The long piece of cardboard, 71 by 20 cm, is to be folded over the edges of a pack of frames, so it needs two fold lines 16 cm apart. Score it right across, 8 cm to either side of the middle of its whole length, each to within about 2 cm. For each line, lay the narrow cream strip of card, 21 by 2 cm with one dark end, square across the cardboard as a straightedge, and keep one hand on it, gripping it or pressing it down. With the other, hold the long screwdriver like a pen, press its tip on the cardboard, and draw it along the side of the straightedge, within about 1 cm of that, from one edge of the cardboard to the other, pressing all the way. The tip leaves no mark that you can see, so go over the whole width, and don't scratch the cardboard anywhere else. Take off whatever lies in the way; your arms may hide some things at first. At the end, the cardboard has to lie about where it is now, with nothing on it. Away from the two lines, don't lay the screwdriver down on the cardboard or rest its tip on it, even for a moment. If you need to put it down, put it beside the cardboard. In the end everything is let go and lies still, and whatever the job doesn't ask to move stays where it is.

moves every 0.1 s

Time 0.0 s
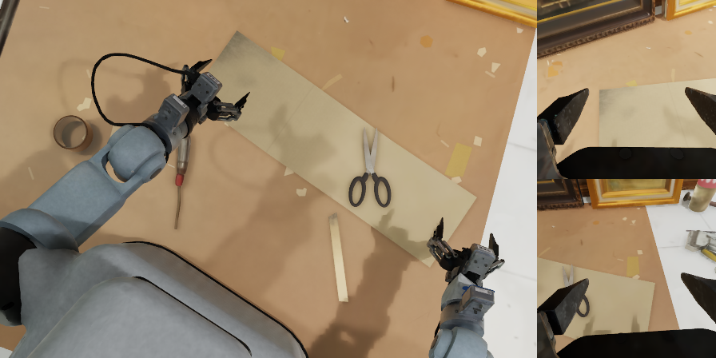C585 R604809254525559577595499470102e541739120 L484806330552558563575504434101e380751220

R497503502499499500500 L498503497500505501500
R495506504498499500500 L496506494501509503500
R492509506497499501495 L490511493502513505500
R490511508496498501495 L491513490502517506500
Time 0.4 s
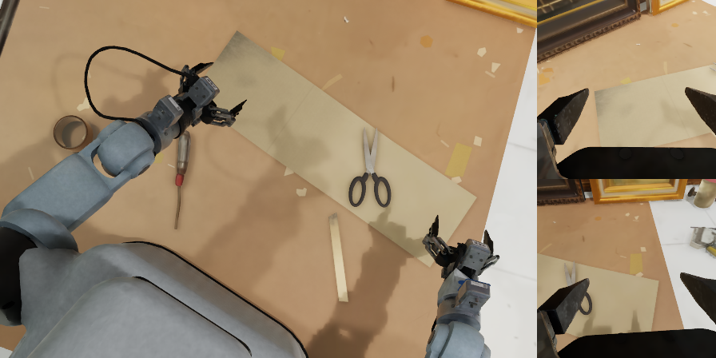C585 R601811256523562575596499472100e542740122 L483808327559559555564508423101e373746226

R489512509496498500494 L488514491502517507494
R490512509496498500500 L489514490502517506494
R489513509496498501495e512502508 L489514489502518506493e476476531
R490512509496498501500e513502508 L489515489502518507500e479477532
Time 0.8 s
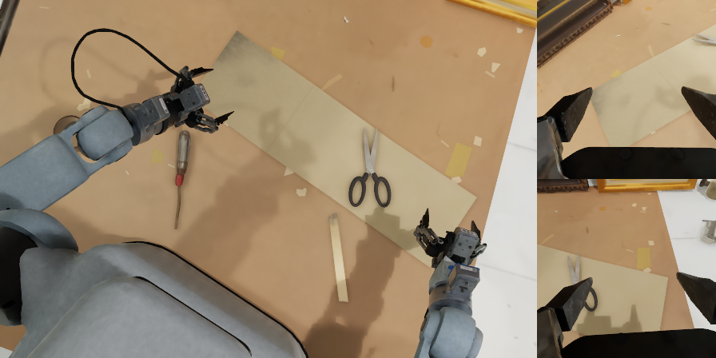C585 R597816259520566572597498474094e545742125 L479813323567562541540516410095e363737237

R489512508495497501495 L489515489502518507495
R489512508495497501500 L490514489501518506500
R491512509496498500495 L490514490501517506495
R491512508496498500500 L490514491502517506500
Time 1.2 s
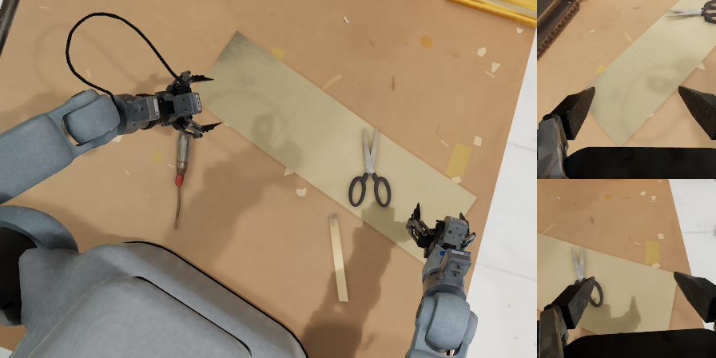C585 R592821263517571568598498478089e548744129 L475818318570567524514520403090e358730249

R489512508496498501495e512502510 L490514490502518506500
R489512509496498501500e515501510 L490513491502518506500
R490513509496497500495 L490513491502517506495
R489513509496498501500 L490513491502517506495
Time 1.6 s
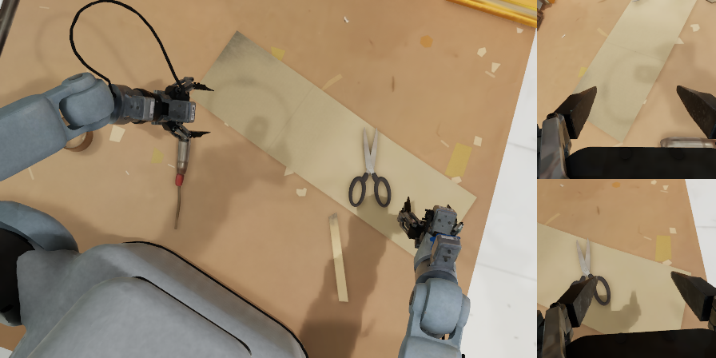C585 R588826266514575565598498481084e552745133 L472823313569572508486523404086e357726258

R490513508495498501495 L490513491502518506494
R489511509496498500500e513502513 L490513492502518506500
R489511509496498500495e515500513 L491513491502517506500
R489513508495497501500 L491512491502517506500
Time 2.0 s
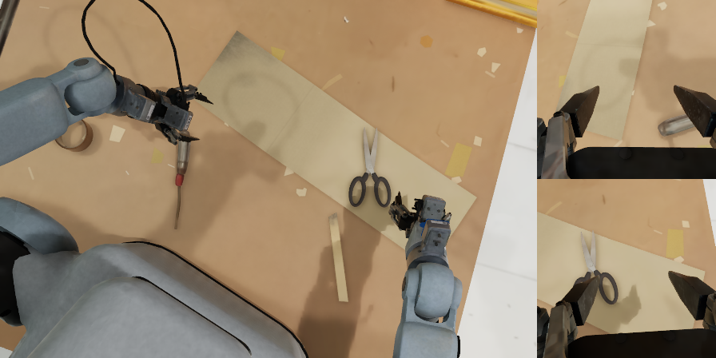C585 R583830270512579560599498484079e556747139 L468828308562578492459524412082e359725266

R490512508496498501495 L491512491502518506495
R490512509496498501500 L491512492502518506495
R488513509496498501495e512501515 L491512492502517505494
R489512510496498500500e515500516 L491512491502517505500
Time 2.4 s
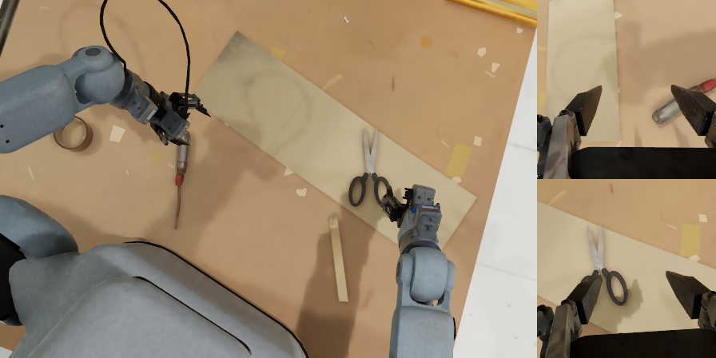C585 R579835274509583556599498487074e559749145 L463833304551583480435522427076e363726271

R490512508496497500495 L492512490502518505500
R490512508496497501500 L494511490502518505500
R489513508496498501495 L493512491502517506495
R489512509496498501500e524493521 L493512490502517505495
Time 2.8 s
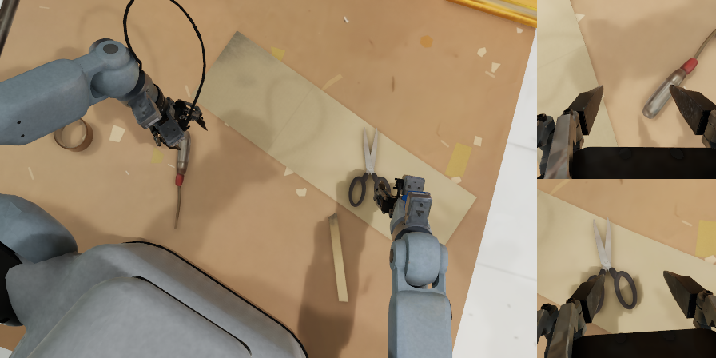C585 R574840277506586551599500490069e563749151 L460838300537588471417518447072e367729275

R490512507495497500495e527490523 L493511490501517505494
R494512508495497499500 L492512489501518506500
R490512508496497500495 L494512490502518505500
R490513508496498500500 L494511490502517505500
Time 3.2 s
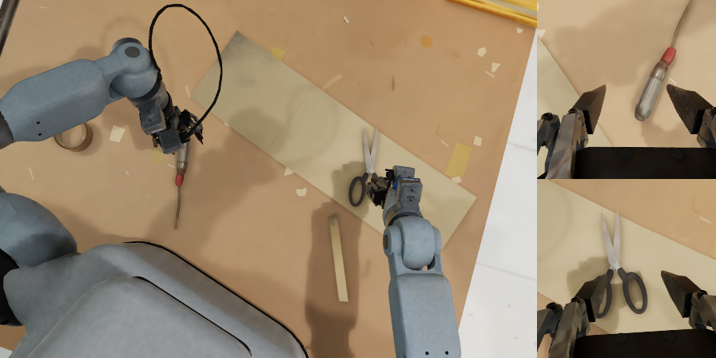C585 R570845280504589546600499493064e571746160 L456843296521591465405511472068e372733278

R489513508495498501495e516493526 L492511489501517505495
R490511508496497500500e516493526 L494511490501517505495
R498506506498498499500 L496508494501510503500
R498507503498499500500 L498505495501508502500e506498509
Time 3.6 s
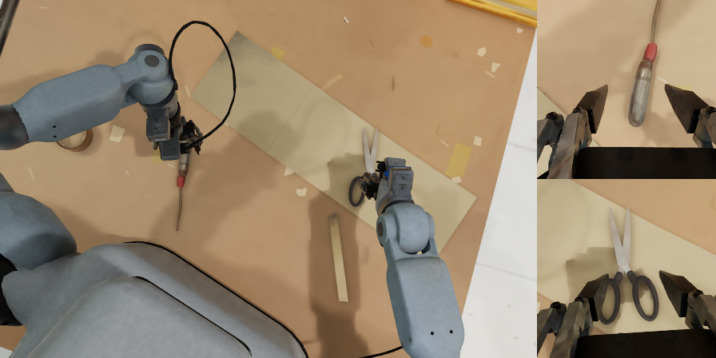C585 R567848283502591542600500496060e576745168 L453847293509593464401506491064e377736280

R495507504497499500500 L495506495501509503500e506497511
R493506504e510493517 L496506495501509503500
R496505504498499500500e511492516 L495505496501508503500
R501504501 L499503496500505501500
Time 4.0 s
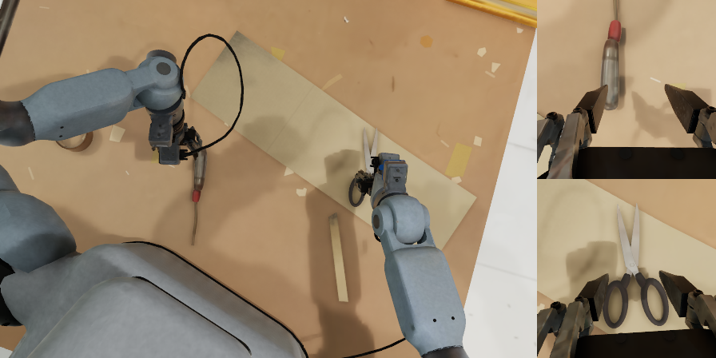C585 R564851285500592539600501497060e579743174 L452849291501594465400502503064e379735283

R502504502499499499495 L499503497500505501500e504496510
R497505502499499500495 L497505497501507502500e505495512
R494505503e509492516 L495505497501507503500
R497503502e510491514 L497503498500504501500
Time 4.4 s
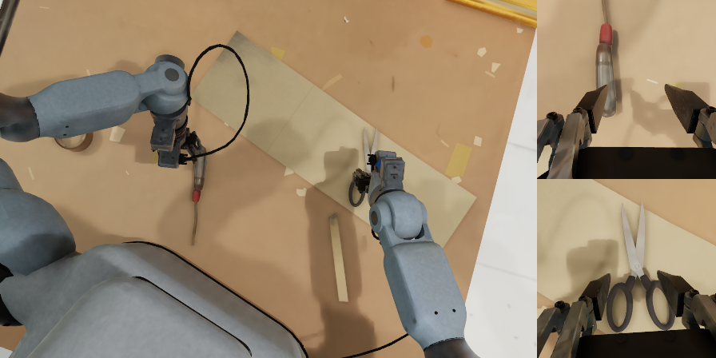C585 R562852286499592539600502498056e580742177 L451850290496594465401500511064e381735286

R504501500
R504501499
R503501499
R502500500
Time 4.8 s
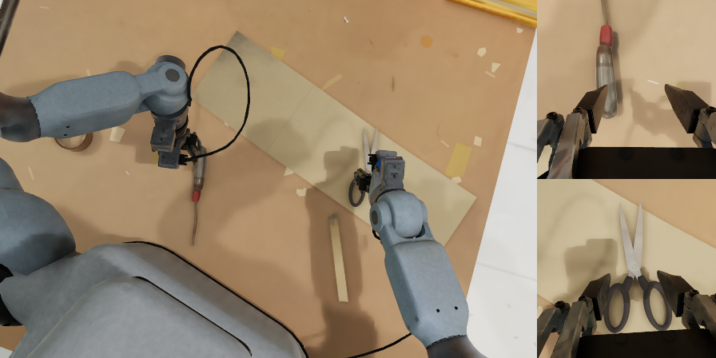C585 R563852286500592538600501498056e581741178 L451851289496594465401500511064e381735286

hold
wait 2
R500504500499500500500 L510502492500499500493
R501508499 L520503485500498501493
R498510500499500500493 L525509480500499500493
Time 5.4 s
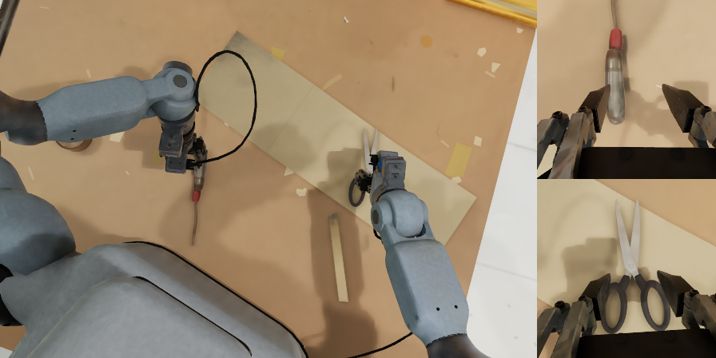C585 R564854285501593537600500498055e581741179 L455852286496594466400499510058e384737285

R498511500499499500493e506493513 L521512484e515509503
R497510501500499501495e508491514 L514512487e513506505
R502505500 L508507494
R501506498499500500495 L504509497
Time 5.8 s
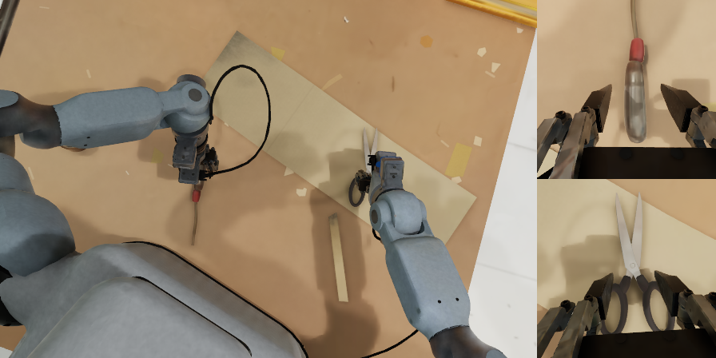C585 R564858285500593537600501498049e583739183 L461856282496594466400500510055e388740286

R499508499500500500495 L501511500
R498508501e504495511 L500511499
R497507499e506493513 L500509498
R500504500 L500506498
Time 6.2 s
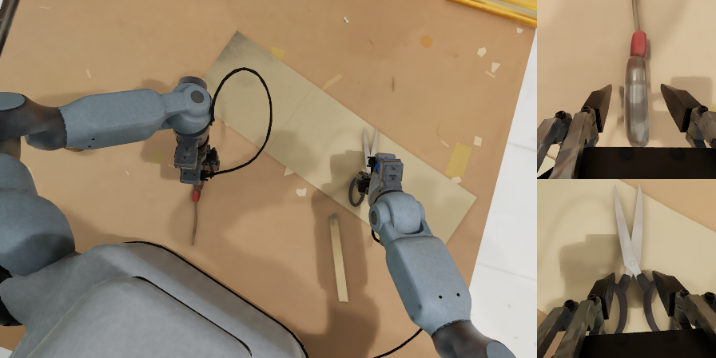C585 R564860285500593537600501498045e584738185 L461860282496594466400500510055e390742285

R499504501 L500506498e504499505
R498505501 L501507498e504499505
R497505501e502497509 L499507500
R497505500e503495510 L500506500
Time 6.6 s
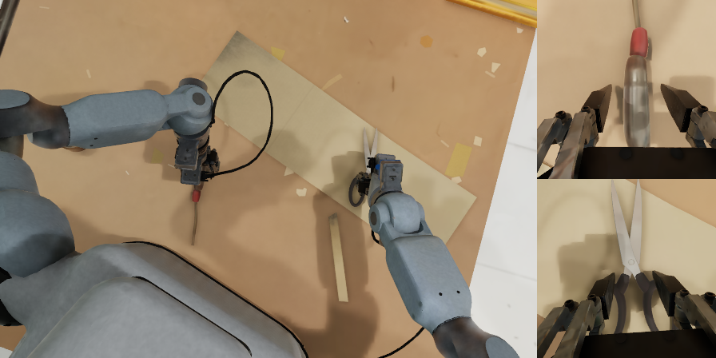C585 R564862285500593537600501498045e584737187 L460862282496594466400500510055e391742286

R498502501499499500460 L501503499500499500460
R498500501499499500460 L501501499500499500460
R498500501500500500468 L501500498499500500460
R497501500500500500476 L501500498499500500474
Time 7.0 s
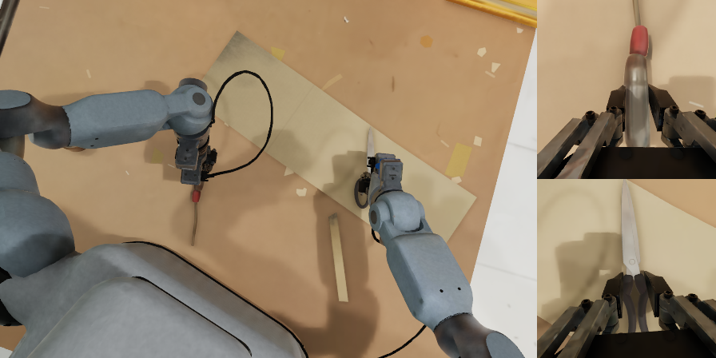C585 R565862285500593537600501498025e585736189 L460863282496594466400499509023e391742286

R497500501500500500476 L501500499500500500477
R497500500500500500476 L501500499500500500477
R497500500 L501500499500500500477
R497500500
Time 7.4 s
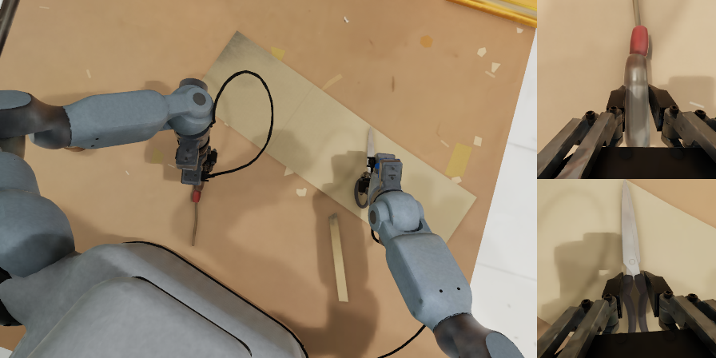C585 R565862285501593537600500498025e585736189 L461863282496594466400499509023e391742286

R497500500
R498500500
R498500500
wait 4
R500490500 L500494499500499500490
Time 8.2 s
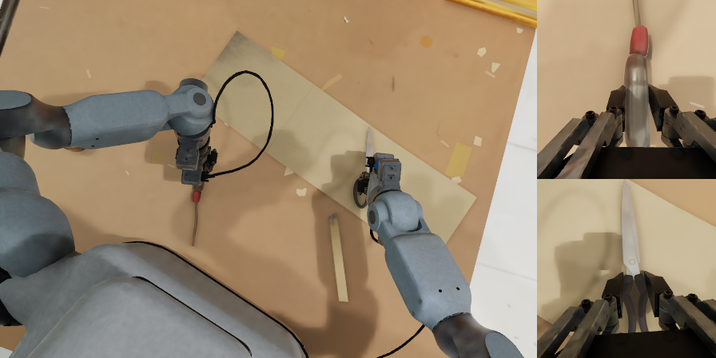C585 R563862285500593536600501498025e585736188 L461863282496594466400499509023e391742286

R500479499 L500488499
R506472491501499500490 L501486502500494500490
R509471482 L502487504500489500490
R508481484e515479489 L500492503500493500490
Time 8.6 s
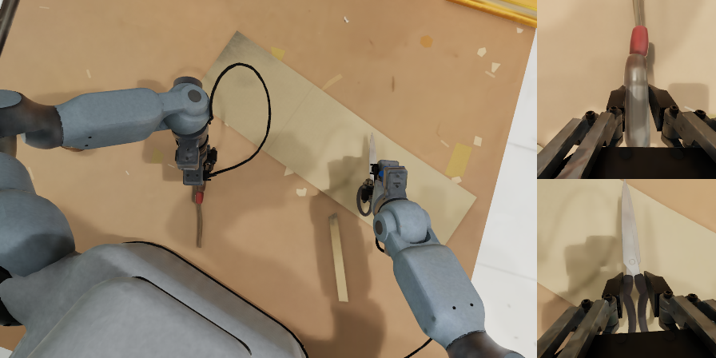C585 R564853279499593536600501499025e590731181 L462858281500594465400499499023e388740286

R505491481e513482491 L500495502500491500490
R508496472500498499490 L501495501500486500490
R510500471 L499496502501489500490
R507500473 L501497502501489500490
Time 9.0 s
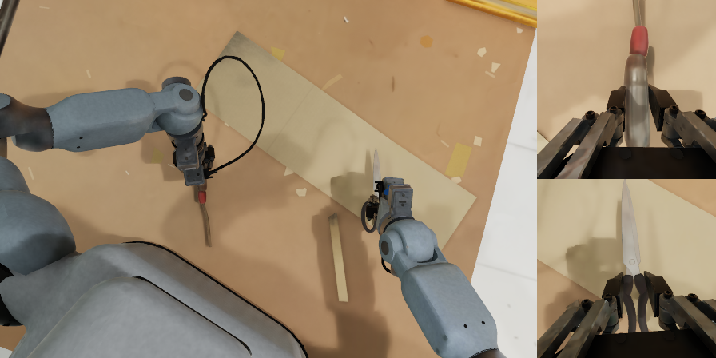C585 R566851270499593536600501500025e593725176 L462857281505594466401499483023e385739284

R506499470501498500490 L503498501500486500490
R508501470 L501499502500490500490
R508501471 L500499503500490500490
R506499470501499500490 L502499503500486500490
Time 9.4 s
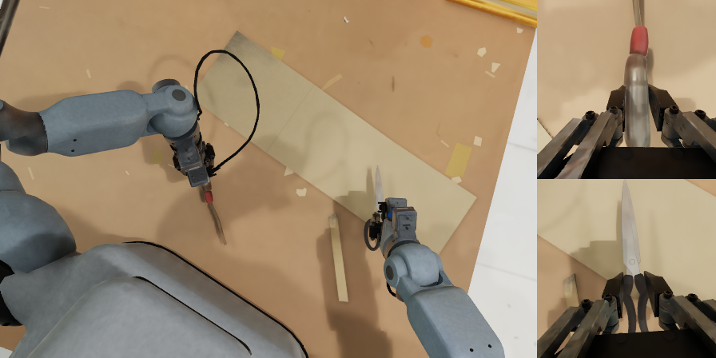C585 R568851258498593537600501502025e595720168 L464857281511594467406499466023e382739282

R508501471 L500499502500489500490
R507501470499499500490 L500499501500489500490
R507499469 L502499503501486500490
R509501471500499499490 L500499502501489500490
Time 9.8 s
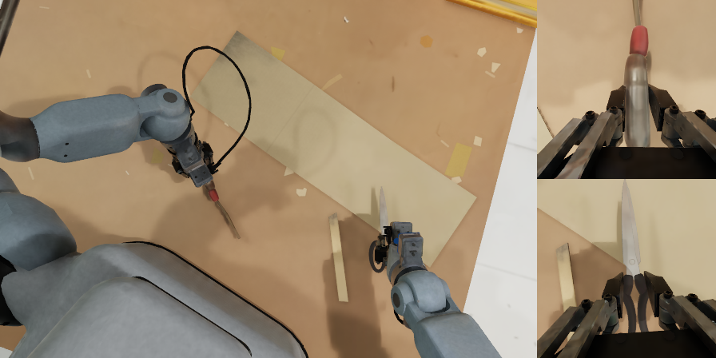C585 R571852246497593537600501504025e596715161 L465857281517594470414499449023e379739279

R507501471 L501498501500489500490
R506499468500499500490 L502498502500486500490
R508501470 L501499503500490499490
R507501471499499500490 L500499502500490500490
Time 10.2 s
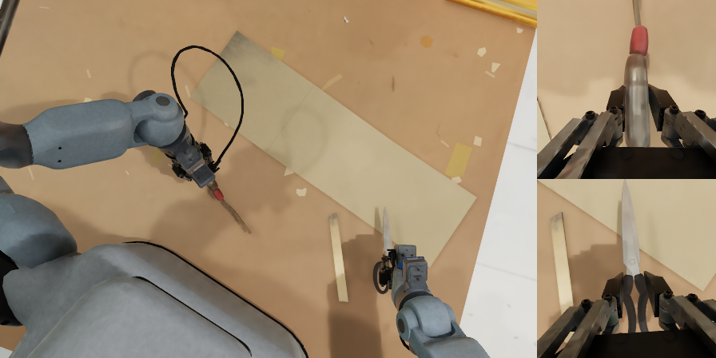C585 R572852235497593537600501506025e596710155 L466856281522594473423499436023e376738276

R507499469500498500490 L501499503501486500490
R509500470 L501499501500489500490
R508501470 L500499500500489500490
R507500469501499499490 L502499504501486500490
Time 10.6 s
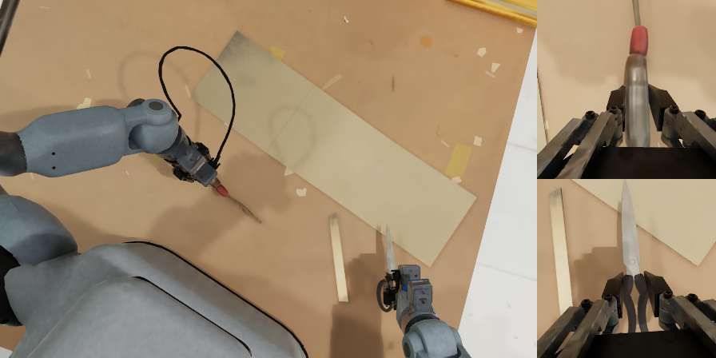C585 R574851224496593537600501507025e596706150 L466857281526594478437499422023e374738273

R508501470 L501499500500490500490
R507501469499499500490 L503499501500489499490
R508500468 L505498502500486499490
R510501470499499499490 L502499500500490500490
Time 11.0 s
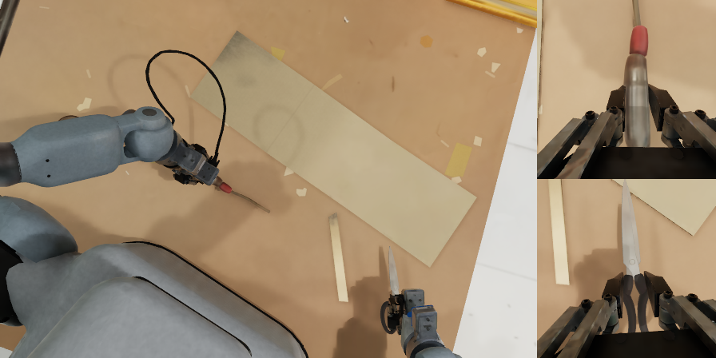C585 R576852212495593537600501509025e595701146 L467857281530594483451499413023e372739268

R508507474 L503502500500489500490
R507510479 L504504501500487500490
R507511477 L503505499500489500490
R505512486 L502505501500492499490
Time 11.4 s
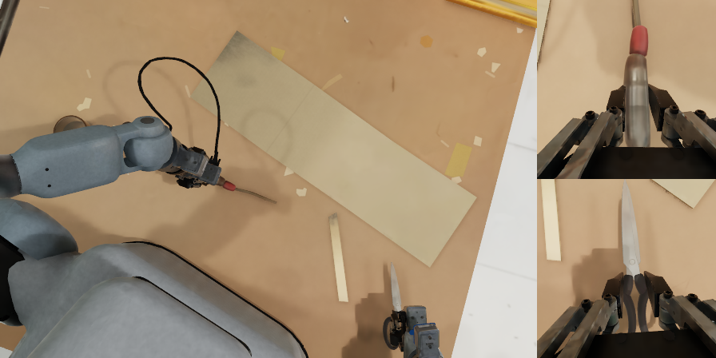C585 R578855204495593536600501509025e595701144 L468858281532594487466499406023e372741263

R504513494500499500490 L502506502500493499490
R503512496e497510499 L500506503500494500490
R504510496e496509498 L500505501500495500490
R504508497 L500503502501496500490
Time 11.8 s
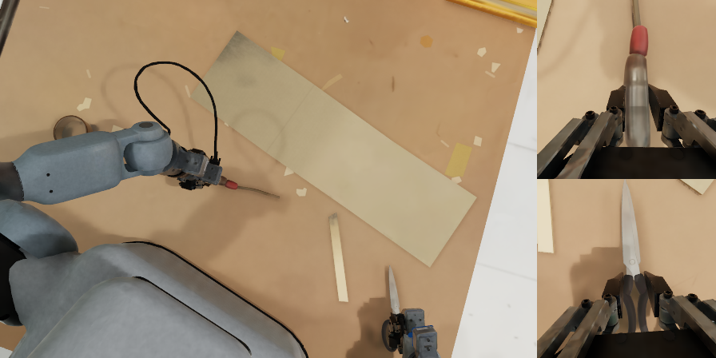C585 R578860202495593536599502510025e594705145 L469861281533594490473499404023e372743260

R504507500 L499504501
R504506501 L500504502
R503507501 L500504503500499500490
R503506500 L500504503e503505494
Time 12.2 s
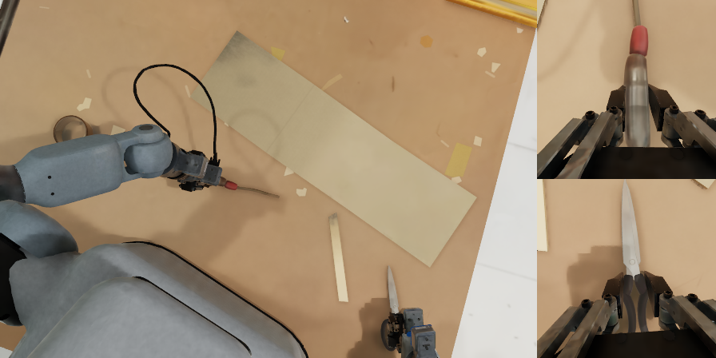C585 R578862202495593536599502510025e594707146 L468862281533594491475499403023e372743259

R504503500 L501502503e502504495
R504501500
R503500501 L500500502
R503500501 L500499502
R503500501 L500499502
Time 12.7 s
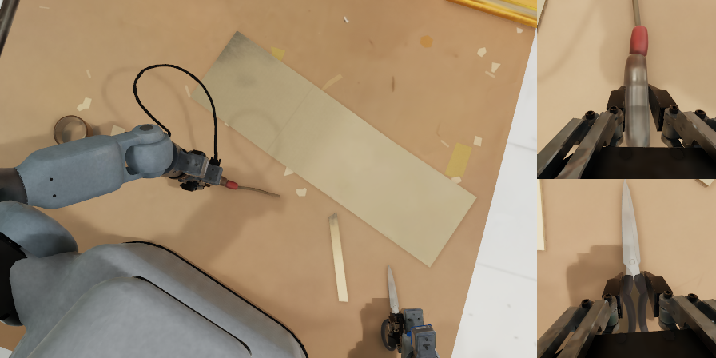C585 R578863202495593536599501510025e594708146 L469863281533594491475500403023e373744258

R502500501 L500499502
hold
hold
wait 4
R501500500500500499516 L500500500500499500523
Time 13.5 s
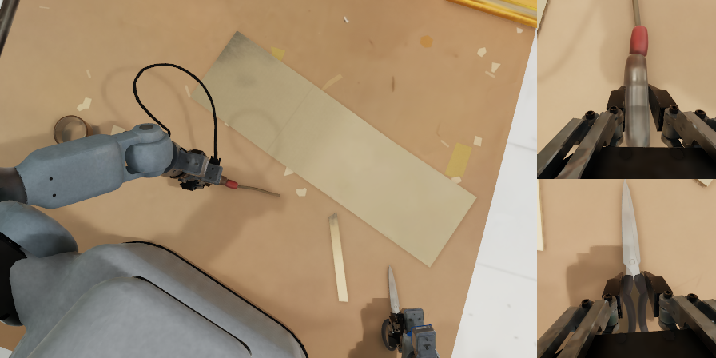C585 R579863202495593536599501510026e594708146 L469863281534594491475500403024e373744258

R501500500500500499516 L500500500500499500523
R498500500500499500513 L500501499500500500520
R498500500 L499501499500500500506
hold
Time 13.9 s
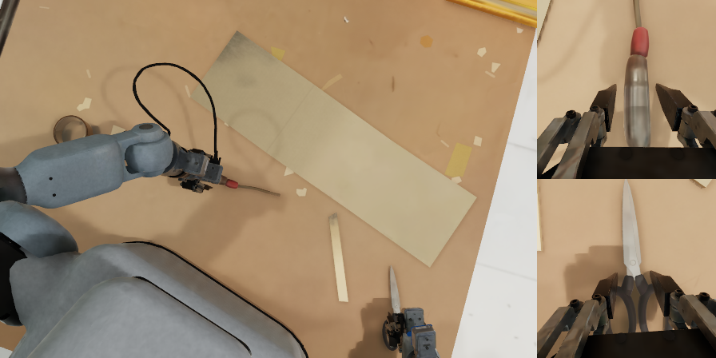C585 R579863202496593536599501511039e594707146 L469862281534594491476500403045e373744258

L499501499
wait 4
R500491499 L502499499499500496500
R500481499 L505498498498501492500
R492478502 L503497500497501489500
R482479506499500500500 L504496501496500486500
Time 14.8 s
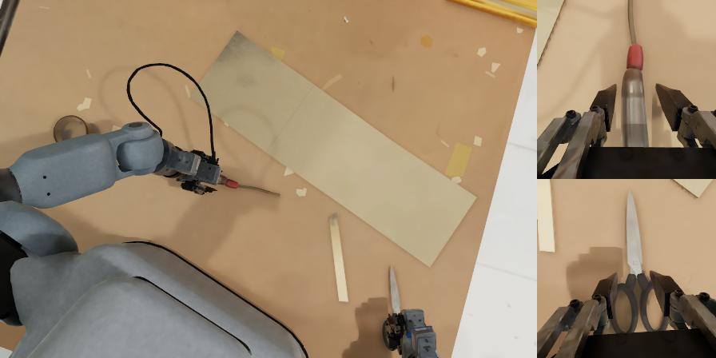C585 R576857202496593535599500511039e594703144 L472861280547587487474499403045e371743256

R469487510498500501500 L503497501496500485500
R467496512498500500500 L503498500496500486500
R476500509 L499500502498500492500
R474500507498500501500 L501499501498500492500
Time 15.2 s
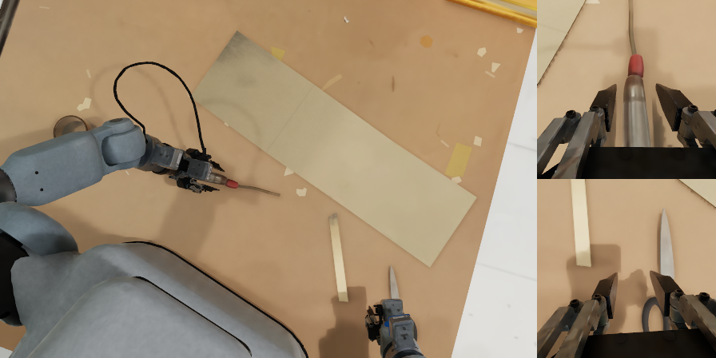C585 R566855206496594533599500511039e594705145 L474859280562576482473500404045e370743255

R474502504497500499500 L507496498497500487500
R473501507 L502500500497500492500
R478501503498500501500 L500501500498500494500
R483502501 L506496502498500491500
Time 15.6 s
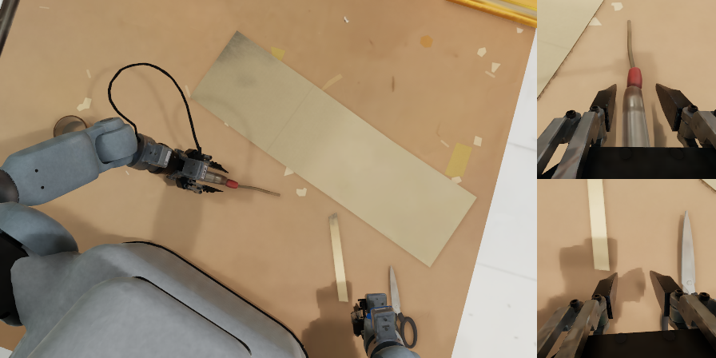C585 R557855209497595530599500512039e593709147 L476858278572566479472500404045e372744255

R478500505499500501500e495512499 L504498500498500492500
R484501502e495510498 L502499503499500494500
R490501502 L502500502499500497500
R492500502499500500500 L502500502499500497505
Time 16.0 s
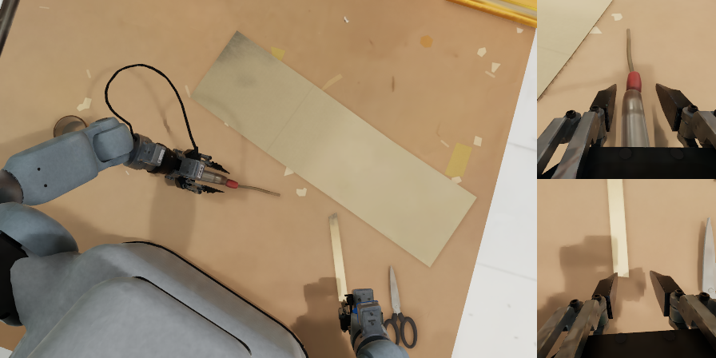C585 R551856210496596529599500512039e592712147 L477858278577560477472500404045e374746254

R494500501 L504497501499500496505
R492500503 L502499501499500497500
R493501502 L503498501499500497500
R492501501499500500500 L503499502499500497500
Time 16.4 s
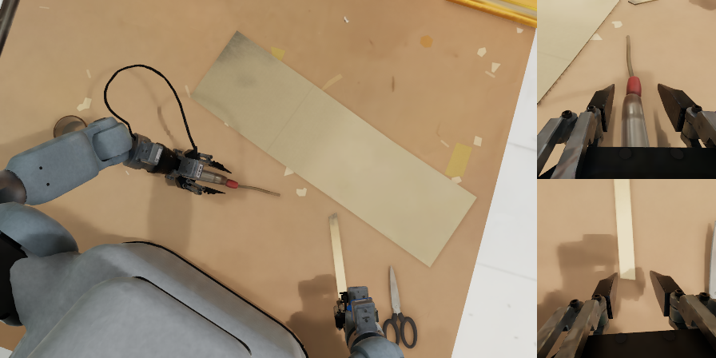C585 R549856211497596528599500512039e592714148 L478857278579556476472499404049e375747254

R492500501 L503499502500500497500
R495500501 L502499502
hold
L501499501
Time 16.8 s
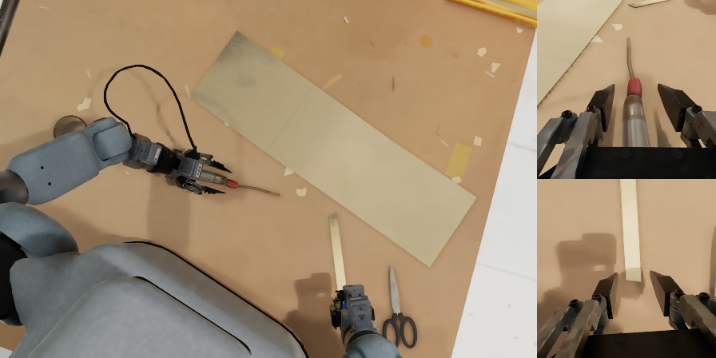C585 R547856212496596528599500512039e592715148 L478857278580555476472500404049e376747254

L501499501
L501499501
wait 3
R501502499 L501502500
R501505500 L502504500
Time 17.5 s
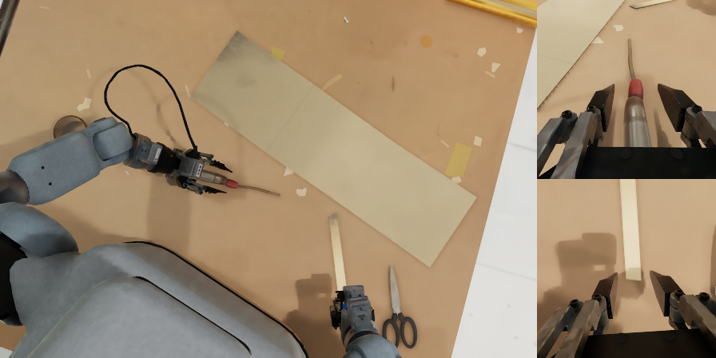C585 R547856211496596528599500512039e591715148 L479857279581554477472500404049e376748254

R501507500 L501506500
R500507500 L501508499
R500506500 L500507499
R499506500 L500507499
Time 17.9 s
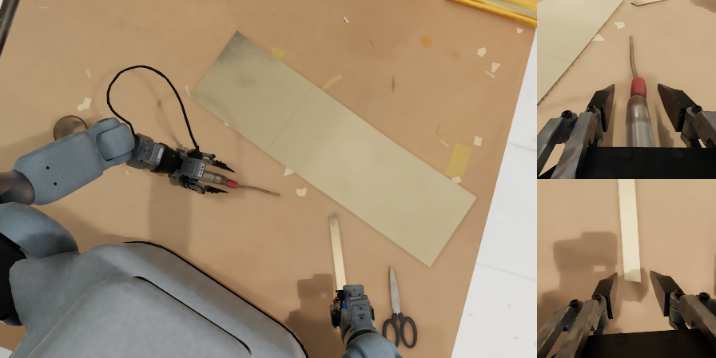C585 R547859211497596528599500512039e591717149 L480859279581554477472500404049e378749254

R499507500 L500508499500500500500
R500506499 L501507498
R500506499499500500500 L500506498
R500507499 L500505499
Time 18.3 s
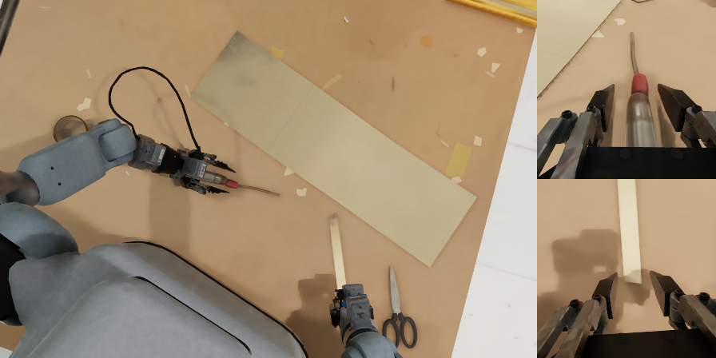C585 R547861211497596527599500512039e590719150 L480861279581554477473501404049e380751254

R499505500 L500505498
R500504499 L499503498
R500503500 L499502498
R500503500 L499501499
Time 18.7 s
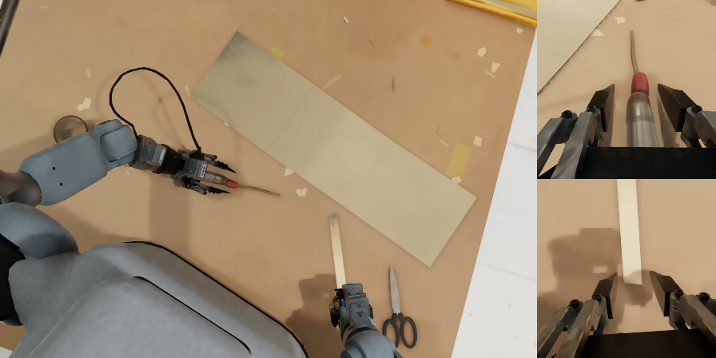C585 R547863211497596527599500512039e590720150 L480862279581554477473501404049e380751254

R499502500 L499501499
R499502500 L499501499
R499502499 L499501499
R499503499
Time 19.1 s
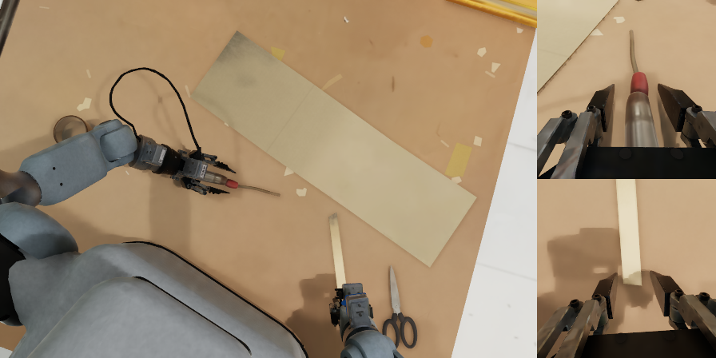C585 R547864211497596527599500512039e590720151 L480862279581554477472500404049e380751254

R499503499
R499502500
R500500500
hold
hold
hold
R500501500
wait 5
R500501500500500500461 L500500500500500500460
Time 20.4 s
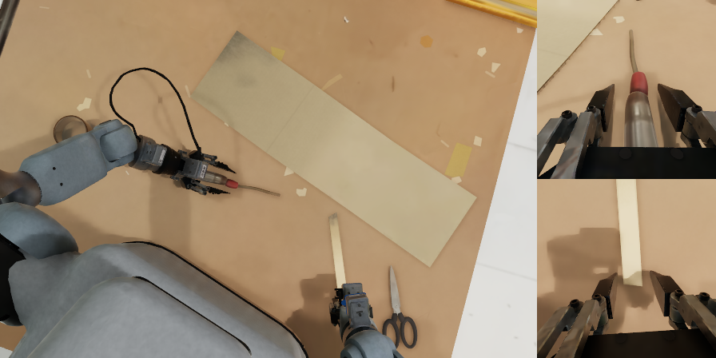C585 R547864212497596527599500512033e590721151 L480862278581554477472500404043e381751254

R500501500500500500461 L500500500500500500460
R502501500500500500474 L500500500500500500462
R502501499500500500480 L500500500500500500479
R502501499500500500480 L500500500500500500479
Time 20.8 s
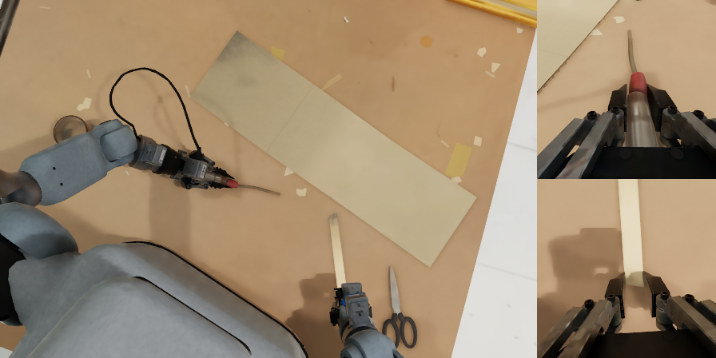C585 R547864212496596527599501512021e590721151 L480862278581554477472500404021e381751254

R502501499500500499480 L500500500500500500479
R502501499
R502501499
R502501499
R502501499
R502501499
R502501499
R502501499
R502501499
R502491499 L501486501
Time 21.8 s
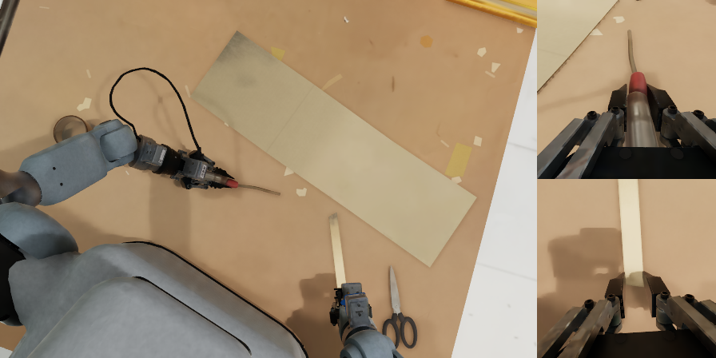C585 R547864211497596527599500512021e590720151 L480862278581554477472500404021e380750255

R502482499 L501472502501501500490
R498471507500502500490 L509460512506505499490
R494465516500503501490 L517455521511509499490
R490472530502505501490 L522462528513511499490
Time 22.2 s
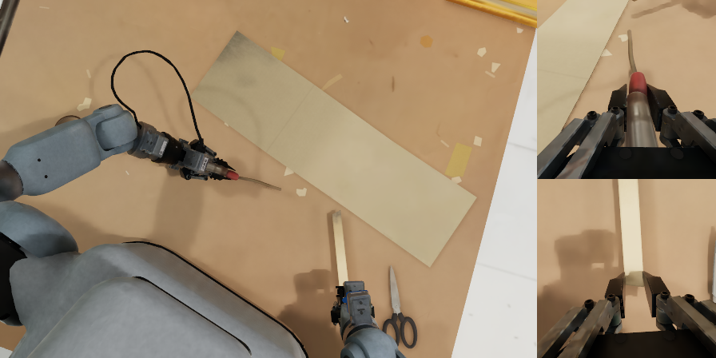C585 R547854214498597526600500508021e591716149 L482849284577558475463509407021e373745258

R490483537502507500490 L523472530514512500490
R490492527501504501490 L516484519509508500490
R491495527501504501490 L515485518508507499490
R493498531500507500490 L515486521511510501490
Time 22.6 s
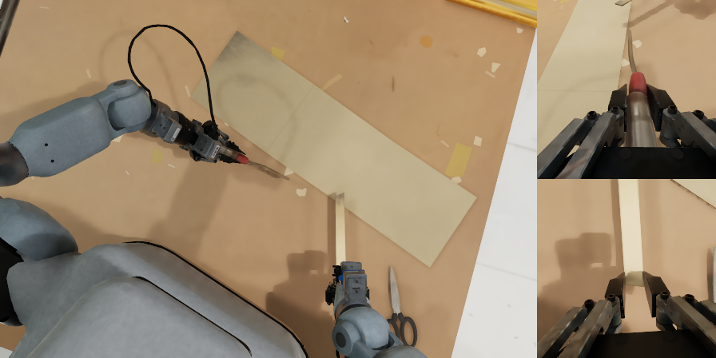C585 R544851225500597526600500499021e590721153 L488843293573563474451522416021e375744265

R492497528501505500490 L515485520509508500490
R494498527501504500490 L516486520509508499490
R493500530500507500490 L515489521511511501490
R494498528502505500490 L514488520508507500490
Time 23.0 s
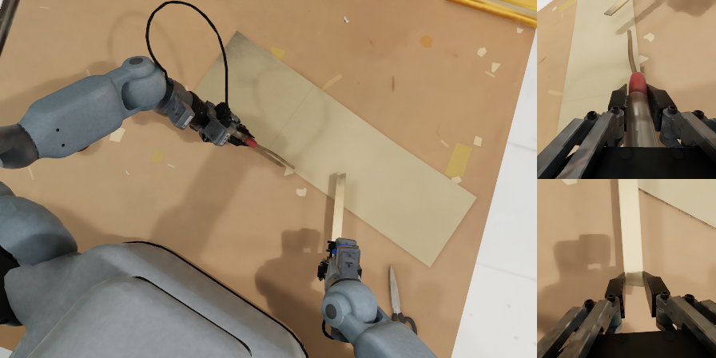C585 R541851236502597526600500491021e588728159 L493838302569568474440532426021e379744272

R494498527501505500490 L516488519508507499490
R493500530500507500490 L516492520511510501490
R491497528501505501490 L516490518509507499490
R494498525501506500490 L516491518508508499490
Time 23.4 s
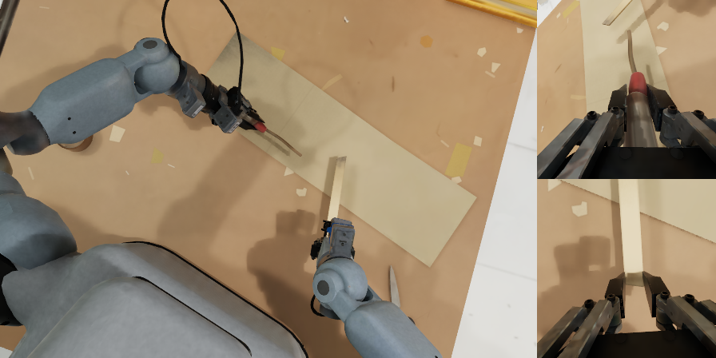C585 R538851246504597526598500483021e585735165 L498836309565572475432541439021e384744277

R492500530500508499490 L516495521511511501490
R489498526501506500490e494512522 L516492520508507500490
R491498526501506500490e494510523 L516494518508507500490
R491500528500508500490 L516498522511510501490
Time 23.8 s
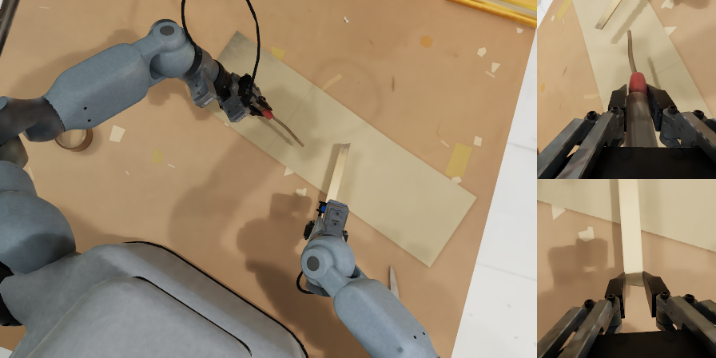C585 R534851256507597525596500472021e581741173 L503835317560576478424547455021e390744282

R489498525501506501490 L516494517508507499490
R491498524501508500490 L515495519508507500490
R488500528500511499490 L515500522511510501490
R485499524500507501490 L516496517508507499490
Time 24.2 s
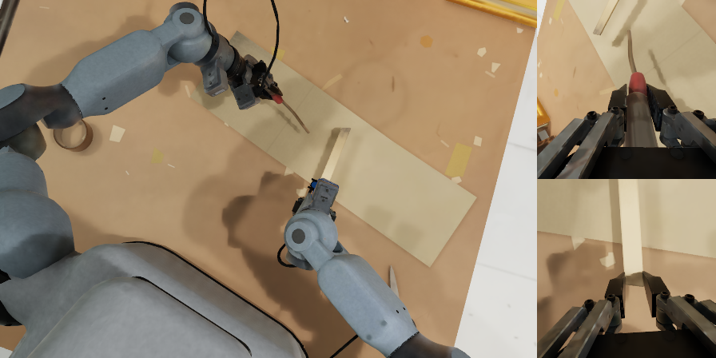C585 R529851266510597524592501461021e574748181 L508834326557580481419552471021e397744288

R487500521500508501490 L515497518508508500490e515493517
R487500525500512499490 L516501523511511501490e520491522
R484498520501507500490 L515497518508507500490
R486503518500506501490 L514499516508507501490
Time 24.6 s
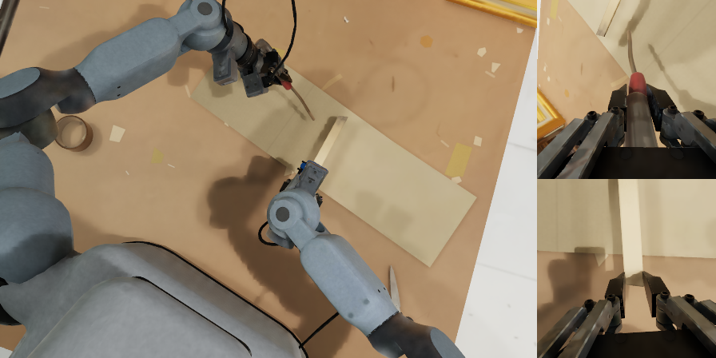C585 R524851275513597523587500451021e566753189 L513834334554583486416553488021e403742294

R488507521499509500490 L515502520510510501490
R485503521500507500490 L517498516507507499490e516490517
R490506516500504500490 L512500515506506500490e512487517
R493509515500503500490 L507503516508507502490
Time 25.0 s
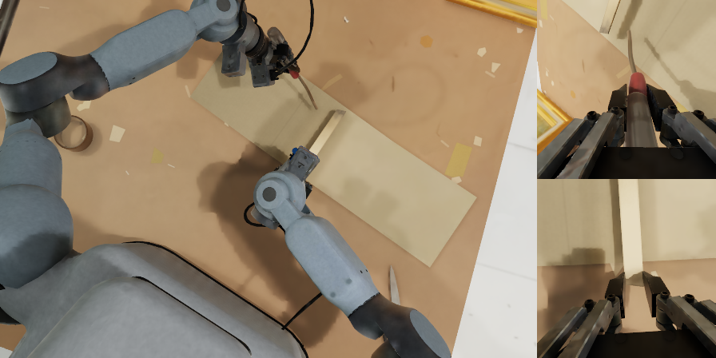C585 R518853282514597521583500444021e559756195 L517835341552585490415552504021e409739299

R492508515 L510500515507506501490
R494506513501502500490 L512499509505505500490
R497504509 L508500506503503500490e507489511
R497503508 L506500504502503499490e505487512
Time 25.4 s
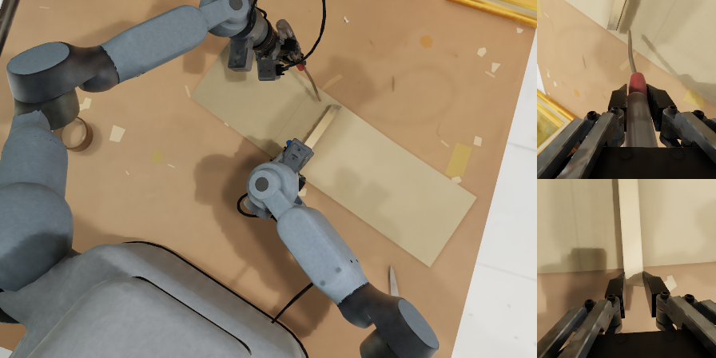C585 R516856286514597521582500442021e555758199 L521835345551586492415552513021e413736302

R498504507 L503500506503503500490
R497504507 L502500507503502501490
R497503507 L505499505502502500490
R497503507 L508499504502503499490e508490509
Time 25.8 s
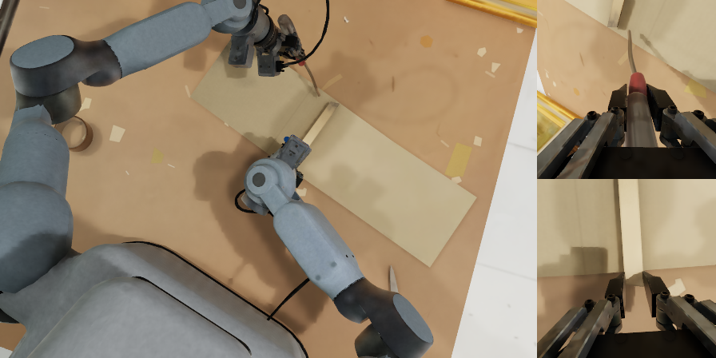C585 R515858288514597521581501442021e553758201 L521835347550586494416551518021e415734305

R497504507 L507500504502503500490e507488511
R498502504 L503500504502502501490
R499500503e502497506 L503499501
R500499502e503497505 L504499498
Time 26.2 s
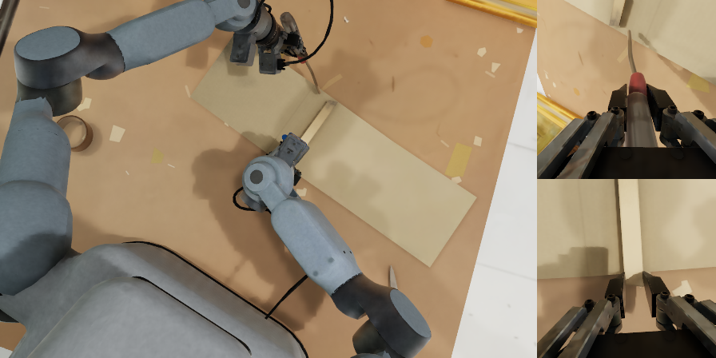C585 R514859289514597521581501442021e552758203 L522836349549587495415549520021e417731307

R501499502 L504498498
L504498498
L504498498
L504498498
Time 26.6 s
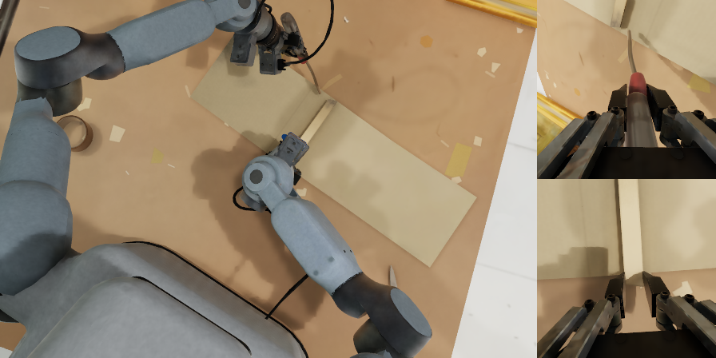C585 R514859289514597521582501442021e552758204 L522836349550587495416550520021e417731307

L503499499
L502499500
hold
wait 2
R500502500
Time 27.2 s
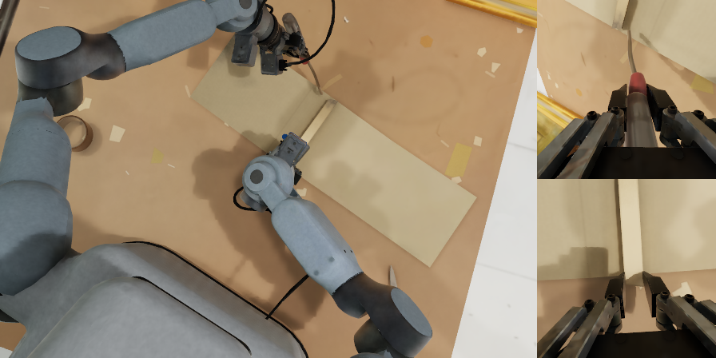C585 R514859289514597522582501442021e552758204 L523835348550586494416550521021e417731307

R499504500
R500507500
R498508501
R498507500500501500490
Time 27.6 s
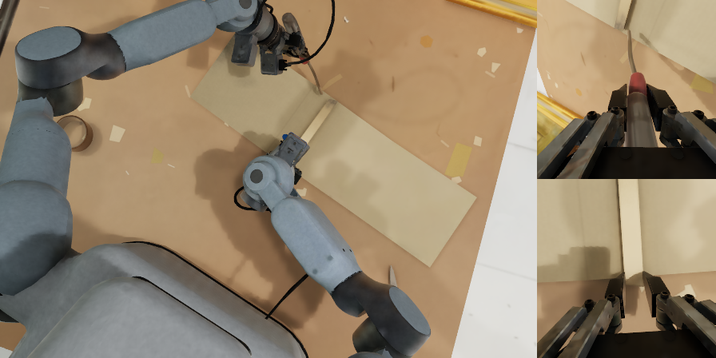C585 R514861290514597522581501442021e552758204 L523835348550586495416550521021e417731307

R498505499
R498504499
R498503500
R498503500
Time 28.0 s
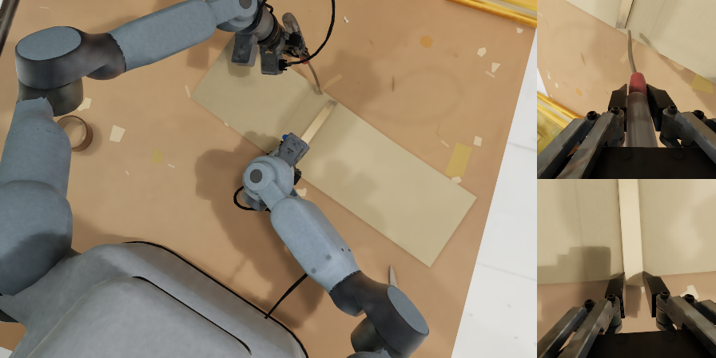C585 R514862290515597522581501441021e551758204 L523835348550586495416550520021e417731307

R498503499e501498505
R498503499e502498505
R500502500
R500502500
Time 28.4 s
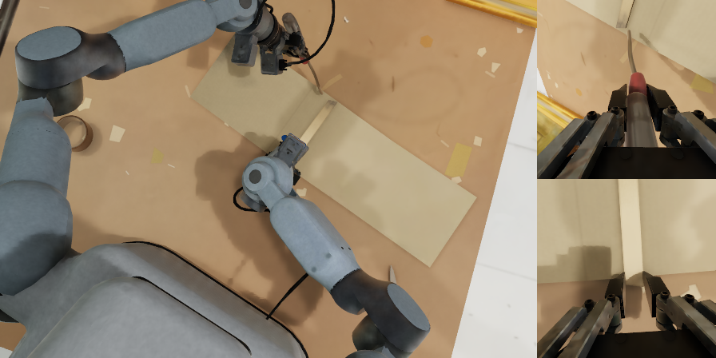C585 R514863290515597522581501441021e552757205 L523835348550586495416550520021e417731307

R500503500
R500503500
R500500500
hold
hold
hold
R500501500
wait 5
L504503501
L507507500
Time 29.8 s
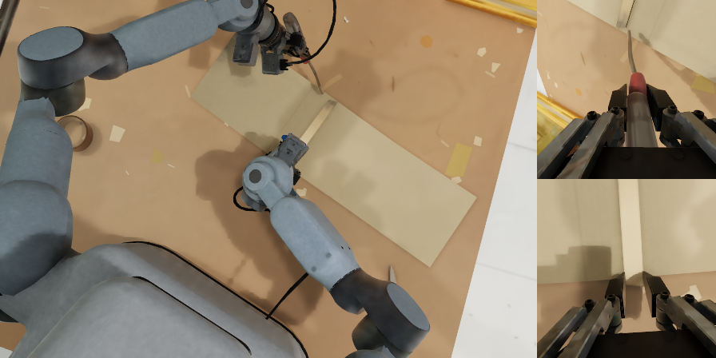C585 R514863290515597522581501441021e552757205 L524836349550586495416550520021e418732307

L507508499
L503509499
L502509499e507494505
L503509499e507493506
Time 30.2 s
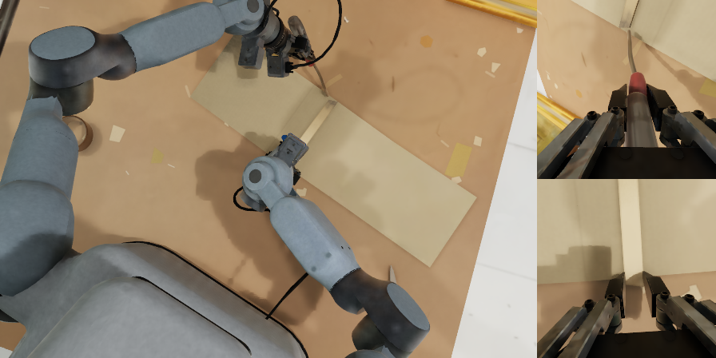C585 R514863290515597522581501441021e552757205 L526839348550586494416551520021e422732307

L502509499
L500507498
L498506498
L496507497
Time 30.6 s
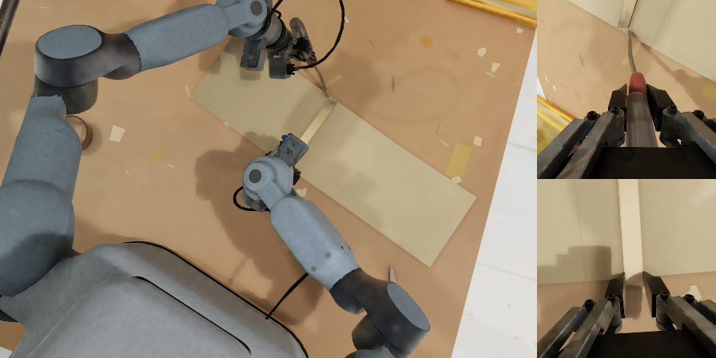C585 R514863290515597522581501441021e552757206 L527841348550586495416550520021e423731308

L497506497e500495503
L497505497e501495504
L494506498
L493507497
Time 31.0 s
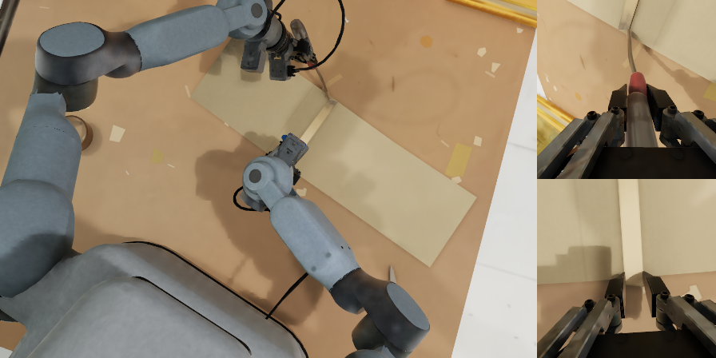C585 R514863290515597522581501441021e552757206 L528841347551586495416551520021e424730309

L500500500500500500490
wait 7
L498501501
L497502502
L496504501
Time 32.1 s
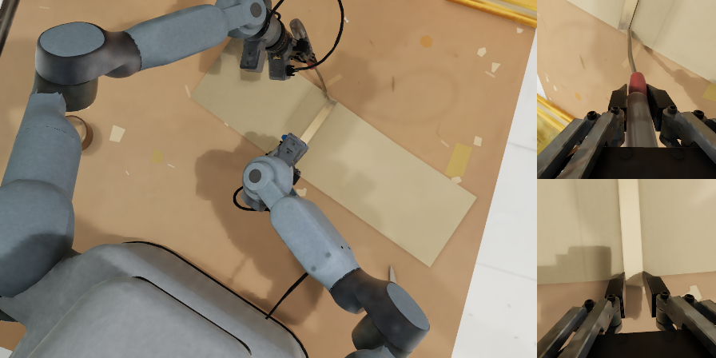C585 R514863290515597522581501441021e551757206 L527841347551586494417551520021e424730309

L495505500
L493506498
L491506495e495494503
L489506491e491493504
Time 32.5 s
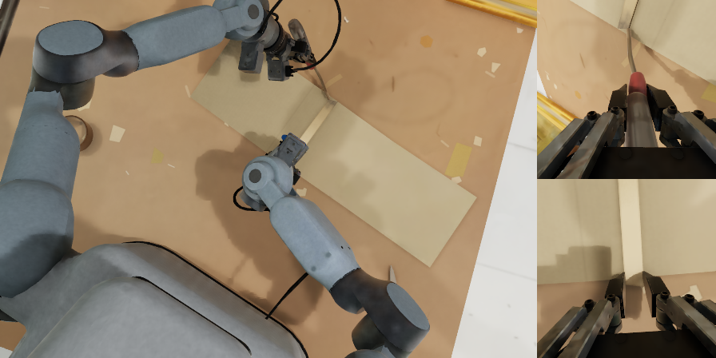C585 R514863290515597522581501441021e551757206 L527842347552585495417552519021e422729309

L487506488
L486507485
L485508483
L485508482
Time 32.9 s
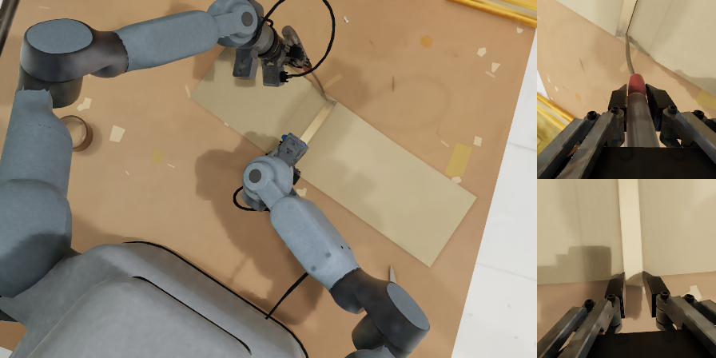C585 R514863290515597522581501441021e551757206 L524841344553585496417552520021e418728309

L484509481
L484509480
L484509479
L483509479e488496500
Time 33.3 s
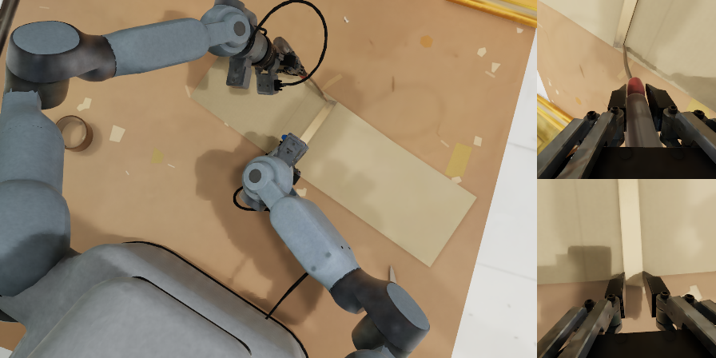C585 R514863290515597522581501441021e551757206 L521841339553585496417553520021e413727309

L483509479e488495500
L483508480
L484507481
L483510481
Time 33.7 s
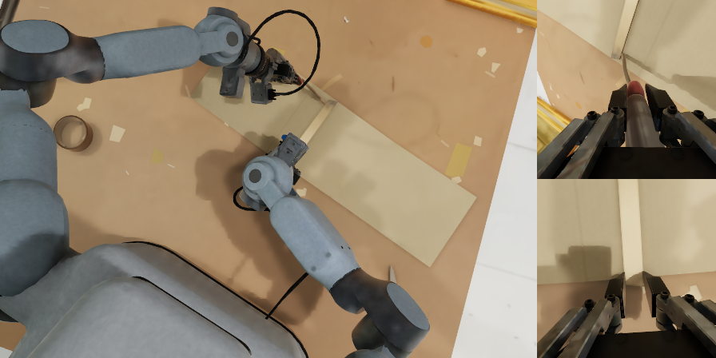C585 R514863290515597522581501441021e551757206 L518841334553585496417553520021e409726309

L482511480
L481510479
L479510479499501503490
L480509482
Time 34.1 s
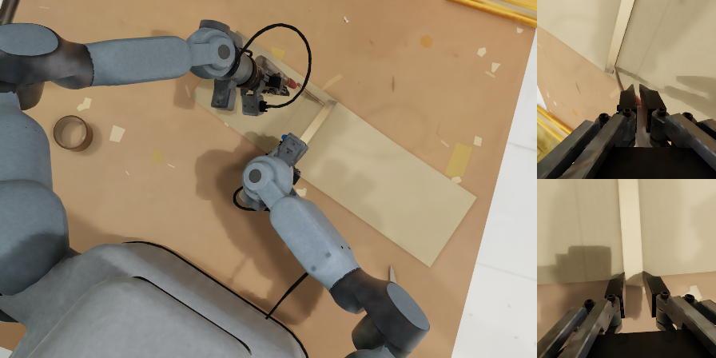C585 R514863290515597522581501441021e551757206 L512843328551586495416551520003e404725308

L487503486500500501493
L491500487
L489501485
L500500500
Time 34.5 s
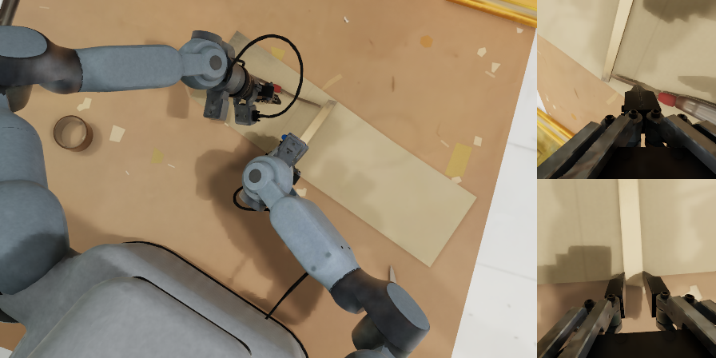C585 R514863290515597522581501441021e551757206 L509844323551586495416551520000e401725307

L500500500
hold
L497501498
L497501500
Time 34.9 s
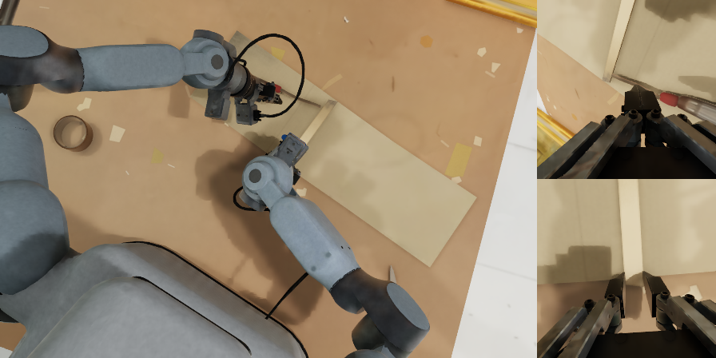C585 R514863290515597522581501441021e551757206 L510843324551586495416551520000e401725307

L497501500
L495502502498495501514
L494503504496491502507
L494503506493488503507
L493502509492485503500
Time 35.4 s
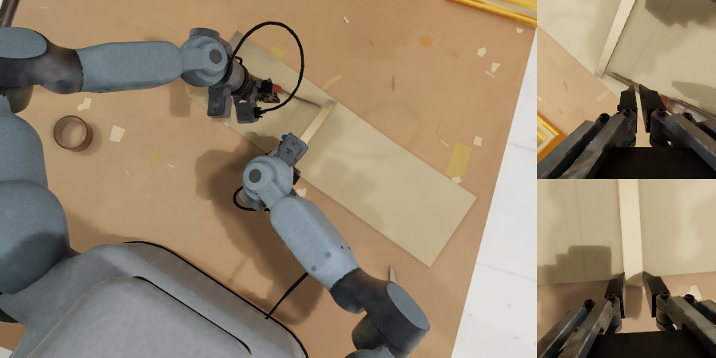C585 R514863290515597522581501441021e551757206 L507844325549587495413549504007e401726306

L494503510492484503508
L493504508491484503507
L493503509491484504511
L493503509492484504508
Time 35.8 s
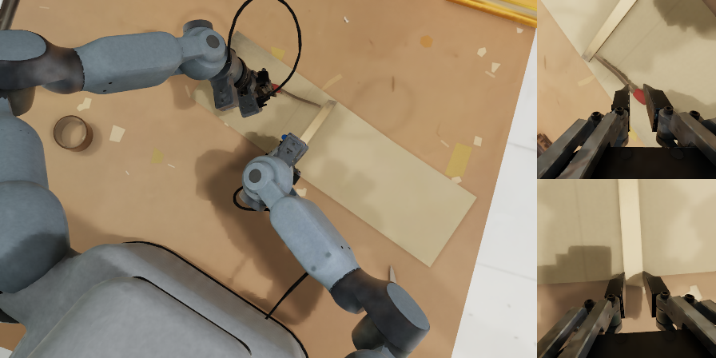C585 R514863290515597522581501441021e551757206 L504845328545589494413542476018e401727305

L495503509492484503510
L494504507491484503507
L493504509491484504510
L493504509492484504508
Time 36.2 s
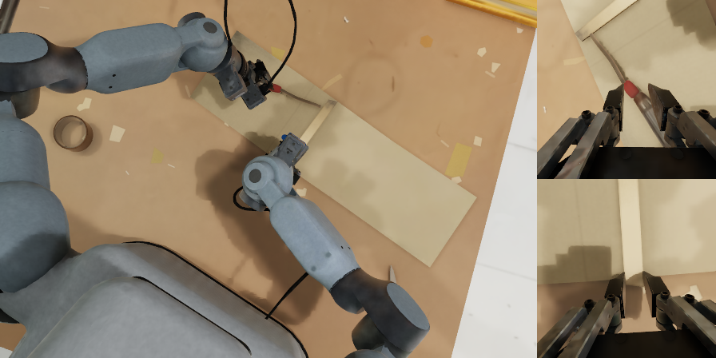C585 R514863290515597522581501441021e551757206 L502847331541591493419533451029e402729305

L494503510492483503511
L494503508491483503508
L493504509491484504510
L493504509491484504507
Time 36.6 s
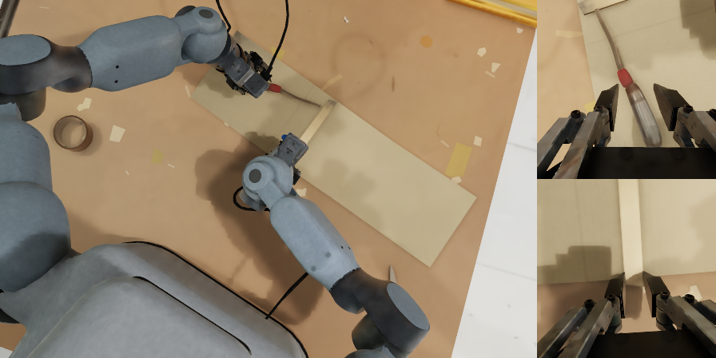C585 R514863290515597522581501441021e551757206 L499848334538592490432520429041e404730304

L493504509492484503510
L493504509492485503508
L495503505495490502505
L497502505496492502508e503506496
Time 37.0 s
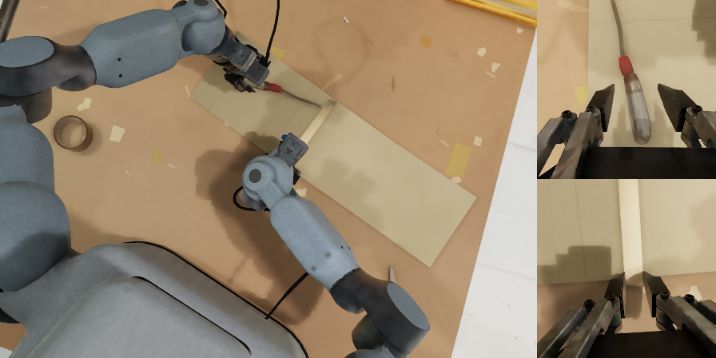C585 R514863290515597522581501441021e551757206 L497849337536592488446510417050e405732303

L496502504494490502507
L497502506494489502500
L495503506495489503505
L496502505495490502500
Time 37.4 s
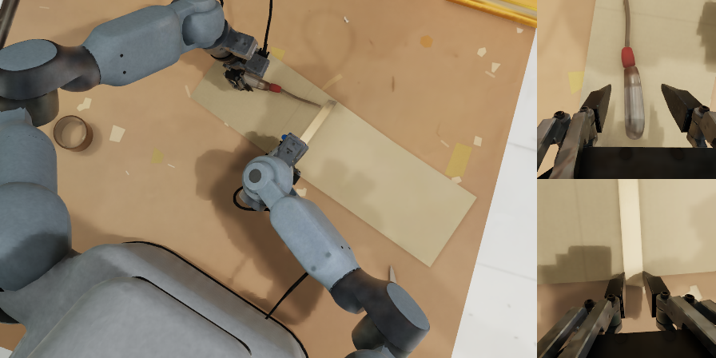C585 R514863290515597522581501441021e551757206 L495850339535593486459501409057e407734303

L498501503497495501500
L498502502
hold
hold
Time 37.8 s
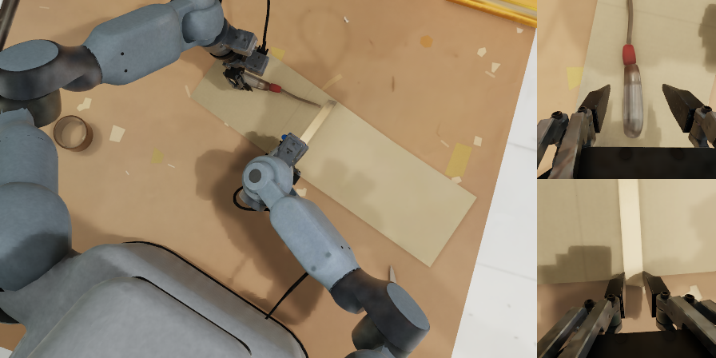C585 R514863290515597522581501441021e551757206 L495850339535593485461500408059e408734302

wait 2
L500504501
L500509501
L499514502500499500500
L497518501
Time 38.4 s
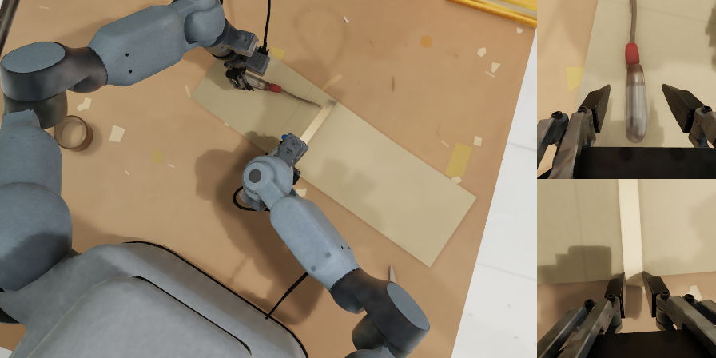C585 R514863290515597522581501441021e551757206 L495854340535592485462500408059e410736302

L496514500
L496511500500499500494
L498511500500499500494
L498511499
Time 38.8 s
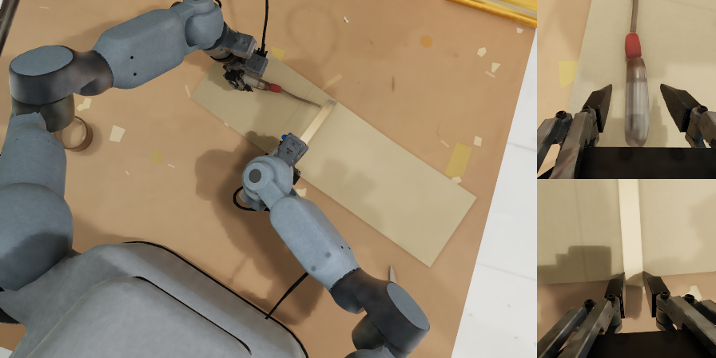C585 R514863290515597522581501441021e551757206 L495858340535592485463500407054e412737301

L499509500
L498506500
L498506500
L498508499
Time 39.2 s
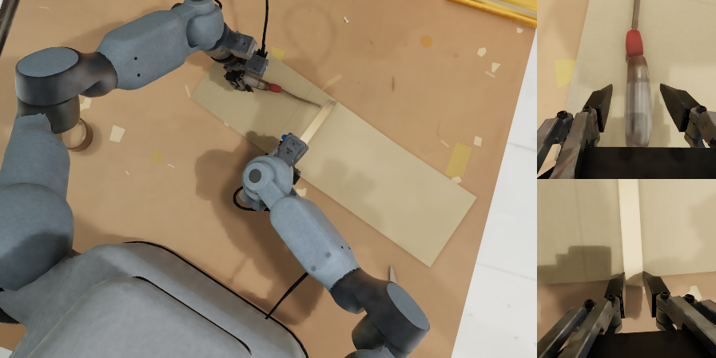C585 R514863290515597522581501441021e551757206 L495860340536592485463500407054e414738301

L498509499
L498507499
L498504499500500500460
L498502499500500500460
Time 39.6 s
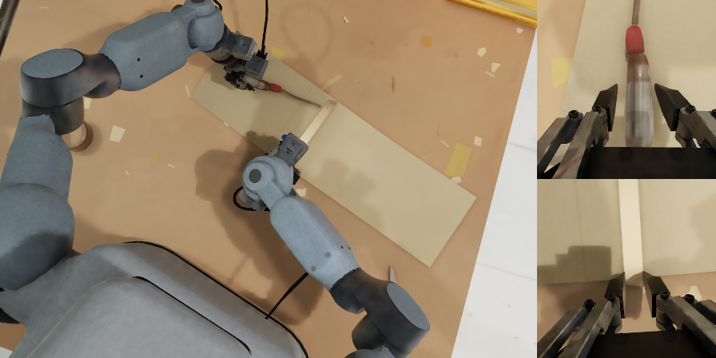C585 R514863290515597522581501441021e551757206 L494862340536592485463500407033e415739300

L498501499500500500460
L499501500500500500476
L499501500500500500477
L499501500500500500477
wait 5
L498488499
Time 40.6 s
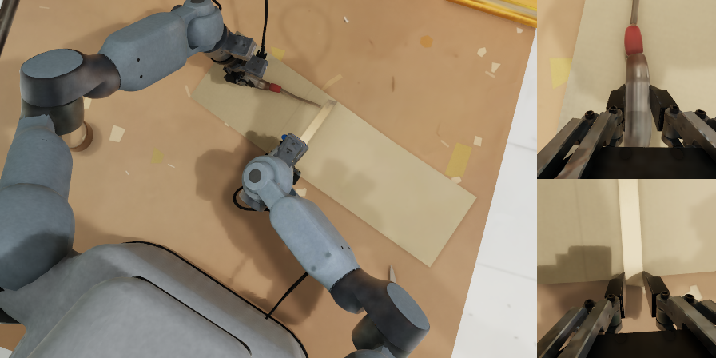C585 R514863290515597522581501441021e551757206 L494862340535592485463500407023e414738300

L496474498
L487475492500497499490
L482483485500495498490
L476491480500495499490
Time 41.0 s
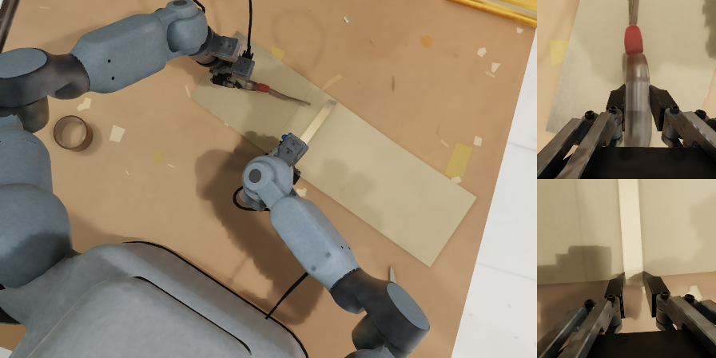C585 R514863290515597522581501441021e551757206 L485855337535593488469500405023e401735299

L476493481500495499490
L476494480499494499490
L473496480499494499490
L474496480500494499490
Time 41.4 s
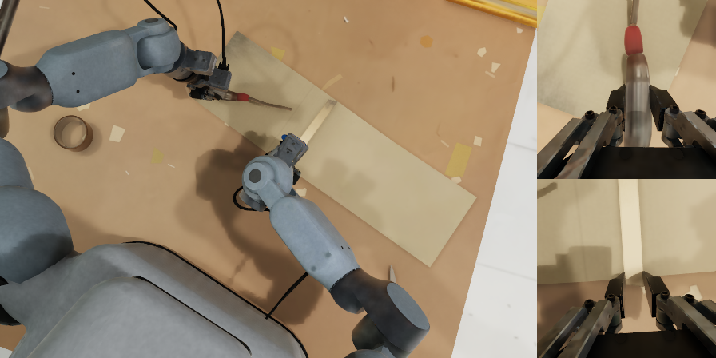C585 R514863290515597522581501441021e551757206 L473855330537593492478500402023e387731294

L475496479500494499490
L476496478500494499490
L478497475500494499490
L480497471500495499490
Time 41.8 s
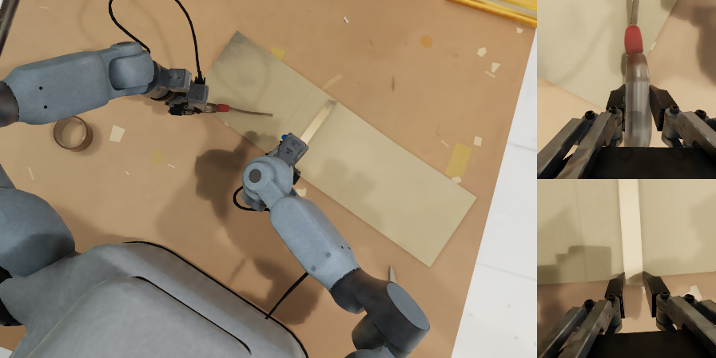C585 R514863290515597522581501441021e551757206 L462855322537593496488501401023e375726288

L482497469499495499490
L486497468499495499490e480492483
L489498467500496499490e482493483
L492498465499496499490
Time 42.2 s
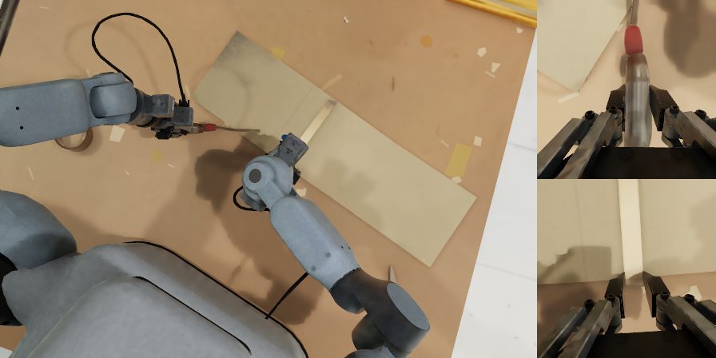C585 R514863290515597522581501441021e551757206 L454855309538593498495500400023e367723282

L494498464499496500490
L497497464500496499490
L499497462499497498490
L499499462499497499490
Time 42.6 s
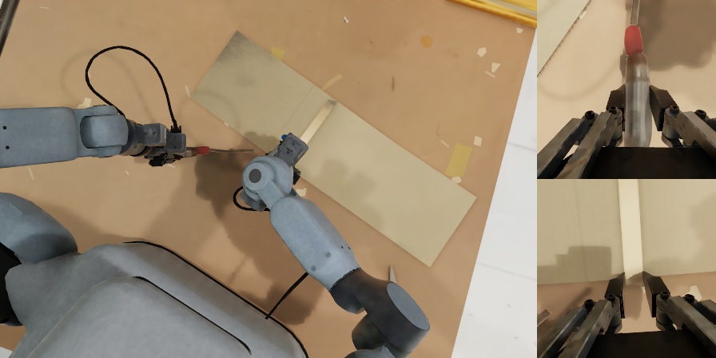C585 R514863290515597522581501441021e551757206 L451855295538593501502500400023e363720278

L500499466
L501499468499498499490
L502499478
L504504485
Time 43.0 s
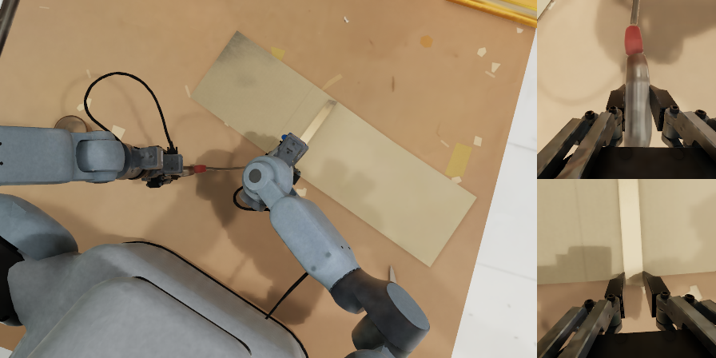C585 R514863290515597522581501441021e551757206 L450856284538593502504500400023e361720275

L507508490500499499490
L506509492
L504507493
L504505496
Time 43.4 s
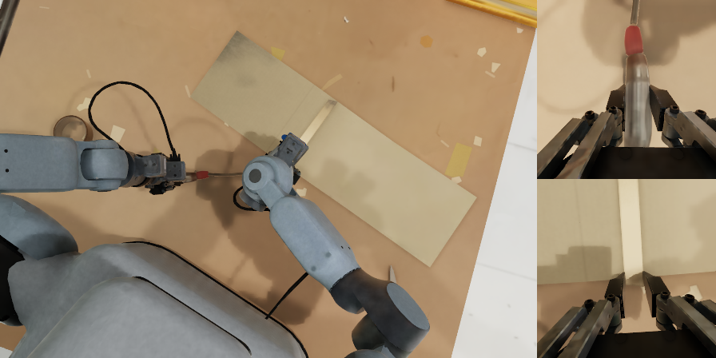C585 R514863290515597522581501441021e551757206 L451860281538593502505500400023e362723273

L504503497
L505503499
L505504500
L506505500
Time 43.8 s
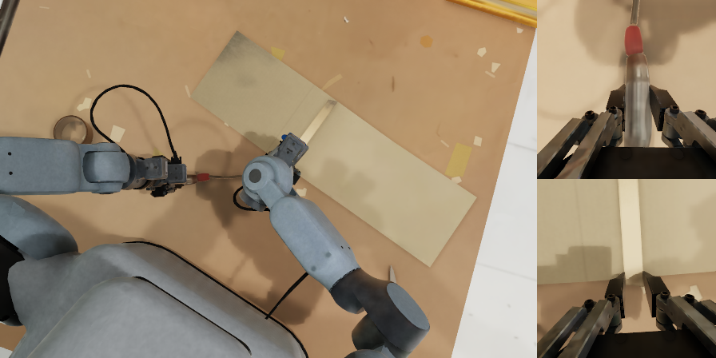C585 R514863290515597522581501441021e551757206 L451862280538593502505500400023e363725273

L506504500
L505501500
L504500500
L504500500
L504500500
L504499500
L504499500
L504500500
L504500500
L504499500500500500527
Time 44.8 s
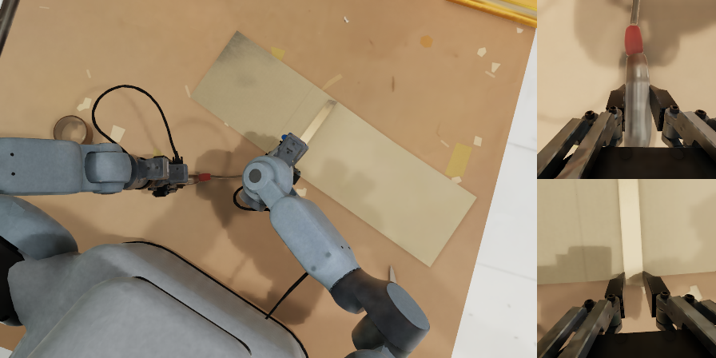C585 R514863290515597522581501441021e551757206 L451863280538593502505500400025e363726272

L503500500500500500527
L504499500500500499522
L504498501500500499507
L502499501
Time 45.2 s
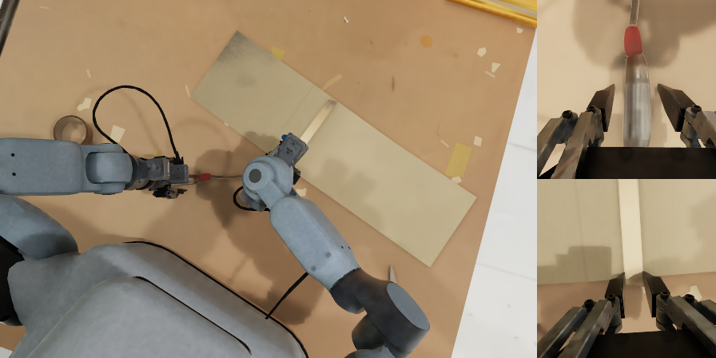C585 R514863290515597522581501441021e551757206 L452863280538593502505500400049e363726272

L502499500
hold
hold
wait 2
L503498501500500496500
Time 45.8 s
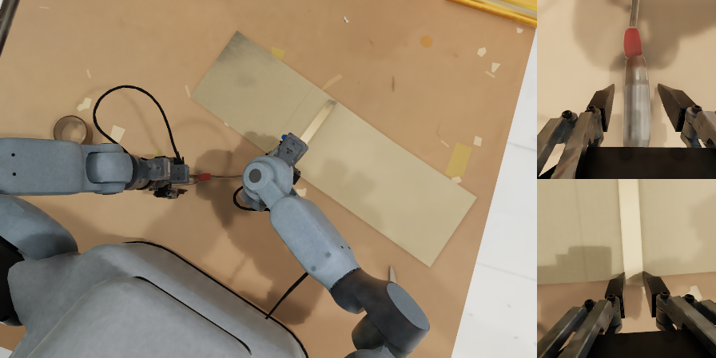C585 R514863290515597522581501441021e551757206 L453863280540592502505500400049e363726272

L505497501501500492500
L502499501501500489500
L501499501501500486500
L500499502501500486500
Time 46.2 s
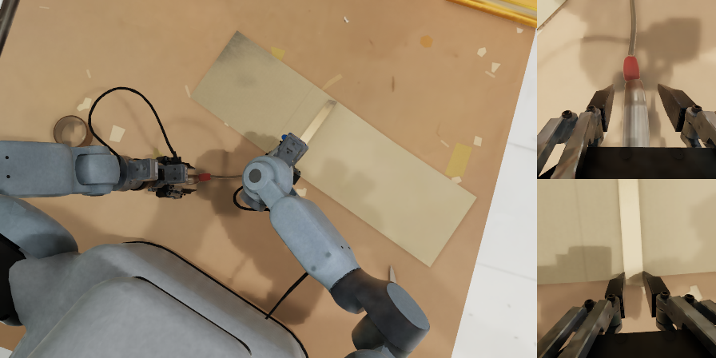C585 R514863290515597522581501441021e551757206 L458860280558582503505500400049e362726271

L500500502501500486500
L503499502501499486500
L502500501501499487500
L499502500501500492500
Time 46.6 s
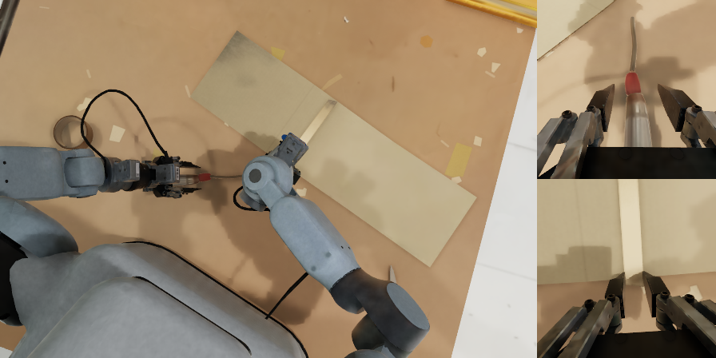C585 R514863290515597522581501441021e551757206 L461858281573568504505500400049e363728268

L498503501501500494500
L502499501501500491500
L501501500501500491500
L500502500501500492500
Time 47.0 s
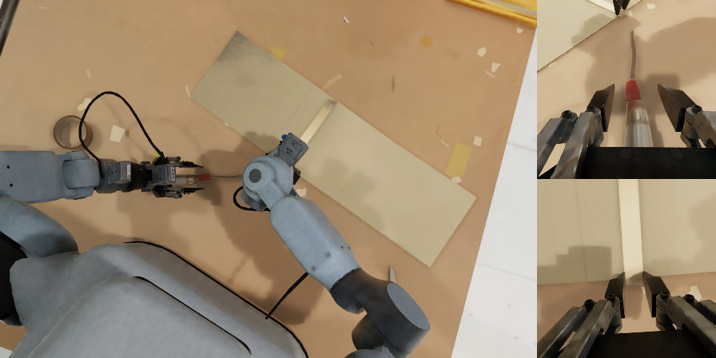C585 R514863290515597522581501441021e551757206 L463857281582557504505500400049e365732265

L501501501500500491500
L499502502500500495500
L496504504e500503494
L498501502e498501495
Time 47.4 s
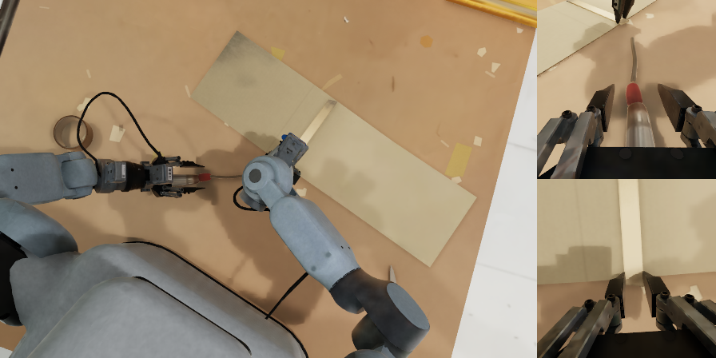C585 R514863290515597522581501441021e551757206 L464857282586552504505500400049e366735263

L498501500
L498501499
L498501499
L498501499
L498501499
hold
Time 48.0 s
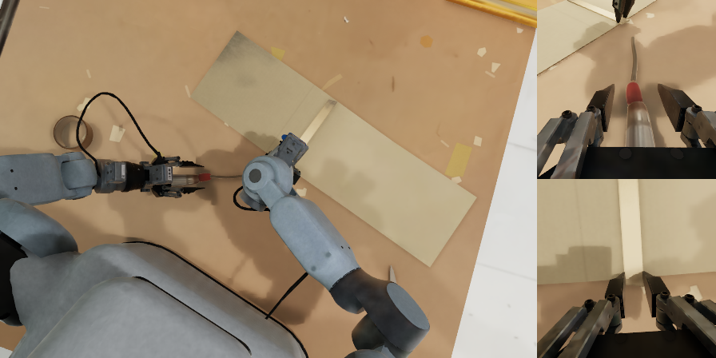C585 R514863290515597522581501441021e551757206 L464858281585552504505500400049e366736263

hold
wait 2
L500502501
L500504501500499500500
L502505501
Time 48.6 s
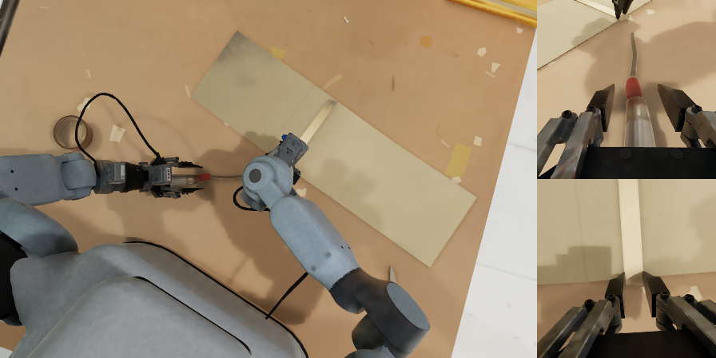C585 R514863290515597522581501441021e551757206 L463859281585552504506500400049e366736262

L503506502501498499500
L502504502e503507491
L501504502e503507490
L500506503500498499500
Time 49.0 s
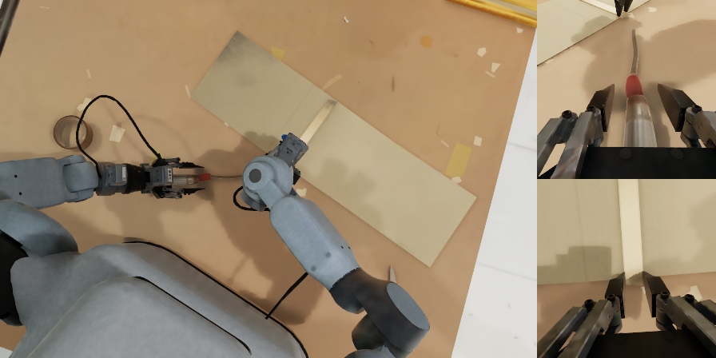C585 R514863290515597522581501441021e551757206 L463861282586551506507500400049e368739259

L501505502
L501504501500499500496
L501503502
L502502502
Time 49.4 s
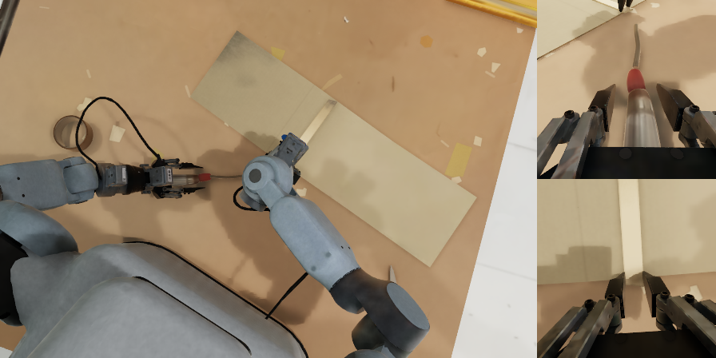C585 R514863290515597522581501441021e551757206 L463863282585552507508500400046e369740258

L503500501e501503495
L503499501e501502495
hold
hold
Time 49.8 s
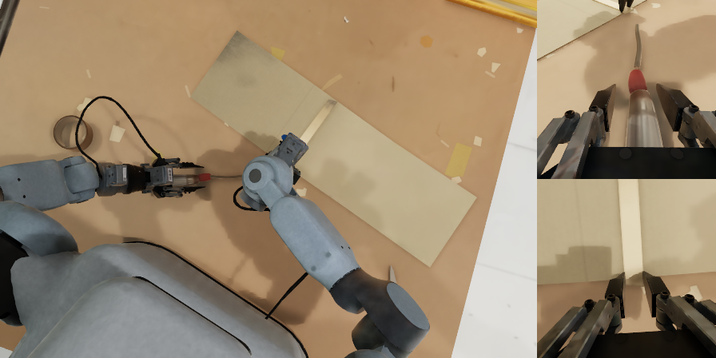C585 R514863290515597522581501441021e551757206 L463863282586551507508501400046e369741257

hold
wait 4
L500500500500499500460
L500500500500499500460
L500500499500500500466
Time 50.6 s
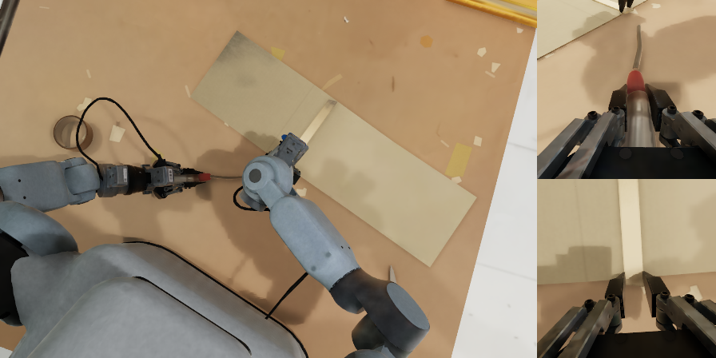C585 R514863290515597522581501441021e551757206 L463863282585551508509500400020e369741257

L500500501500500500480
L500500501500500500480
L500500501500500500480
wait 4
L494490508
L488480516
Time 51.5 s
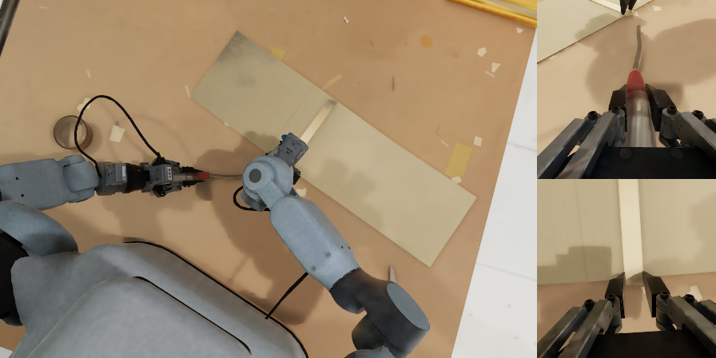C585 R514863290515597522581501441021e551757206 L462861284585551508509500400020e368739258

L490470530504503501490
L498465536507506502490
L512471535508508501490e494486513
L521480530509509501490e502497509
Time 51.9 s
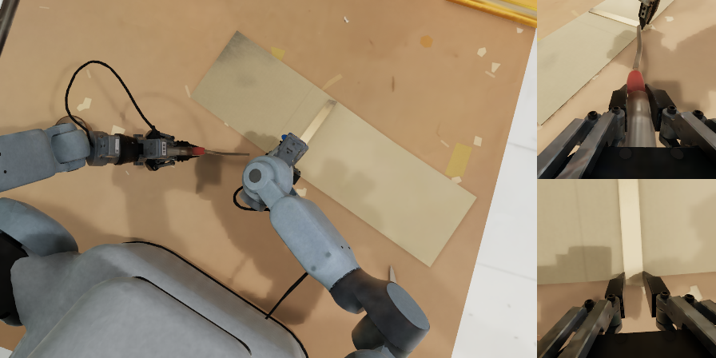C585 R514863290515597522581501441021e551757206 L462850297584554505500509400020e363731265

L523485526509508502490
L523485527509509502490
L522485529509510502490
L521486528509509502490
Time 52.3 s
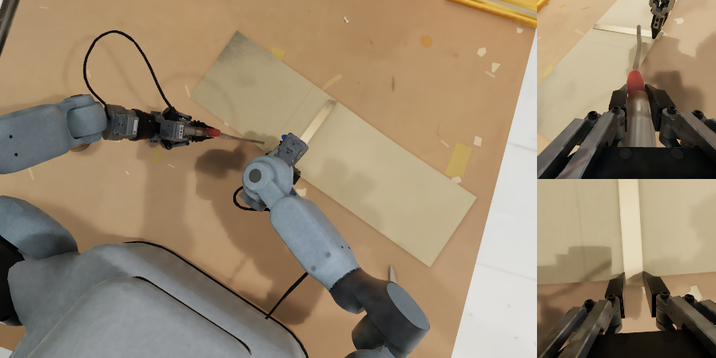C585 R514863290515597522581501441021e551757206 L471845308583556501486522403020e366732270

L521487527509509503490
L523488525510510503490
L520488521508508502490
L521490519509509502490
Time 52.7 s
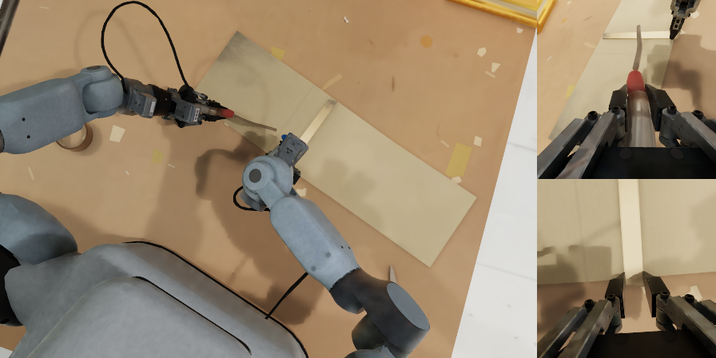C585 R514863290515597522581501441021e551757206 L479841317580560497472533410020e370732276

L523491520511512503490
L518492516507507501490
L518493517508507502490
L520496517511512505490
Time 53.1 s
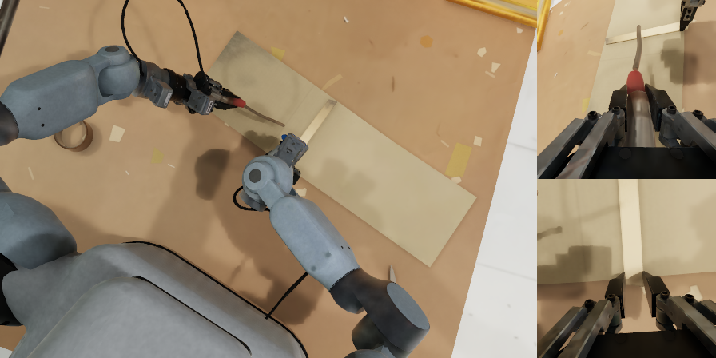C585 R514863290515597522581501441021e551757206 L486839324576564494458543420020e376734281

L528489522513513503490
L526490522513512503490e520508513
L524494518512513504490
L526492519512513503490
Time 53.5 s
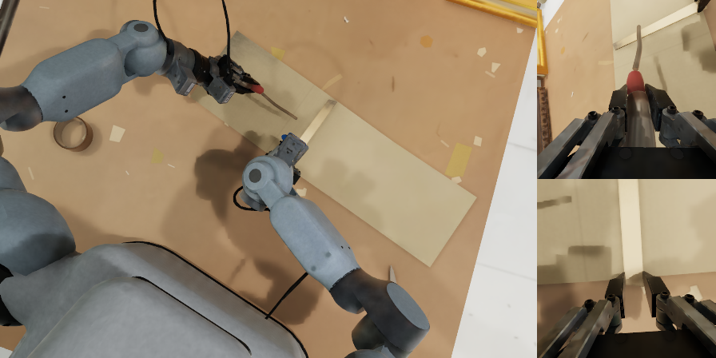C585 R514863290515597522581501441021e551757206 L497836332571570493441554439020e384737286

L525493519513513503490
L524495516512513504490
L524495514512513504490
L524494516513513504490
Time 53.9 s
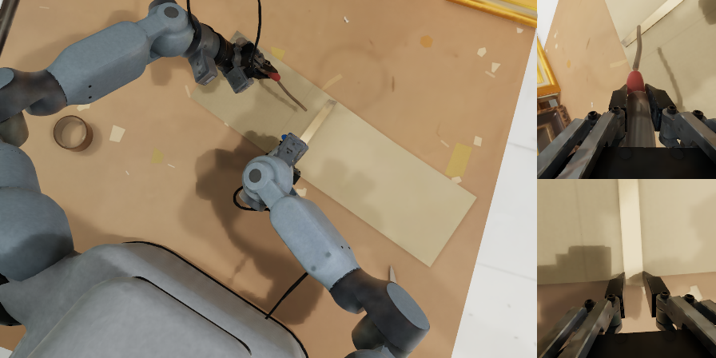C585 R514863290515597522581501441021e551757206 L506834339566575493428559463020e393738293

L524496515512513504490
L524496514512513504490
L523496515513512504490
L523495515512513503490
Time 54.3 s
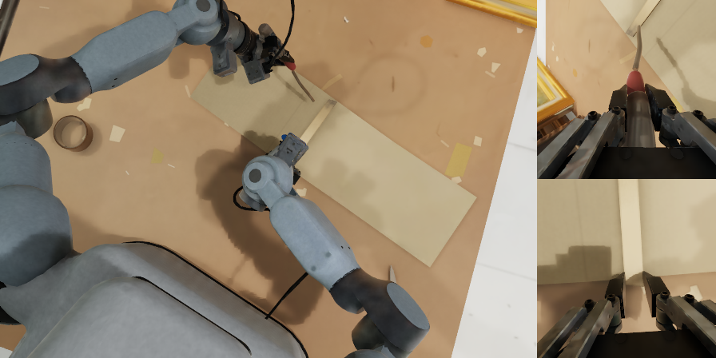C585 R514863290515597522581501441021e551757206 L515832345560580496420559489020e403737298

L524495513512513503490e525491518
L522497514511511504490e523489518
L514499509507508503490
L511503505505505501490
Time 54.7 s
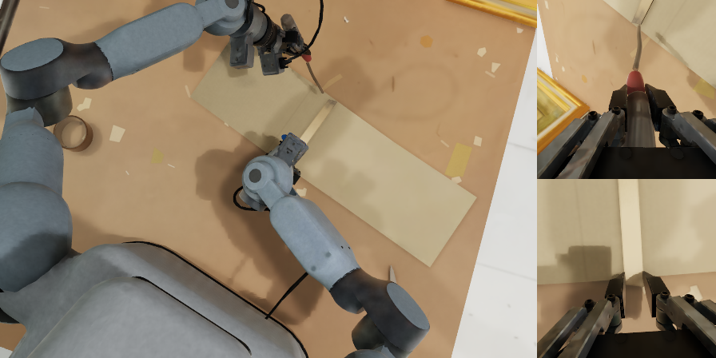C585 R514863290515597522581501441021e551757206 L523831349556583498418556508020e412734303

L508507504504503502490
L510507501502503501490
L510504502502503501490e512494508
L505505504502502501490e509492508
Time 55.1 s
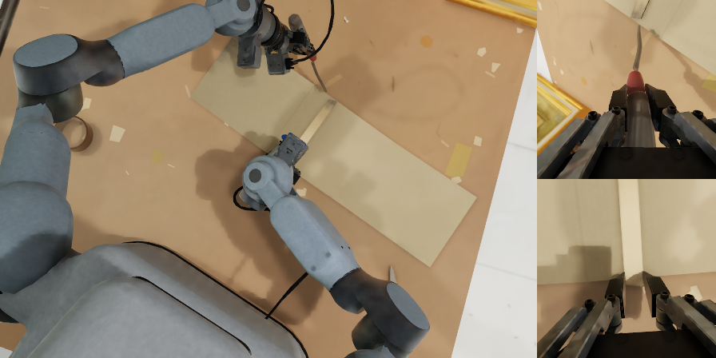C585 R514863290515597522581501441021e551757206 L527833350555583499417555513020e416734305

L504503503
L503505500
L504506500
L504507499
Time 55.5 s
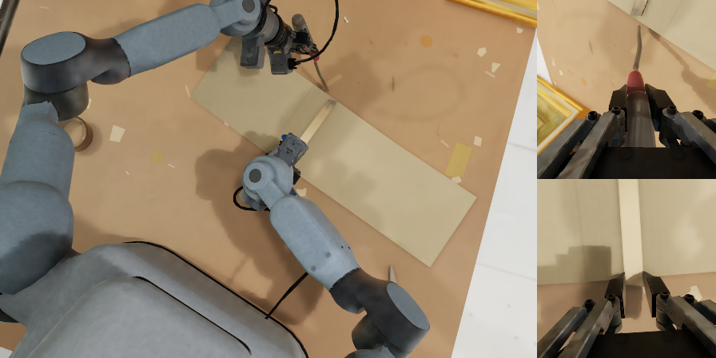C585 R514863290515597522581501441021e551757206 L528835351555584499417554514020e419733306

L502504500e505495505
L501502500e502494505
hold
L498501501
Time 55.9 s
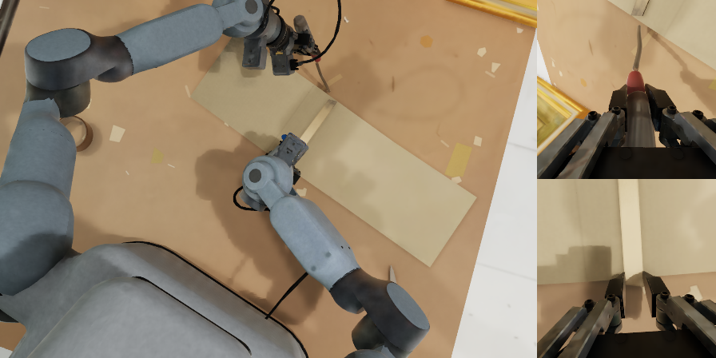C585 R514863290515597522581501441021e551757206 L529836350555584499417554514020e420732307

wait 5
L500503499
L499506498
L497509497
L498509495
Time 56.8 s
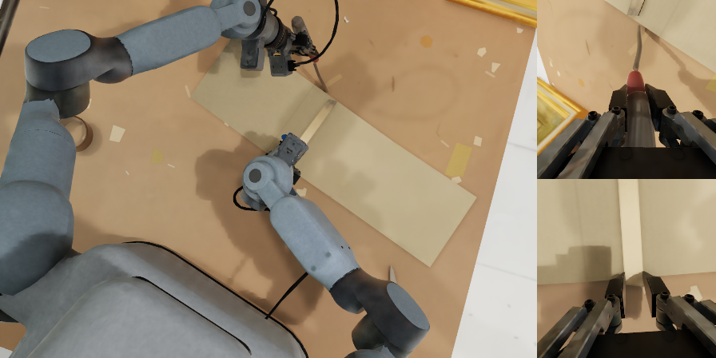C585 R514863290515597522581501441021e551757206 L528838350555584500417554514020e420733306

L499508495
L500506495e502496503
L500504497e502496504
hold
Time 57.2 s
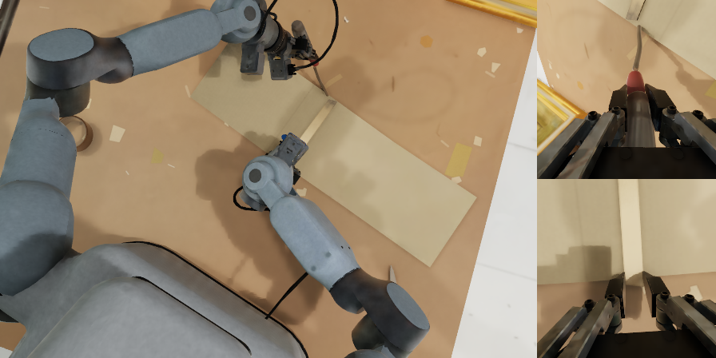C585 R514863290515597522581501441021e551757206 L528840349555583499418555514020e420732307

L498502500
L497503499
L500500500
hold
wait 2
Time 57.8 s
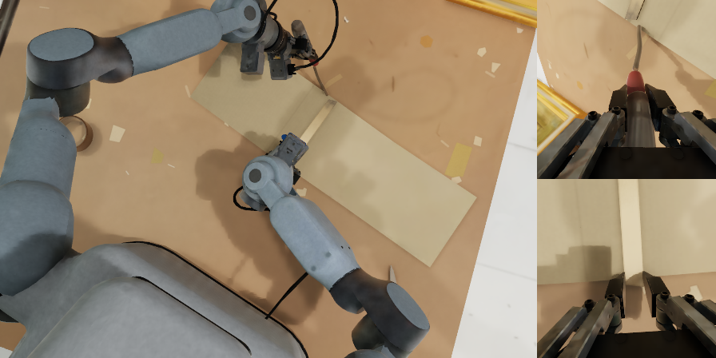C585 R514863290515597522581501441021e551757206 L528840349555584500417554514020e420732307

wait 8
L499500498
L499502497
L497503495
L496504494
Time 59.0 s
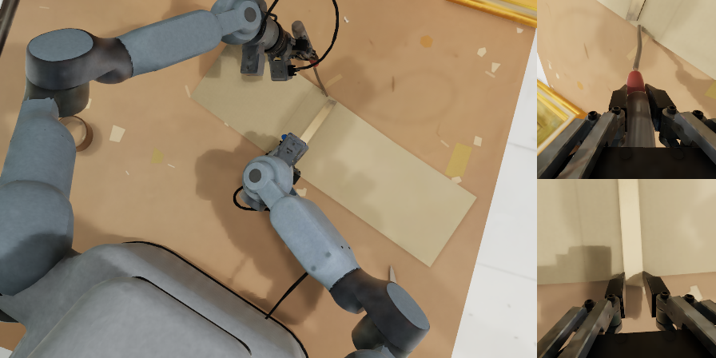C585 R514863290515597522581501441021e551757206 L528840348555583500417555514020e419732307

L494504491
L492505489
L493505491
L493505491e495496502
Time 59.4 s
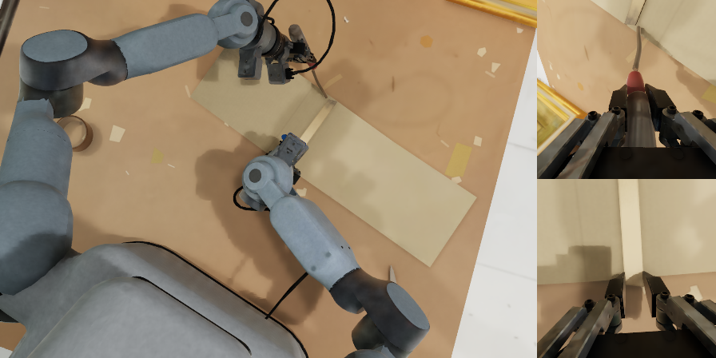C585 R514863290515597522581501441021e551757206 L527840347556583500418555514020e417732306

L492505490e493495502
L492505488
L493505491
L493507491
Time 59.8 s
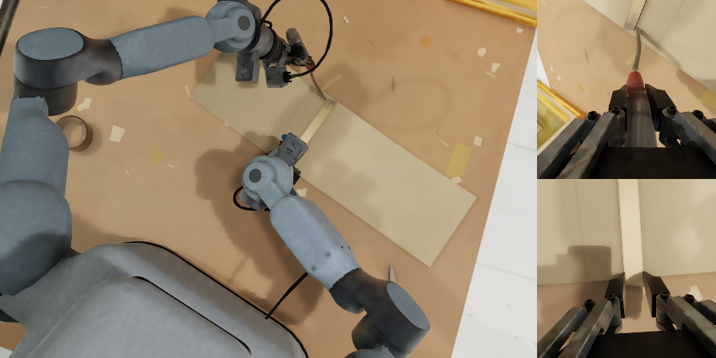C585 R514863290515597522581501441021e551757206 L526840345556583500418555514020e415731307

L492507490
L493507491
L494507493
L494507493
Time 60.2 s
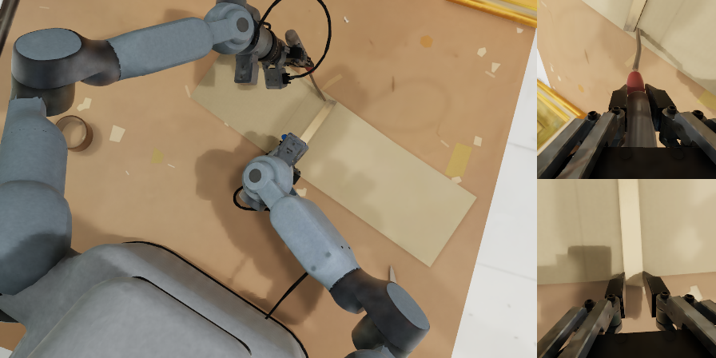C585 R514863290515597522581501441021e551757206 L526839344556583501418555514020e415731307

L494507493
L494507493
L494507493
L494507493
L494507494
L494507494
L494507494
L494507494
L494507494
L494508495497502501490
L495508497495503501490
L495508498494504502490
L494507497495504503490
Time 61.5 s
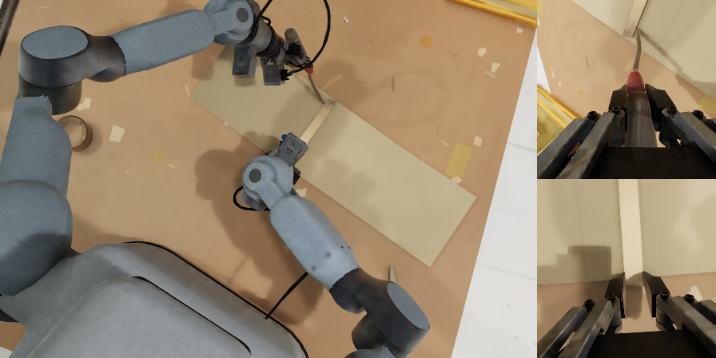C585 R514863290515597522581501441021e551757206 L525840344556583493418556514020e418731308

L493508496496503502490
L492507494497503502490
L490505491498502502490e500492506
L490504488e495490506
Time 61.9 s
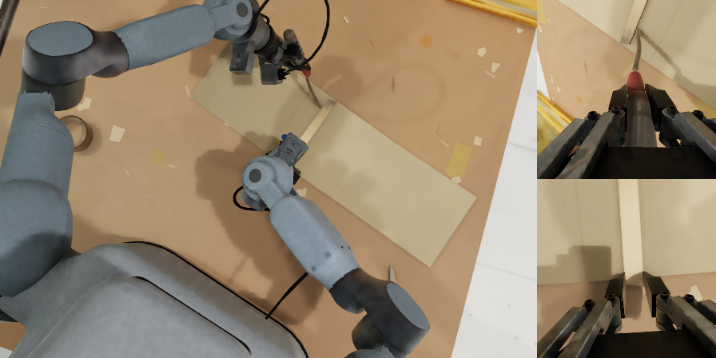C585 R514863290514597522581501441021e551757206 L523841342555583489418556513020e419729309

L488504487
L488503486
L491505490
L493505491
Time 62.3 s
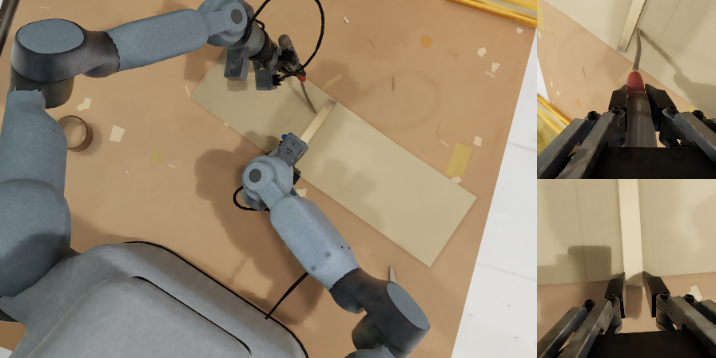C585 R514863290514597522581501441021e551757206 L521841340555583489418556514020e415727309

L492505490
L491505488e496494503
L492503490e498492504
L492503490
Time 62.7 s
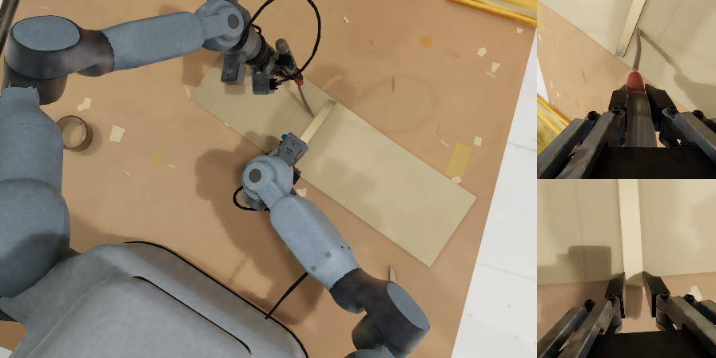C585 R514863290514597522581501441021e551757206 L519841337555583489418556514020e413726310

L493502491
L493504492
L495504494
L496504496
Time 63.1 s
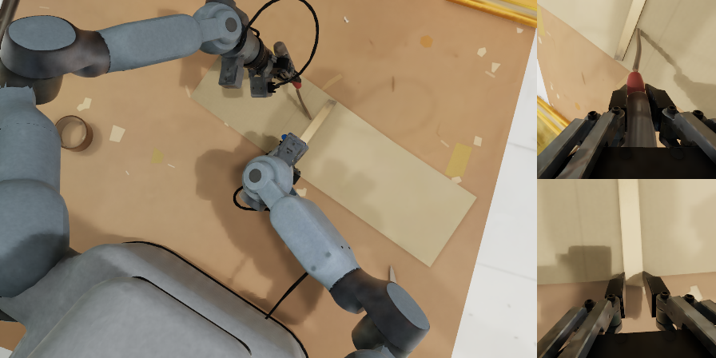C585 R514863290514597522581501441021e551757206 L518841336554583489418556514020e412725310

L496503496
L496503496
L496503496
L496503497
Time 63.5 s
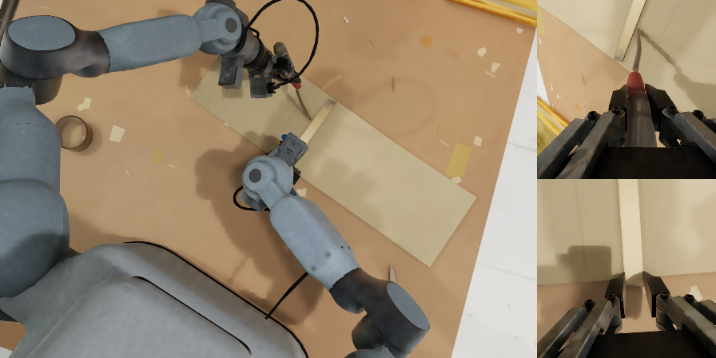C585 R514863290514597522581501441021e551757206 L518841335554583488418555514020e412725310

L496503497
L497503498
L497502498
L497502498
L497502498
L497502499
L497502499
L496502497499501501490
L495502495
L494501494
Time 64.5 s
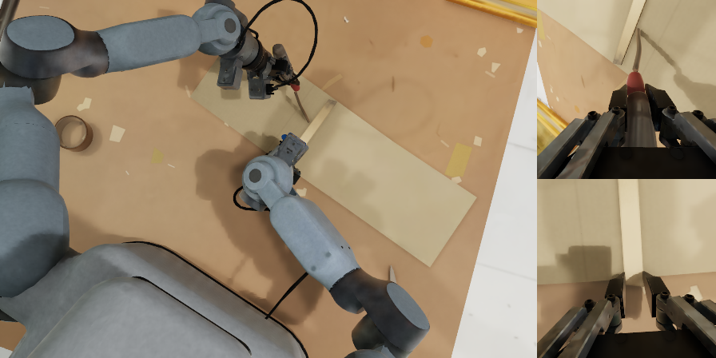C585 R514863290514597522581501441021e551757206 L517841334554583487418555515020e411725310

L493502491499501500490
L492501489
L491500488
L492500487e492494502
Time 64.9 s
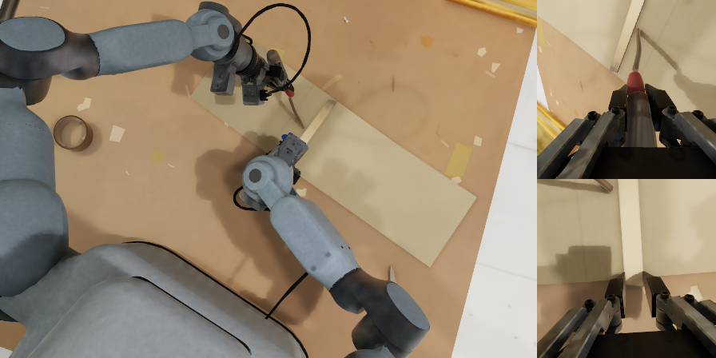C585 R514863290514597522581501441021e551757206 L514841330554583486418555514020e408724310

L492501487e493494502
L492500486
L492499486
L492499486
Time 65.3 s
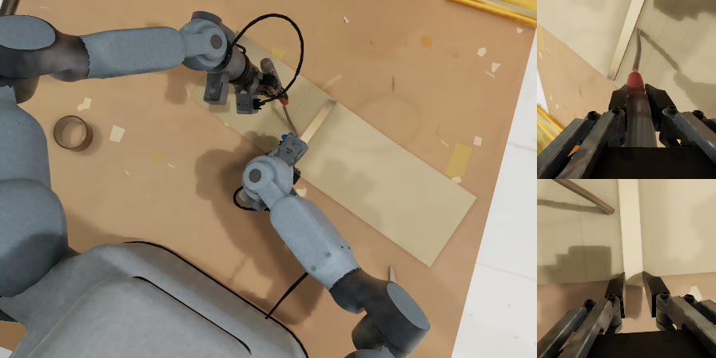C585 R514863290514597522581501441021e551757206 L510841325554583486418555515020e404722310

L492500487
L493500488
L492500488
L491501487
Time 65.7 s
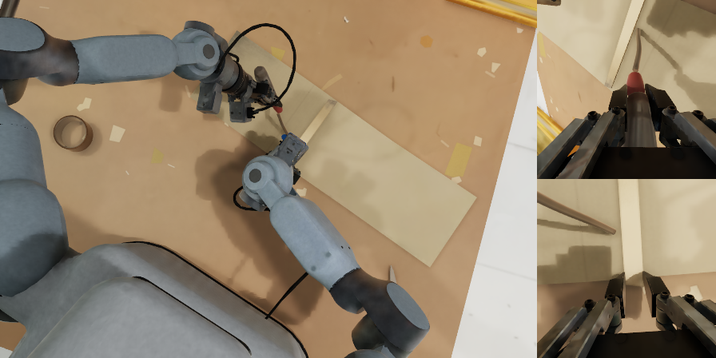C585 R514863290514597522581501441021e551757206 L507841321554583486418555515020e400721309

L491501488
L491500487
L491499487
L491498487
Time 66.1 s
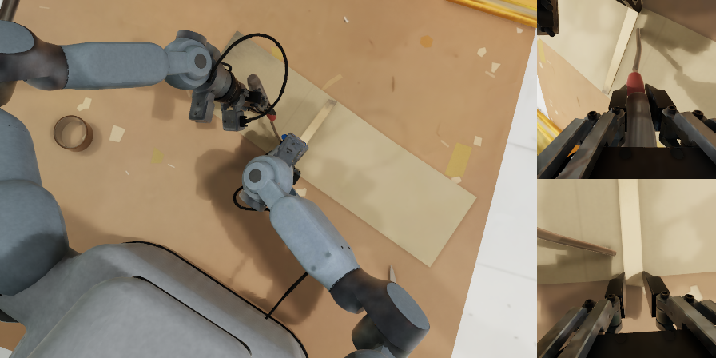C585 R514863290514597522581501441021e551757206 L503841316553583486418555515020e396720308

L492498488
L493498489
L494497490
L497498494
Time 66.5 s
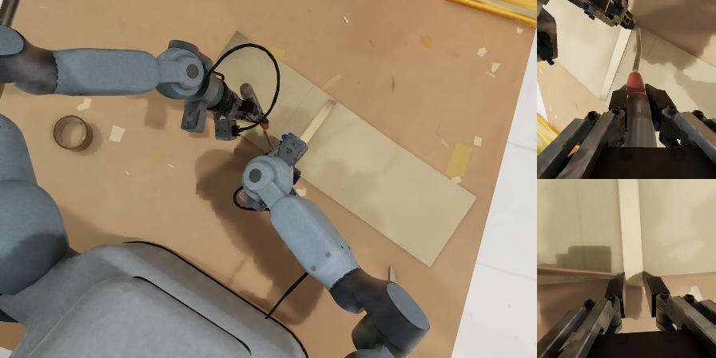C585 R514863290514597522581501441021e551757206 L499841311553584486418555515020e393719306

L499499496
L499500496
L497500494
L497501494
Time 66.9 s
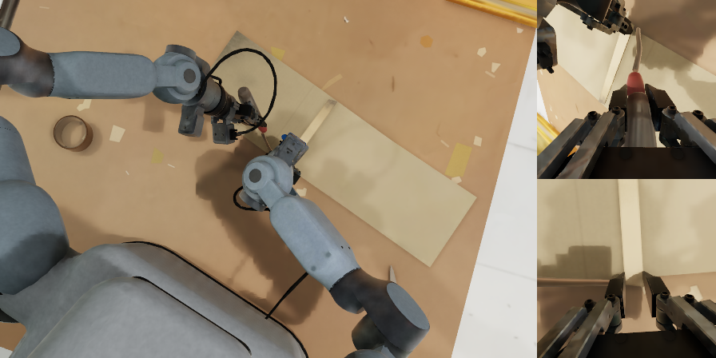C585 R514863290514597522581501441021e551757206 L498842309553583486418555515020e392719306

L497502494
L499501499
L499502499
L499502500
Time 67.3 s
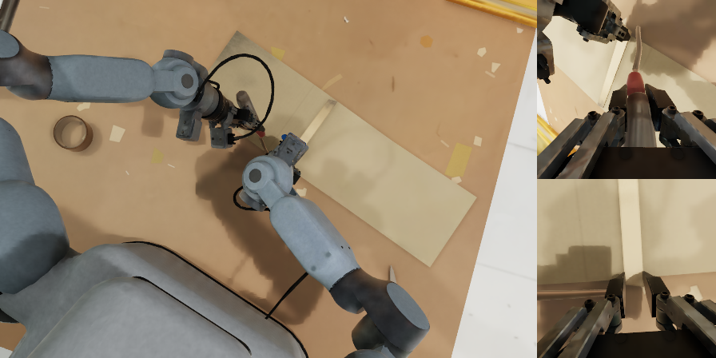C585 R514863290514597522581501441021e551757206 L497843308554583486418555515020e391719305

hold
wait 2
L500500500
hold
hold
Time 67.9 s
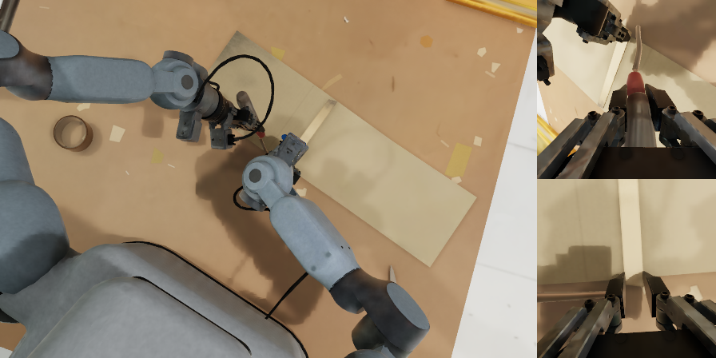C585 R514863290514597522581501441021e551757206 L497843307554583486418555515020e391719305

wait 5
L496491509
L493481517
R501495499 L510477526
R501489499 L530477527
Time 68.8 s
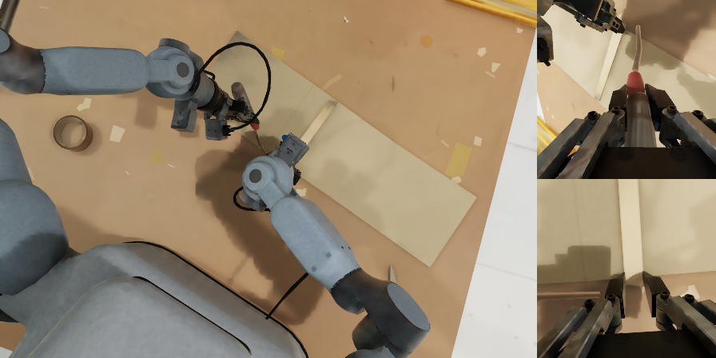C585 R514863289515597521581500441021e552757205 L496839312552584485417553515020e390717306

R500487500 L534480521
R509488495 L535487519
R520490488 L538492516502499499490
R526491485 L542492514
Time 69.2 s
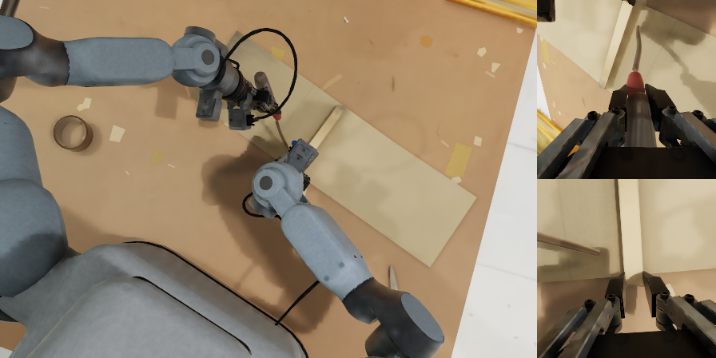C585 R520859285515597521581500441021e558756200 L509836316552585486417553515020e399719309

R523493484 L541491514
R524497482 L539492515
R527499480 L540492515
R516498488 L528493512e516508500
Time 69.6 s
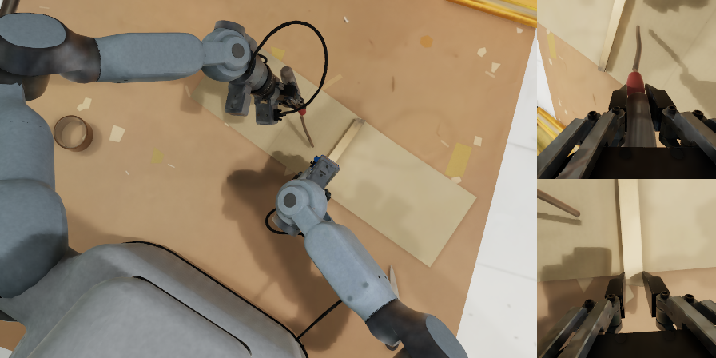C585 R531859277515597521581500441021e566752192 L522836319552584486417553516020e409723311

R516498489501499501490 L527493512502499498490e516508500
R520498486 L532494512
R531500479 L541492511
R516498489e507496483 L529491512
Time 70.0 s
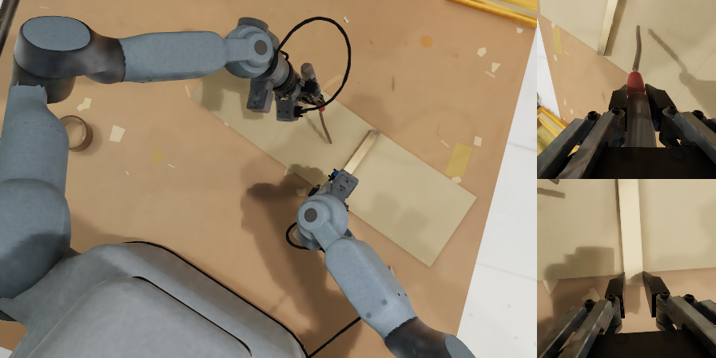C585 R541860270515597521581500442021e572749185 L533835322552584487417554516020e418726311

R511498493e503498486 L527492514501498499490
R511498492 L534493514
R519499488500499499490 L544490512
R510498495 L541492514
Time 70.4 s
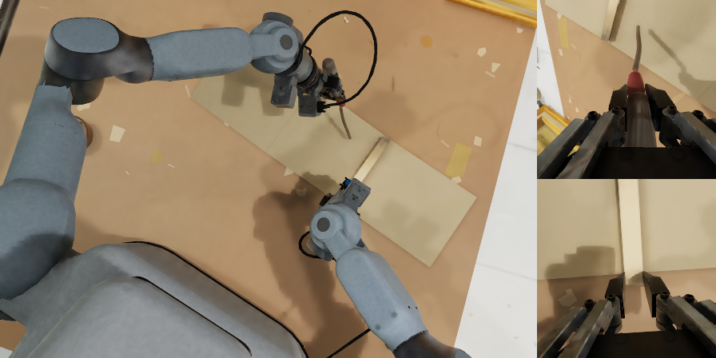C585 R547860266515597521582500442021e575747180 L544835324552585488417553516020e429727311

R500497501 L535494516502498499490
R496497503 L532493514
R497498502 L524493511
R497498502 L520496510
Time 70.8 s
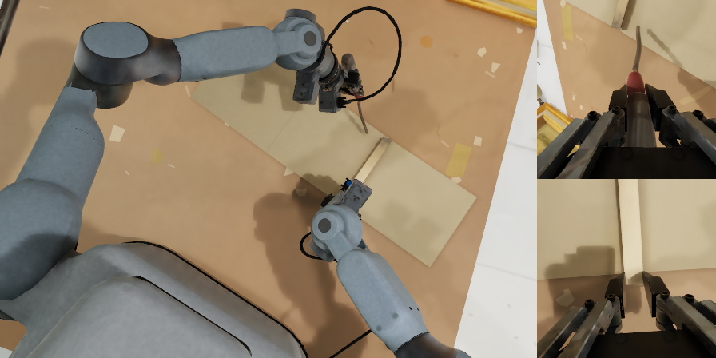C585 R547860266515597521582500442021e575747179 L554836327551585490416552516020e440728309

R497498502 L518498509
R498498502 L518497507
L515497507
L513496507
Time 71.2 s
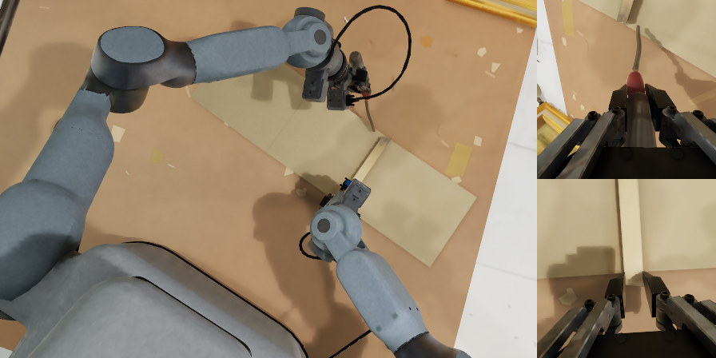C585 R546859266515597521582500443021e575747179 L558837328551585490416552516020e445729308

L510495505
L510495504
L512496504
L514497504
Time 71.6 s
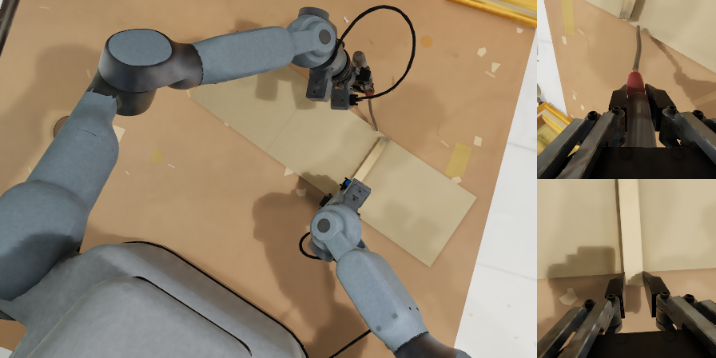C585 R546859266515597521582500443021e575747179 L560838329551585490416552516020e448729307

L511497505
L507495505
L506494504
L507493503
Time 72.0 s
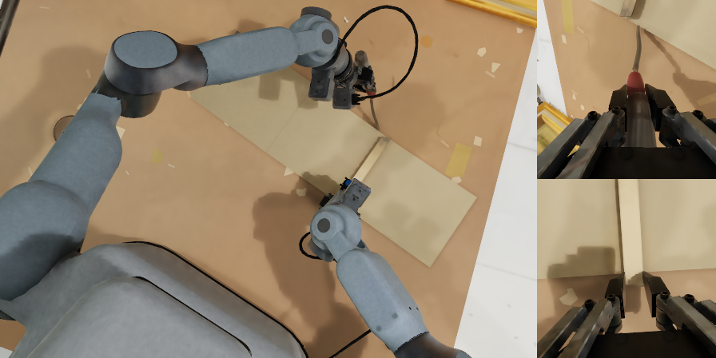C585 R546859266515597522582500443021e575747179 L561839329551585490416552516020e450730306

L507493503
L507493502
L505495501
L503497501
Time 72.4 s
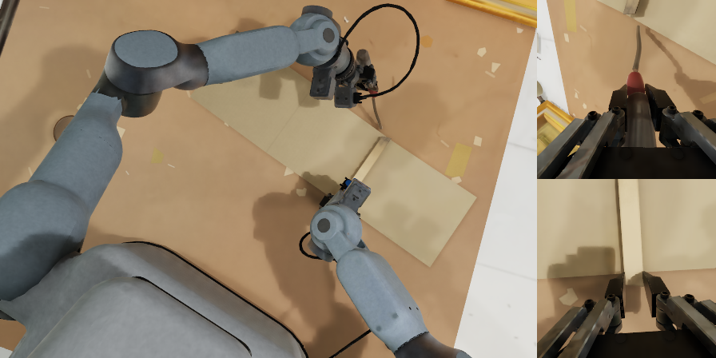C585 R546859266515597522582500443021e575747179 L562838330552585490417553516020e450729306

L502498500
L502499500
hold
hold
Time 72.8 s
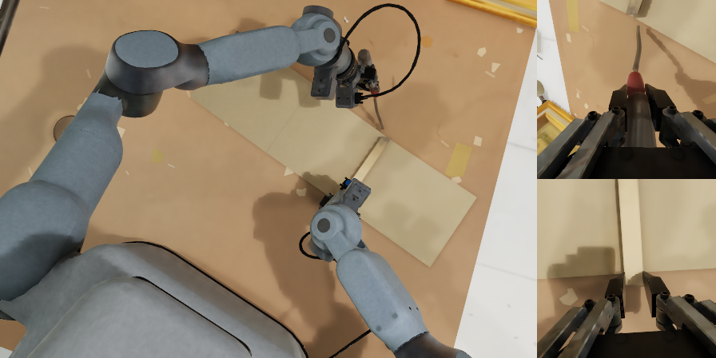C585 R546859266515597522582500443021e575747180 L563837330553585490417553516020e450729306

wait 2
R500503500
R500505501
R501507500
R502508500
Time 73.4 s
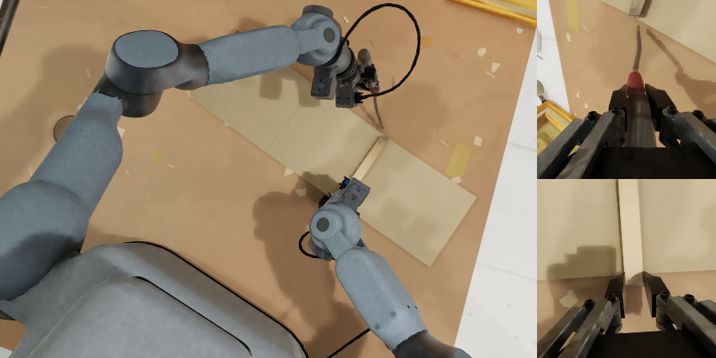C585 R546861267514597522582501443021e574747180 L563837330553585490417553516020e450729306

R502507500
R501506499
R501505499
R501504499
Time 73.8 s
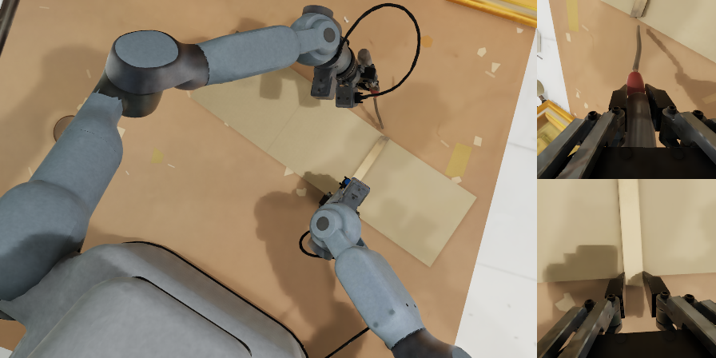C585 R546862267515597522582500443021e574748181 L563837330553585490417553516020e450729306

R501504498
R500504498
R500504498
R500504498
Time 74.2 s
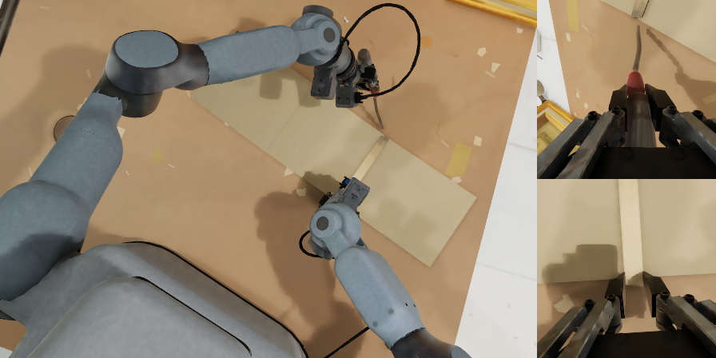C585 R546863267515596522582501443021e574748181 L563837330553585490417553516020e450729306

R500504498
R500500500
hold
hold
hold
R500501500
R500502500
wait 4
L498502499
L496506498
L495508497
L493510497
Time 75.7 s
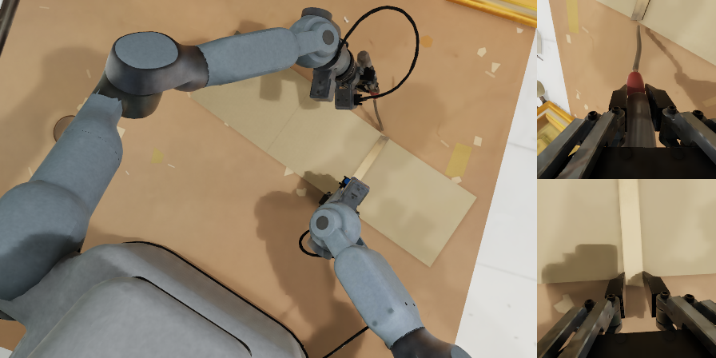C585 R546863267515597522582500443021e573748181 L562838329553584490417554516020e450730306

L493511498
L493510498
L494509498
L496505498
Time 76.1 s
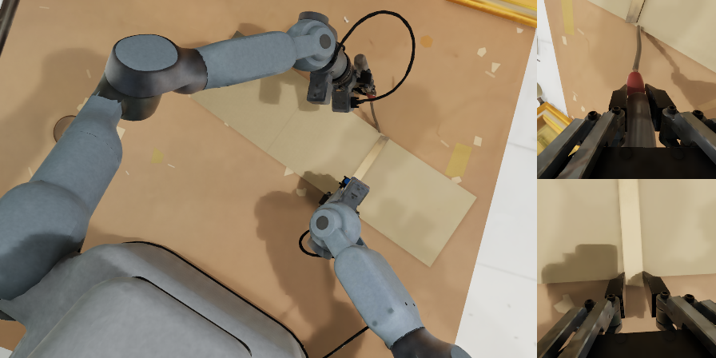C585 R546863267515597522582500443021e573748181 L561841328553584490417554515020e450731305

L496505498
L496505498
L495506497
L500500500
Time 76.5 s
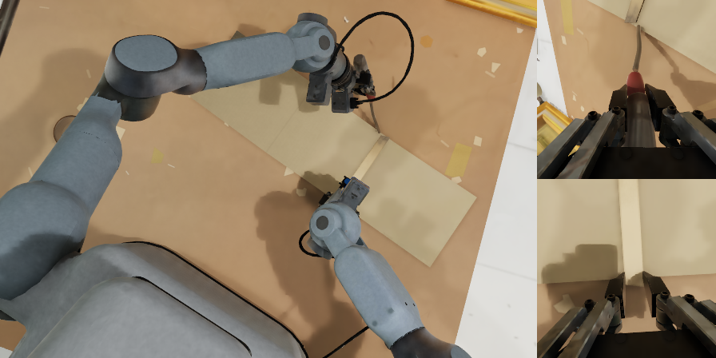C585 R546863267515597522582500443021e573748181 L561841328553584490417554515020e449731305

L500500500500500500490
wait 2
L498502500
L498502500
L498502500
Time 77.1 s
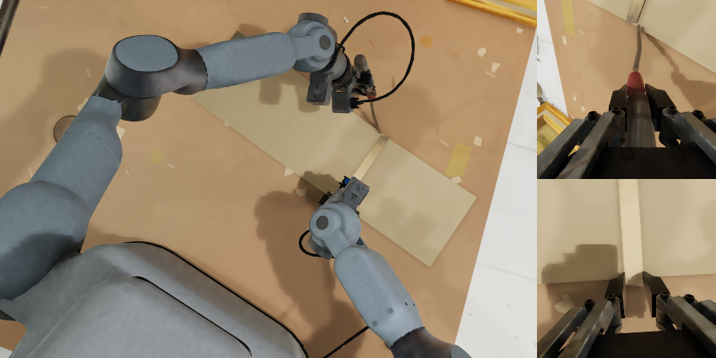C585 R546863267515597522582500443021e573748181 L561841328553584490417554515020e449731305

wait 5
L498502499
L498503499
L497505498
L496505496
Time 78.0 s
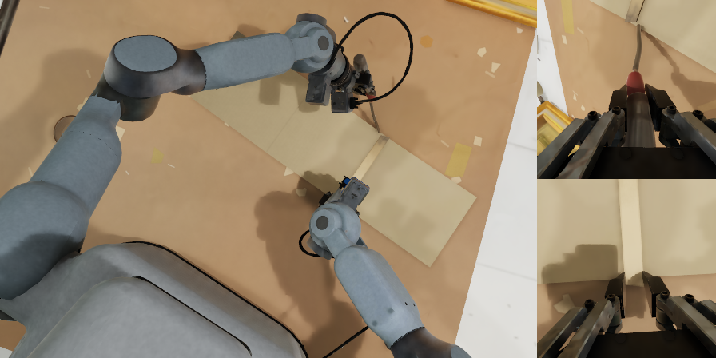C585 R546863267515597522582500443021e573748181 L561841328554584491418555515020e449731305

L494505493
L492505490
L491506488
L490507484
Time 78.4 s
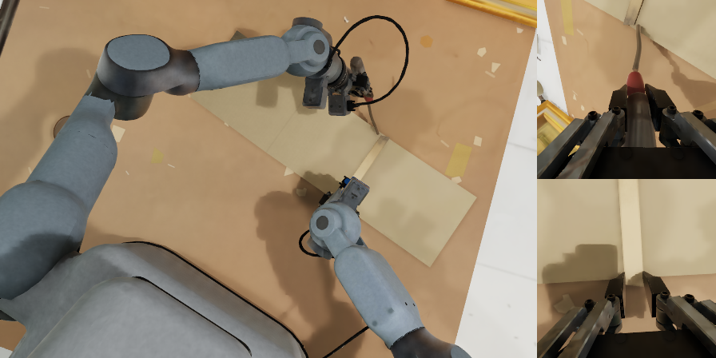C585 R546863267515597522582500443021e573748181 L559841327555583492418555515020e446732306

L488506482
L487508479
L488508479
L487508477
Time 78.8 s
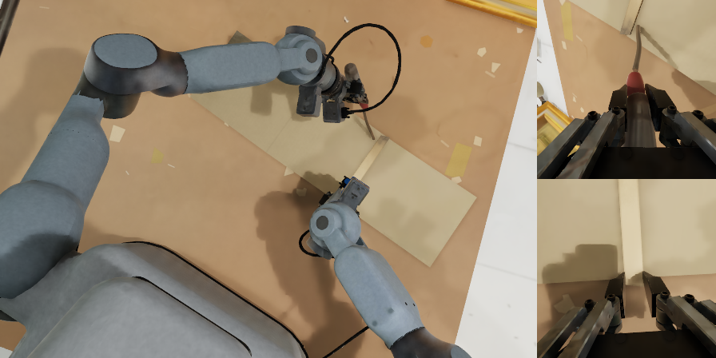C585 R546863267515597522582500443021e573748181 L556841323555583492418556515020e440732306

L487509476
L487509476
L486508476499502502490
L486507476499502502490
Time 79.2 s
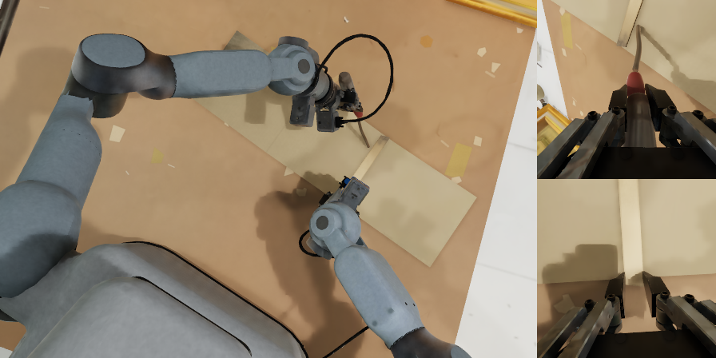C585 R546863267515597522582500443021e573748181 L553841318555583492418556515020e435733307

L486505476498502502490
L486505477498502502490
L487507479
L488508480
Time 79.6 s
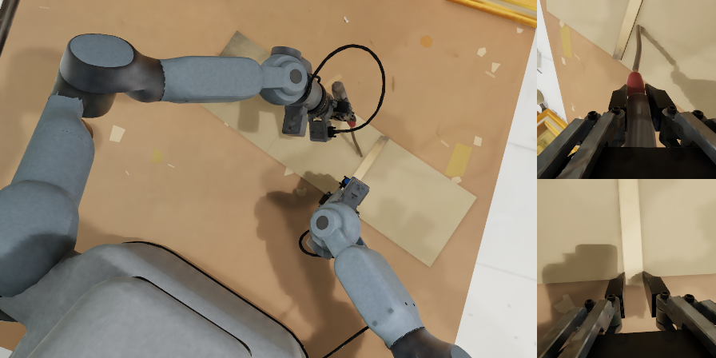C585 R546863267515597522582500443021e573748181 L549842313555583492418555515020e431733307

L488508479
L487505477
L486505476
L487504478
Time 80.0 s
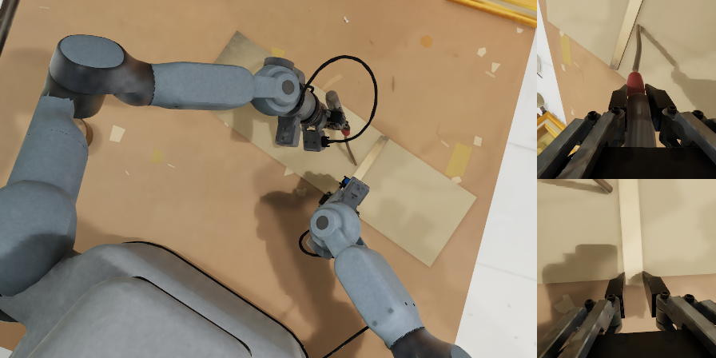C585 R546863267515597522582500443021e573748181 L546842307554583491418555515020e427733307

L488504480
L488503481
L488502481
L489504481
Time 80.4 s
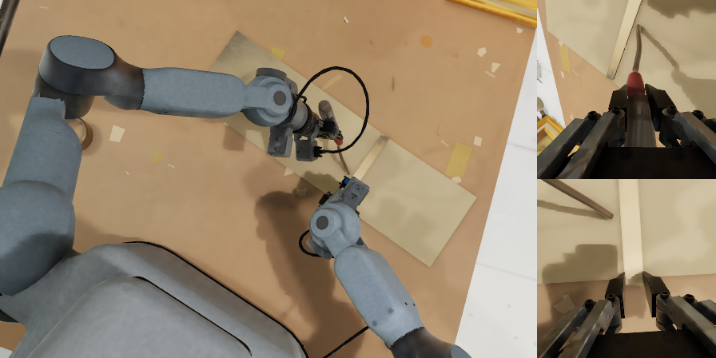C585 R546863267515597522582500443021e573748181 L542842302554584491418555515020e423733306

L490503482
L489503482
L488503482
L488503483
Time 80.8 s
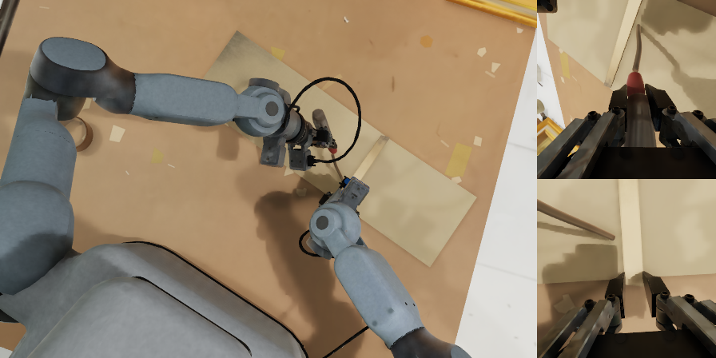C585 R546863267515597522582500443021e573748181 L538842297554584491418555515020e419733306

L489503483
L489503482
L489503482
L489505482
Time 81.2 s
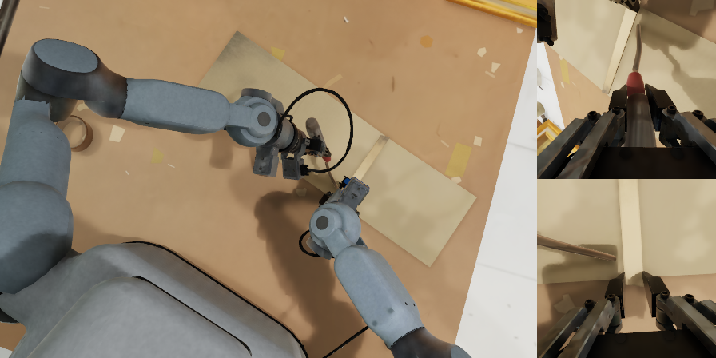C585 R546863267515597522582500443021e573748181 L535842293554584491418555515020e416734305

L489506483
L491508486
L491507486
L490507485
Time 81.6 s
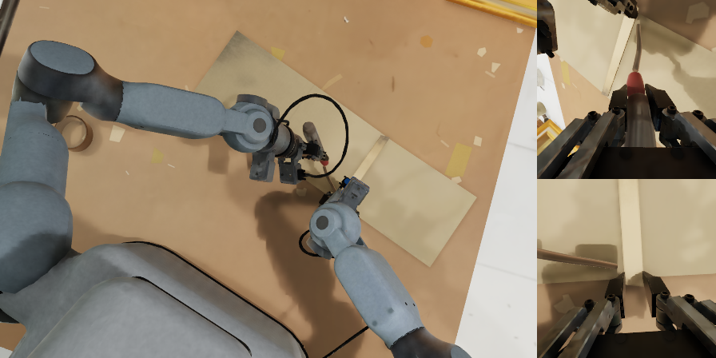C585 R546863267515597522582500443021e573748181 L534842290555583492418555515020e414734304

L489506483
L490505485
L490506486
L491503487
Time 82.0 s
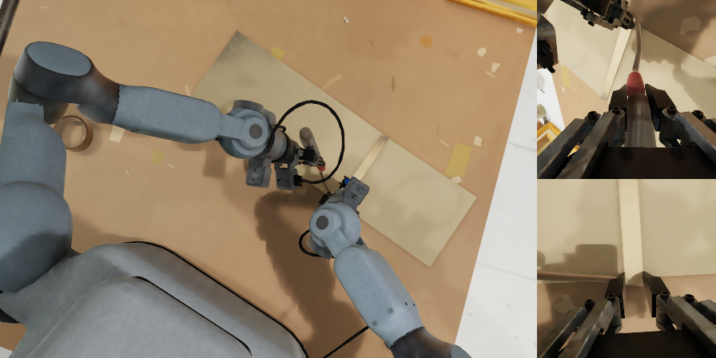C585 R546863267515597522582500443021e573748181 L531842287554584491418555515020e413734304

L491502488
L495501493
L500501499
L500503500
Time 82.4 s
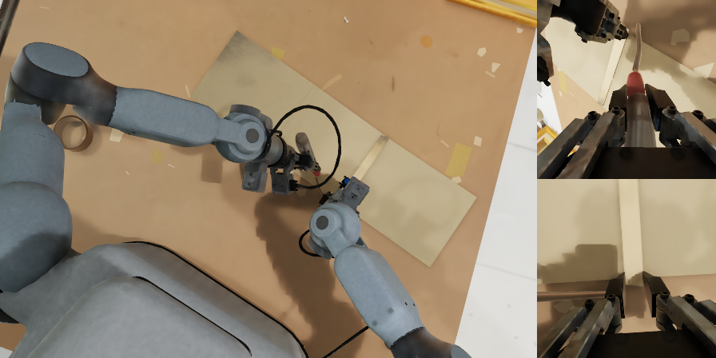C585 R546863267515597522582500443021e573748181 L529843285553584490417554515020e412734304

L501504499
L500500500
L500500500
hold
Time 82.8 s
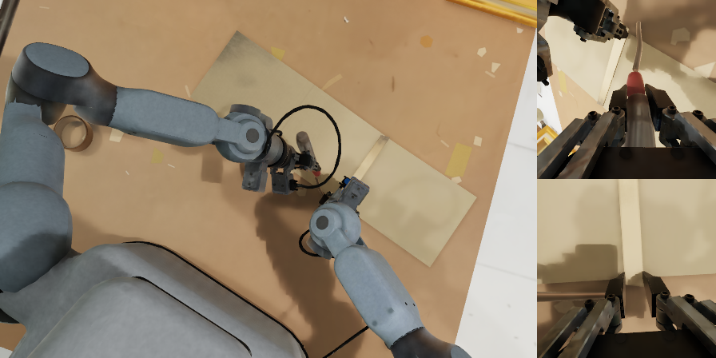C585 R546863267515597522582500443021e574748181 L529843285553584490417554515020e411734304

hold
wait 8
R502493498 L495490509499499499490
R504484496 L490479517
R508473492501498500490 L484481516494493499490
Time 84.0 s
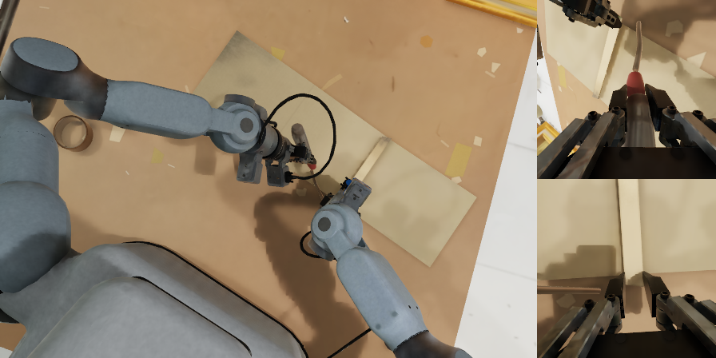C585 R547859266514597521582500443021e576746179 L526839289554584489417555511020e408731305

R509468488501496500490 L483487503487488499490
R507475480500492500490 L481498493485488499490
R503482476500489500490 L482503490486488499490
R502492472500488500490 L482506488486487499490
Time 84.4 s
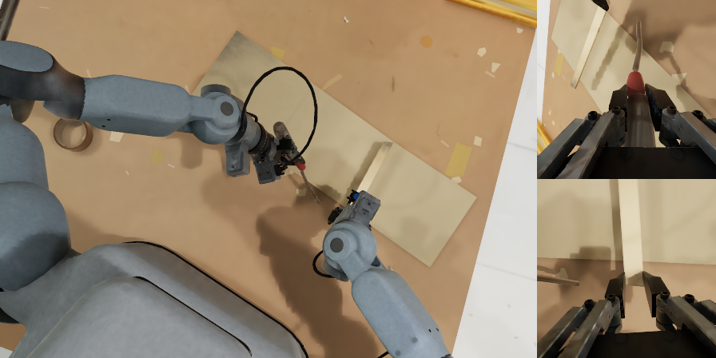C585 R550850258512596524589500454021e583738171 L519838287557580482418555484020e399730302

R500497472500487500490 L482508489486487499490
R500500469499487500490 L482508489486487499490
R499501467499488500490 L482508489486487499490
R499501466500488500490 L481508489486487500490
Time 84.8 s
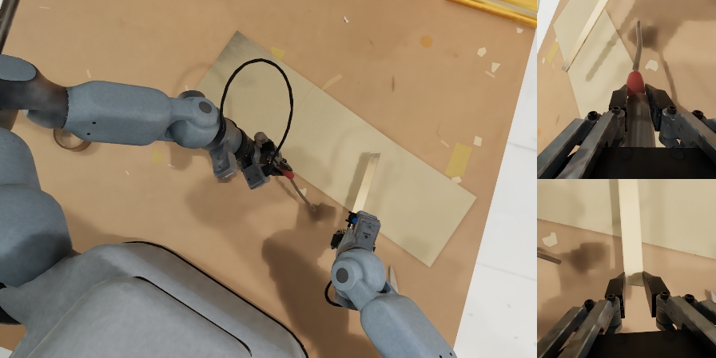C585 R550850247508596526596500471021e587731163 L512841282562575477424549458020e392731298

R497501464499488501490 L481508489485487500490
R498502461499488500490 L482507490486488499490
R498501462499488500490 L481508490486487499490
R496501459499488501490 L481508490486487500490
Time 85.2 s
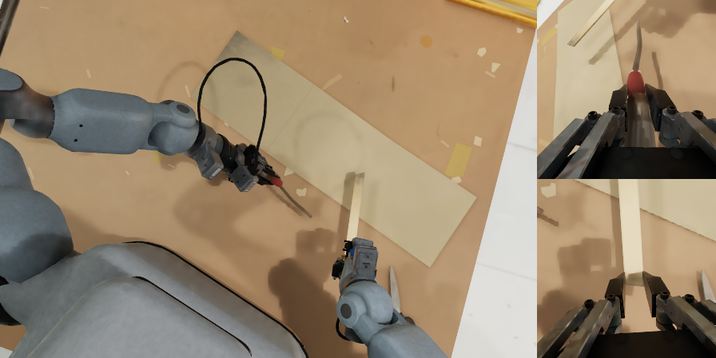C585 R549850233503596527599500488021e591723156 L506843278567569473435538435020e387732294

R497501460499488500490 L480509489486488500490
R498501473499494500490 L488505494492493500490e491503489
R496501475499494501490 L487506494492492500490e490503488
R497501470500490500490 L487504492488488499490
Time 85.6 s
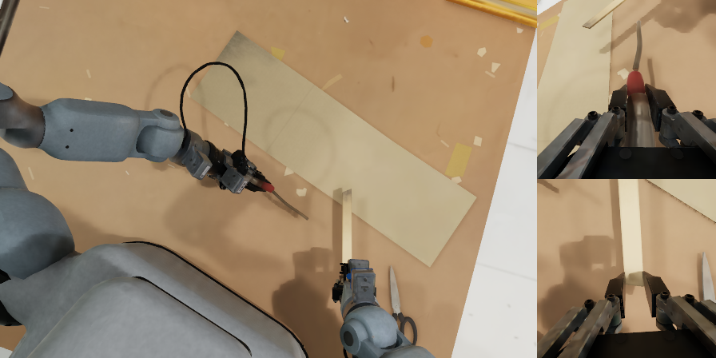C585 R548850223499596527600500502021e592717152 L501845274572564472445527421020e383733289

R499509463499491500490 L479510489486487500490
R497514469499493501490 L480511490486487500490
R500519479499495500490 L481515490486487500490
R502521485499497499490 L481519490486488500490
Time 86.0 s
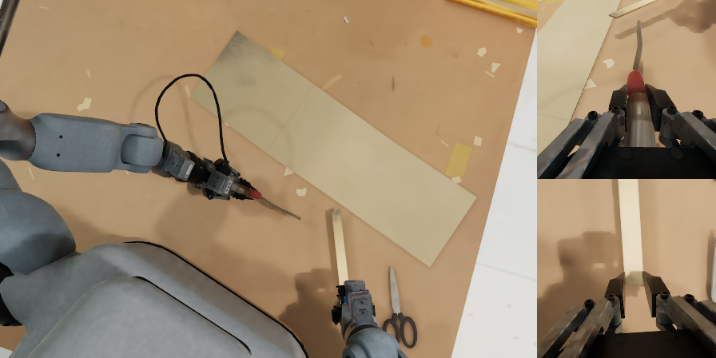C585 R547855213497596526599500511021e592715149 L493850270577557473462508408020e380735285

R500514492 L488514492492493500490
R499510495e496506497 L493514496497497500490
R500509497 L498514499497497499490
R500509498 L497516498497497500490
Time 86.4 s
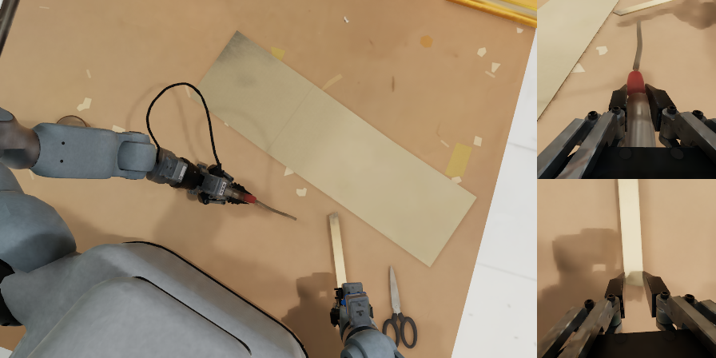C585 R547860212497597526599500512021e591718150 L491856268579555474467502406020e381738282

R501508498 L496513498
R500506499 L497509498499499500490
R500505499 L499507499
R500505499 L499508499
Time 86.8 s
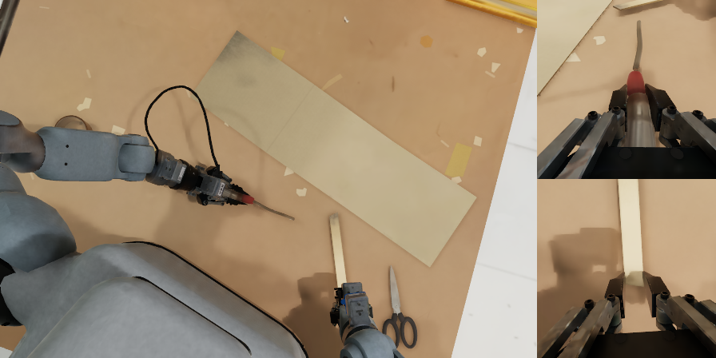C585 R547862212497597526599500512021e590720150 L490860268579555474468501405020e383741280

R500505499 L500507499
R500505499 L499507499
R499505499 L499507498
R499503498 L499504498
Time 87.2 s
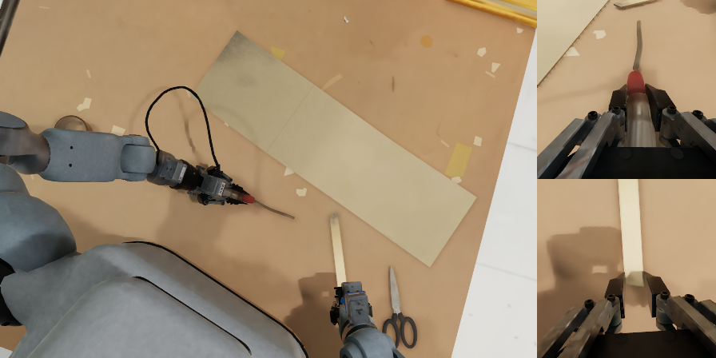C585 R547863212497597526599500512021e590721151 L490862269579555474469501405020e385743280

R499502498 L500501497
R500501498 L500500497e498502495
L500500497e498502495
hold
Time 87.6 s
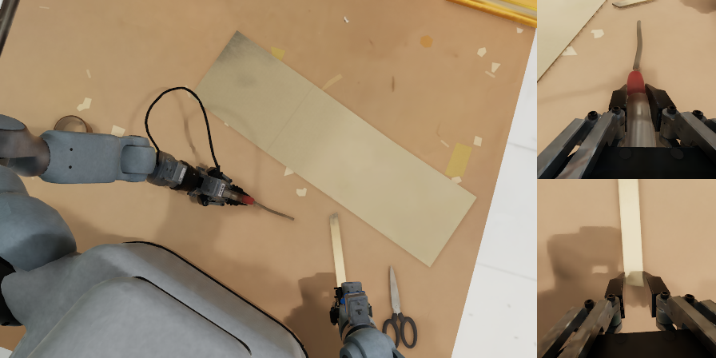C585 R547864212497596526599500512021e590721151 L490863268579555474468501405020e385743279

hold
hold
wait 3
R500500499500500500516 L500500499500500500525
R500500500500500500516 L500500499500500500525
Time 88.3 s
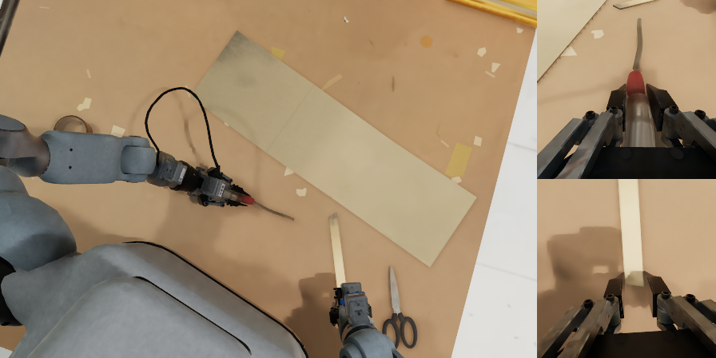C585 R547864211497596526599500512027e590721151 L490862268579555474468501405030e384743279

R500500500500500500513 L500500500500500500521
L499501500500500500507
hold
hold
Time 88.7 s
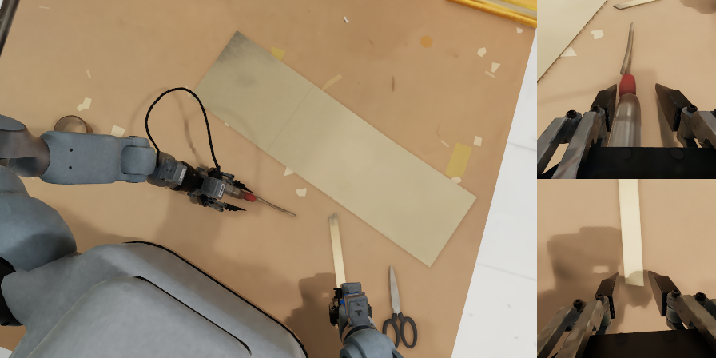C585 R547864211497596526599500512035e590721151 L490862268579555474468501405044e384743278

hold
hold
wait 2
R500491500 L500491500
R500482500 L500482500
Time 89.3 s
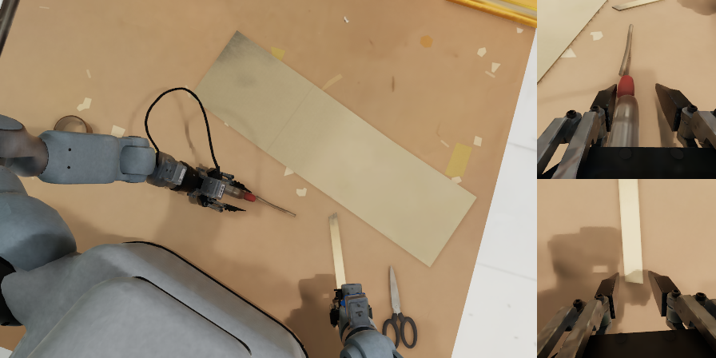C585 R547862211497597526599500512035e590719149 L490861267579555474468501405044e383741279

R500467501500500500509 L498468502500500500506
R499457503500500501509 L498459502500500500506
R498448504501500501521 L497451502500500499515
R498444504501500500517 L496447501499500499513
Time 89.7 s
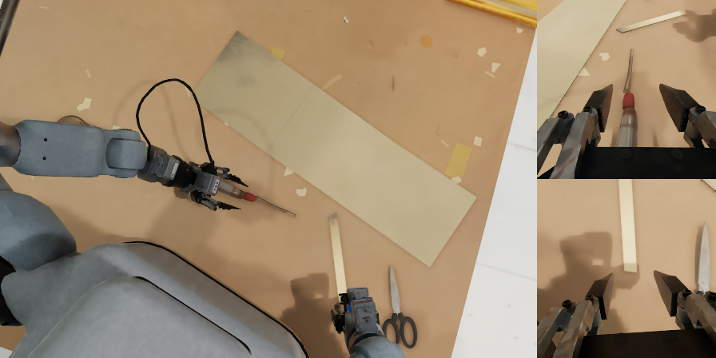C585 R548845209497597525599500512052e593707144 L487845269579556474469500405056e374731283

R497451503501500500522 L495453501500500499516
R496459504502500501514 L496460500500500499511
R497477503501500501508 L499478498499500499506
R498492503 L500492499e495497496
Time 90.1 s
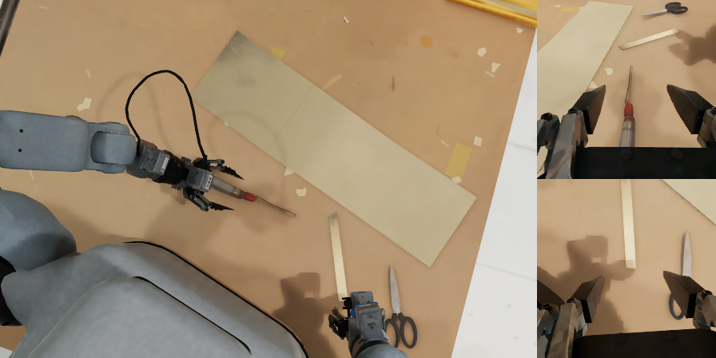C585 R547832209497597526599500512069e594697140 L486833269579555474468500405069e368722284

R498498503 Le498501496
R499499502
R499499502
R499499502
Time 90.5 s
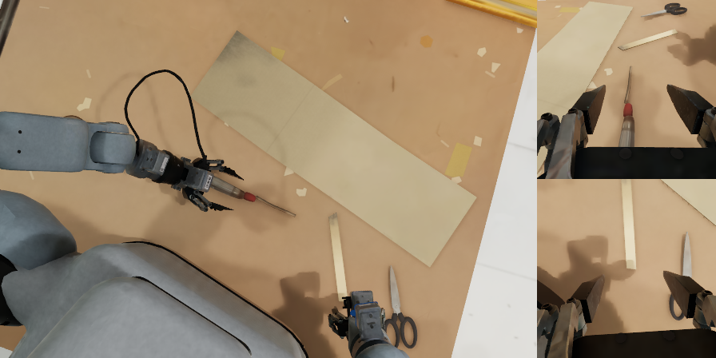C585 R547832210496597526599500512069e594697140 L486832269579555474468500405069e367722284

hold
hold
hold
hold
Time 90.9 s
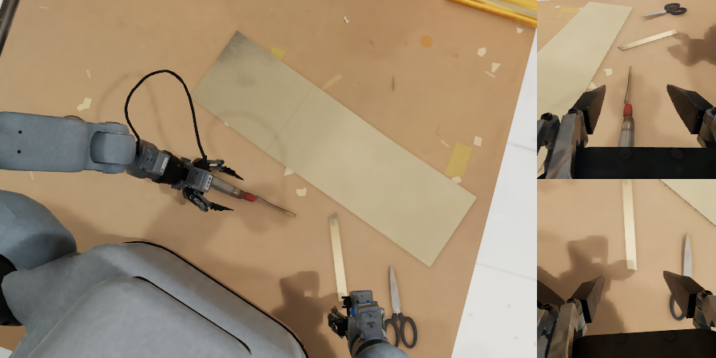C585 R547832210496597526599501512069e594697140 L486832269579555474468500405069e367722284

hold
hold
hold
hold
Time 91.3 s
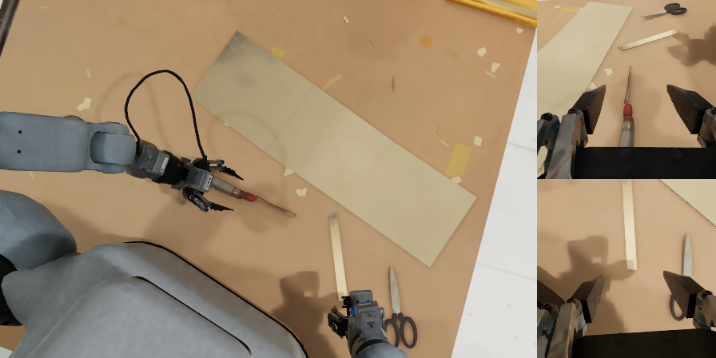C585 R547831210496597526599501512069e594697140 L486832269579555474468500405069e367722284

hold
hold
hold
hold
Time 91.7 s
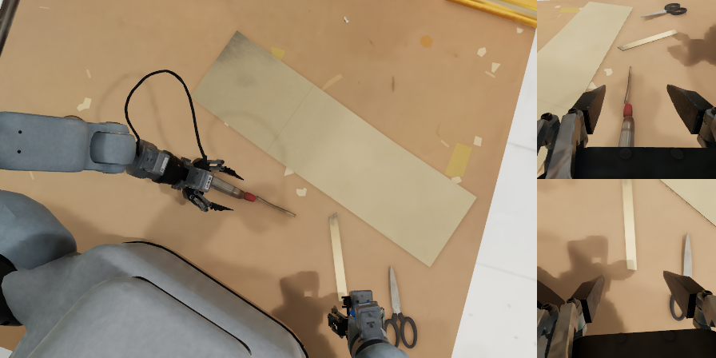C585 R547831210496597526599501512069e594697140 L486832269579555474468500405069e367722284

done
